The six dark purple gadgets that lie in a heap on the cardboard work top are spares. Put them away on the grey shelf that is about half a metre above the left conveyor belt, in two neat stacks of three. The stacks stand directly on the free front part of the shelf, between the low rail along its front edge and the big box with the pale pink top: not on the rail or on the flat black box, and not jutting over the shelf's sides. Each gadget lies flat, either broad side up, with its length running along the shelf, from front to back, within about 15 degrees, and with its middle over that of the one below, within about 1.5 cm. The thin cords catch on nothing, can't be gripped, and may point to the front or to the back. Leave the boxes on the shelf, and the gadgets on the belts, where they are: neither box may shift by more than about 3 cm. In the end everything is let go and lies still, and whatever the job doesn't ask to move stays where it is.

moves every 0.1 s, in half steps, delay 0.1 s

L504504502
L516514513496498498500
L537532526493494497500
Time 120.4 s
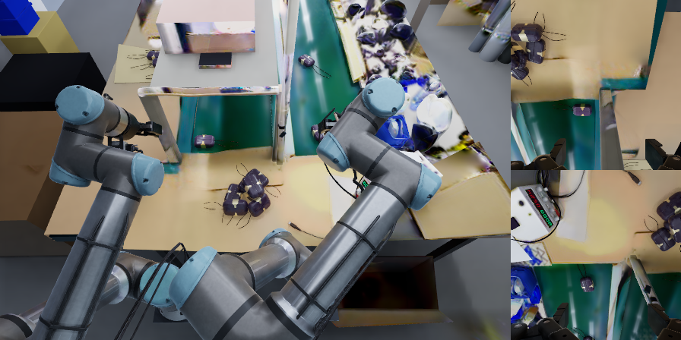C557 R561667389501587549400502498088 L414667390499587549400500497088

L561552541487490494500
L587576555484486494500
L614598563479482494500
L639620568477480494500
L663638564473476496500
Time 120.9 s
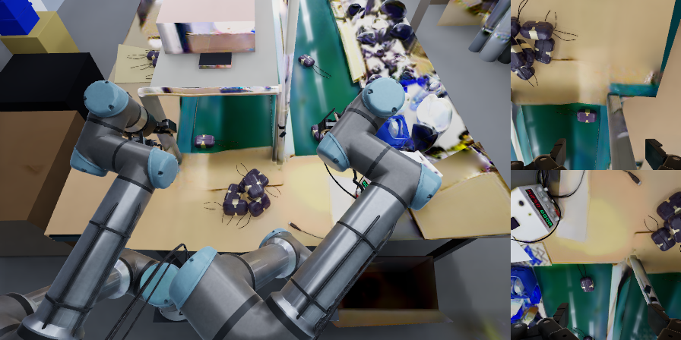C557 R561667389501587549400502498088 L424675396499590543400503492088

L681656555473474499500
L695668543473470503500
L652632526481476503500
L658640513483476507500
L660646499485474510500
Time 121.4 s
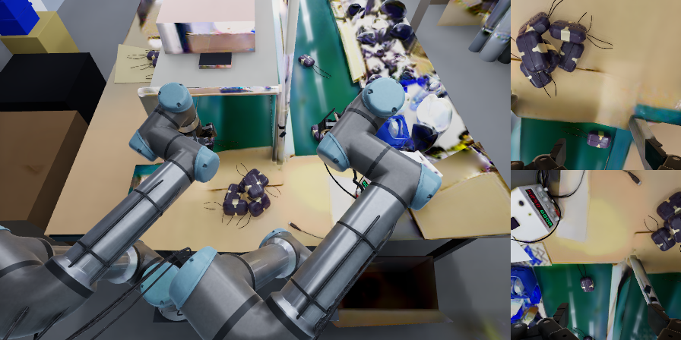C557 R561667389501587549400502498088 L451699404494595530403501477088

L673662485487472513500
L680672471489472517500
L676674457492472520500
L664668446496474519500
L646656438499476520500
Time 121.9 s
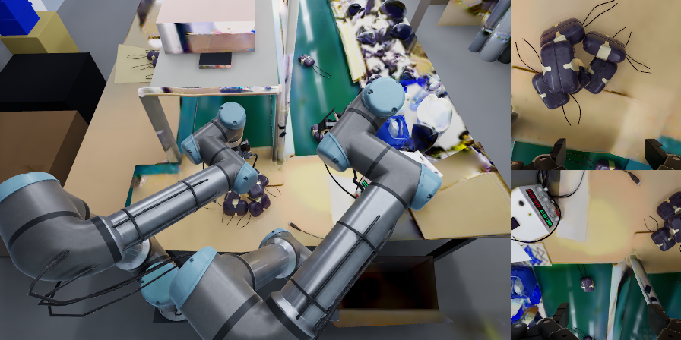C557 R561667389501587549400502498088 L475721402484596523407493465088

L625640436502478518500
L603622438504482517500
L580598447504484514500
L555572461504490509500
L535546474502494506500
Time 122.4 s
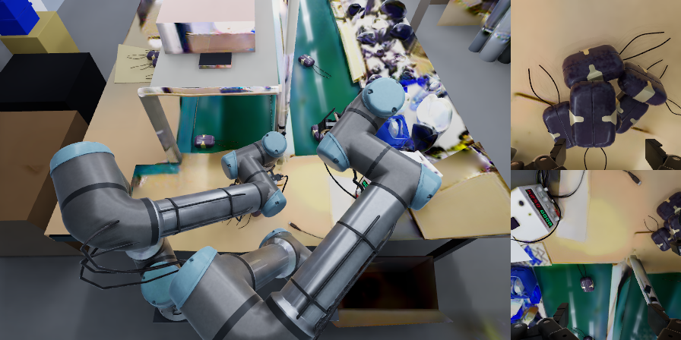C557 R561667389501587549400502498088 L493741393473594521412485455088

L519526485
L509514492
L505506497
L503504498
hold
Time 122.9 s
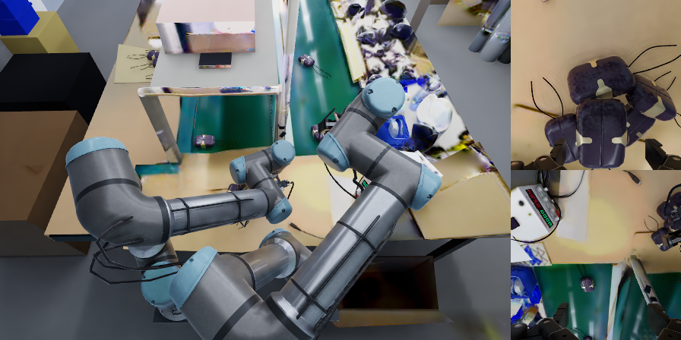C557 R561667389501587549400502498088 L496745391471593521413483453088

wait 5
L497510502
L494520506501498502500
L491528508
L489534509
L488534511
L489530509
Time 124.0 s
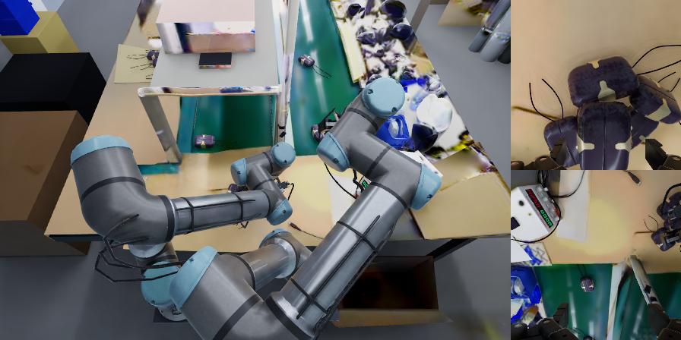C557 R561667389501587549400502498088 L496748391470593521414483453088

L488524508
L490520507
L490518507
L490520507
L492516506
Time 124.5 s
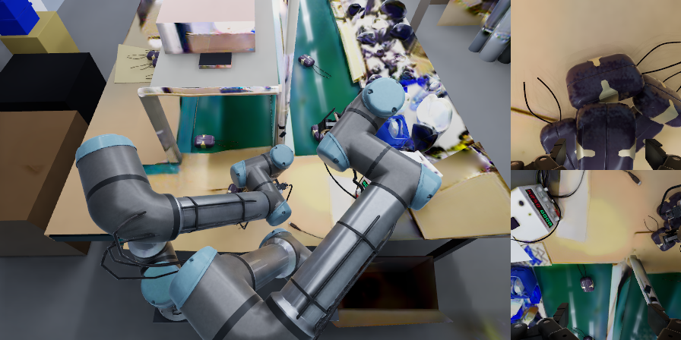C557 R561667389501587549400502498088 L495752392470593521414483452088

L492514503501500502460
L494510502501500502460
L494506502501500502460
L496504501
L497502502500500500460
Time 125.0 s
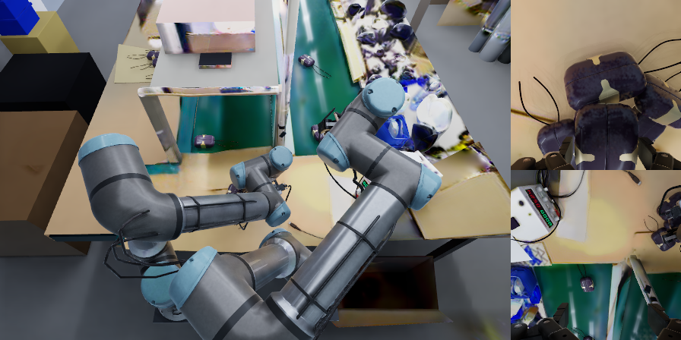C557 R561667389501587549400502498088 L494754393470593521414483452070

L498500501500500500460
L497488499500500500460
L497476499500500500460
L497464499
L501458502
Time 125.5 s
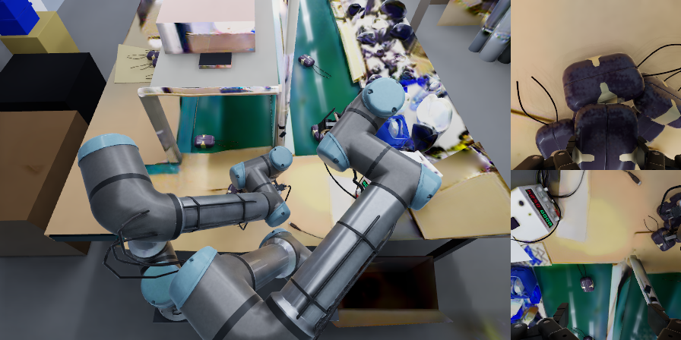C557 R561667389501587549400502498088 L494753393469593521414482452064

L504464502
L504474502
L504482502
L504488502
L501492502
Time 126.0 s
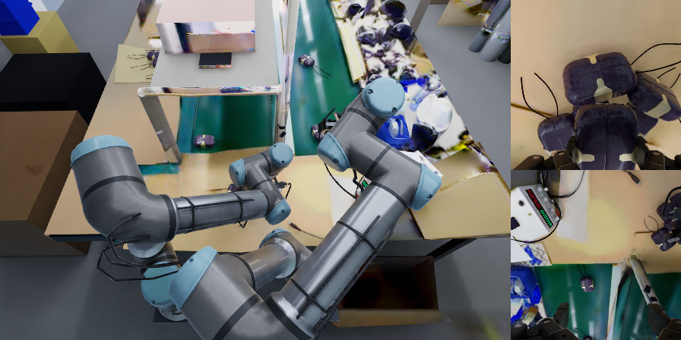C557 R561667389501587549400502498088 L494749393469593521414482452064

L501496502
hold
hold
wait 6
L499504498
hold
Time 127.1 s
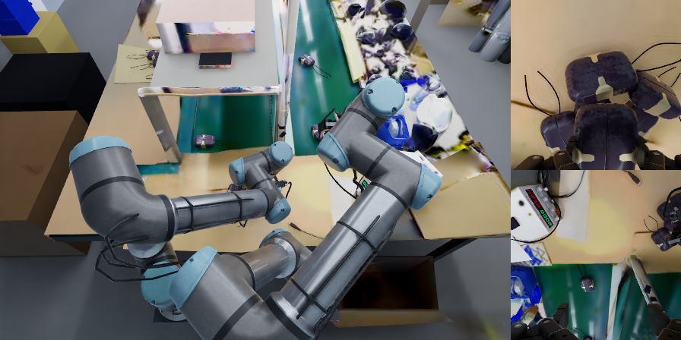C557 R561667389501587549400502498088 L494748393470593521414483452064

hold
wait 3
L503484505497502499490
L508444519495508496490
L510382537491514494490
L506306556488524489490
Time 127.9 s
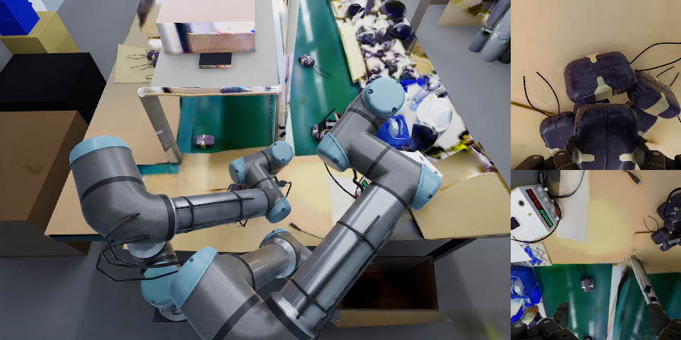C557 R561667389501587549400502498088 L494747393470593521413482453064

L490230564484532484490
L487268552488528486490
L458222545489532483490
L461290528491524487490
L433242518492530484490
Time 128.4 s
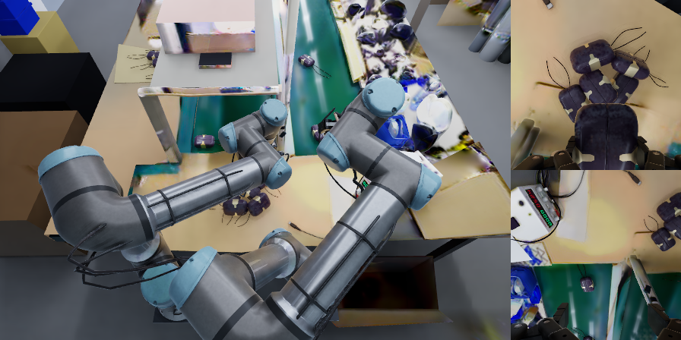C557 R561667389501587549400502498088 L493711402480596517406486469064

L443302509494524487490
L412254494496530486490
L427310491498524489490
L400274473498528487490
L383264455500530486490
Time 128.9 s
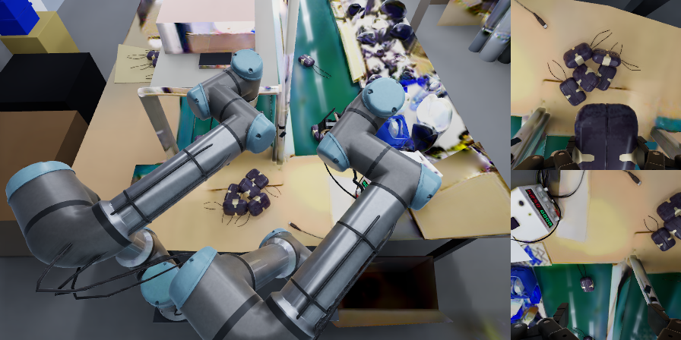C557 R561667389501587549400502498088 L484681403488598516402491481064

L403310459501524487490
L400322451502524489490
L421362457503518491490
L442404467503514493490
L461438478502508496490
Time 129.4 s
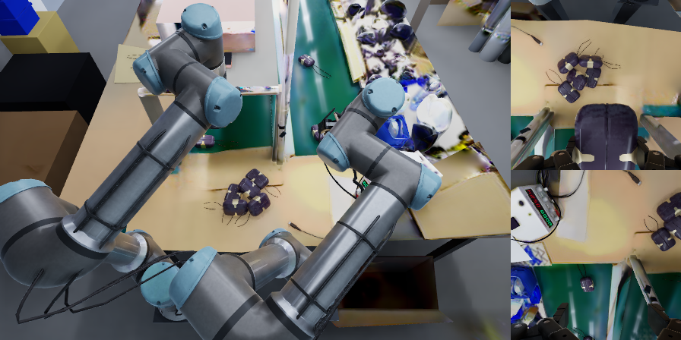C557 R561667389501587549400502498088 L470653397496598518400497494064

L479466487
L488482493
L493488497
L496492498
L497494499
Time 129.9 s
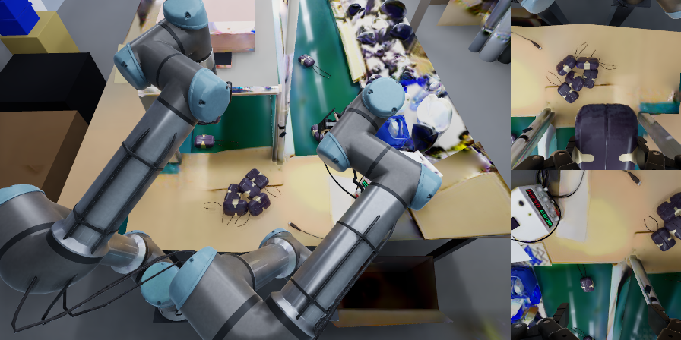C557 R561667389501587549400502498088 L466648395497598518400498496064

hold
hold
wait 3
L498500516
L490496560
L472496624499502498490
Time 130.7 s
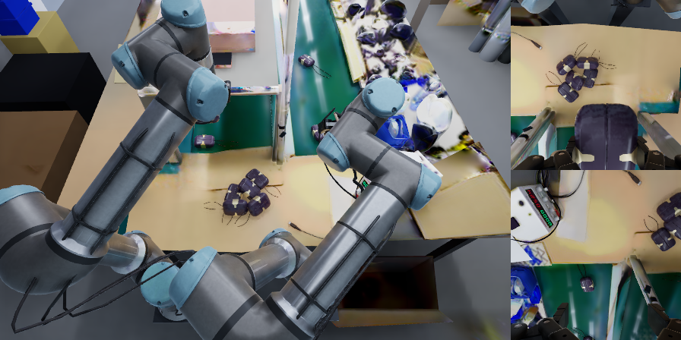C557 R561667389501587549400502498088 L466647395498598519400498496064

L441498696499504498490
L400508757501506497490
L409510717
L369524736
L396522673
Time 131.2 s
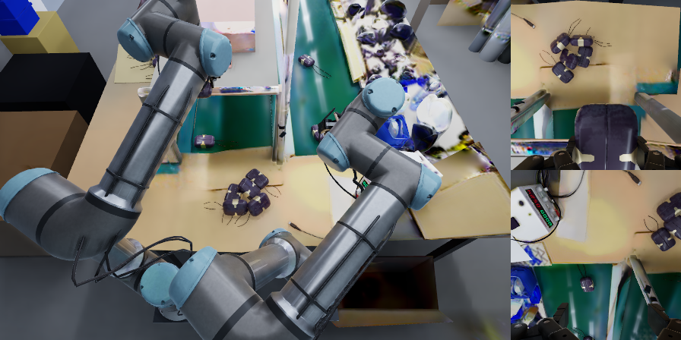C557 R561667389501587549400502498088 L457647422499598519400499498064

L365534684503504498490
L351540677
L361540653504504499490
L393532610
L430522568
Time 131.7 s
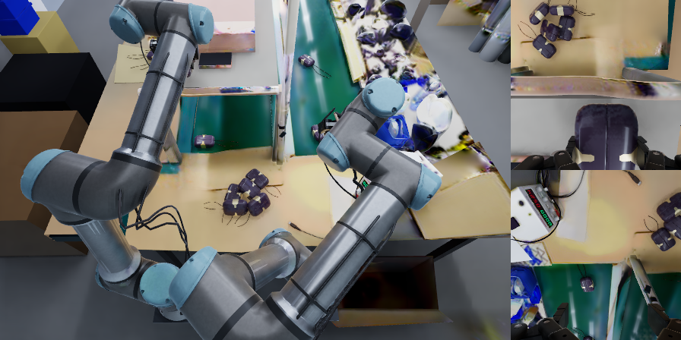C557 R561667389501587549400502498088 L438651449500598520400500500064

L462512537
L482508519
L492504510
L496504505
hold
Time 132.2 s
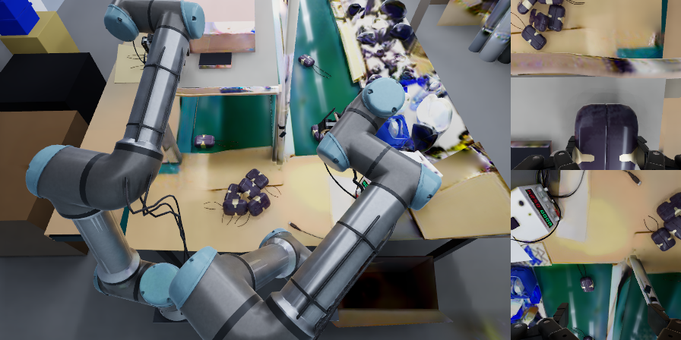C557 R561667389501587549400502498088 L431653456500598521400500501064

hold
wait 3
L499506496
L497514492
L495518489498498501490
L494518487
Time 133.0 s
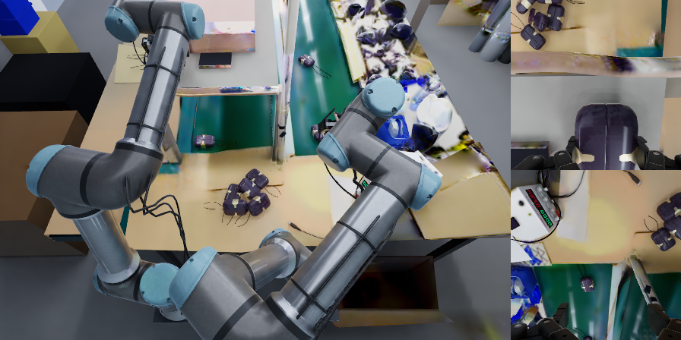C557 R561667389501587549400502498088 L431654456500598521400500501064

L493514490
L496514493
L497514495
L498512497
L498512497
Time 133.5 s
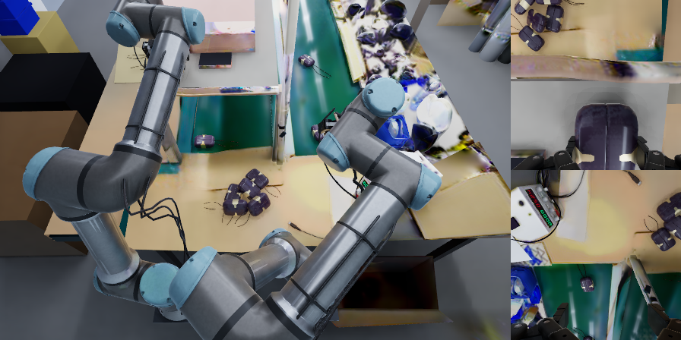C557 R561667389501587549400502498088 L430657455500598520400500500064

L498508497
L498506497
L499504498501500502524
L499502498501500502524
L499500498501500502524
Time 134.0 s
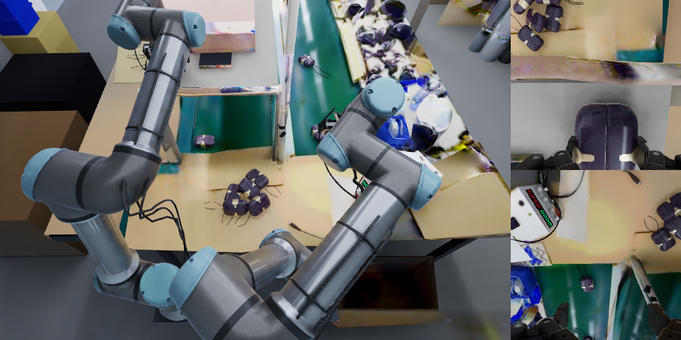C557 R561667389501587549400502498088 L430659455499598520400499500064

L499498498502500499524
L501486497502500499522
L501474497500500500505
L501464497
L501466497
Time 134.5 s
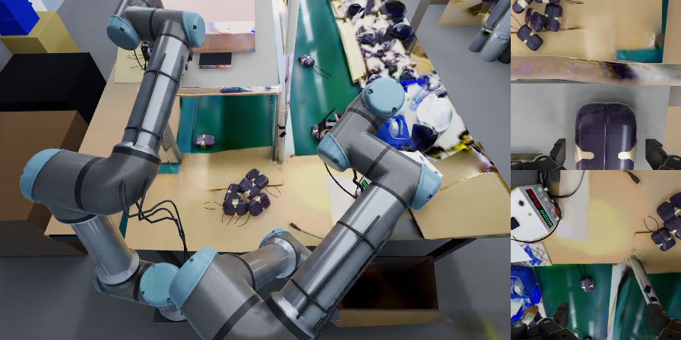C557 R561667389501587549400502498088 L430658454499598521400499500088

L502478499
L501488502
L501494502
hold
hold
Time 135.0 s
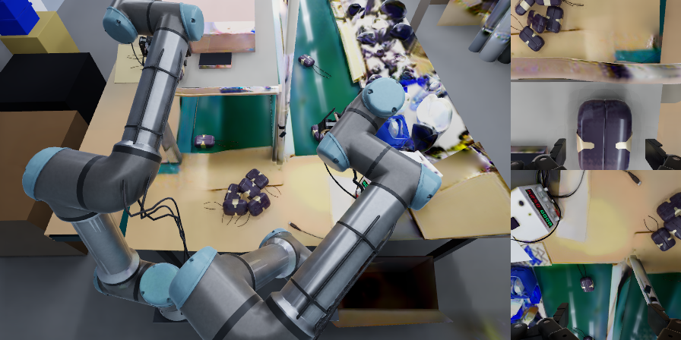C557 R561667389501587549400502498088 L430654454499598520400499500088

hold
hold
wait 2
L518498483500506500500
L563486432498524504500
L617470359496548508500
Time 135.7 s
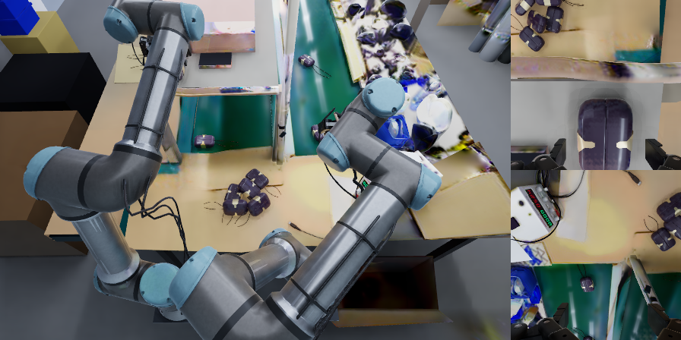C557 R561667389501587549400502498088 L431654453499598520400499501088

L661458277492574513500
L636466301492564510500
L637472252492580513500
L594482312494560509500
L587492274492572513500
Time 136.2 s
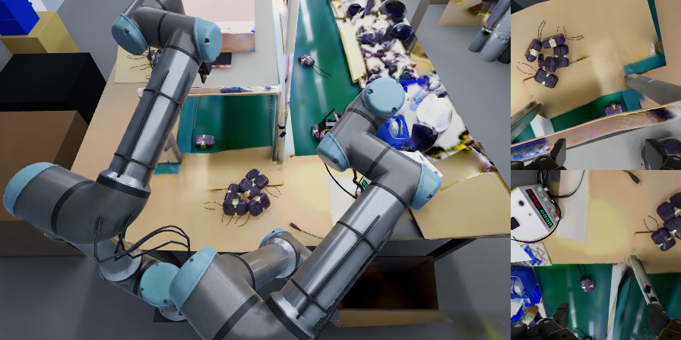C557 R561667389501587549400502498088 L451649427500599517405495531088

L569502254493580514500
L548506302493566512500
L531512309496564512500
L514514351497550509500
L507512395497536507500
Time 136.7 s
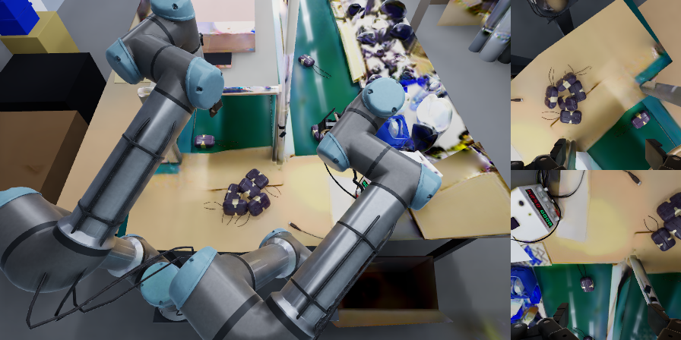C557 R561667389501587549400502498088 L461649395499599514423491563088

L502508434498522504500
L500504464499512503500
L498502482498506501500
L499500491
L497500495
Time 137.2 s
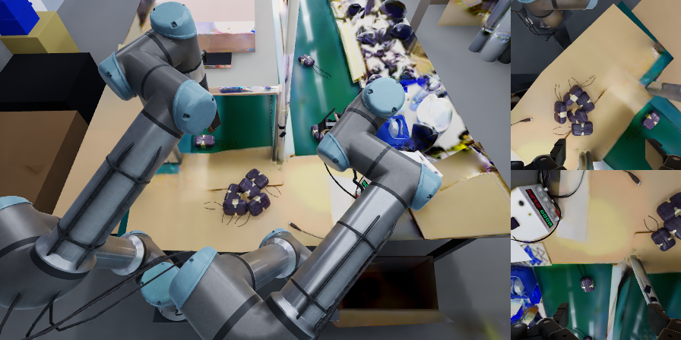C557 R561667389501587549400502498088 L462651385499599513431490572088

hold
hold
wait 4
L503506505501502502500
L517522515501510502500
L534548530501520504500
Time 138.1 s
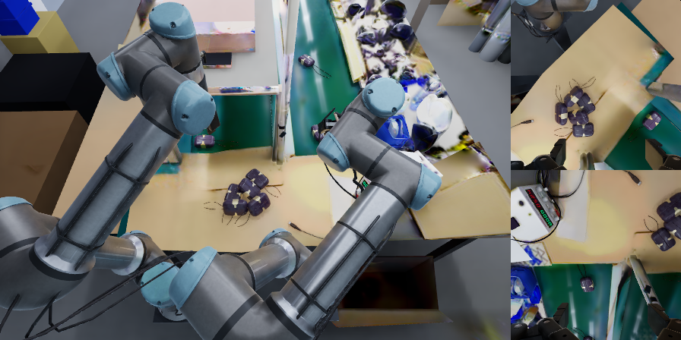C557 R561667389501587549400502498088 L461651385499599512432490573088

L556584547499534506500
L574620561497548509500
L591656571495560511500
L599690576493572512500
L602720574492582513500
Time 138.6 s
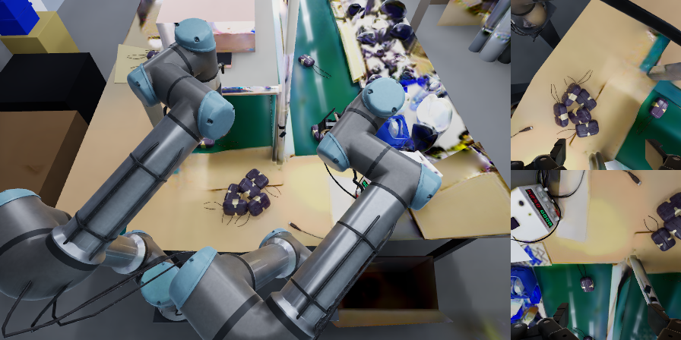C557 R561667389501587549400502498088 L470664392498599512447489584088

L579678553495564511500
L574696547493570512500
L569712535493574512500
L565738529492584513500
L557758517490590514500
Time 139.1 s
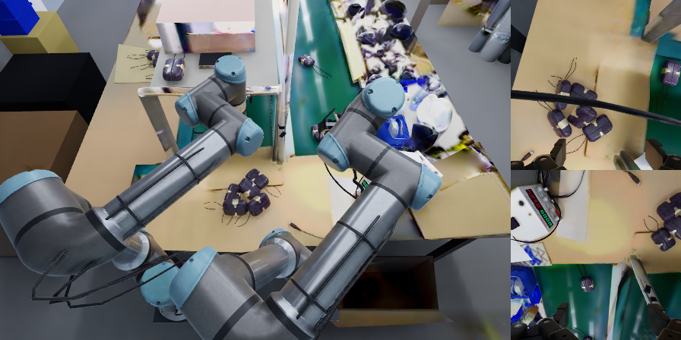C557 R561667389501587549400502498088 L482694401496599510482490598088

L539702508492570510500
L528700496492570510500
L517696486492570510500
L510698479491572511500
L501692473489570509500
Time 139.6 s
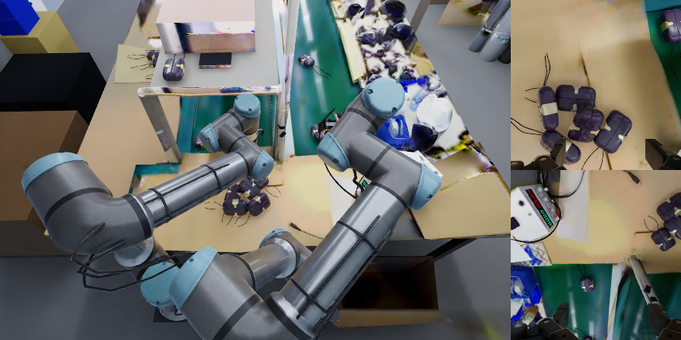C557 R561667389501587549400502498088 L488727402493600507522494597088

L494670470491564508500
L492640469493554507500
L492602474493540504500
L495566482497526502500
L497538488498516501500
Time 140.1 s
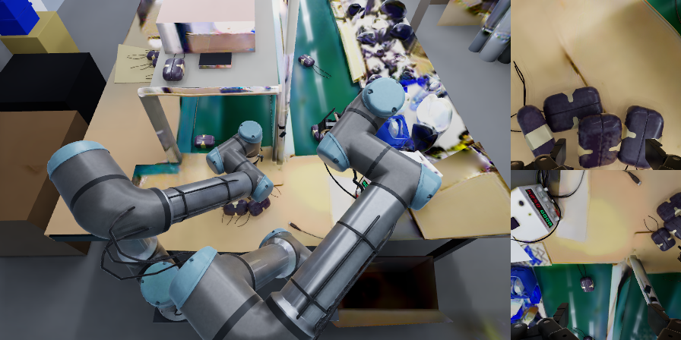C557 R561667389501587549400502498088 L487751398491599505552500585088

L500520493498508501500
L501512497
L502506499
L502504499
hold
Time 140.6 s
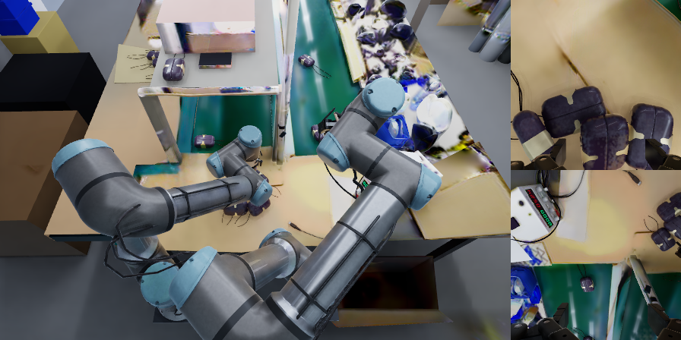C557 R561667389501587549400502498088 L487754397491599505555501583088

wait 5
L500510500
L499522503
L498534504497500499500
L497542502
L495542503
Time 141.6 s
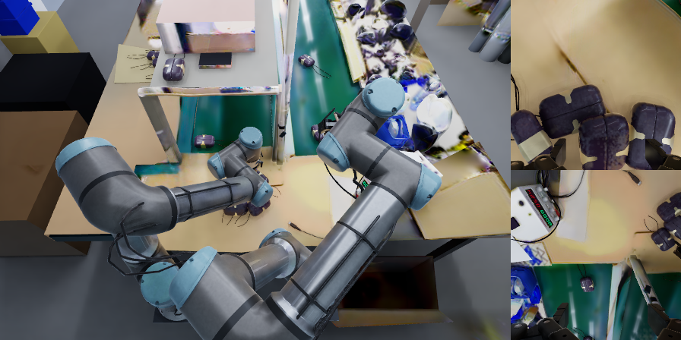C557 R561667389501587549400502498088 L488756397491599505555501583088

L495534503
L494528502
L494524502
L494524502
L496520501498500501460
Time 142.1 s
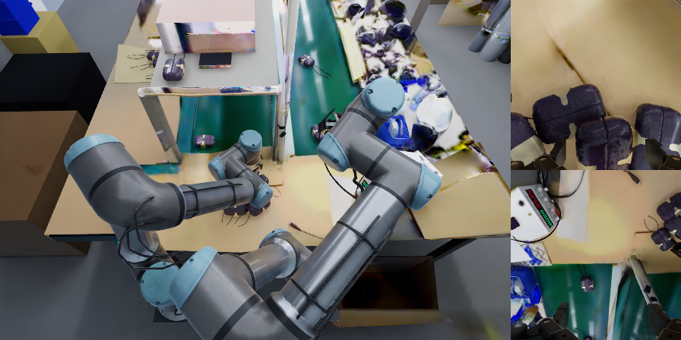C557 R561667389501587549400502498088 L487761398491600504556502583088

L496516501498500501460
L496510501498500501460
L496506501
L496504501500500500460
L496502501500500500460
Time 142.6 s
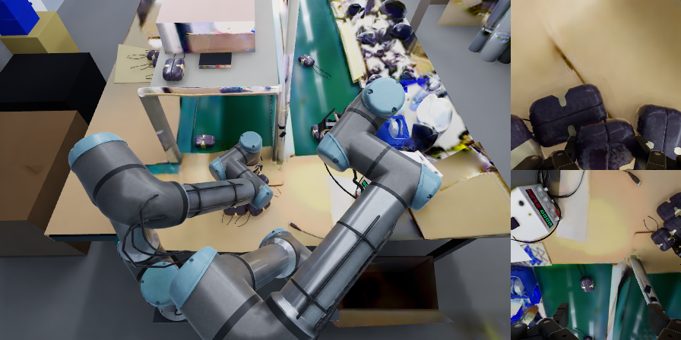C557 R561667389501587549400502498088 L487763398491600503556502583066

L496490501500500500460
L496478501500500500460
L496466501
L498456501
L499450503
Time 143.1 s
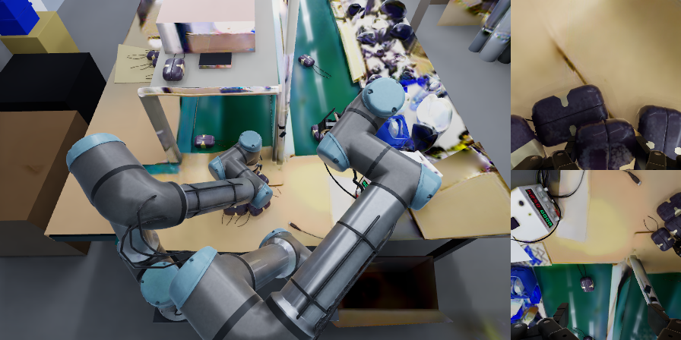C557 R561667389501587549400502498088 L487761398491600503556503583066

L501452502
L499462503
L499474503
L499484503
L499490503
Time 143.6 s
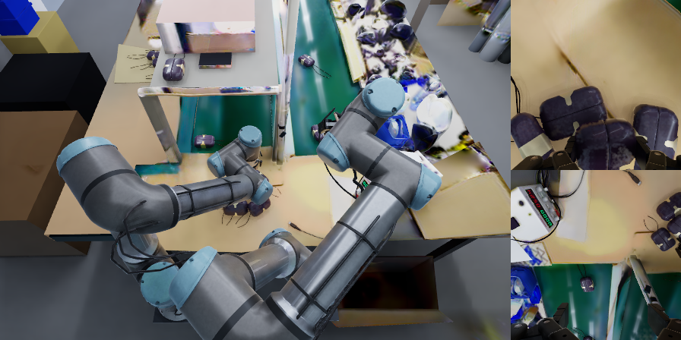C557 R561667389501587549400502498088 L487756398491600503556503583066

L499492503
L501494502
L501496502
L500496500
hold
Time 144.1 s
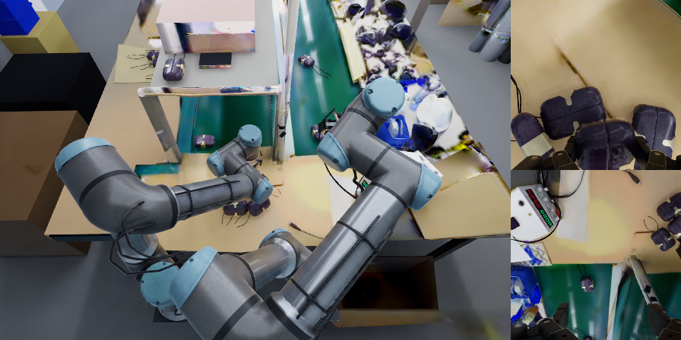C557 R561667389501587549400502498088 L487755398491600503556503583066

hold
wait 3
L498494504500496500490
L495466511504488499490
L489424524509474499490
L480372535514458496490
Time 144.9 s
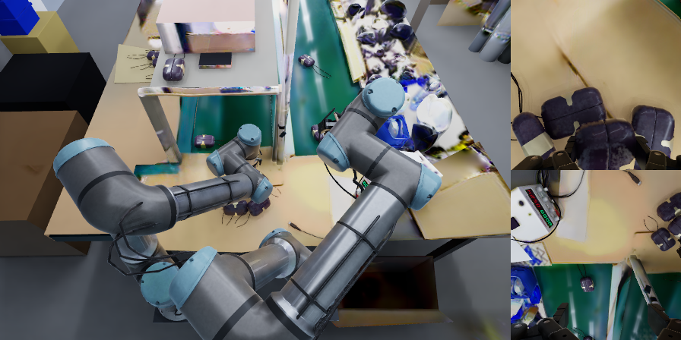C557 R561667389501587549400502498088 L486753398491600503554502584066

L466318542520440494490
L446268541525424491490
L452308532520438494490
L432278521522430490490
L408254506526422488490
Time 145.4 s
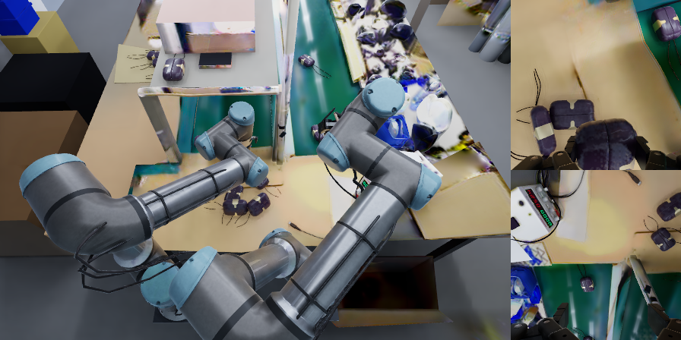C557 R561667389501587549400502498088 L481727404492599511527492596066

L422300502521436491490
L396270485524426486490
L373254465526420485490
L394302467520434487490
L373288447523428484490
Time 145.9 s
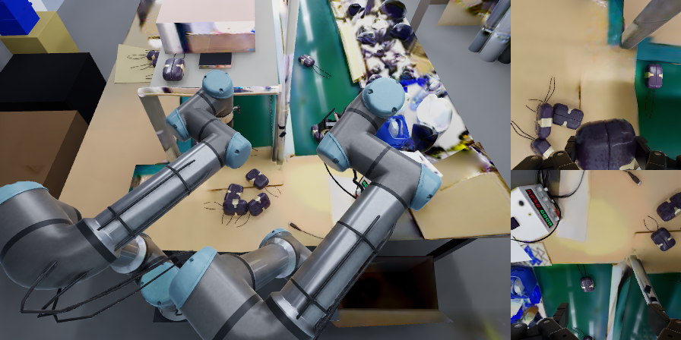C557 R561667389501587549400502498088 L468694404492598520489480597066

L360290430525426483490
L387336439520442487490
L376336426519440485490
L379350420519444485490
L385366421517448486490
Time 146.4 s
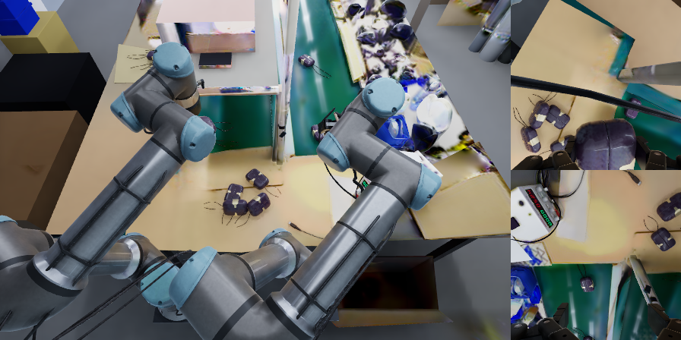C557 R561667389501587549400502498088 L449665395491596528455471585066

L404394432514458488490
L435428452510472493490
L461458471507484496490
L480478484503492498490
L490490492
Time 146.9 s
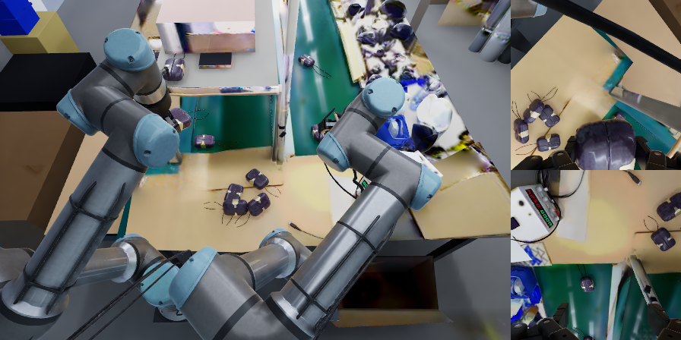C557 R561667389501587549400502498088 L436650386490594532438469572066

L496494498
hold
hold
hold
hold
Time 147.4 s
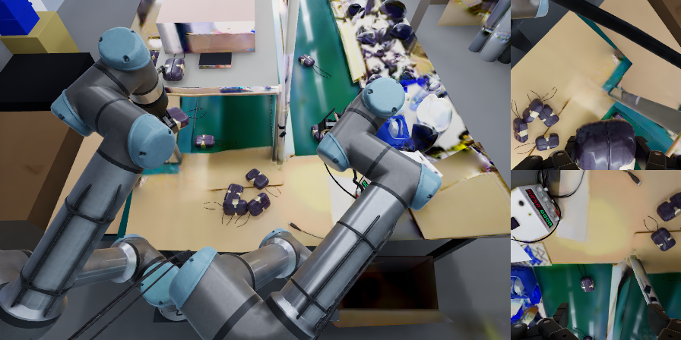C557 R561667389501587549400502498088 L436649385490594533437469571066

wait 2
L504498517502494499490
L509486561507478493490
L515470627514456486490
L513460700524432479490
L504458765532412472490
L497470723526426478490
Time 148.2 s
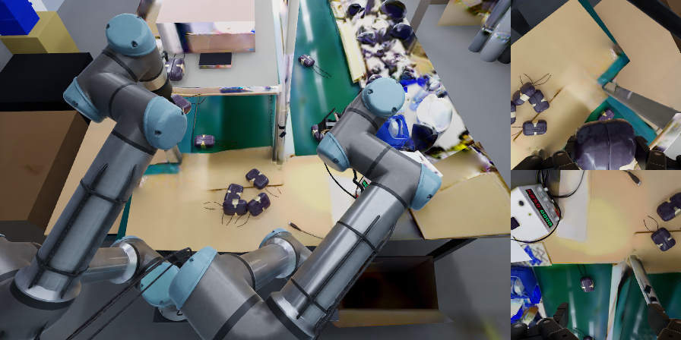C557 R561667389501587549400502498088 L437646398489593536425469559066

L478480748529420476490
L457492752531418474490
L460498700524436479490
L451506689524440482490
L455508648519452485490
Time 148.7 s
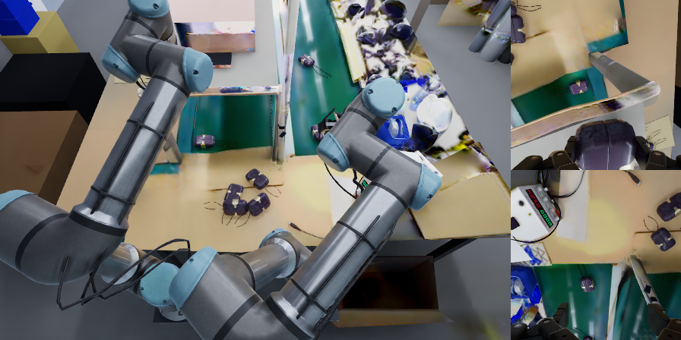C557 R561667389501587549400502498088 L434643434484588544405474519066

L466508604512468489490
L477506566510480493490
L487502535505488497490
L492500517503494498490
L497500507
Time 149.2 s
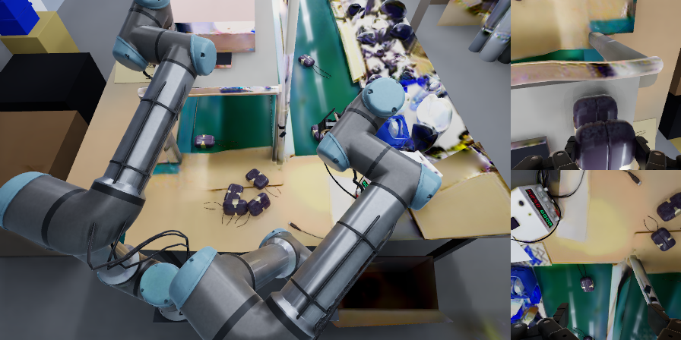C557 R561667389501587549400502498088 L430644450481586547402478501066

L498500504
hold
hold
hold
hold
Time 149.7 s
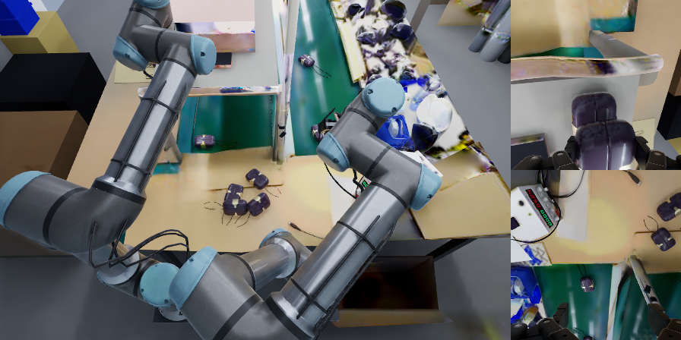C557 R561667389501587549400502498088 L429644450481586548402479500066

hold
L502512499
L502524499
L502526499
L502524499
L501520497
L501516497
L501514497
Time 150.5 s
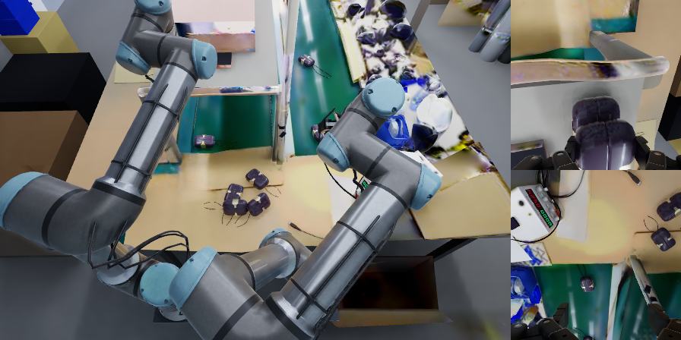C557 R561667389501587549400502498088 L429648450481586547402479500066

L502510499
L502508499
L502506499499500498522
L502504499499500498522
L501502497500500500522
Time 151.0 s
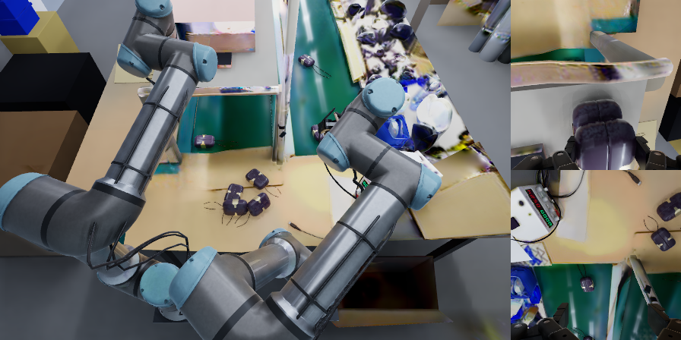C557 R561667389501587549400502498088 L429649450481586547402479500066

L499502498500500500522
L502490496500500500520
L504476495
L507464493
L510454493
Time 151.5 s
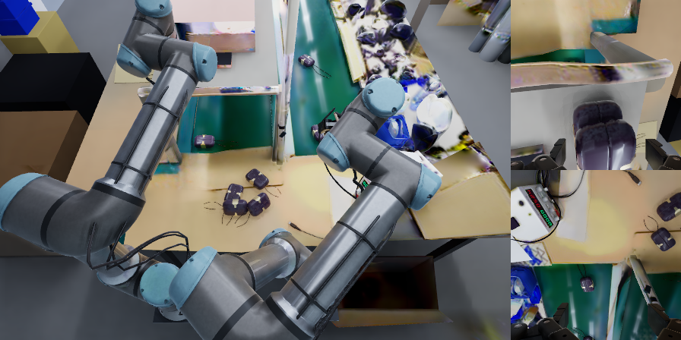C557 R561667389501587549400502498088 L429649450481586547402479500088

L510456493
L511456495
L513456494
L513454494
L513454494
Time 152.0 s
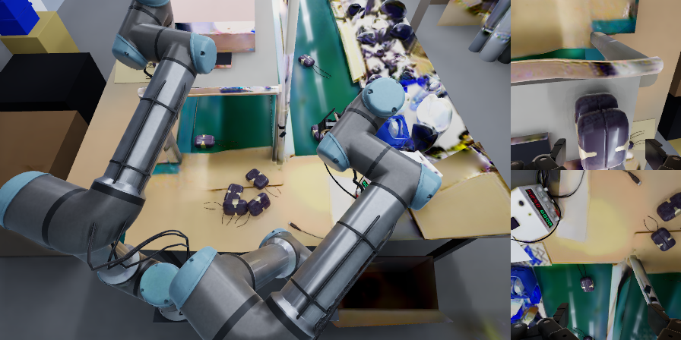C557 R561667389501587549400502498088 L430642449481586547402479500088

L513456494
L509468496
L508478497
L504488499
L504494499
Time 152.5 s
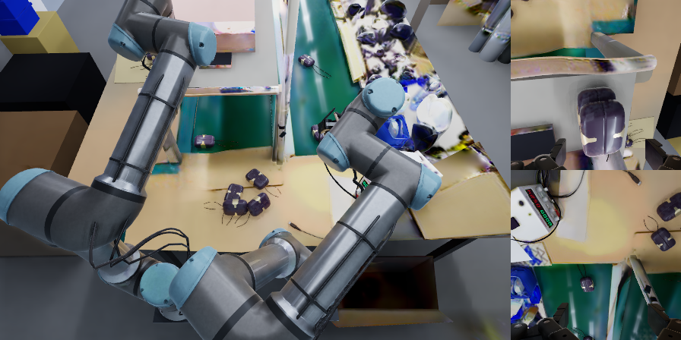C557 R561667389501587549400502498088 L432637448481586547402479500088

L503496501
hold
hold
hold
hold
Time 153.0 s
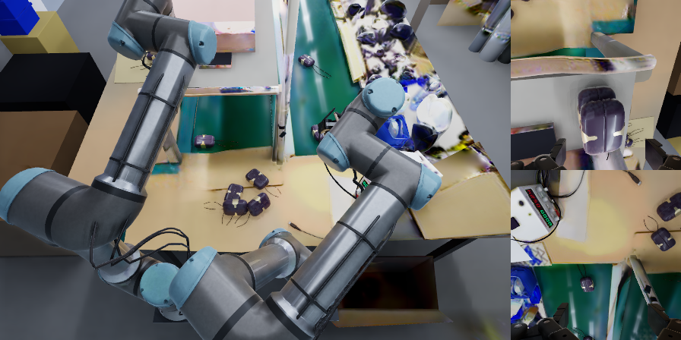C557 R561667389501587549400502498088 L432636448481586547402479500088

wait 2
L509498482
L532492428499498498500
L556486354497496495500
L569488276497494492500
L556492304498496494500
L542504268498494494500
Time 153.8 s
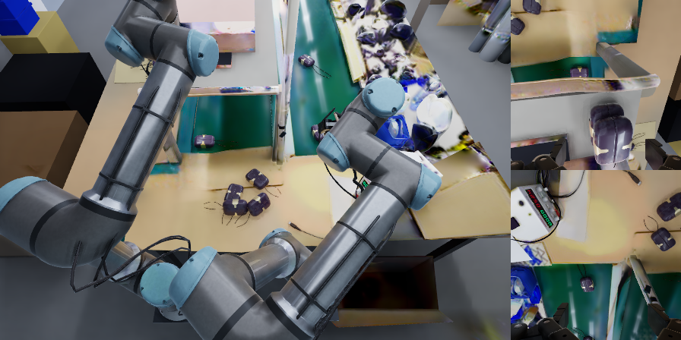C557 R561667389501587549400502498088 L438634434482587546402481499088

L519520251501494494500
L507522301499496496500
L488536299502496496500
L474544325502496496500
L469544357
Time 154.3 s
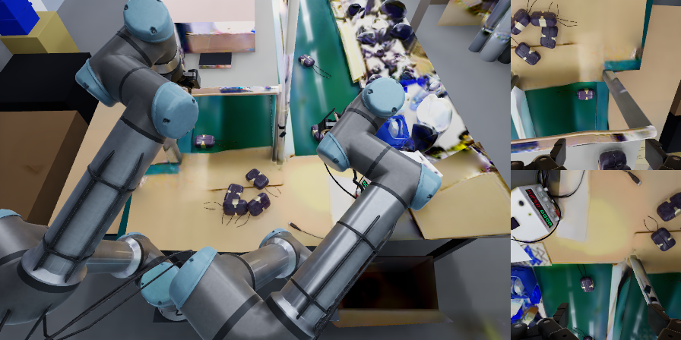C557 R561667389501587549400502498088 L442636401484587546401483496088

L475534401
L482524440
L489514469
L494508484
L496504493
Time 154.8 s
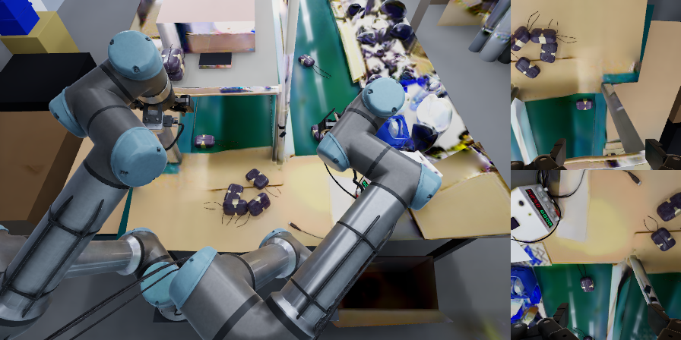C557 R561667389501587549400502498088 L439641386484587546401484495088

L498502497
hold
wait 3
L506504506
L523516516501496497500
L548536533500492493500
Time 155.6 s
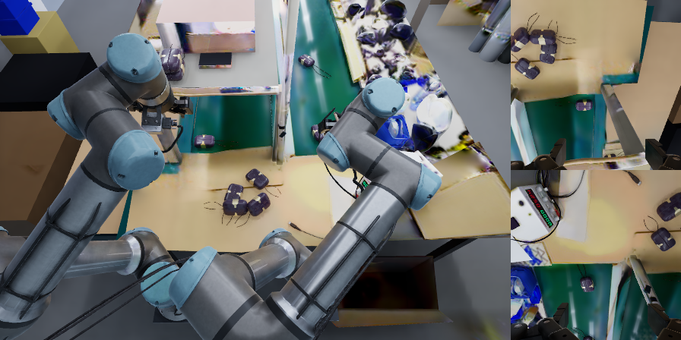C557 R561667389501587549400502498088 L439641386484587546401485495088

L582562554499486488500
L613592571497482485500
L640624587498476482500
L661656597497472478500
L674686602496468476500
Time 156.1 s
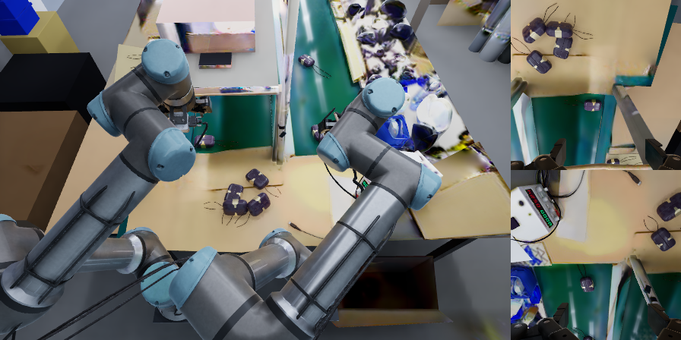C557 R561667389501587549400502498088 L452651394486588545401490488088

L636652578497474481500
L638674576496472479500
L637698572494468477500
L608662553497474481500
L612690553496470479500
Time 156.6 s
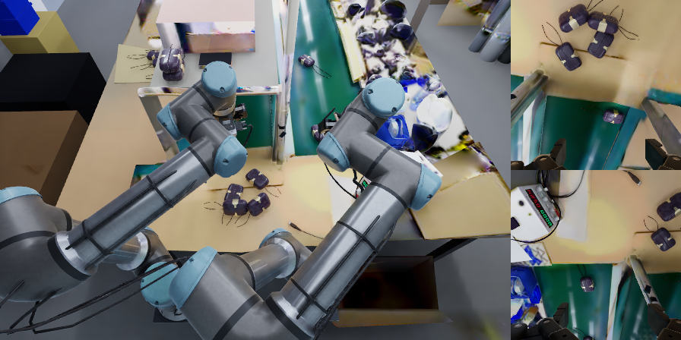C557 R561667389501587549400502498088 L474677407489590541404501473088

L609714545494466477500
L610746539493462476500
L585700527494470480500
L576712517494468480500
L564716506493468478500
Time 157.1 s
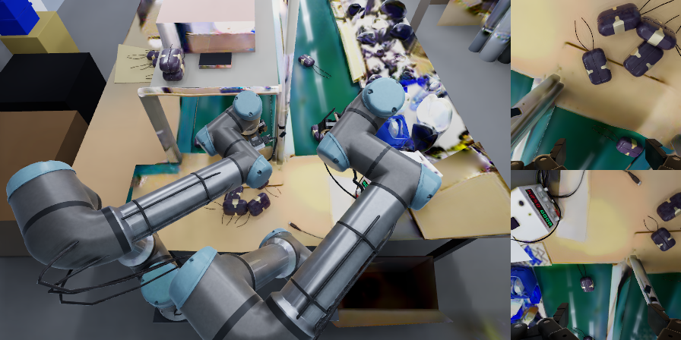C557 R561667389501587549400502498088 L490708414493593537411511456088

L555730497493464478500
L546732486493464478500
L533720478491464479500
L520698472492468481500
L512668471493472483500
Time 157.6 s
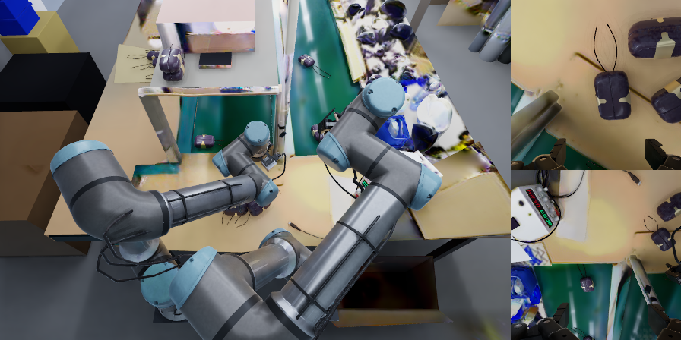C557 R561667389501587549400502498088 L498741413497594533422518441088

L506634472494478487500
L502596477496484491500
L500562486497490495500
L499536491498494497500
L499518496
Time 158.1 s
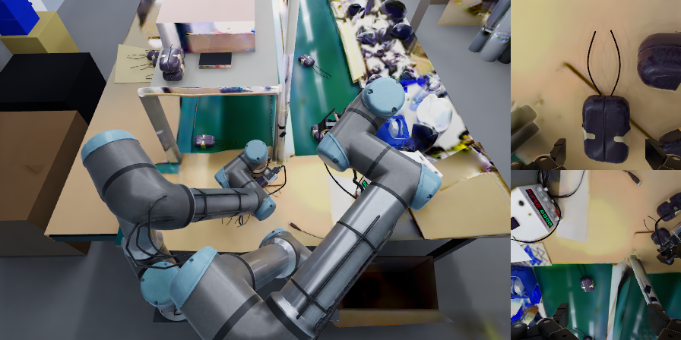C557 R561667389501587549400502498088 L499760410500595530430521432088

L501510497
L502506499
hold
hold
hold
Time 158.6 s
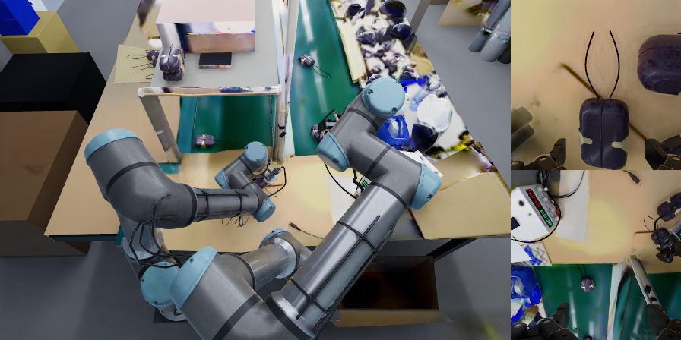C557 R561667389501587549400502498088 L499762409500595530431521431088

hold
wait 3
L499510503497498514500
L500520507493498526500
L500522507494498528500
L501528509493498533500
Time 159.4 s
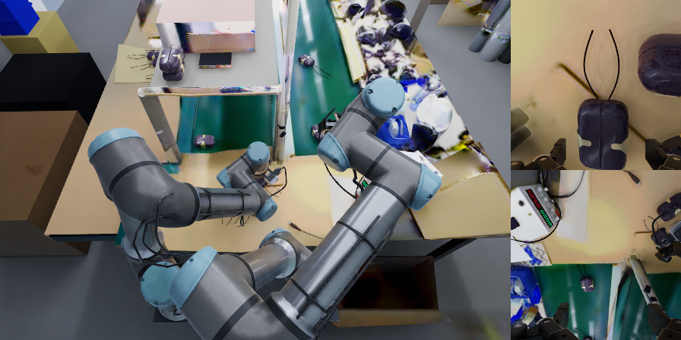C557 R561667389501587549400502498088 L499763409495596529430517431088

L501530509493498536500
L501530509493498536500
L500524507494498528500
L499520506496498519500
L499518506498498511500
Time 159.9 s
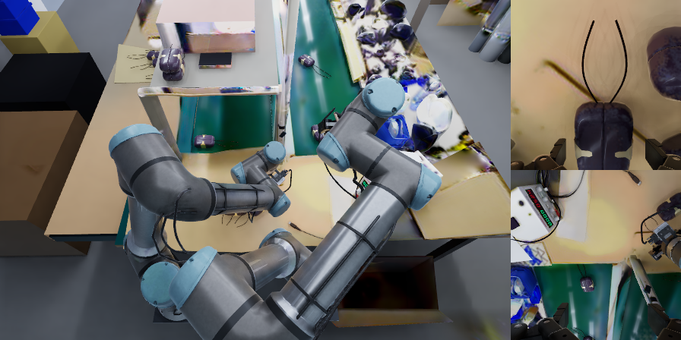C557 R561667389501587549400502498088 L499768411479594525429503429088

L496520505
L496516505499500503460
L498512504501500502460
L498506504500500500460
L498504504
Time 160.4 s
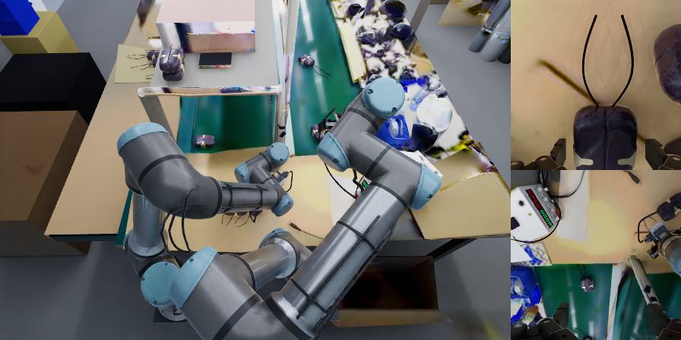C557 R561667389501587549400502498088 L499770411475594524430500429081

L498502501500500500460
L498502501500500500460
L498490501500500500460
L498478501500500500460
L498466501
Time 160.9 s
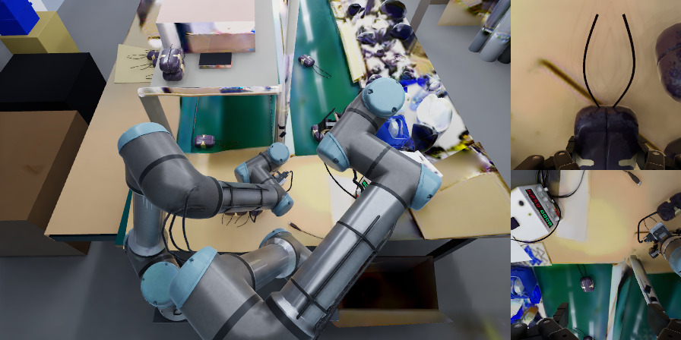C557 R561667389501587549400502498088 L499770411475594524429500429064

L498454501
L501448502
L501458502
L501470502
L501480502
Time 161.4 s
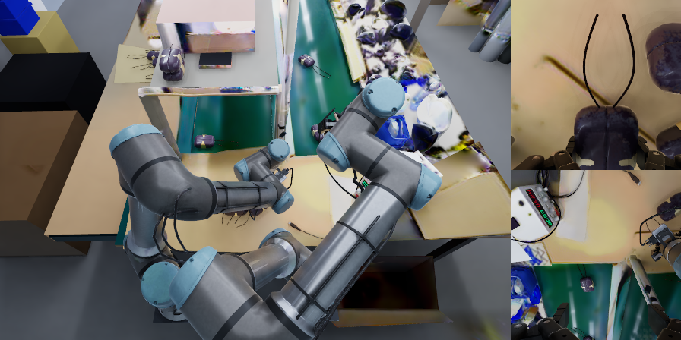C557 R561667389501587549400502498088 L498764411475594524429499429064

L501488502
L501492502
hold
hold
hold
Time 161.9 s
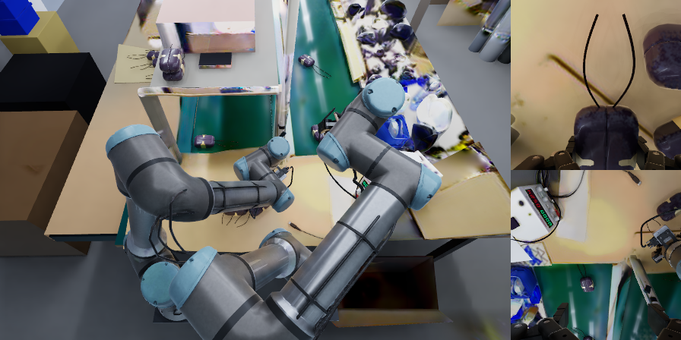C557 R561667389501587549400502498088 L498763411475594524429500429064

hold
hold
hold
hold
L499504498
L499504498
L499504498
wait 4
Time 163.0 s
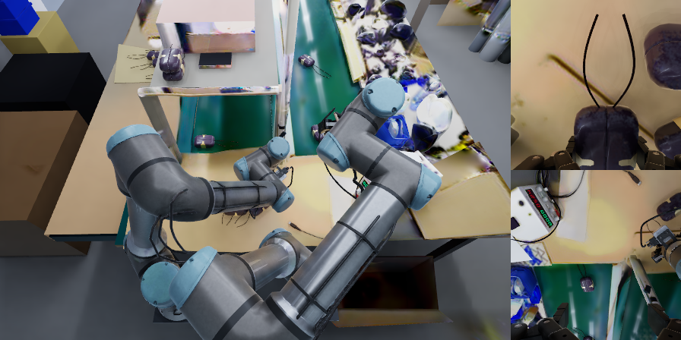C557 R561667389501587549400502498088 L498763411475594524429500429064

hold
L503468476500504500490
L503414428498514497490
L502386405496518498490
L501400415498516497490
L499428438498512497490
L500460464499506498490
L499480481
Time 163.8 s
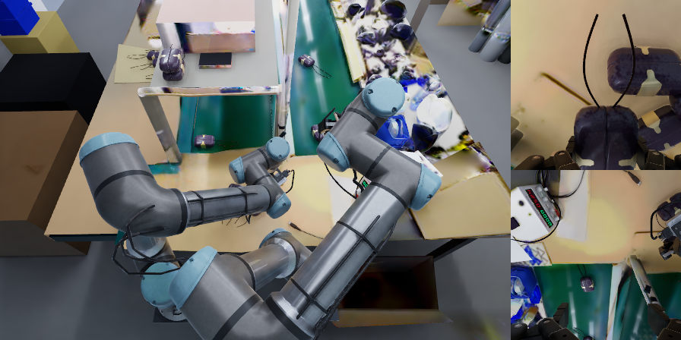C557 R561667389501587549400502498088 L499751401478594525425500434064

L501490490
L499494496
L501496497
hold
hold
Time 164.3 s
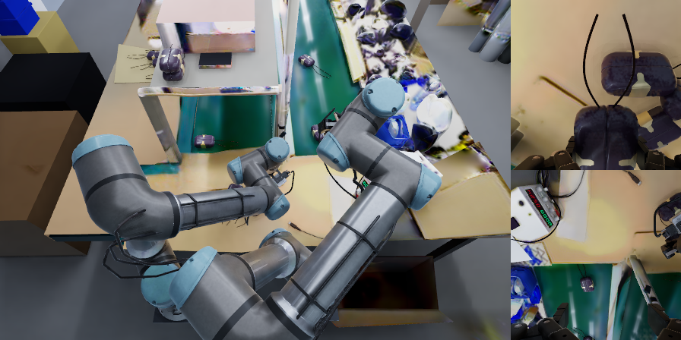C557 R561667389501587549400502498088 L498749399478594525424500435064

L503488505500502500490
L509452513497510499490
L514396524497520499490
L514328536496532498490
L505260540496544498490
L501296533498536497490
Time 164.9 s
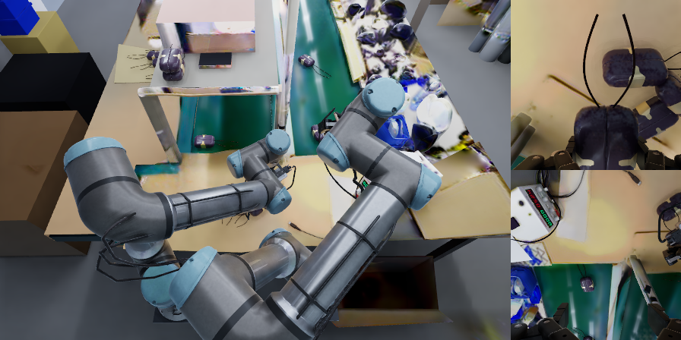C557 R561667389501587549400502498088 L500738401480595525420499440064

L482252527498544497490
L456216513498550497490
L458266506499540498490
L432232492501546497490
L443304490502534499490
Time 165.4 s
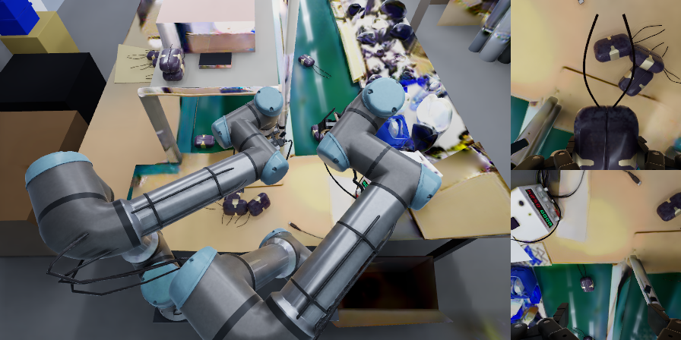C557 R561667389501587549400502498088 L497701405488595527408499461064

L418274475502540499490
L397258458504544499490
L412304462504536499490
L400304451504536499490
L401328448504532499490
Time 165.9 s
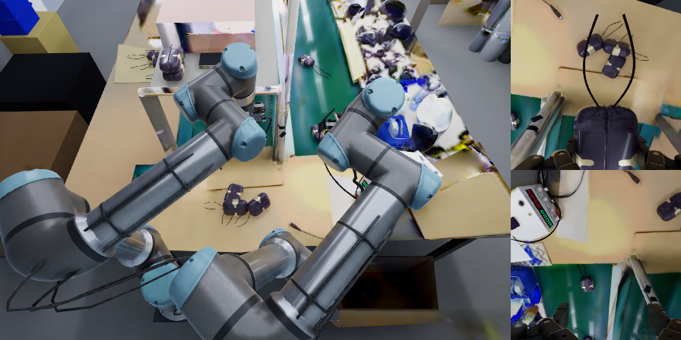C557 R561667389501587549400502498088 L484665400495595530402500482064

L414360454503526501490
L436402466503520501490
L459440479502512499490
L479468490500506500490
L491484497
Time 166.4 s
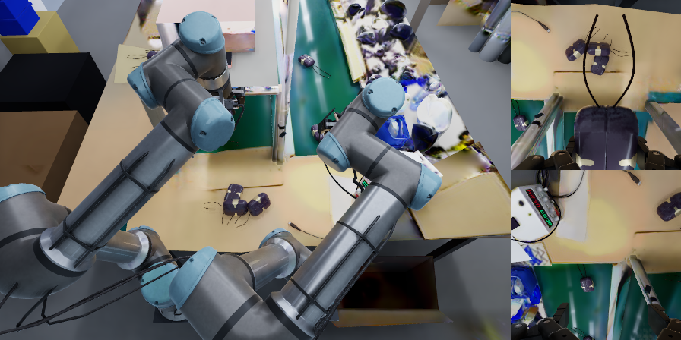C557 R561667389501587549400502498088 L475649394498595532400500493064

L496492501
L498496501
hold
hold
hold
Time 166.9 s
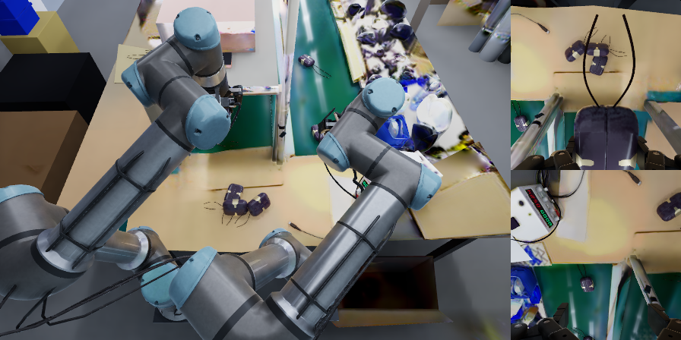C557 R561667389501587549400502498088 L474647394499595532400500494064

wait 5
L507498514
L528492553502502499490
L554486610
L580486677502506499490
L592498739502508499490
L573504704500506500490
L566522732503508501490
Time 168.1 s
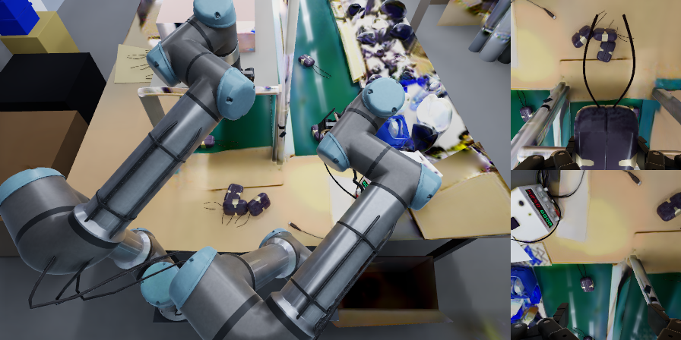C557 R561667389501587549400502498088 L482646413499595532400501496064

L553540741503508501490
L540552740503506501490
L526550704503506501490
L513540643
L506526588
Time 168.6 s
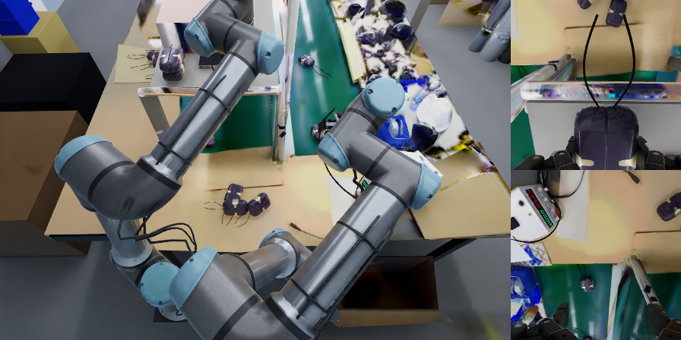C557 R561667389501587549400502498088 L490651447500594533400501499064

L502514547
L500506522
L499502510
L501500504
hold
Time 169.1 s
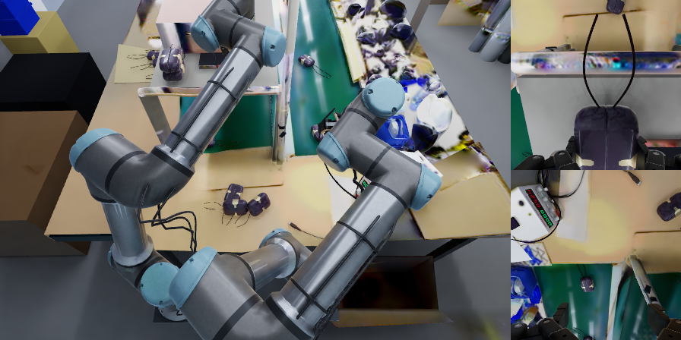C557 R561667389501587549400502498088 L491654455500594534400500500064

hold
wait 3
L499508498
L499516498
L501522497
L501522497
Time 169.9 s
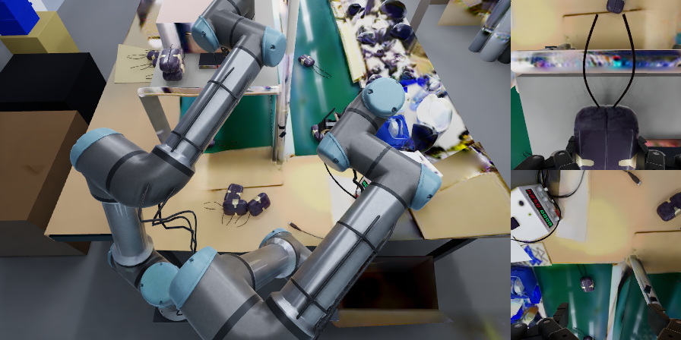C557 R561667389501587549400502498088 L491654455500594534400500500064

L501520497
L501520497
L499516498
L499514498
L499510498
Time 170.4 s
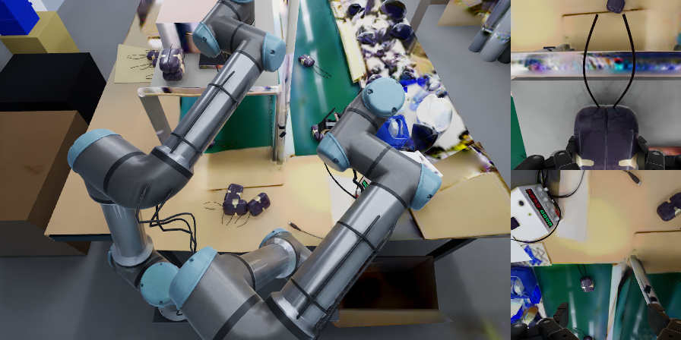C557 R561667389501587549400502498088 L491658455500594534400500500064

L499508498
L501506497499500503525
L501504497499500503525
L501502497501500502524
L502502499500500500524
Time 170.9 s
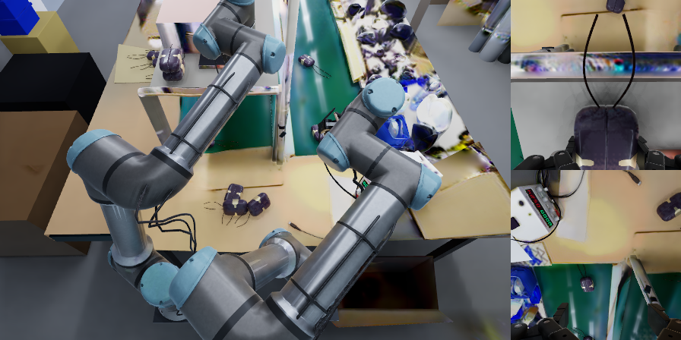C557 R561667389501587549400502498088 L491659455500594533400500500065

L501490497500500500522
L502476496500500500505
L501464494
L502466496
L501478497
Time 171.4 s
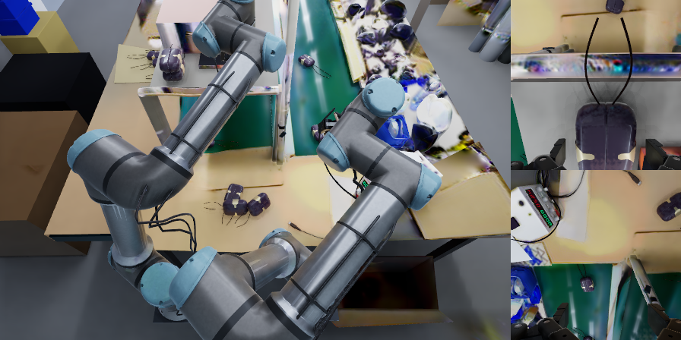C557 R561667389501587549400502498088 L491657454500594534400500500088

L502488499
L500494500
hold
hold
hold
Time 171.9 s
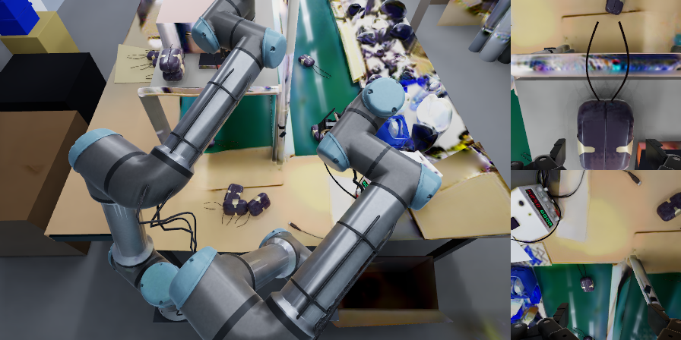C557 R561667389501587549400502498088 L491654454500594534400500500088

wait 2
L504494478
L511482423500506500500
L513470347500510500500
L507466276500514500500
L494474235500516500500
L488484284500514500500
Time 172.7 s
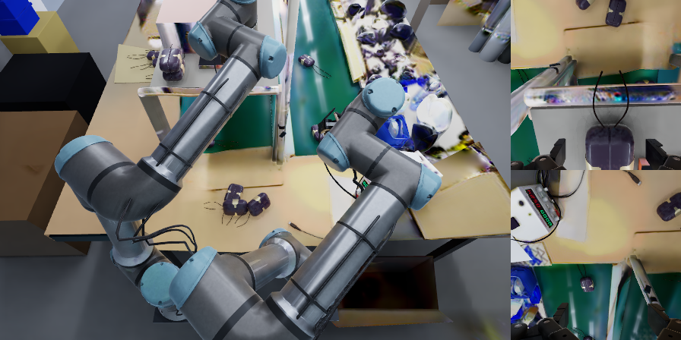C557 R561667389501587549400502498088 L493651439501594533400500504088

L477498299500512500500
L473506345500510500500
L478506392500506500500
L483506432
L490504463
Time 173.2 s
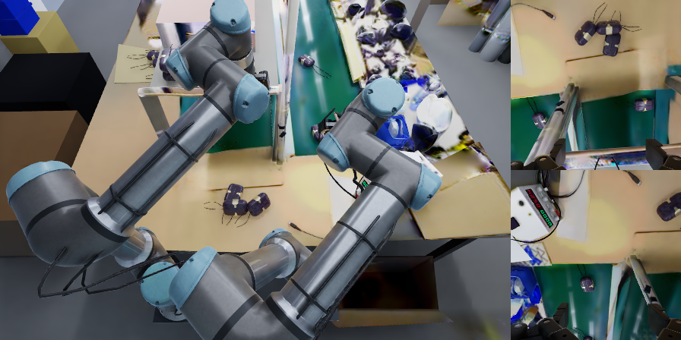C557 R561667389501587549400502498088 L490650411503594533400500510088

L495502482
L496502491
L497500495
hold
hold
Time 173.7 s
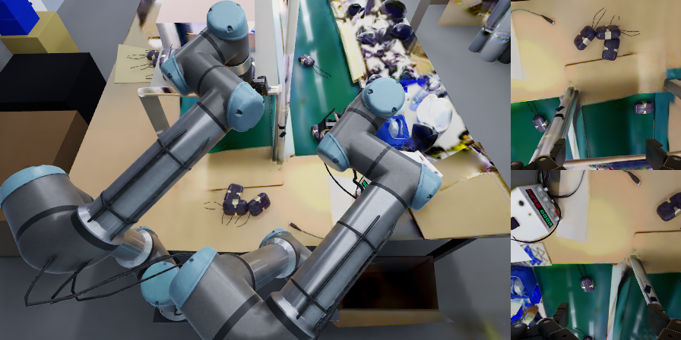C557 R561667389501587549400502498088 L489650408503594533401500510088

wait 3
L504506502
L510524508
L518552517500502500500
L529588526500504500500
L538626532500506500500
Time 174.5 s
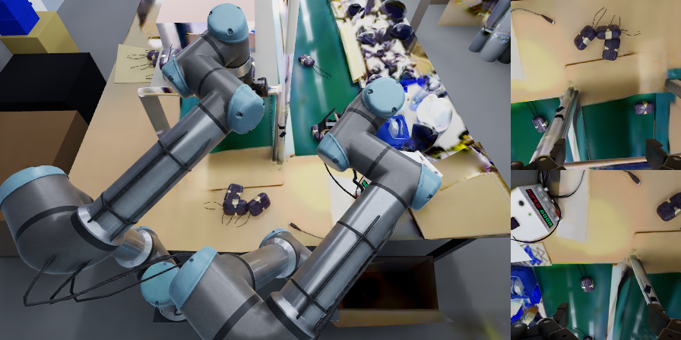C557 R561667389501587549400502498088 L490653408503594533401500510088

L541664535500508500500
L539696534500508500500
L532726529500508500500
L522748522500510500500
L507766510500510500500
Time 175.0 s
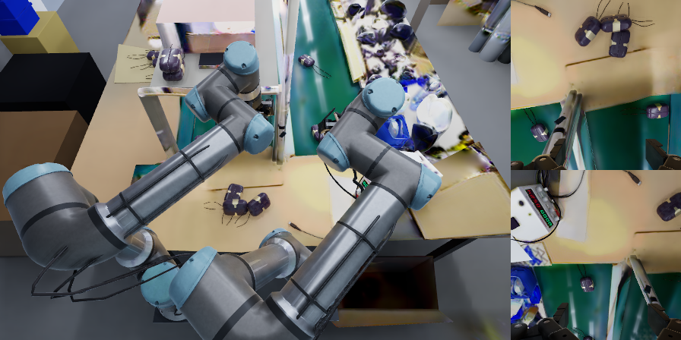C557 R561667389501587549400502498088 L496678413504594533401500514088

L499706503500508500500
L484712491498508501500
L470716477498508501500
L454730463498508501500
L438738447500510500500
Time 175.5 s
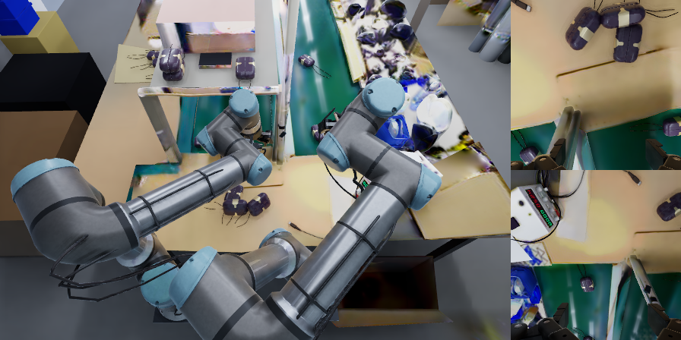C557 R561667389501587549400502498088 L496712413506594533402499519088

L423730436500510500500
L414712425500510500500
L409688421501508502500
L409660421501508502500
L416632429501506502500
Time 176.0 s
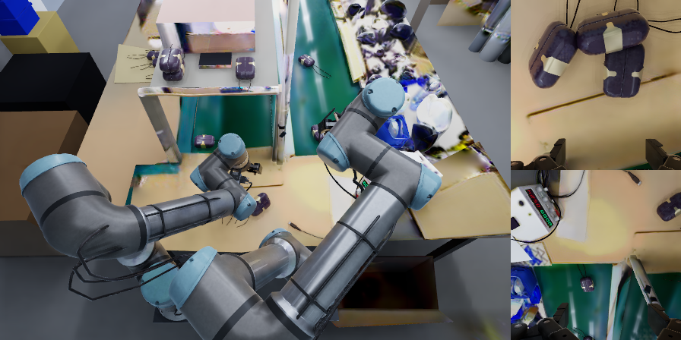C557 R561667389501587549400502498088 L485745404507594533403499524088

L429602437
L447572453
L464544468
L479526483
L489514491
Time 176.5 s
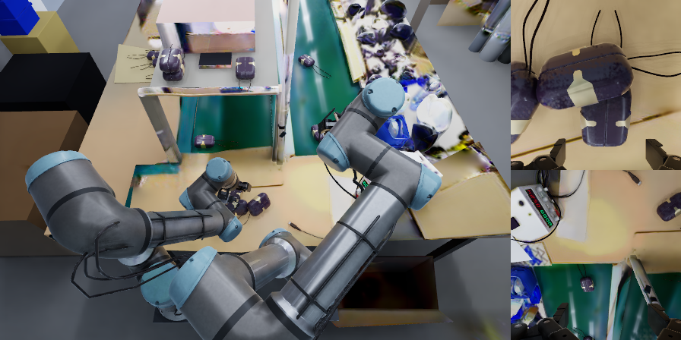C557 R561667389501587549400502498088 L475760395507594533403499526088

L495506496
L497504499
hold
hold
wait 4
L502510503
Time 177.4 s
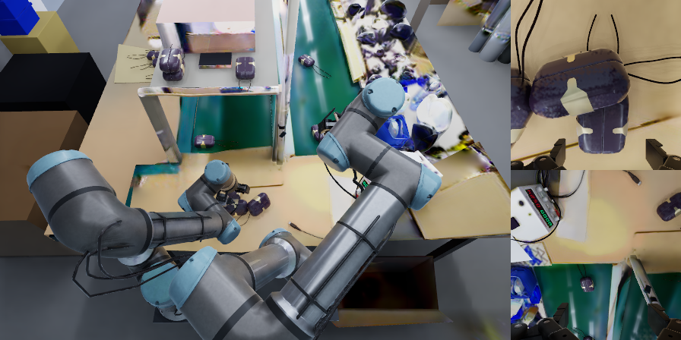C557 R561667389501587549400502498088 L474761395507594533403498526088

L504522507
L507532510499502498500
L506540513
L505536511
L504530509
L503522508
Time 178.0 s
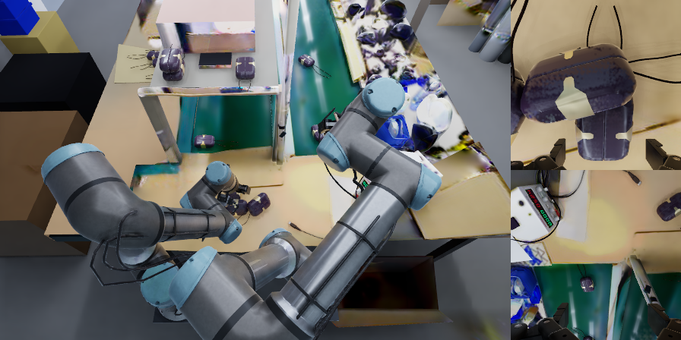C557 R561667389501587549400502498088 L475766396508594533404499526088

L503520508
L503520508
L504516507502500499460
L503512505502500499460
L502506503502500499460
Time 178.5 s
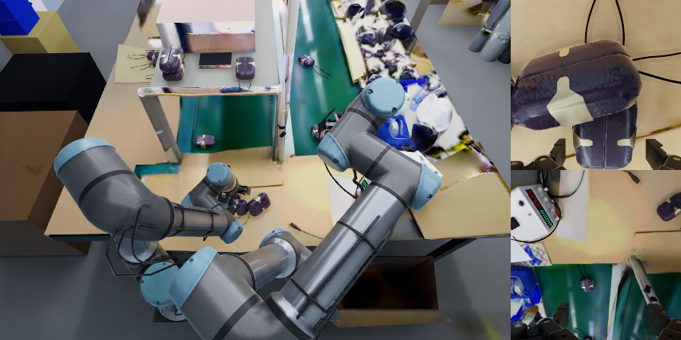C557 R561667389501587549400502498088 L475769397508594533404499527088

hold
L500502500500500500460
L500500500500500500460
L500488500500500500460
L500476500500500500460
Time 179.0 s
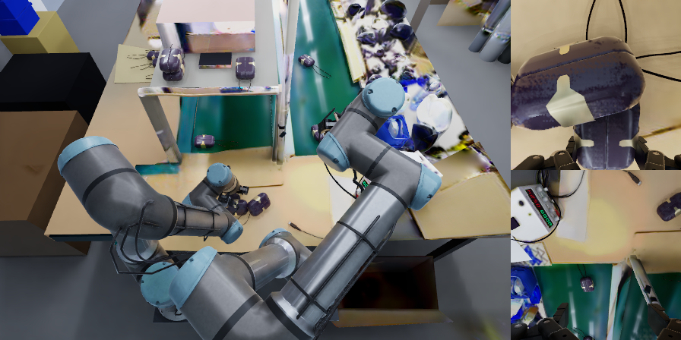C557 R561667389501587549400502498088 L475769397509594533404500527064

L500464500
L501454502
L501454502
L501452502
L503450501
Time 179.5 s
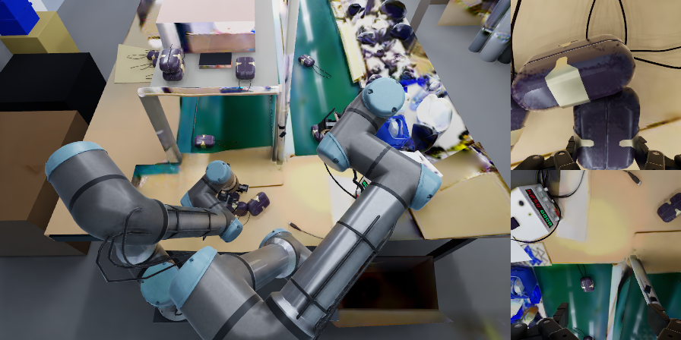C557 R561667389501587549400502498088 L475765397508594533404499527064

L504448502
L504446502
L504446502
L504446502
L503456501
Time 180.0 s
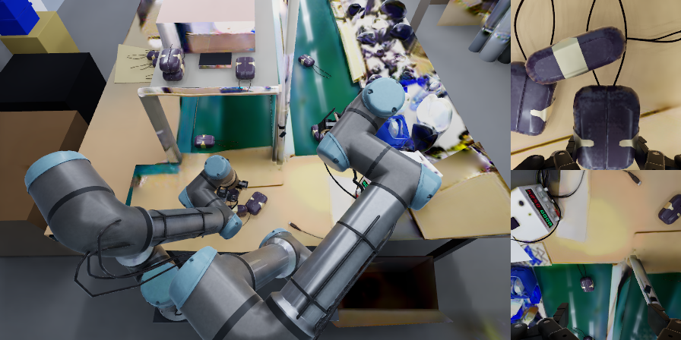C557 R561667389501587549400502498088 L475758397508594533404499527064

L503468501
L503478501
L503486501
L503490501
L503494501
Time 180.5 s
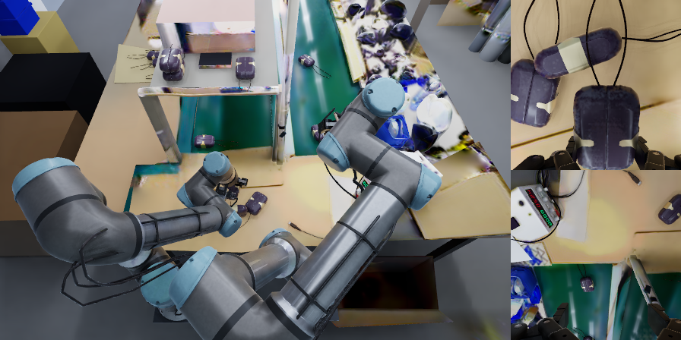C557 R561667389501587549400502498088 L475754397508594533404499527064

L503496501
hold
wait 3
L503498505
L513482513
L531458525500498500490
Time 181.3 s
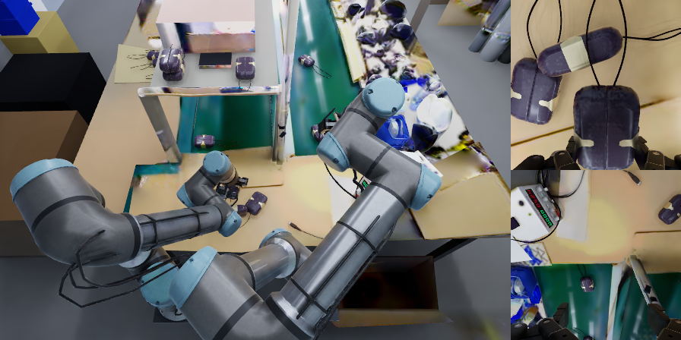C557 R561667389501587549400502498088 L476753397509594533404500527064

L550426539498496501490
L568388551500494500490
L582350561500492500490
L587314562500490500490
L588280559500490500490
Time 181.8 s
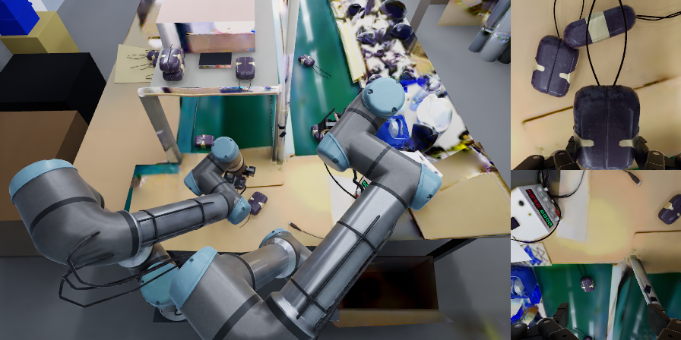C557 R561667389501587549400502498088 L484740404508594533403500524064

L581250549499490498490
L558300533499492498490
L546282522499492498490
L532268508499490498490
L519242497501490497490
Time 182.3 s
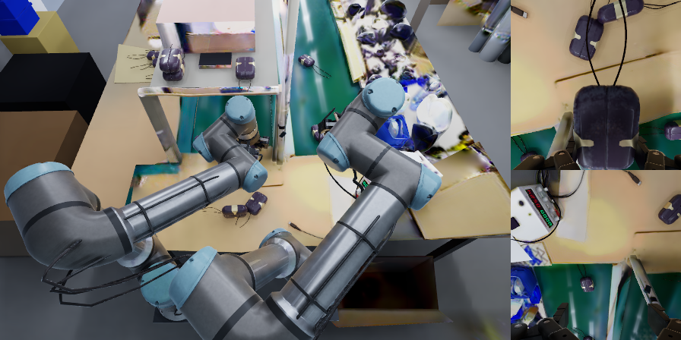C557 R561667389501587549400502498088 L495708411507594533402500520064

L509292492502492499490
L497286481502492499490
L482286469500492500490
L471280460500492500490
L461286452499492498490
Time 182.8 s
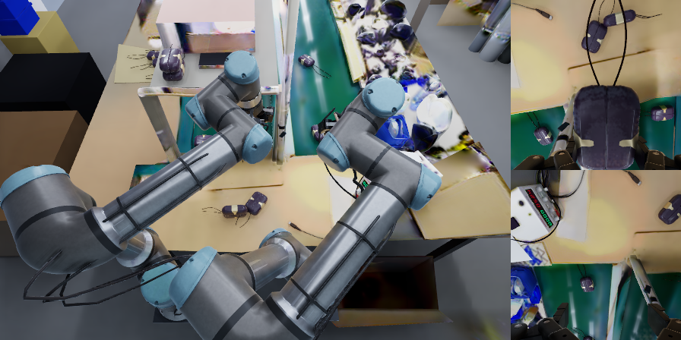C557 R561667389501587549400502498088 L497674410506594534401501515064

L454308449499492498490
L456342452501494497490
L463384462
L473426475
L483458485
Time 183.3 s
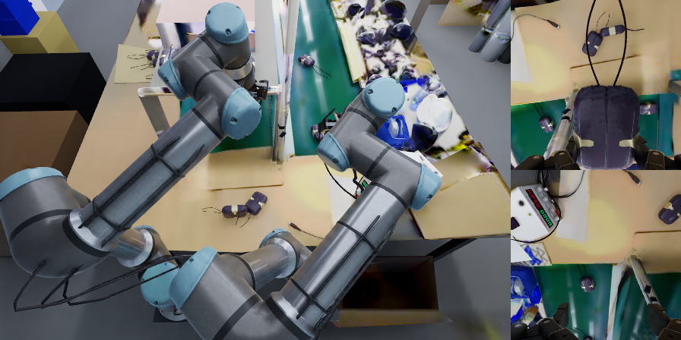C557 R561667389501587549400502498088 L491647403506594534401502512064

L490478492
L495490496
L498496497
hold
hold
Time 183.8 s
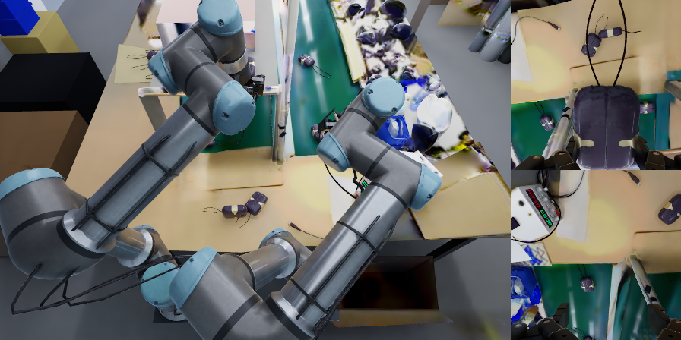C557 R561667389501587549400502498088 L489643401506594534401502511064

hold
L501504502
L501504502
L501504502
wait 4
L503496512
L513488544498496501490
L523476593498494501490
L530468649500490500490
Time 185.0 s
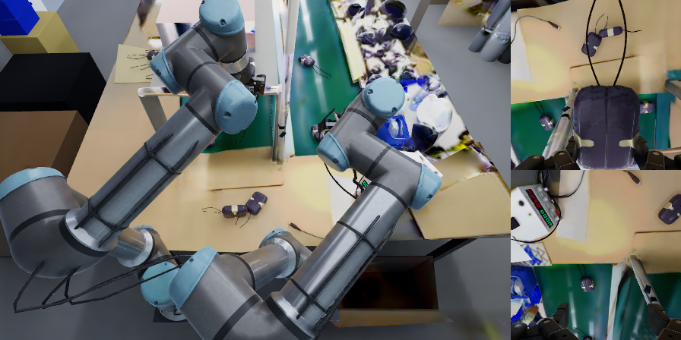C557 R561667389501587549400502498088 L490643403505594534401502511064

L532470702500488500490
L521482743500488500490
L506498765500486500490
L497506709500490500490
L483518701500490500490
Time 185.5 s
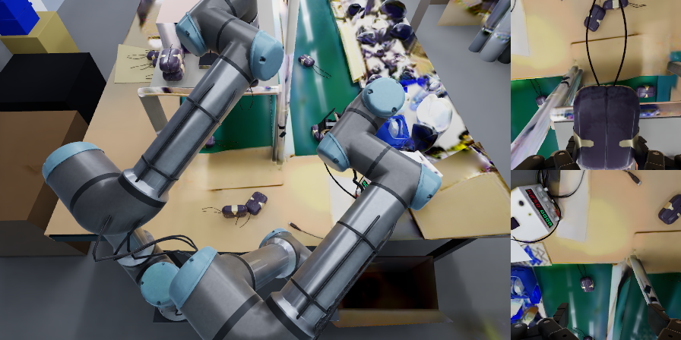C557 R561667389501587549400502498088 L494640433503594534400501505064

L474526676502492499490
L474524645502494499490
L480518603
L486510562
L492504534
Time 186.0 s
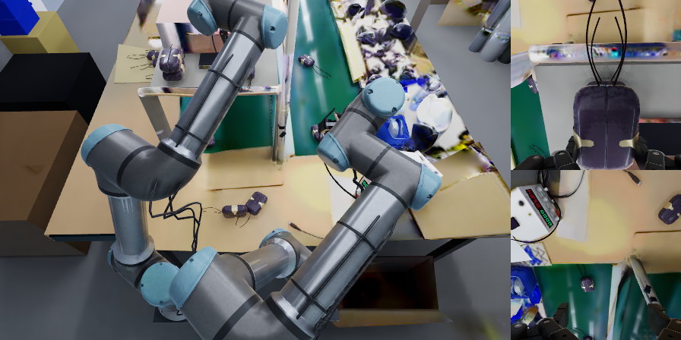C557 R561667389501587549400502498088 L492643457502594534400502502064

L494502516
L497500507
L498498504
hold
hold
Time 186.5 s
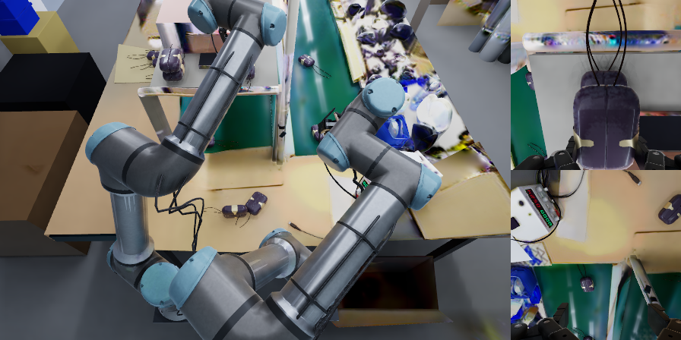C557 R561667389501587549400502498088 L491644460502594535400502501064

hold
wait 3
L501514497499498503490
L499524498
L499526498
L501522497
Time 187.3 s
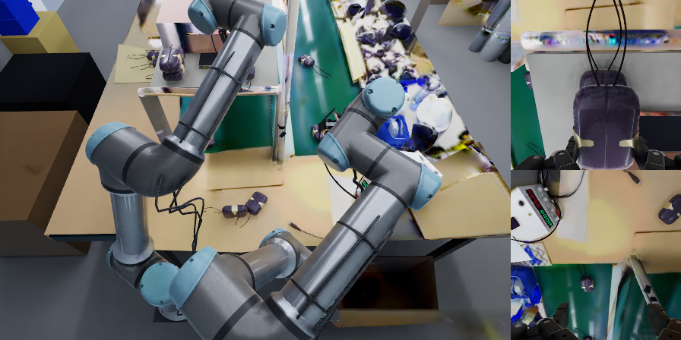C557 R561667389501587549400502498088 L491645461501594535400501501064

L502518499
L502516499
L502514499
L502510499
L502506496
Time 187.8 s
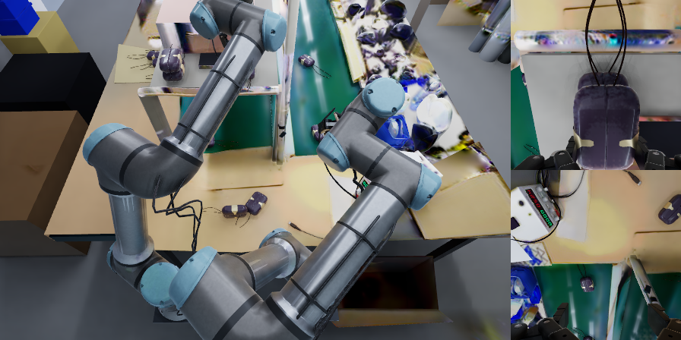C557 R561667389501587549400502498088 L490648461501594534400501500064

L502504496500500500525
L503502498500500500525
L502500499500500500525
L502500499500500500525
L501488497501500502522
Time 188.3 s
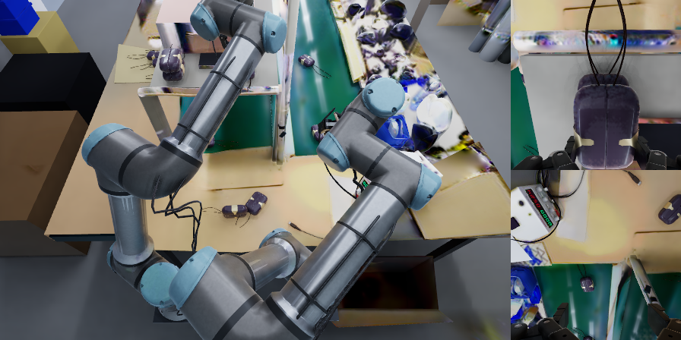C557 R561667389501587549400502498088 L491649461501594534400501500074

L502476496501500502505
L501464494
L501456494
L501460497
L499458496
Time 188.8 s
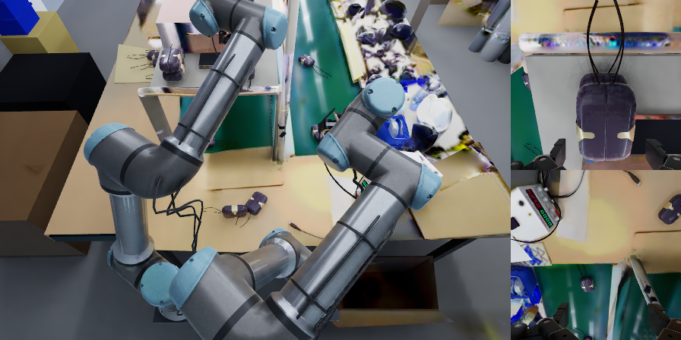C557 R561667389501587549400502498088 L491645460500594535400500500088

L499458496
L499456496
L499454496
L501458497
L501470497
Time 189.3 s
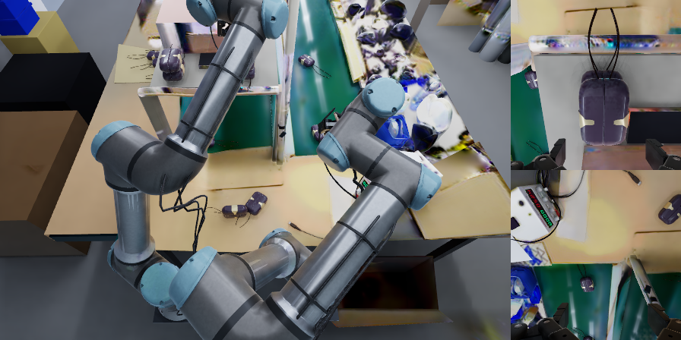C557 R561667389501587549400502498088 L490638459500594535400500500088

L502482499
L500492500
hold
hold
hold
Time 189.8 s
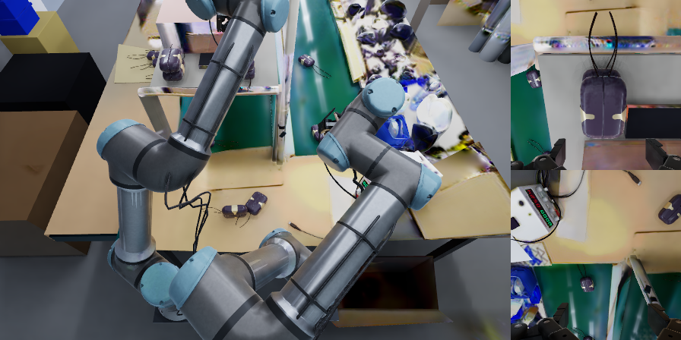C557 R561667389501587549400502498088 L491635459500594535400500500088

hold
L503500493498504501500
L504494471498514504500
L507488435494530509500
L509482391490548514500
L506478347487566521500
L500478310485584524500
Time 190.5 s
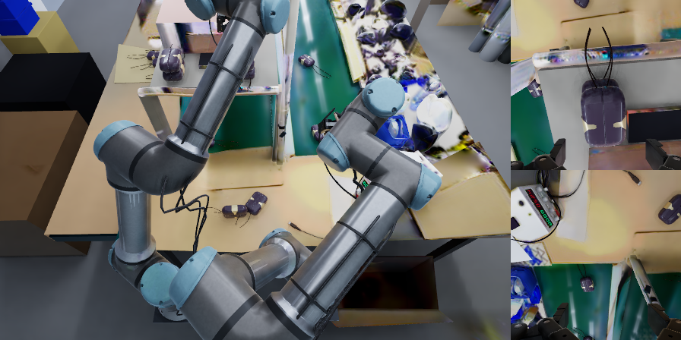C557 R561667389501587549400502498088 L492634450501595532401496514088

L489482279483598528500
L475490257481610529500
L459502244479616531500
L463506301484590523500
L452516301484592523500
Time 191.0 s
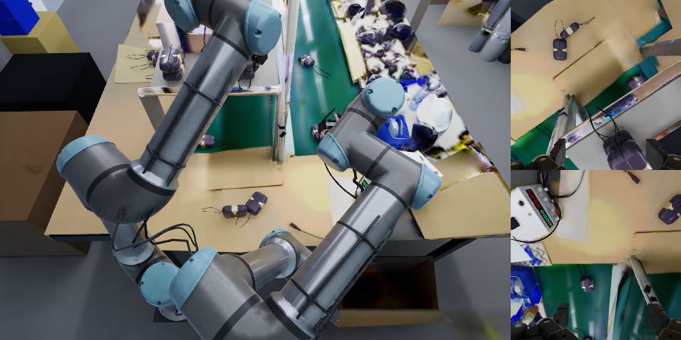C557 R561667389501587549400502498088 L490631420501597524420487558088

L442524305483592521500
L430534301483598521500
L423540306483598521500
L424544325483590518500
L431542354486576514500
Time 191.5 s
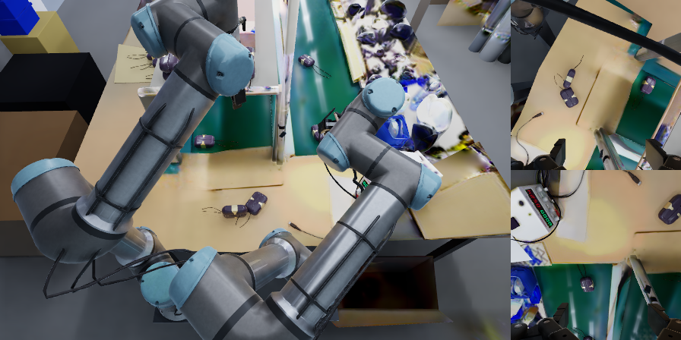C557 R561667389501587549400502498088 L481635391499599515459486590088

L445534392491556511500
L463524431493536507500
L478514460495520503500
L488508479498510501500
L493504490
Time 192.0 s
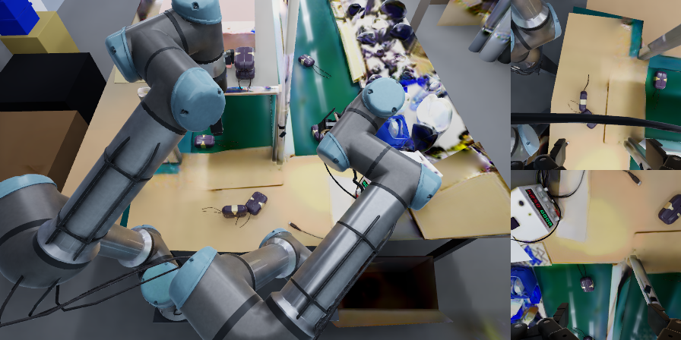C557 R561667389501587549400502498088 L474639375497599510486489598088

L496502493
L498502497
hold
hold
hold
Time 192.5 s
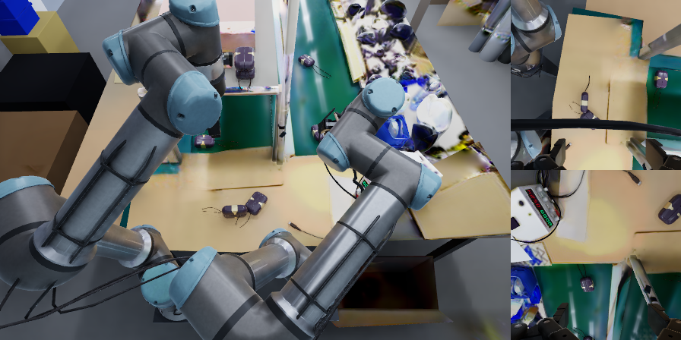C557 R561667389501587549400502498088 L473640374497599510487489599088

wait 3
L504504502
L514514510500498500500
L529532519502494499500
L549556530502488496500
L567582542504482495500
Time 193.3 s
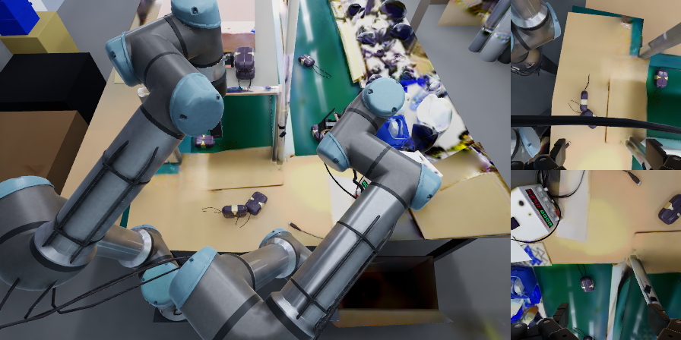C557 R561667389501587549400502498088 L475641375497599511486489598088

L583608553506476491500
L597632558508472490500
L603656561508468487500
L607678559507464486500
L604698555509460484500
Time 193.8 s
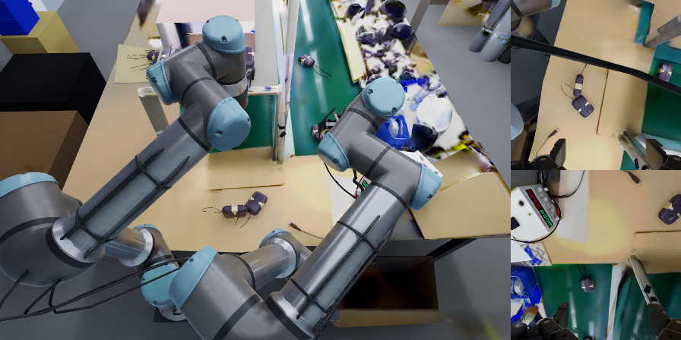C557 R561667389501587549400502498088 L487658383501599514474487596088

L597714548508458483500
L589728539509456482500
L574736528508456480500
L559738516507456478500
L541736504507454478500
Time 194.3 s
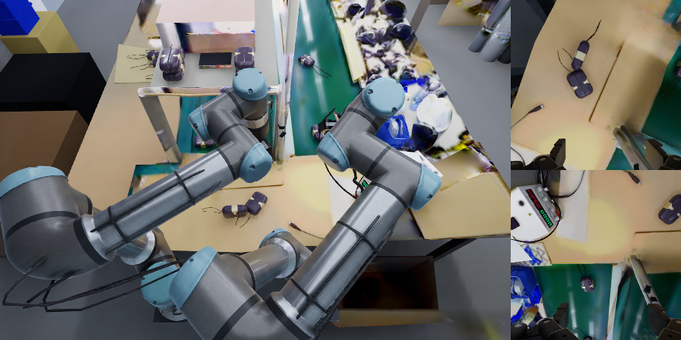C557 R561667389501587549400502498088 L502690390506598519452486587088

L523730492504456478500
L505720482504456478500
L489706473504458478500
L475690466503460479500
L466670463503462479500
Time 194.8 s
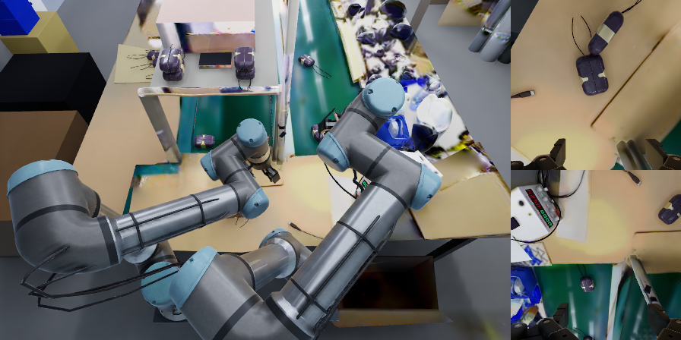C557 R561667389501587549400502498088 L506724389513596524432491573088

L459648460501466480500
L457626461501470483500
L459602465500476486500
L463580470499480488500
L471556478500486493500
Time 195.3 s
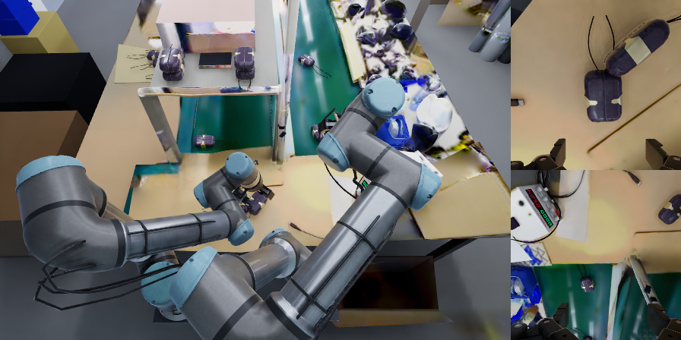C557 R561667389501587549400502498088 L500745383518594527420498561088

L481536486499490496500
L487520492
L492510496
L496506498
hold
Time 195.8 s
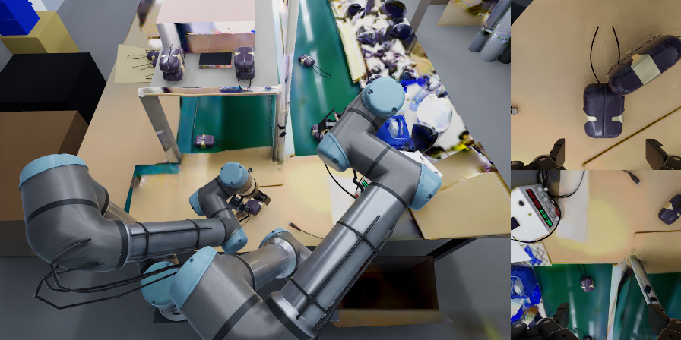C557 R561667389501587549400502498088 L497751381519594528417500556088

hold
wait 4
L502510503503500498500
L504522507
L507532510507500496500
L508540512508500494500
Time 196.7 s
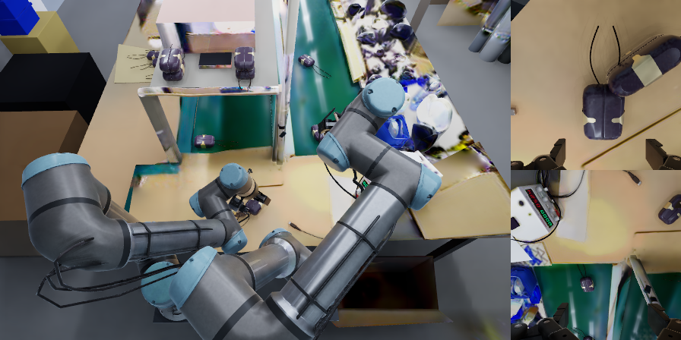C557 R561667389501587549400502498088 L497752381520594529417500556088

L506544513508500494500
L506546513508500494500
L505536511507500496500
L505536511507500496500
L507538510507500496500
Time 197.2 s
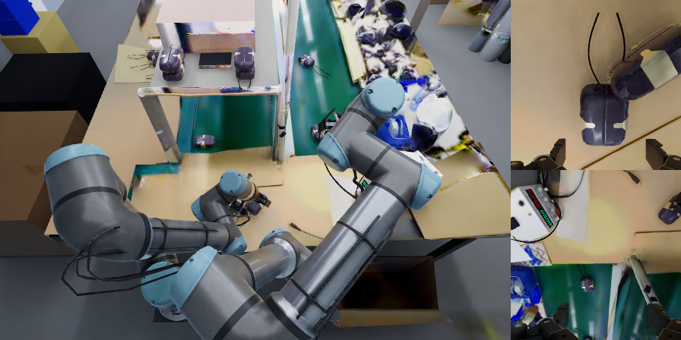C557 R561667389501587549400502498088 L498758383522592533417500556088

L507542510508500494500
L508544512509500496500
L506546513509500496500
L506546513509500496500
L505536511507500496500
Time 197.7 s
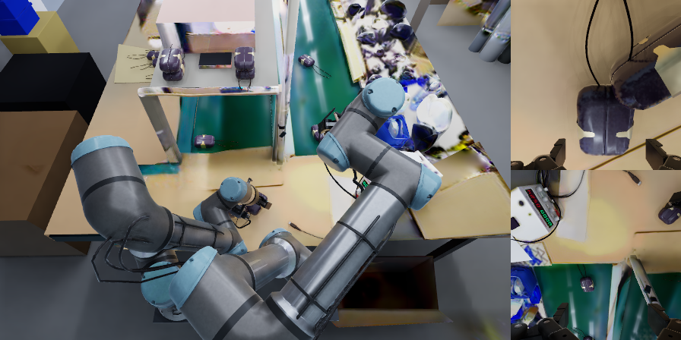C557 R561667389501587549400502498088 L500765385524590536417500556088

L506528508
L504520507
L504518507
L503518508
L502516506500500500460
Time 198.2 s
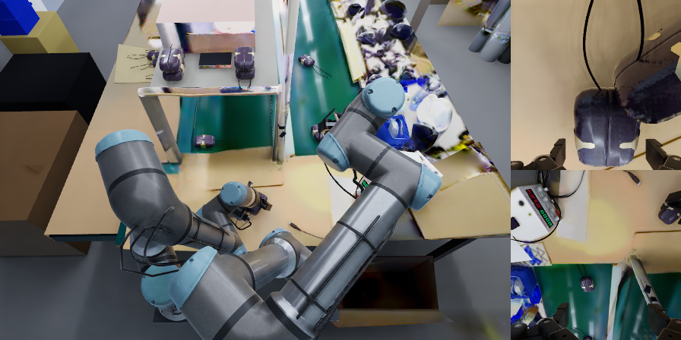C557 R561667389501587549400502498088 L500769386526589539417500556088

L502512506500500500460
L503506505500500500460
L502502503
L502500503500500500460
L501500502500500500460
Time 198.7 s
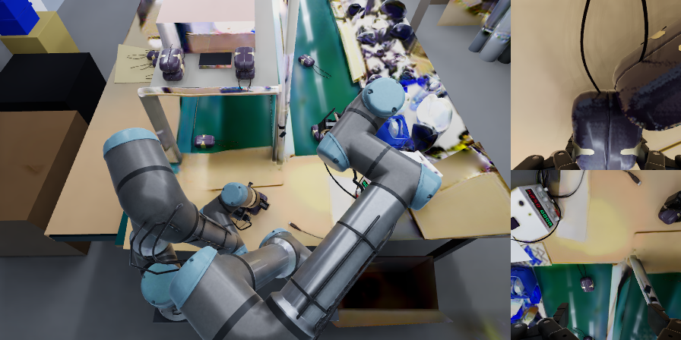C557 R561667389501587549400502498088 L501771387525589539417499556064

L499488503500500500460
L499476503500500500460
L498464501
L501454502
L500454500
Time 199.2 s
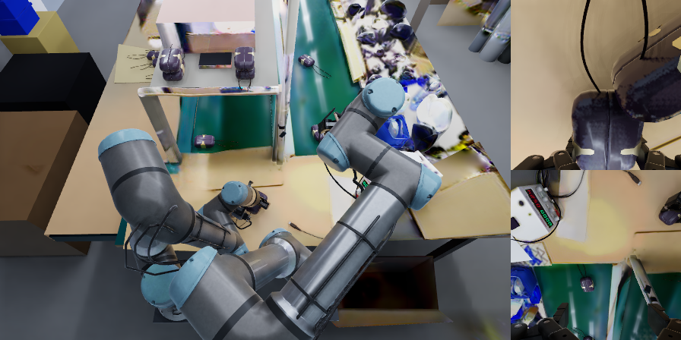C557 R561667389501587549400502498088 L501769387525589538417499556064

L500452500
L500452500
L500450500
L500448500
L500448500
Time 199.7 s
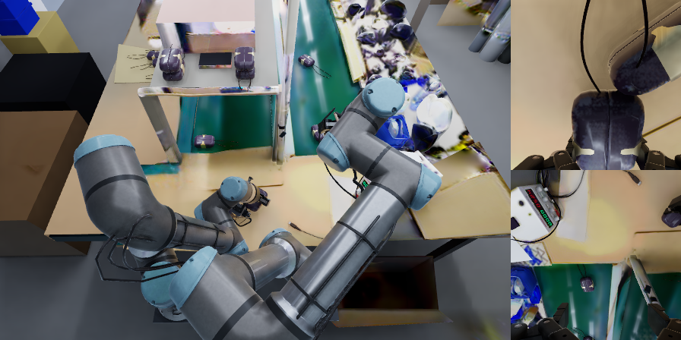C557 R561667389501587549400502498088 L501762387525589538417499556064

L500448500
L500458500
L500470500
L500480500
L500488500
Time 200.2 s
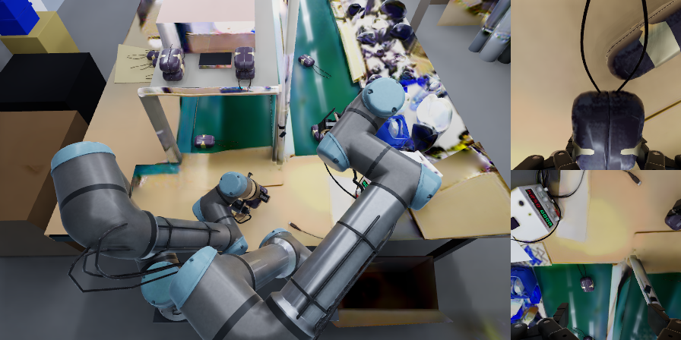C557 R561667389501587549400502498088 L501756387525589538417499556064

L500492500
L500496500
hold
hold
hold
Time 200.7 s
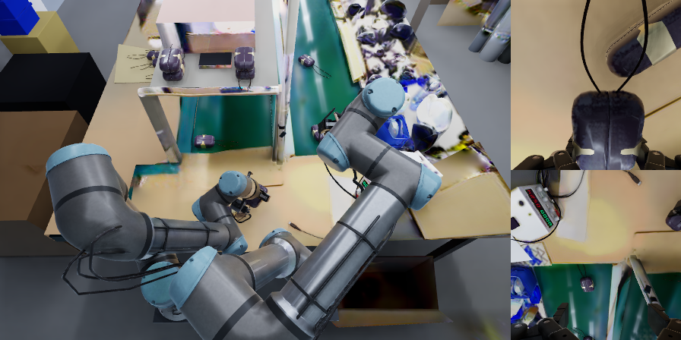C557 R561667389501587549400502498088 L501754387525589539417499556064

hold
L459494503500496500490
L380484503500490500490
L341482500500488500490
L359486498498488501490
L398492496498492501490
L442498496
L469500497
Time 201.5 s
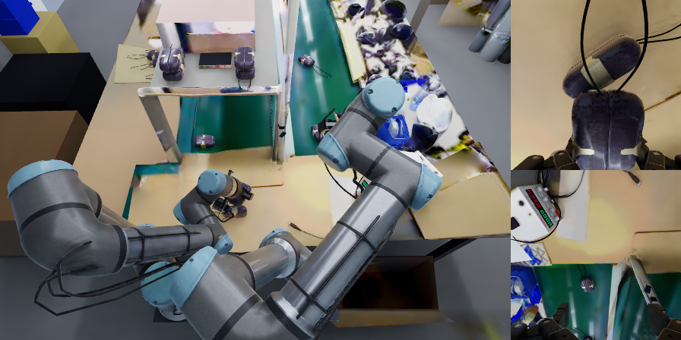C557 R561667389501587549400502498088 L483752388524589540414500552064

L484500498
L492502498
L496502498
hold
hold
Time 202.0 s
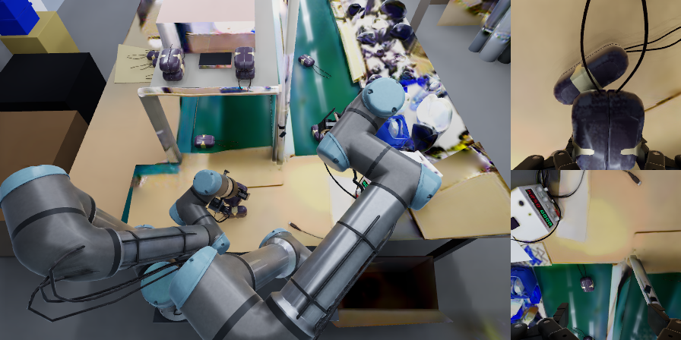C557 R561667389501587549400502498088 L480752387523589540414500551064

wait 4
L505496504
L514484514500498500490
L529466529500496500490
L546442544500492500490
L562414560500488500490
L573386574500484500490
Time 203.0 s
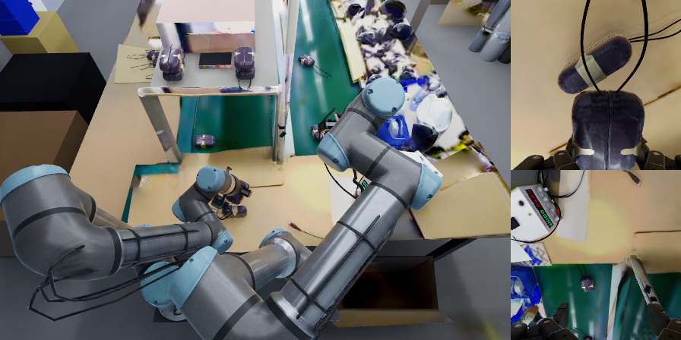C557 R561667389501587549400502498088 L483749390522589540413500550064

L582354583500482500490
L585324588500478500490
L583296589498478501490
L574270583498476501490
L553314561500480500490
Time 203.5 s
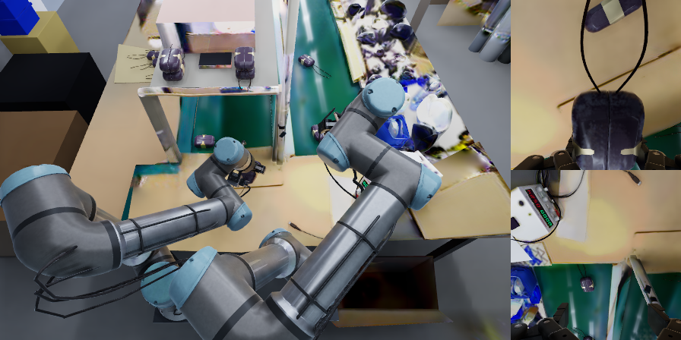C557 R561667389501587549400502498088 L496727402518589541409499541064

L541300554500480500490
L526284545500478500490
L515256540500476500490
L500234529500476500490
L493290519500480500490
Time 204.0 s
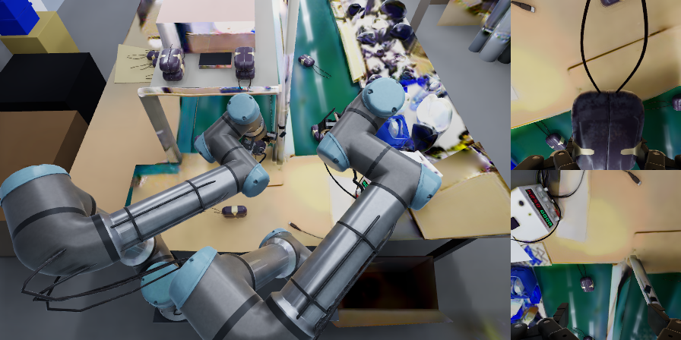C557 R561667389501587549400502498088 L502695411513590543405499531064

L479290509502480499490
L466294499502480499490
L453288491502480499490
L443288483502480499490
L437304477502482499490
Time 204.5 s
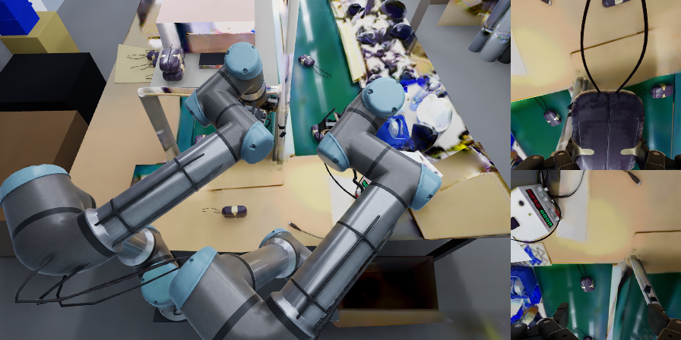C557 R561667389501587549400502498088 L500662412508589544402499520064

L436328473502484499490
L442362474502488499490
L453398481500490500490
L467434486500494500490
L478462493
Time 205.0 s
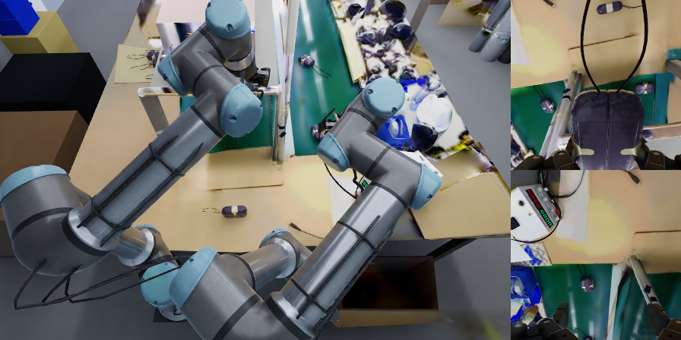C557 R561667389501587549400502498088 L492639408505589545401499513064

L488480496
L493490500
L496494501
L496496501
L496498501
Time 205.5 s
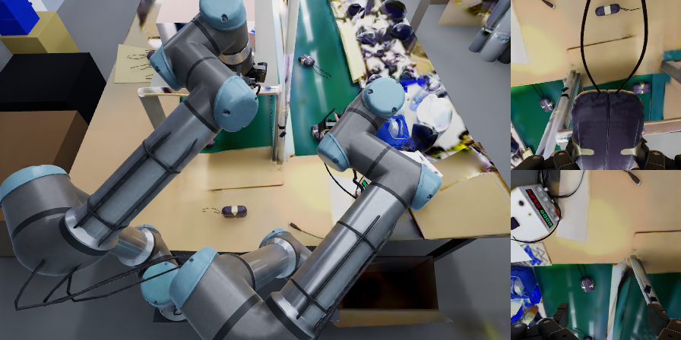C557 R561667389501587549400502498088 L490635408505589545401499512064

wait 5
L503496512
L512488547500496500490
L522480601500492500490
L530478660500488500490
L527482713500486500490
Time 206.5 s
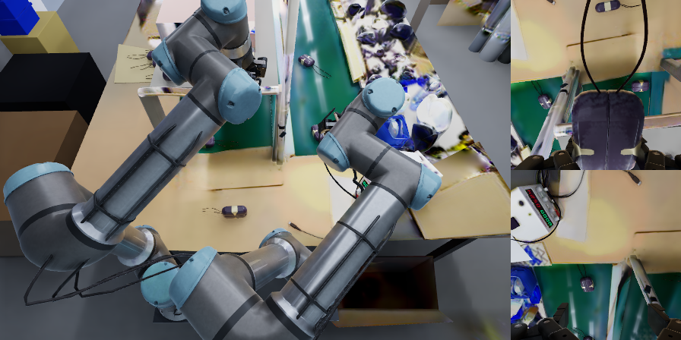C557 R561667389501587549400502498088 L491634413504589545401499510064

L515496750500484500490
L507502702500488500490
L491516703500488500490
L481524684501490502490
L480526653501492502490
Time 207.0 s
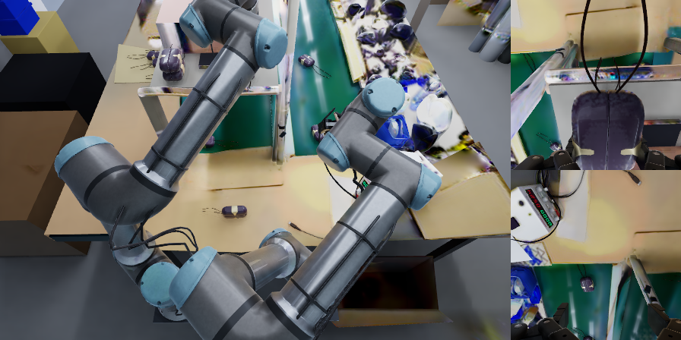C557 R561667389501587549400502498088 L493632447500589545400499502064

L482522610500494500490
L490516567
L496510537
L499506517
L501504509
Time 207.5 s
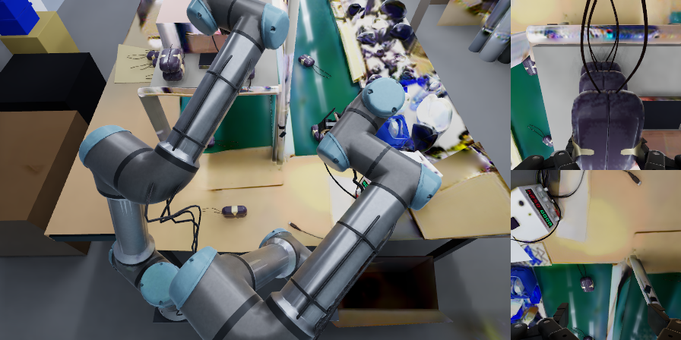C557 R561667389501587549400502498088 L490635460499589546400499500064

L502504506
L502502503
hold
hold
hold
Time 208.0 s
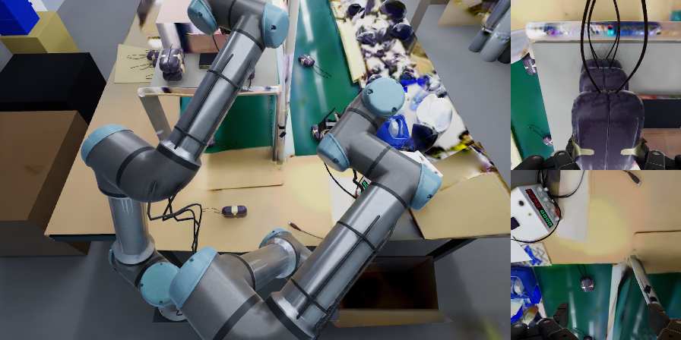C557 R561667389501587549400502498088 L491635461499589546400499500064

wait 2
L499510498
L499518498
L499524498501500502490
L499520498
L499518498
L501516497
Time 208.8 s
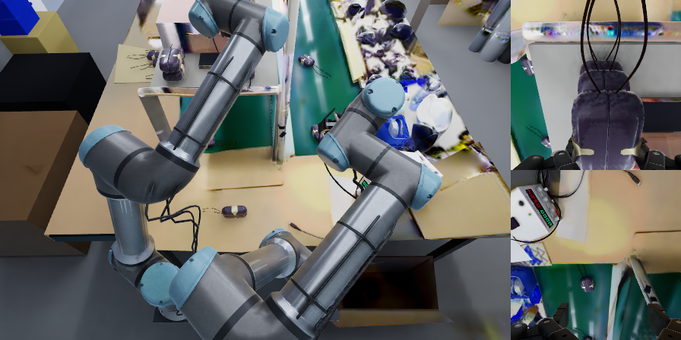C557 R561667389501587549400502498088 L490638461499589545400499500064

L501514497
L501512497
L501508497
L502506499
L502504499500500500524
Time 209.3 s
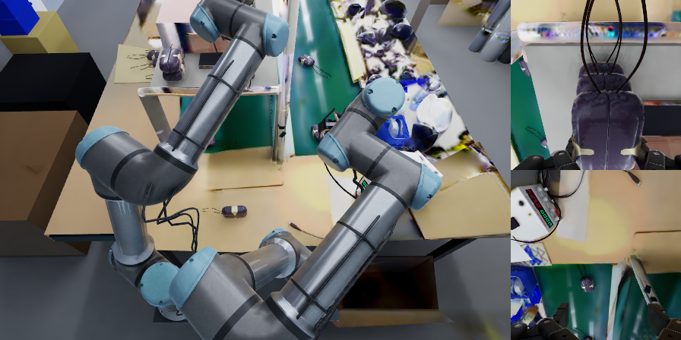C557 R561667389501587549400502498088 L490640461498589546400498500064

L500502500500500500524
L500500500500500500524
L500500500502500499524
L501488497502500499521
L501476494502500499505
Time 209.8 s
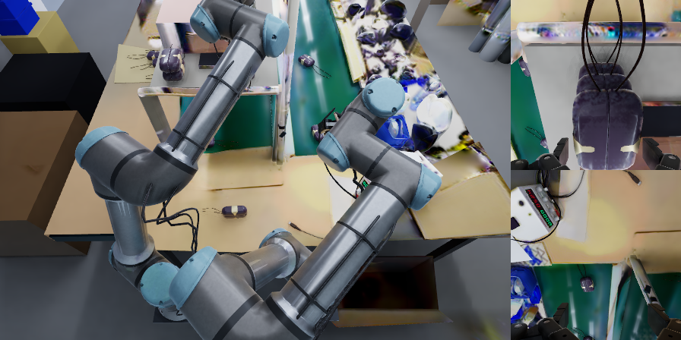C557 R561667389501587549400502498088 L490641461498589546400498500088

L500464493
L502454492
L501464494
L502476496
L501486497
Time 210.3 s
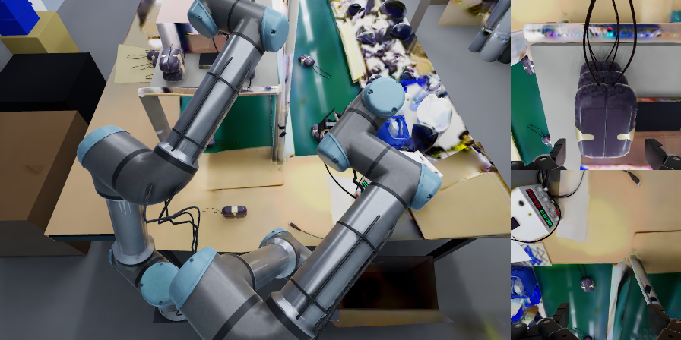C557 R561667389501587549400502498088 L490636460499589546400499500088

L502492499
hold
hold
hold
hold
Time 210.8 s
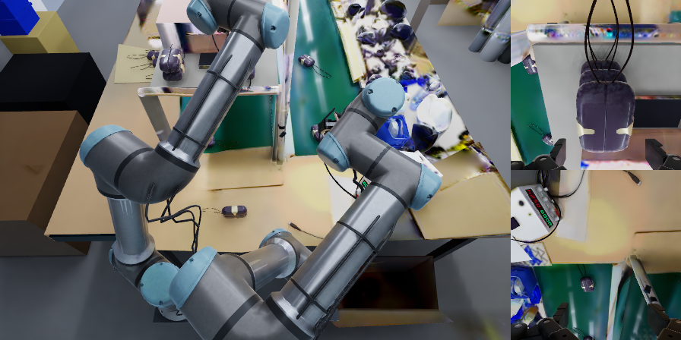C557 R561667389501587549400502498088 L490634460499589546400499500088

hold
hold
hold
hold
hold
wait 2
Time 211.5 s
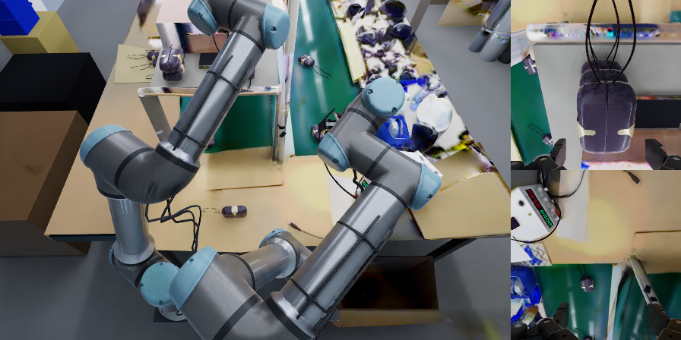C557 R561667389501587549400502498088 L491635460499589546400499500088

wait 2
L503494472497506502500
L508486403493524507500
L512482312486550514500
L503486224480574521500
L499490260481564518500
L480504232479574519500
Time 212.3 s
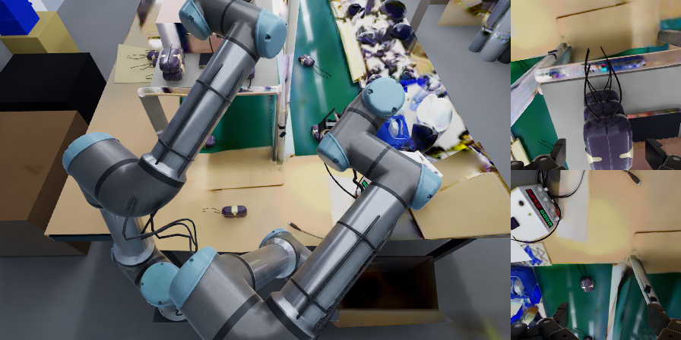C557 R561667389501587549400502498088 L492632441502591542402494516088

L464518240481572518500
L467520299486556514500
L468522336489546512500
L477518397493530507500
L486512440494518506500
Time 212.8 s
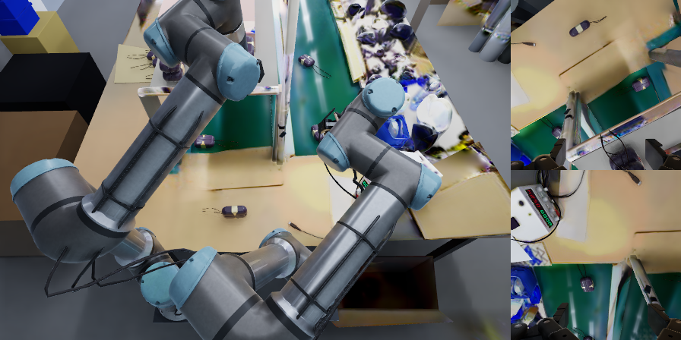C557 R561667389501587549400502498088 L487634405506595532414489549088

L492508467497510502500
L496504483
L499502491
L501502497
hold
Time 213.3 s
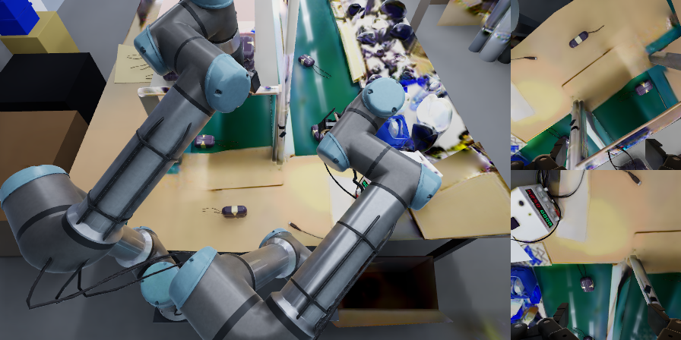C557 R561667389501587549400502498088 L486634401507595530416489553088

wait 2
L504508502500502500500
L511530505498506501500
L521562510498514504500
L532604515494522506500
L540646517493532507500
L542690516489542509500
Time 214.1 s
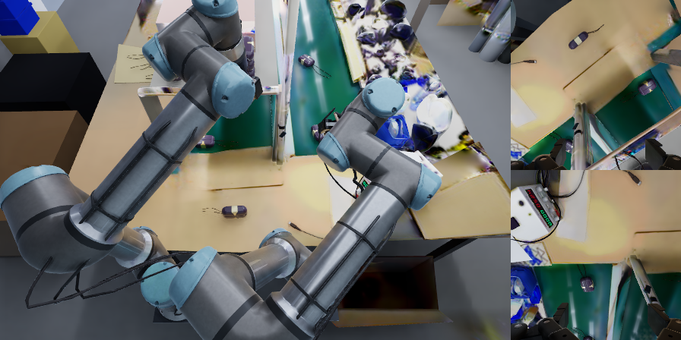C557 R561667389501587549400502498088 L489641402507596529419488558088

L538730511487548509500
L529764500487556509500
L518710495490544507500
L505728482489546505500
L491744468489550505500
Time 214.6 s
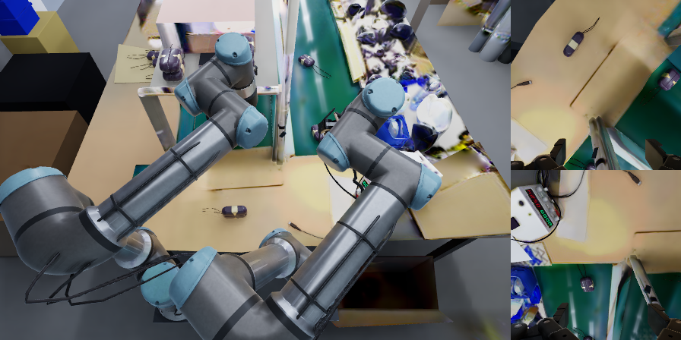C557 R561667389501587549400502498088 L494674403508597521437489577088

L476774449488556503500
L476720456491546504500
L460728440489548502500
L448728426489550502500
L433736410488552501500
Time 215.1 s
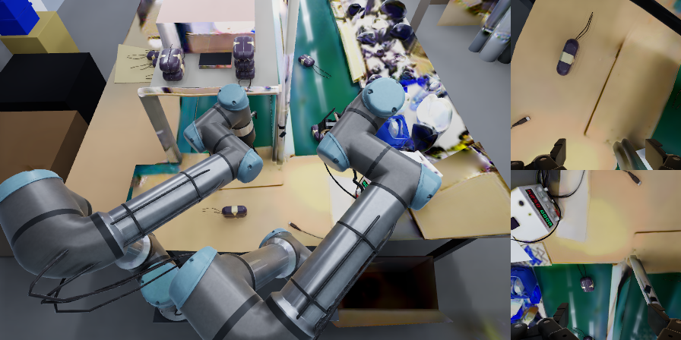C557 R561667389501587549400502498088 L492710397510599512459493591088

L443684425493540500500
L436674418492540498500
L433658415493538497500
L429646412493536497500
L434628419493532497500
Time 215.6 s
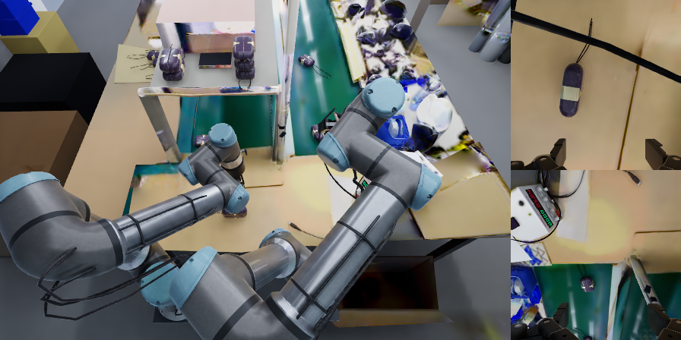C557 R561667389501587549400502498088 L483740384512599505481498598088

L448596436496524498500
L464562457497516499500
L479534476499508498500
L489516488
L495506496
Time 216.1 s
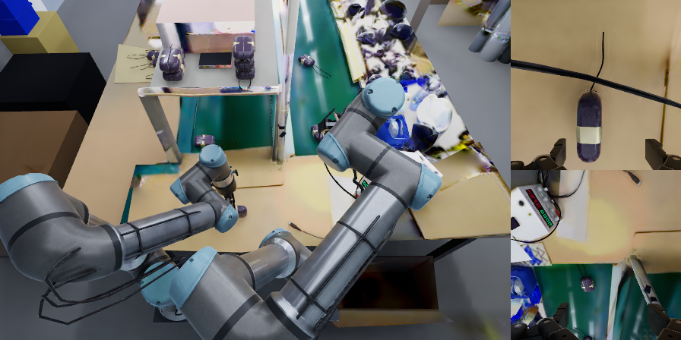C557 R561667389501587549400502498088 L476754375514599501493500600088

L497502499
hold
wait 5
L500512500
L501524502500502500500
L501536502
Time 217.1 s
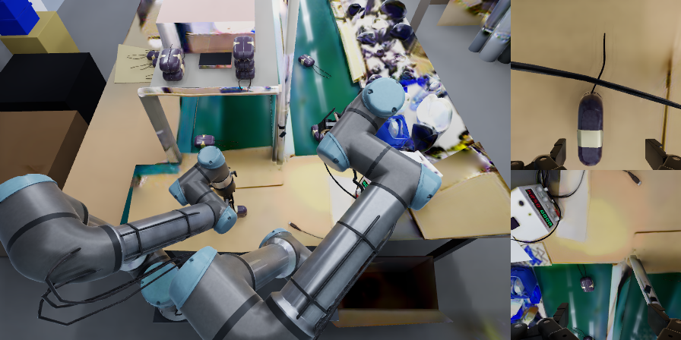C557 R561667389501587549400502498088 L476754375514599501493500600088

L501544502
L501544502498504501500
L500538500
L500530500
L500526500
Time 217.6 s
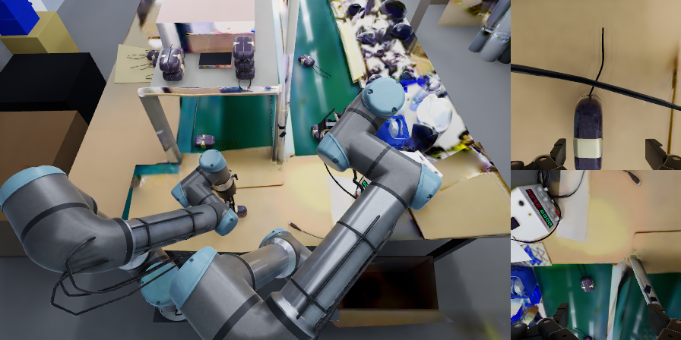C557 R561667389501587549400502498088 L476760375514599501494500600088

L500526500
L498520504
L498516508
L498506518
L497496528
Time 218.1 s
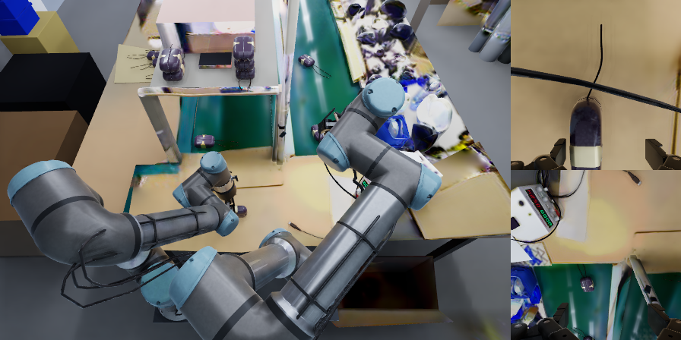C557 R561667389501587549400502498088 L476763376514599500495501600088

L499490532
L499492534
L499494534
L499498534
L501500533
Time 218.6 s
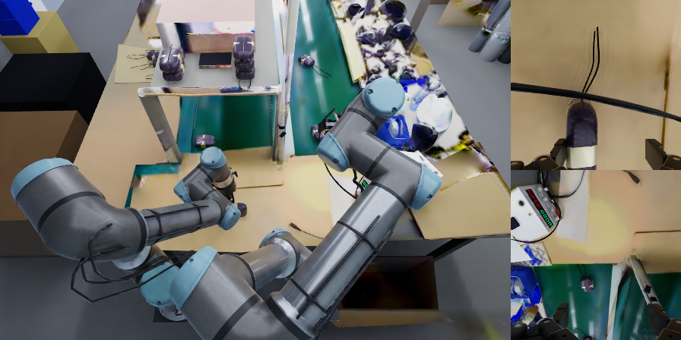C557 R561667389501587549400502498088 L475762380514599500495501600088

L499500532
L500500529
L499500527
L499500520
L500500514
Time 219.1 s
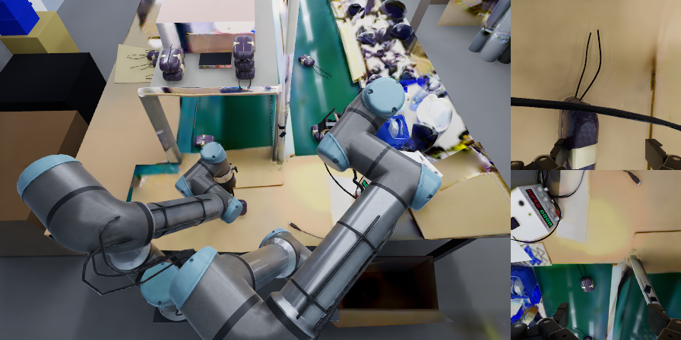C557 R561667389501587549400502498088 L475762385514599500495501600088

L500500507
L502498499
L501498494
L502496492
L503496491
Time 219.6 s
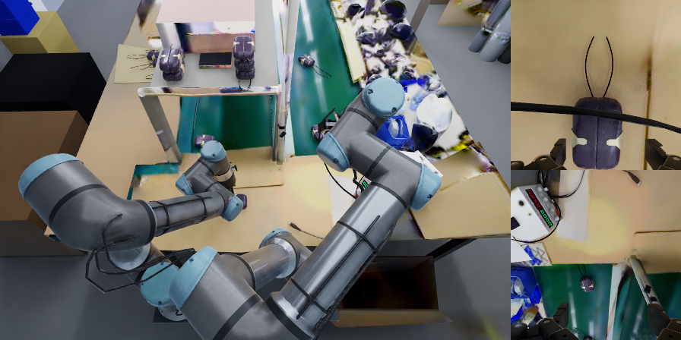C557 R561667389501587549400502498088 L475762386514599500495501600088

L502486492
L502474492
L501468494
L503472498
L503480501
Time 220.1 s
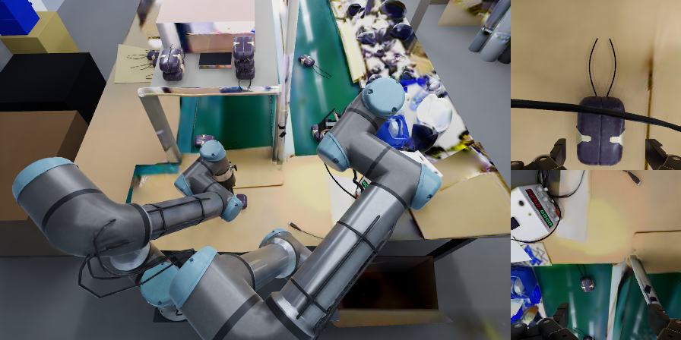C557 R561667389501587549400502498088 L475759385514599500495501600088

L503488501
L503494501
L503496501
L503496501
hold
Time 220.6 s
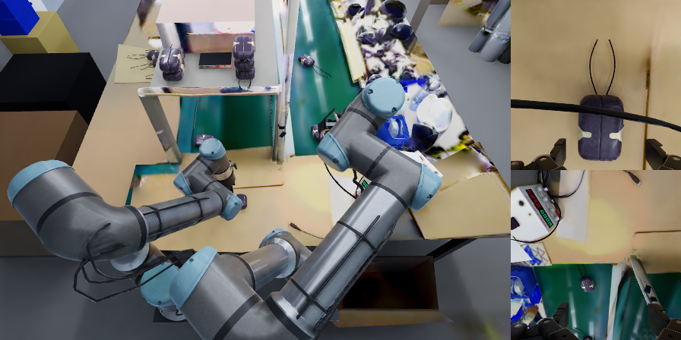C557 R561667389501587549400502498088 L475757385514599500495501600088

hold
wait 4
L499514498501500494500
L501526497502502489500
L499538496501502483500
L497544495499502481500
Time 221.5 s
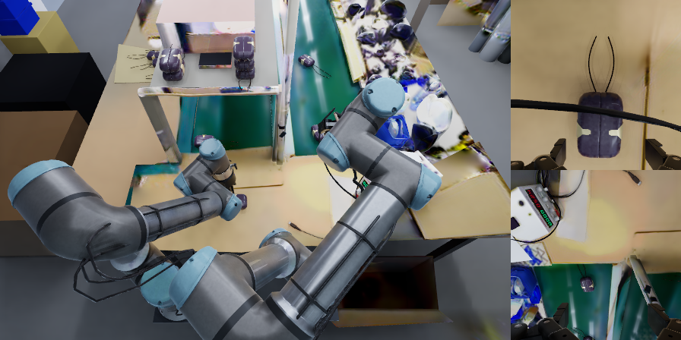C557 R561667389501587549400502498088 L476758385516599501495500600088

L497546495500502478500
L497544495500504478500
L497544495498504479500
L497540495499504481500
L497538495499502484500
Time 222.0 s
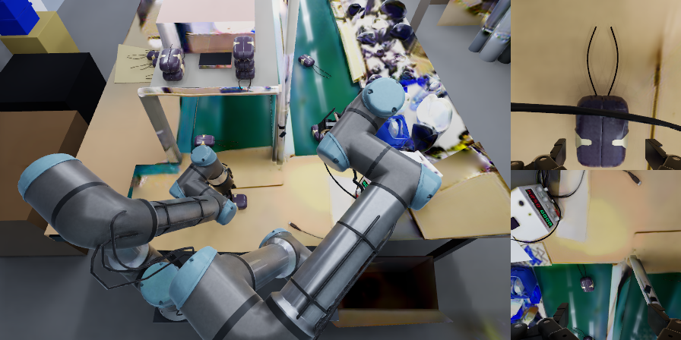C557 R561667389501587549400502498088 L476764384527596500497500600088

L497528495499502488500
L499524496499500491500
L499518496
L501520497
L501520497
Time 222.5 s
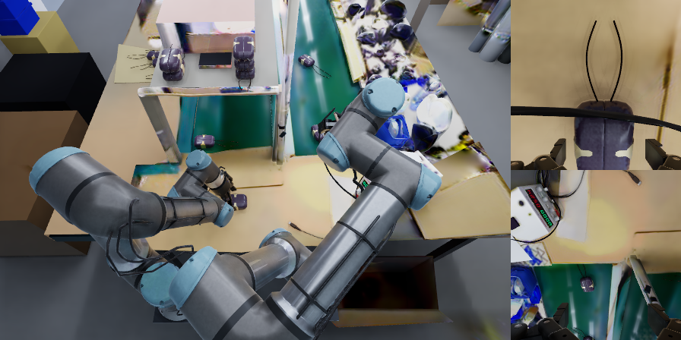C557 R561667389501587549400502498088 L476768384533595500498501600088

L501518497
L501516497500500500460
L501512497500500500460
L501508497500500500460
L499506498
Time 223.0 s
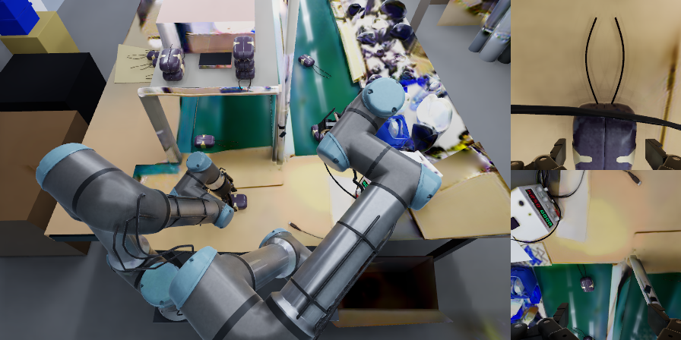C557 R561667389501587549400502498088 L476770384533594500498500600081

L499504498498500501460
L498504497498500501460
L498492497498500501460
L498480497498500501460
L498468497
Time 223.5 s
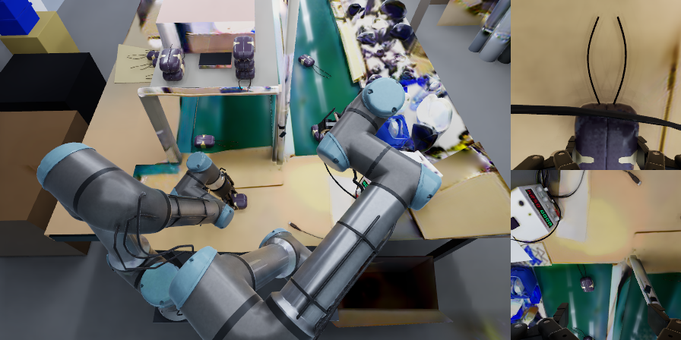C557 R561667389501587549400502498088 L476770384533594500498501600064

L500460500
L501468502
L501478502
L501486502
L501492502
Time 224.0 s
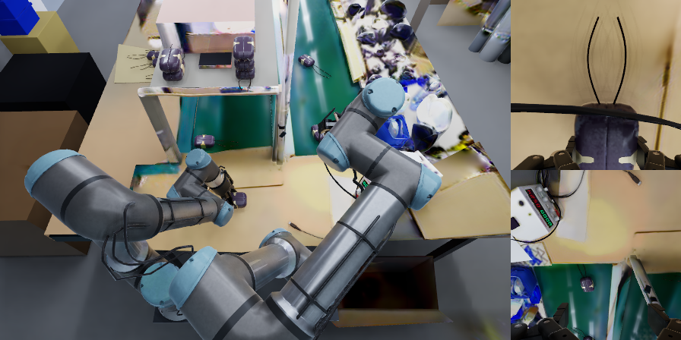C557 R561667389501587549400502498088 L476766384533595500498501600064

L501496502
hold
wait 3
L502496503
L506484513501494502490
L512466528499486503490
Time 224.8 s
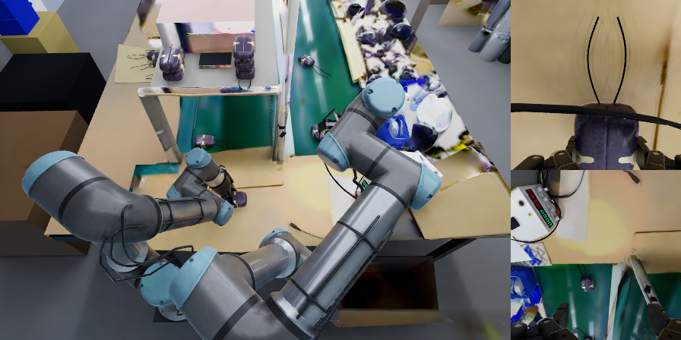C557 R561667389501587549400502498088 L476765384533594500498501600064

L521440546499478506490
L527410562497468507490
L531376575496458508490
L533342582497450509490
L531310583497442509490
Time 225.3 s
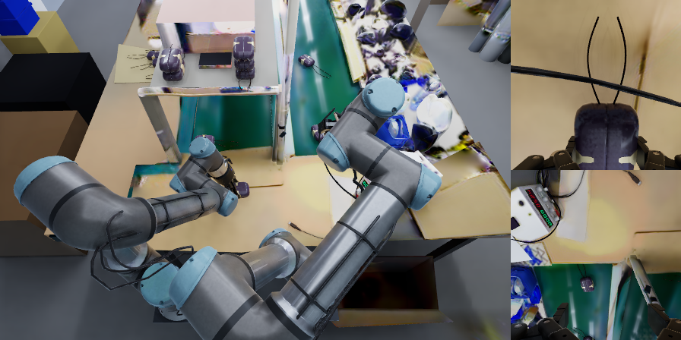C557 R561667389501587549400502498088 L480755391530595503485502599064

L525278577498436508490
L514248565498430508490
L506300544500446507490
L493282529501444504490
L479266512502440503490
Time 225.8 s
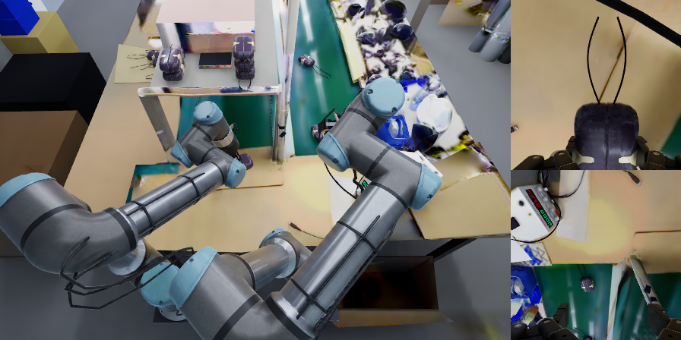C557 R561667389501587549400502498088 L483720403523597511452501588064

L462236497502434503490
L466288492502448503490
L450278476504444502490
L436274458506444501490
L418260442506440498490
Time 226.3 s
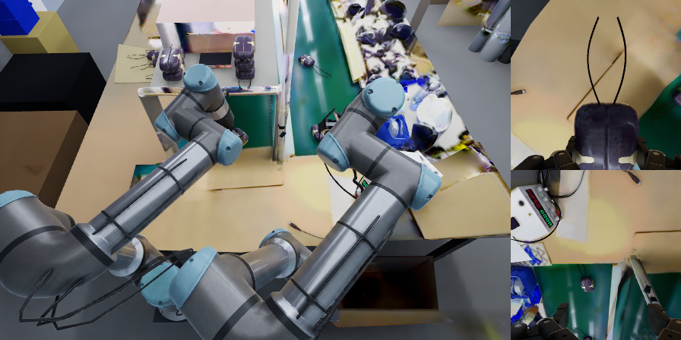C557 R561667389501587549400502498088 L479689403517597518430499572064

L431312450506452498490
L420316438505452497490
L414328432505454497490
L408334427505454497490
L408348424505458497490
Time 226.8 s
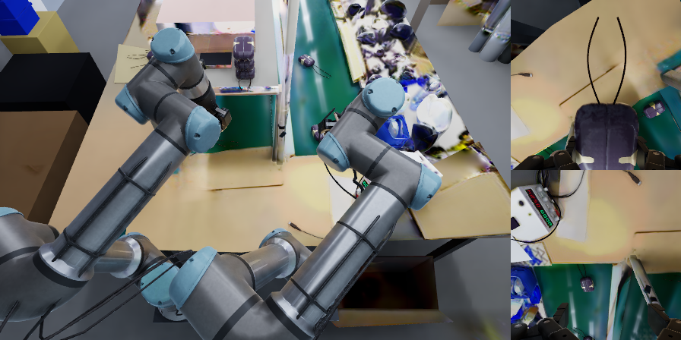C557 R561667389501587549400502498088 L468659395513596525414498550064

L418374432505464497490
L436408447503474498490
L458442466503482498490
L475466481502490499490
L488484489
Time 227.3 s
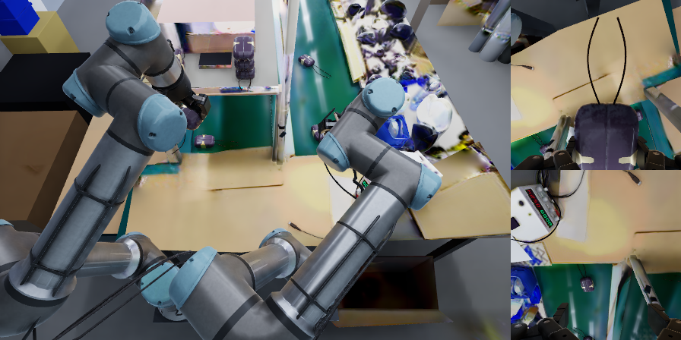C557 R561667389501587549400502498088 L456641385509595529406499534064

L494492494
L498496497
hold
hold
hold
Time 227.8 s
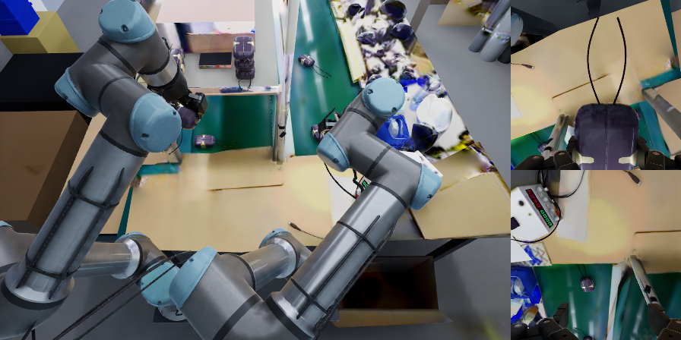C557 R561667389501587549400502498088 L455639385509595529406499533064

hold
L500496514500498500490
L501482555500492500490
L496464613502482499490
L483452684503474498490
L460448750504464499490
L460462714504470499490
L429474747504466499490
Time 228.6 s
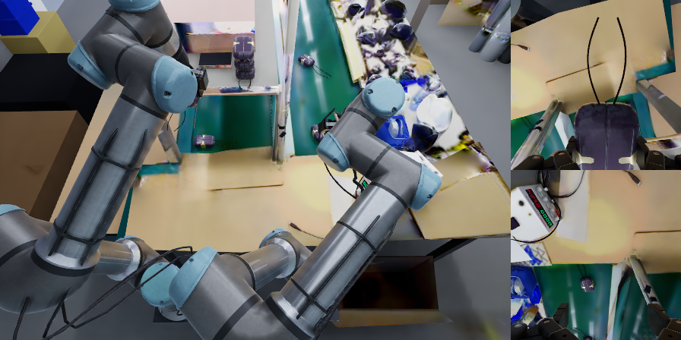C557 R561667389501587549400502498088 L454634403507595531403499524064

L397494764504464499490
L410500711503472498490
L385514716503472498490
L377524698503474498490
L386526665503478501490
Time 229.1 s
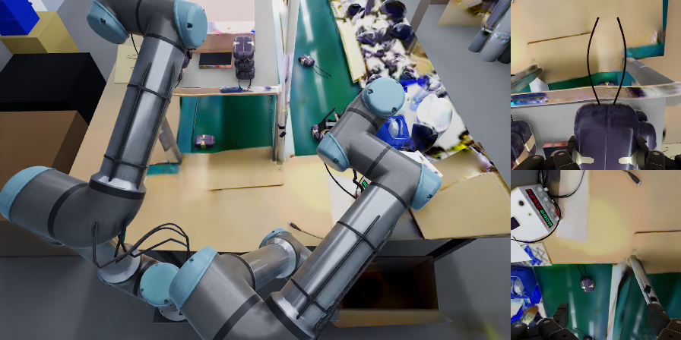C557 R561667389501587549400502498088 L440632441502594534400499506064

L415522617503484501490
L442516572502490499490
L468510538
L483506521
L492504510
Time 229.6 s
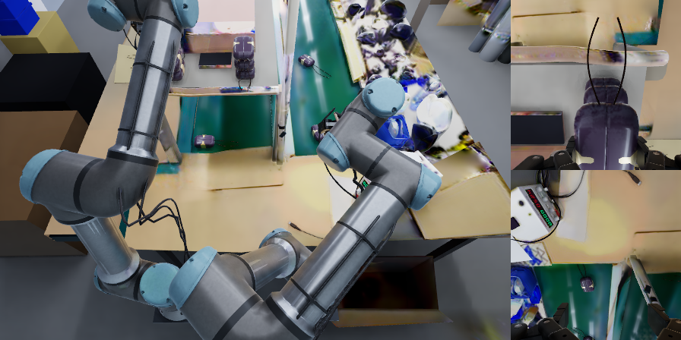C557 R561667389501587549400502498088 L430634455499594535400499500064

L494504506
L498504504
hold
hold
hold
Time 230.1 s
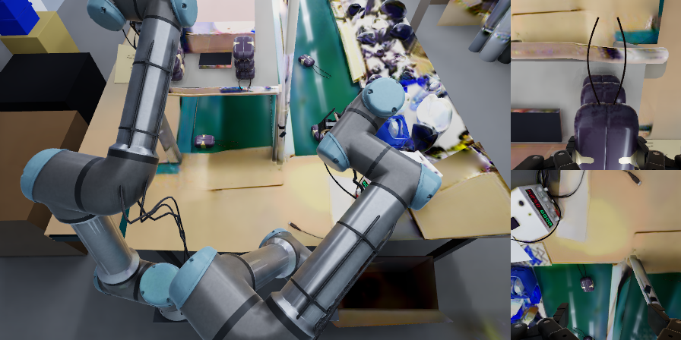C557 R561667389501587549400502498088 L430634456500594535400500499064

hold
L501510497
L501518497
L501524497498500501490
L501518497
L501518497
L501516497
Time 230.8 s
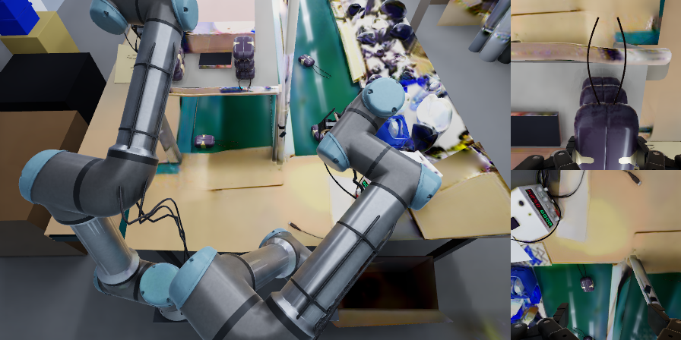C557 R561667389501587549400502498088 L430637456500594534400500499064

L501512497
L502510499
L502506499
L502504499
L502502499501500502524
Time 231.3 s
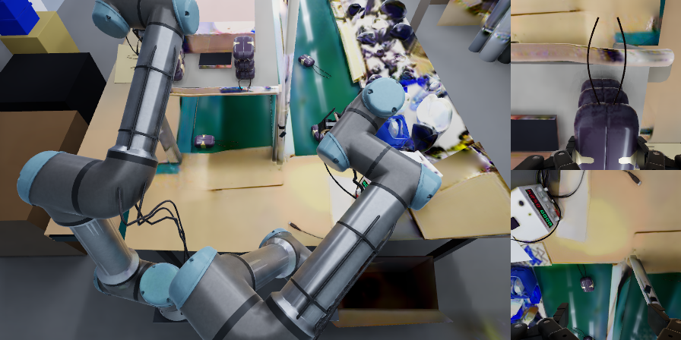C557 R561667389501587549400502498088 L429640456499594534400500499064

L501500497501500502524
L501500497501500502524
L501498497500500500524
L502486496500500500522
L502474496500500500505
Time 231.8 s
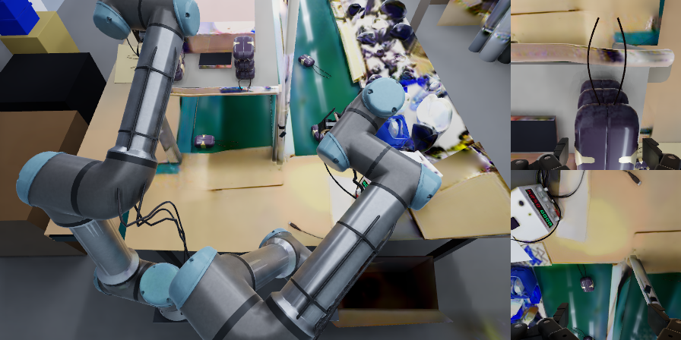C557 R561667389501587549400502498088 L429640456499594534400499499085

L501462494
L502456496
L501466497
L502476499
L500488500
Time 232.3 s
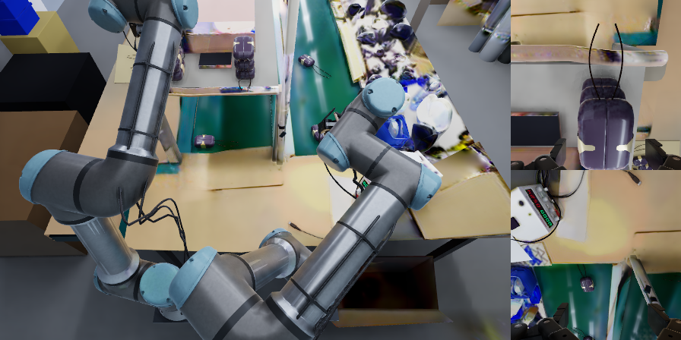C557 R561667389501587549400502498088 L430635455499594535400499499088

L501494502
hold
hold
hold
hold
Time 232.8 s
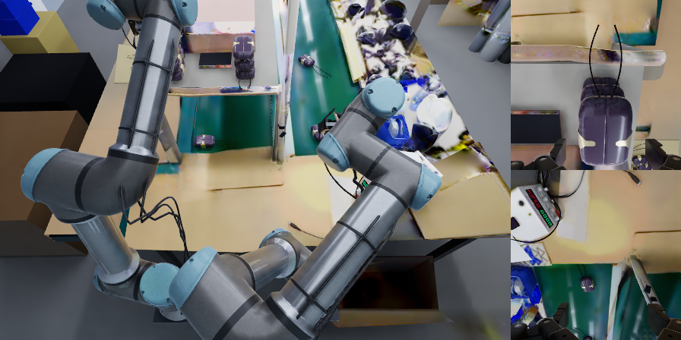C557 R561667389501587549400502498088 L430634455499594534400499499088

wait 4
L513476472
L535428412
L553380349
L551368331
L539394364
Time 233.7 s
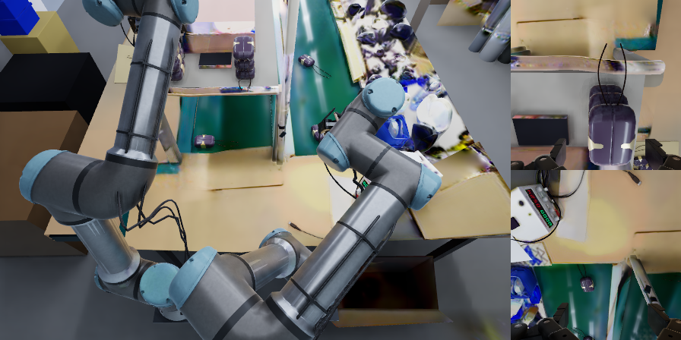C557 R561667389501587549400502498088 L434625444499594534400499499088

L522430406
L511462447
L504480473
L500488486
L500492493
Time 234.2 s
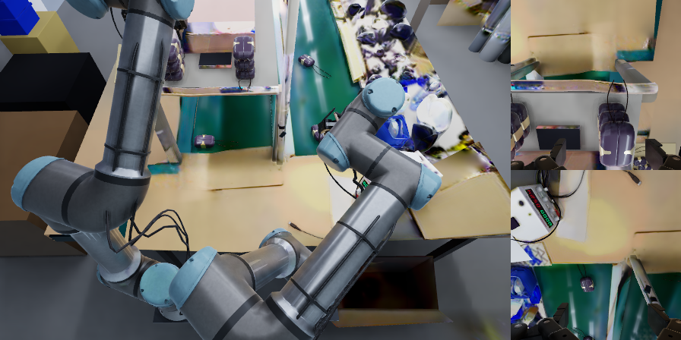C557 R561667389501587549400502498088 L437617433499594534400499499088

L499496496
hold
hold
hold
hold
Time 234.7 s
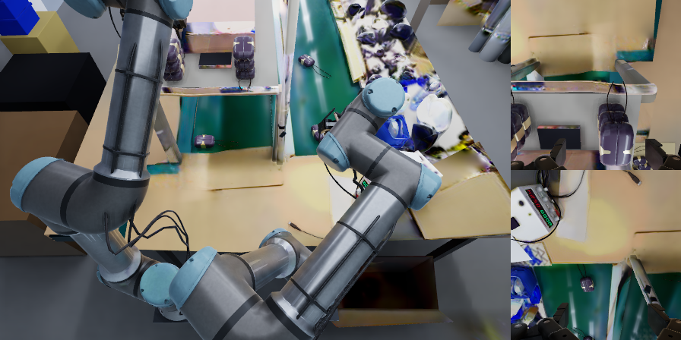C557 R561667389501587549400502498088 L437616432499594534400499499088

hold
hold
hold
hold
hold
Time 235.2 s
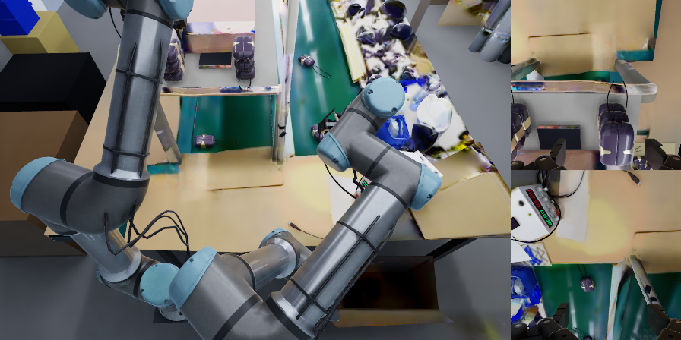C557 R561667389501587549400502498088 L437616432499594534400499499088

hold
hold
hold
hold
hold
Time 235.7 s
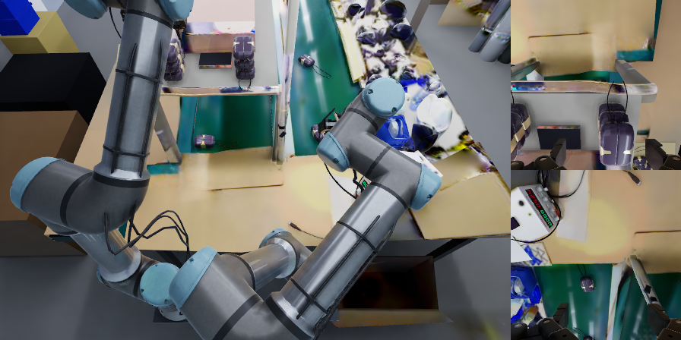C557 R561667389501587549400502498088 L437616432499594534400499499088

done
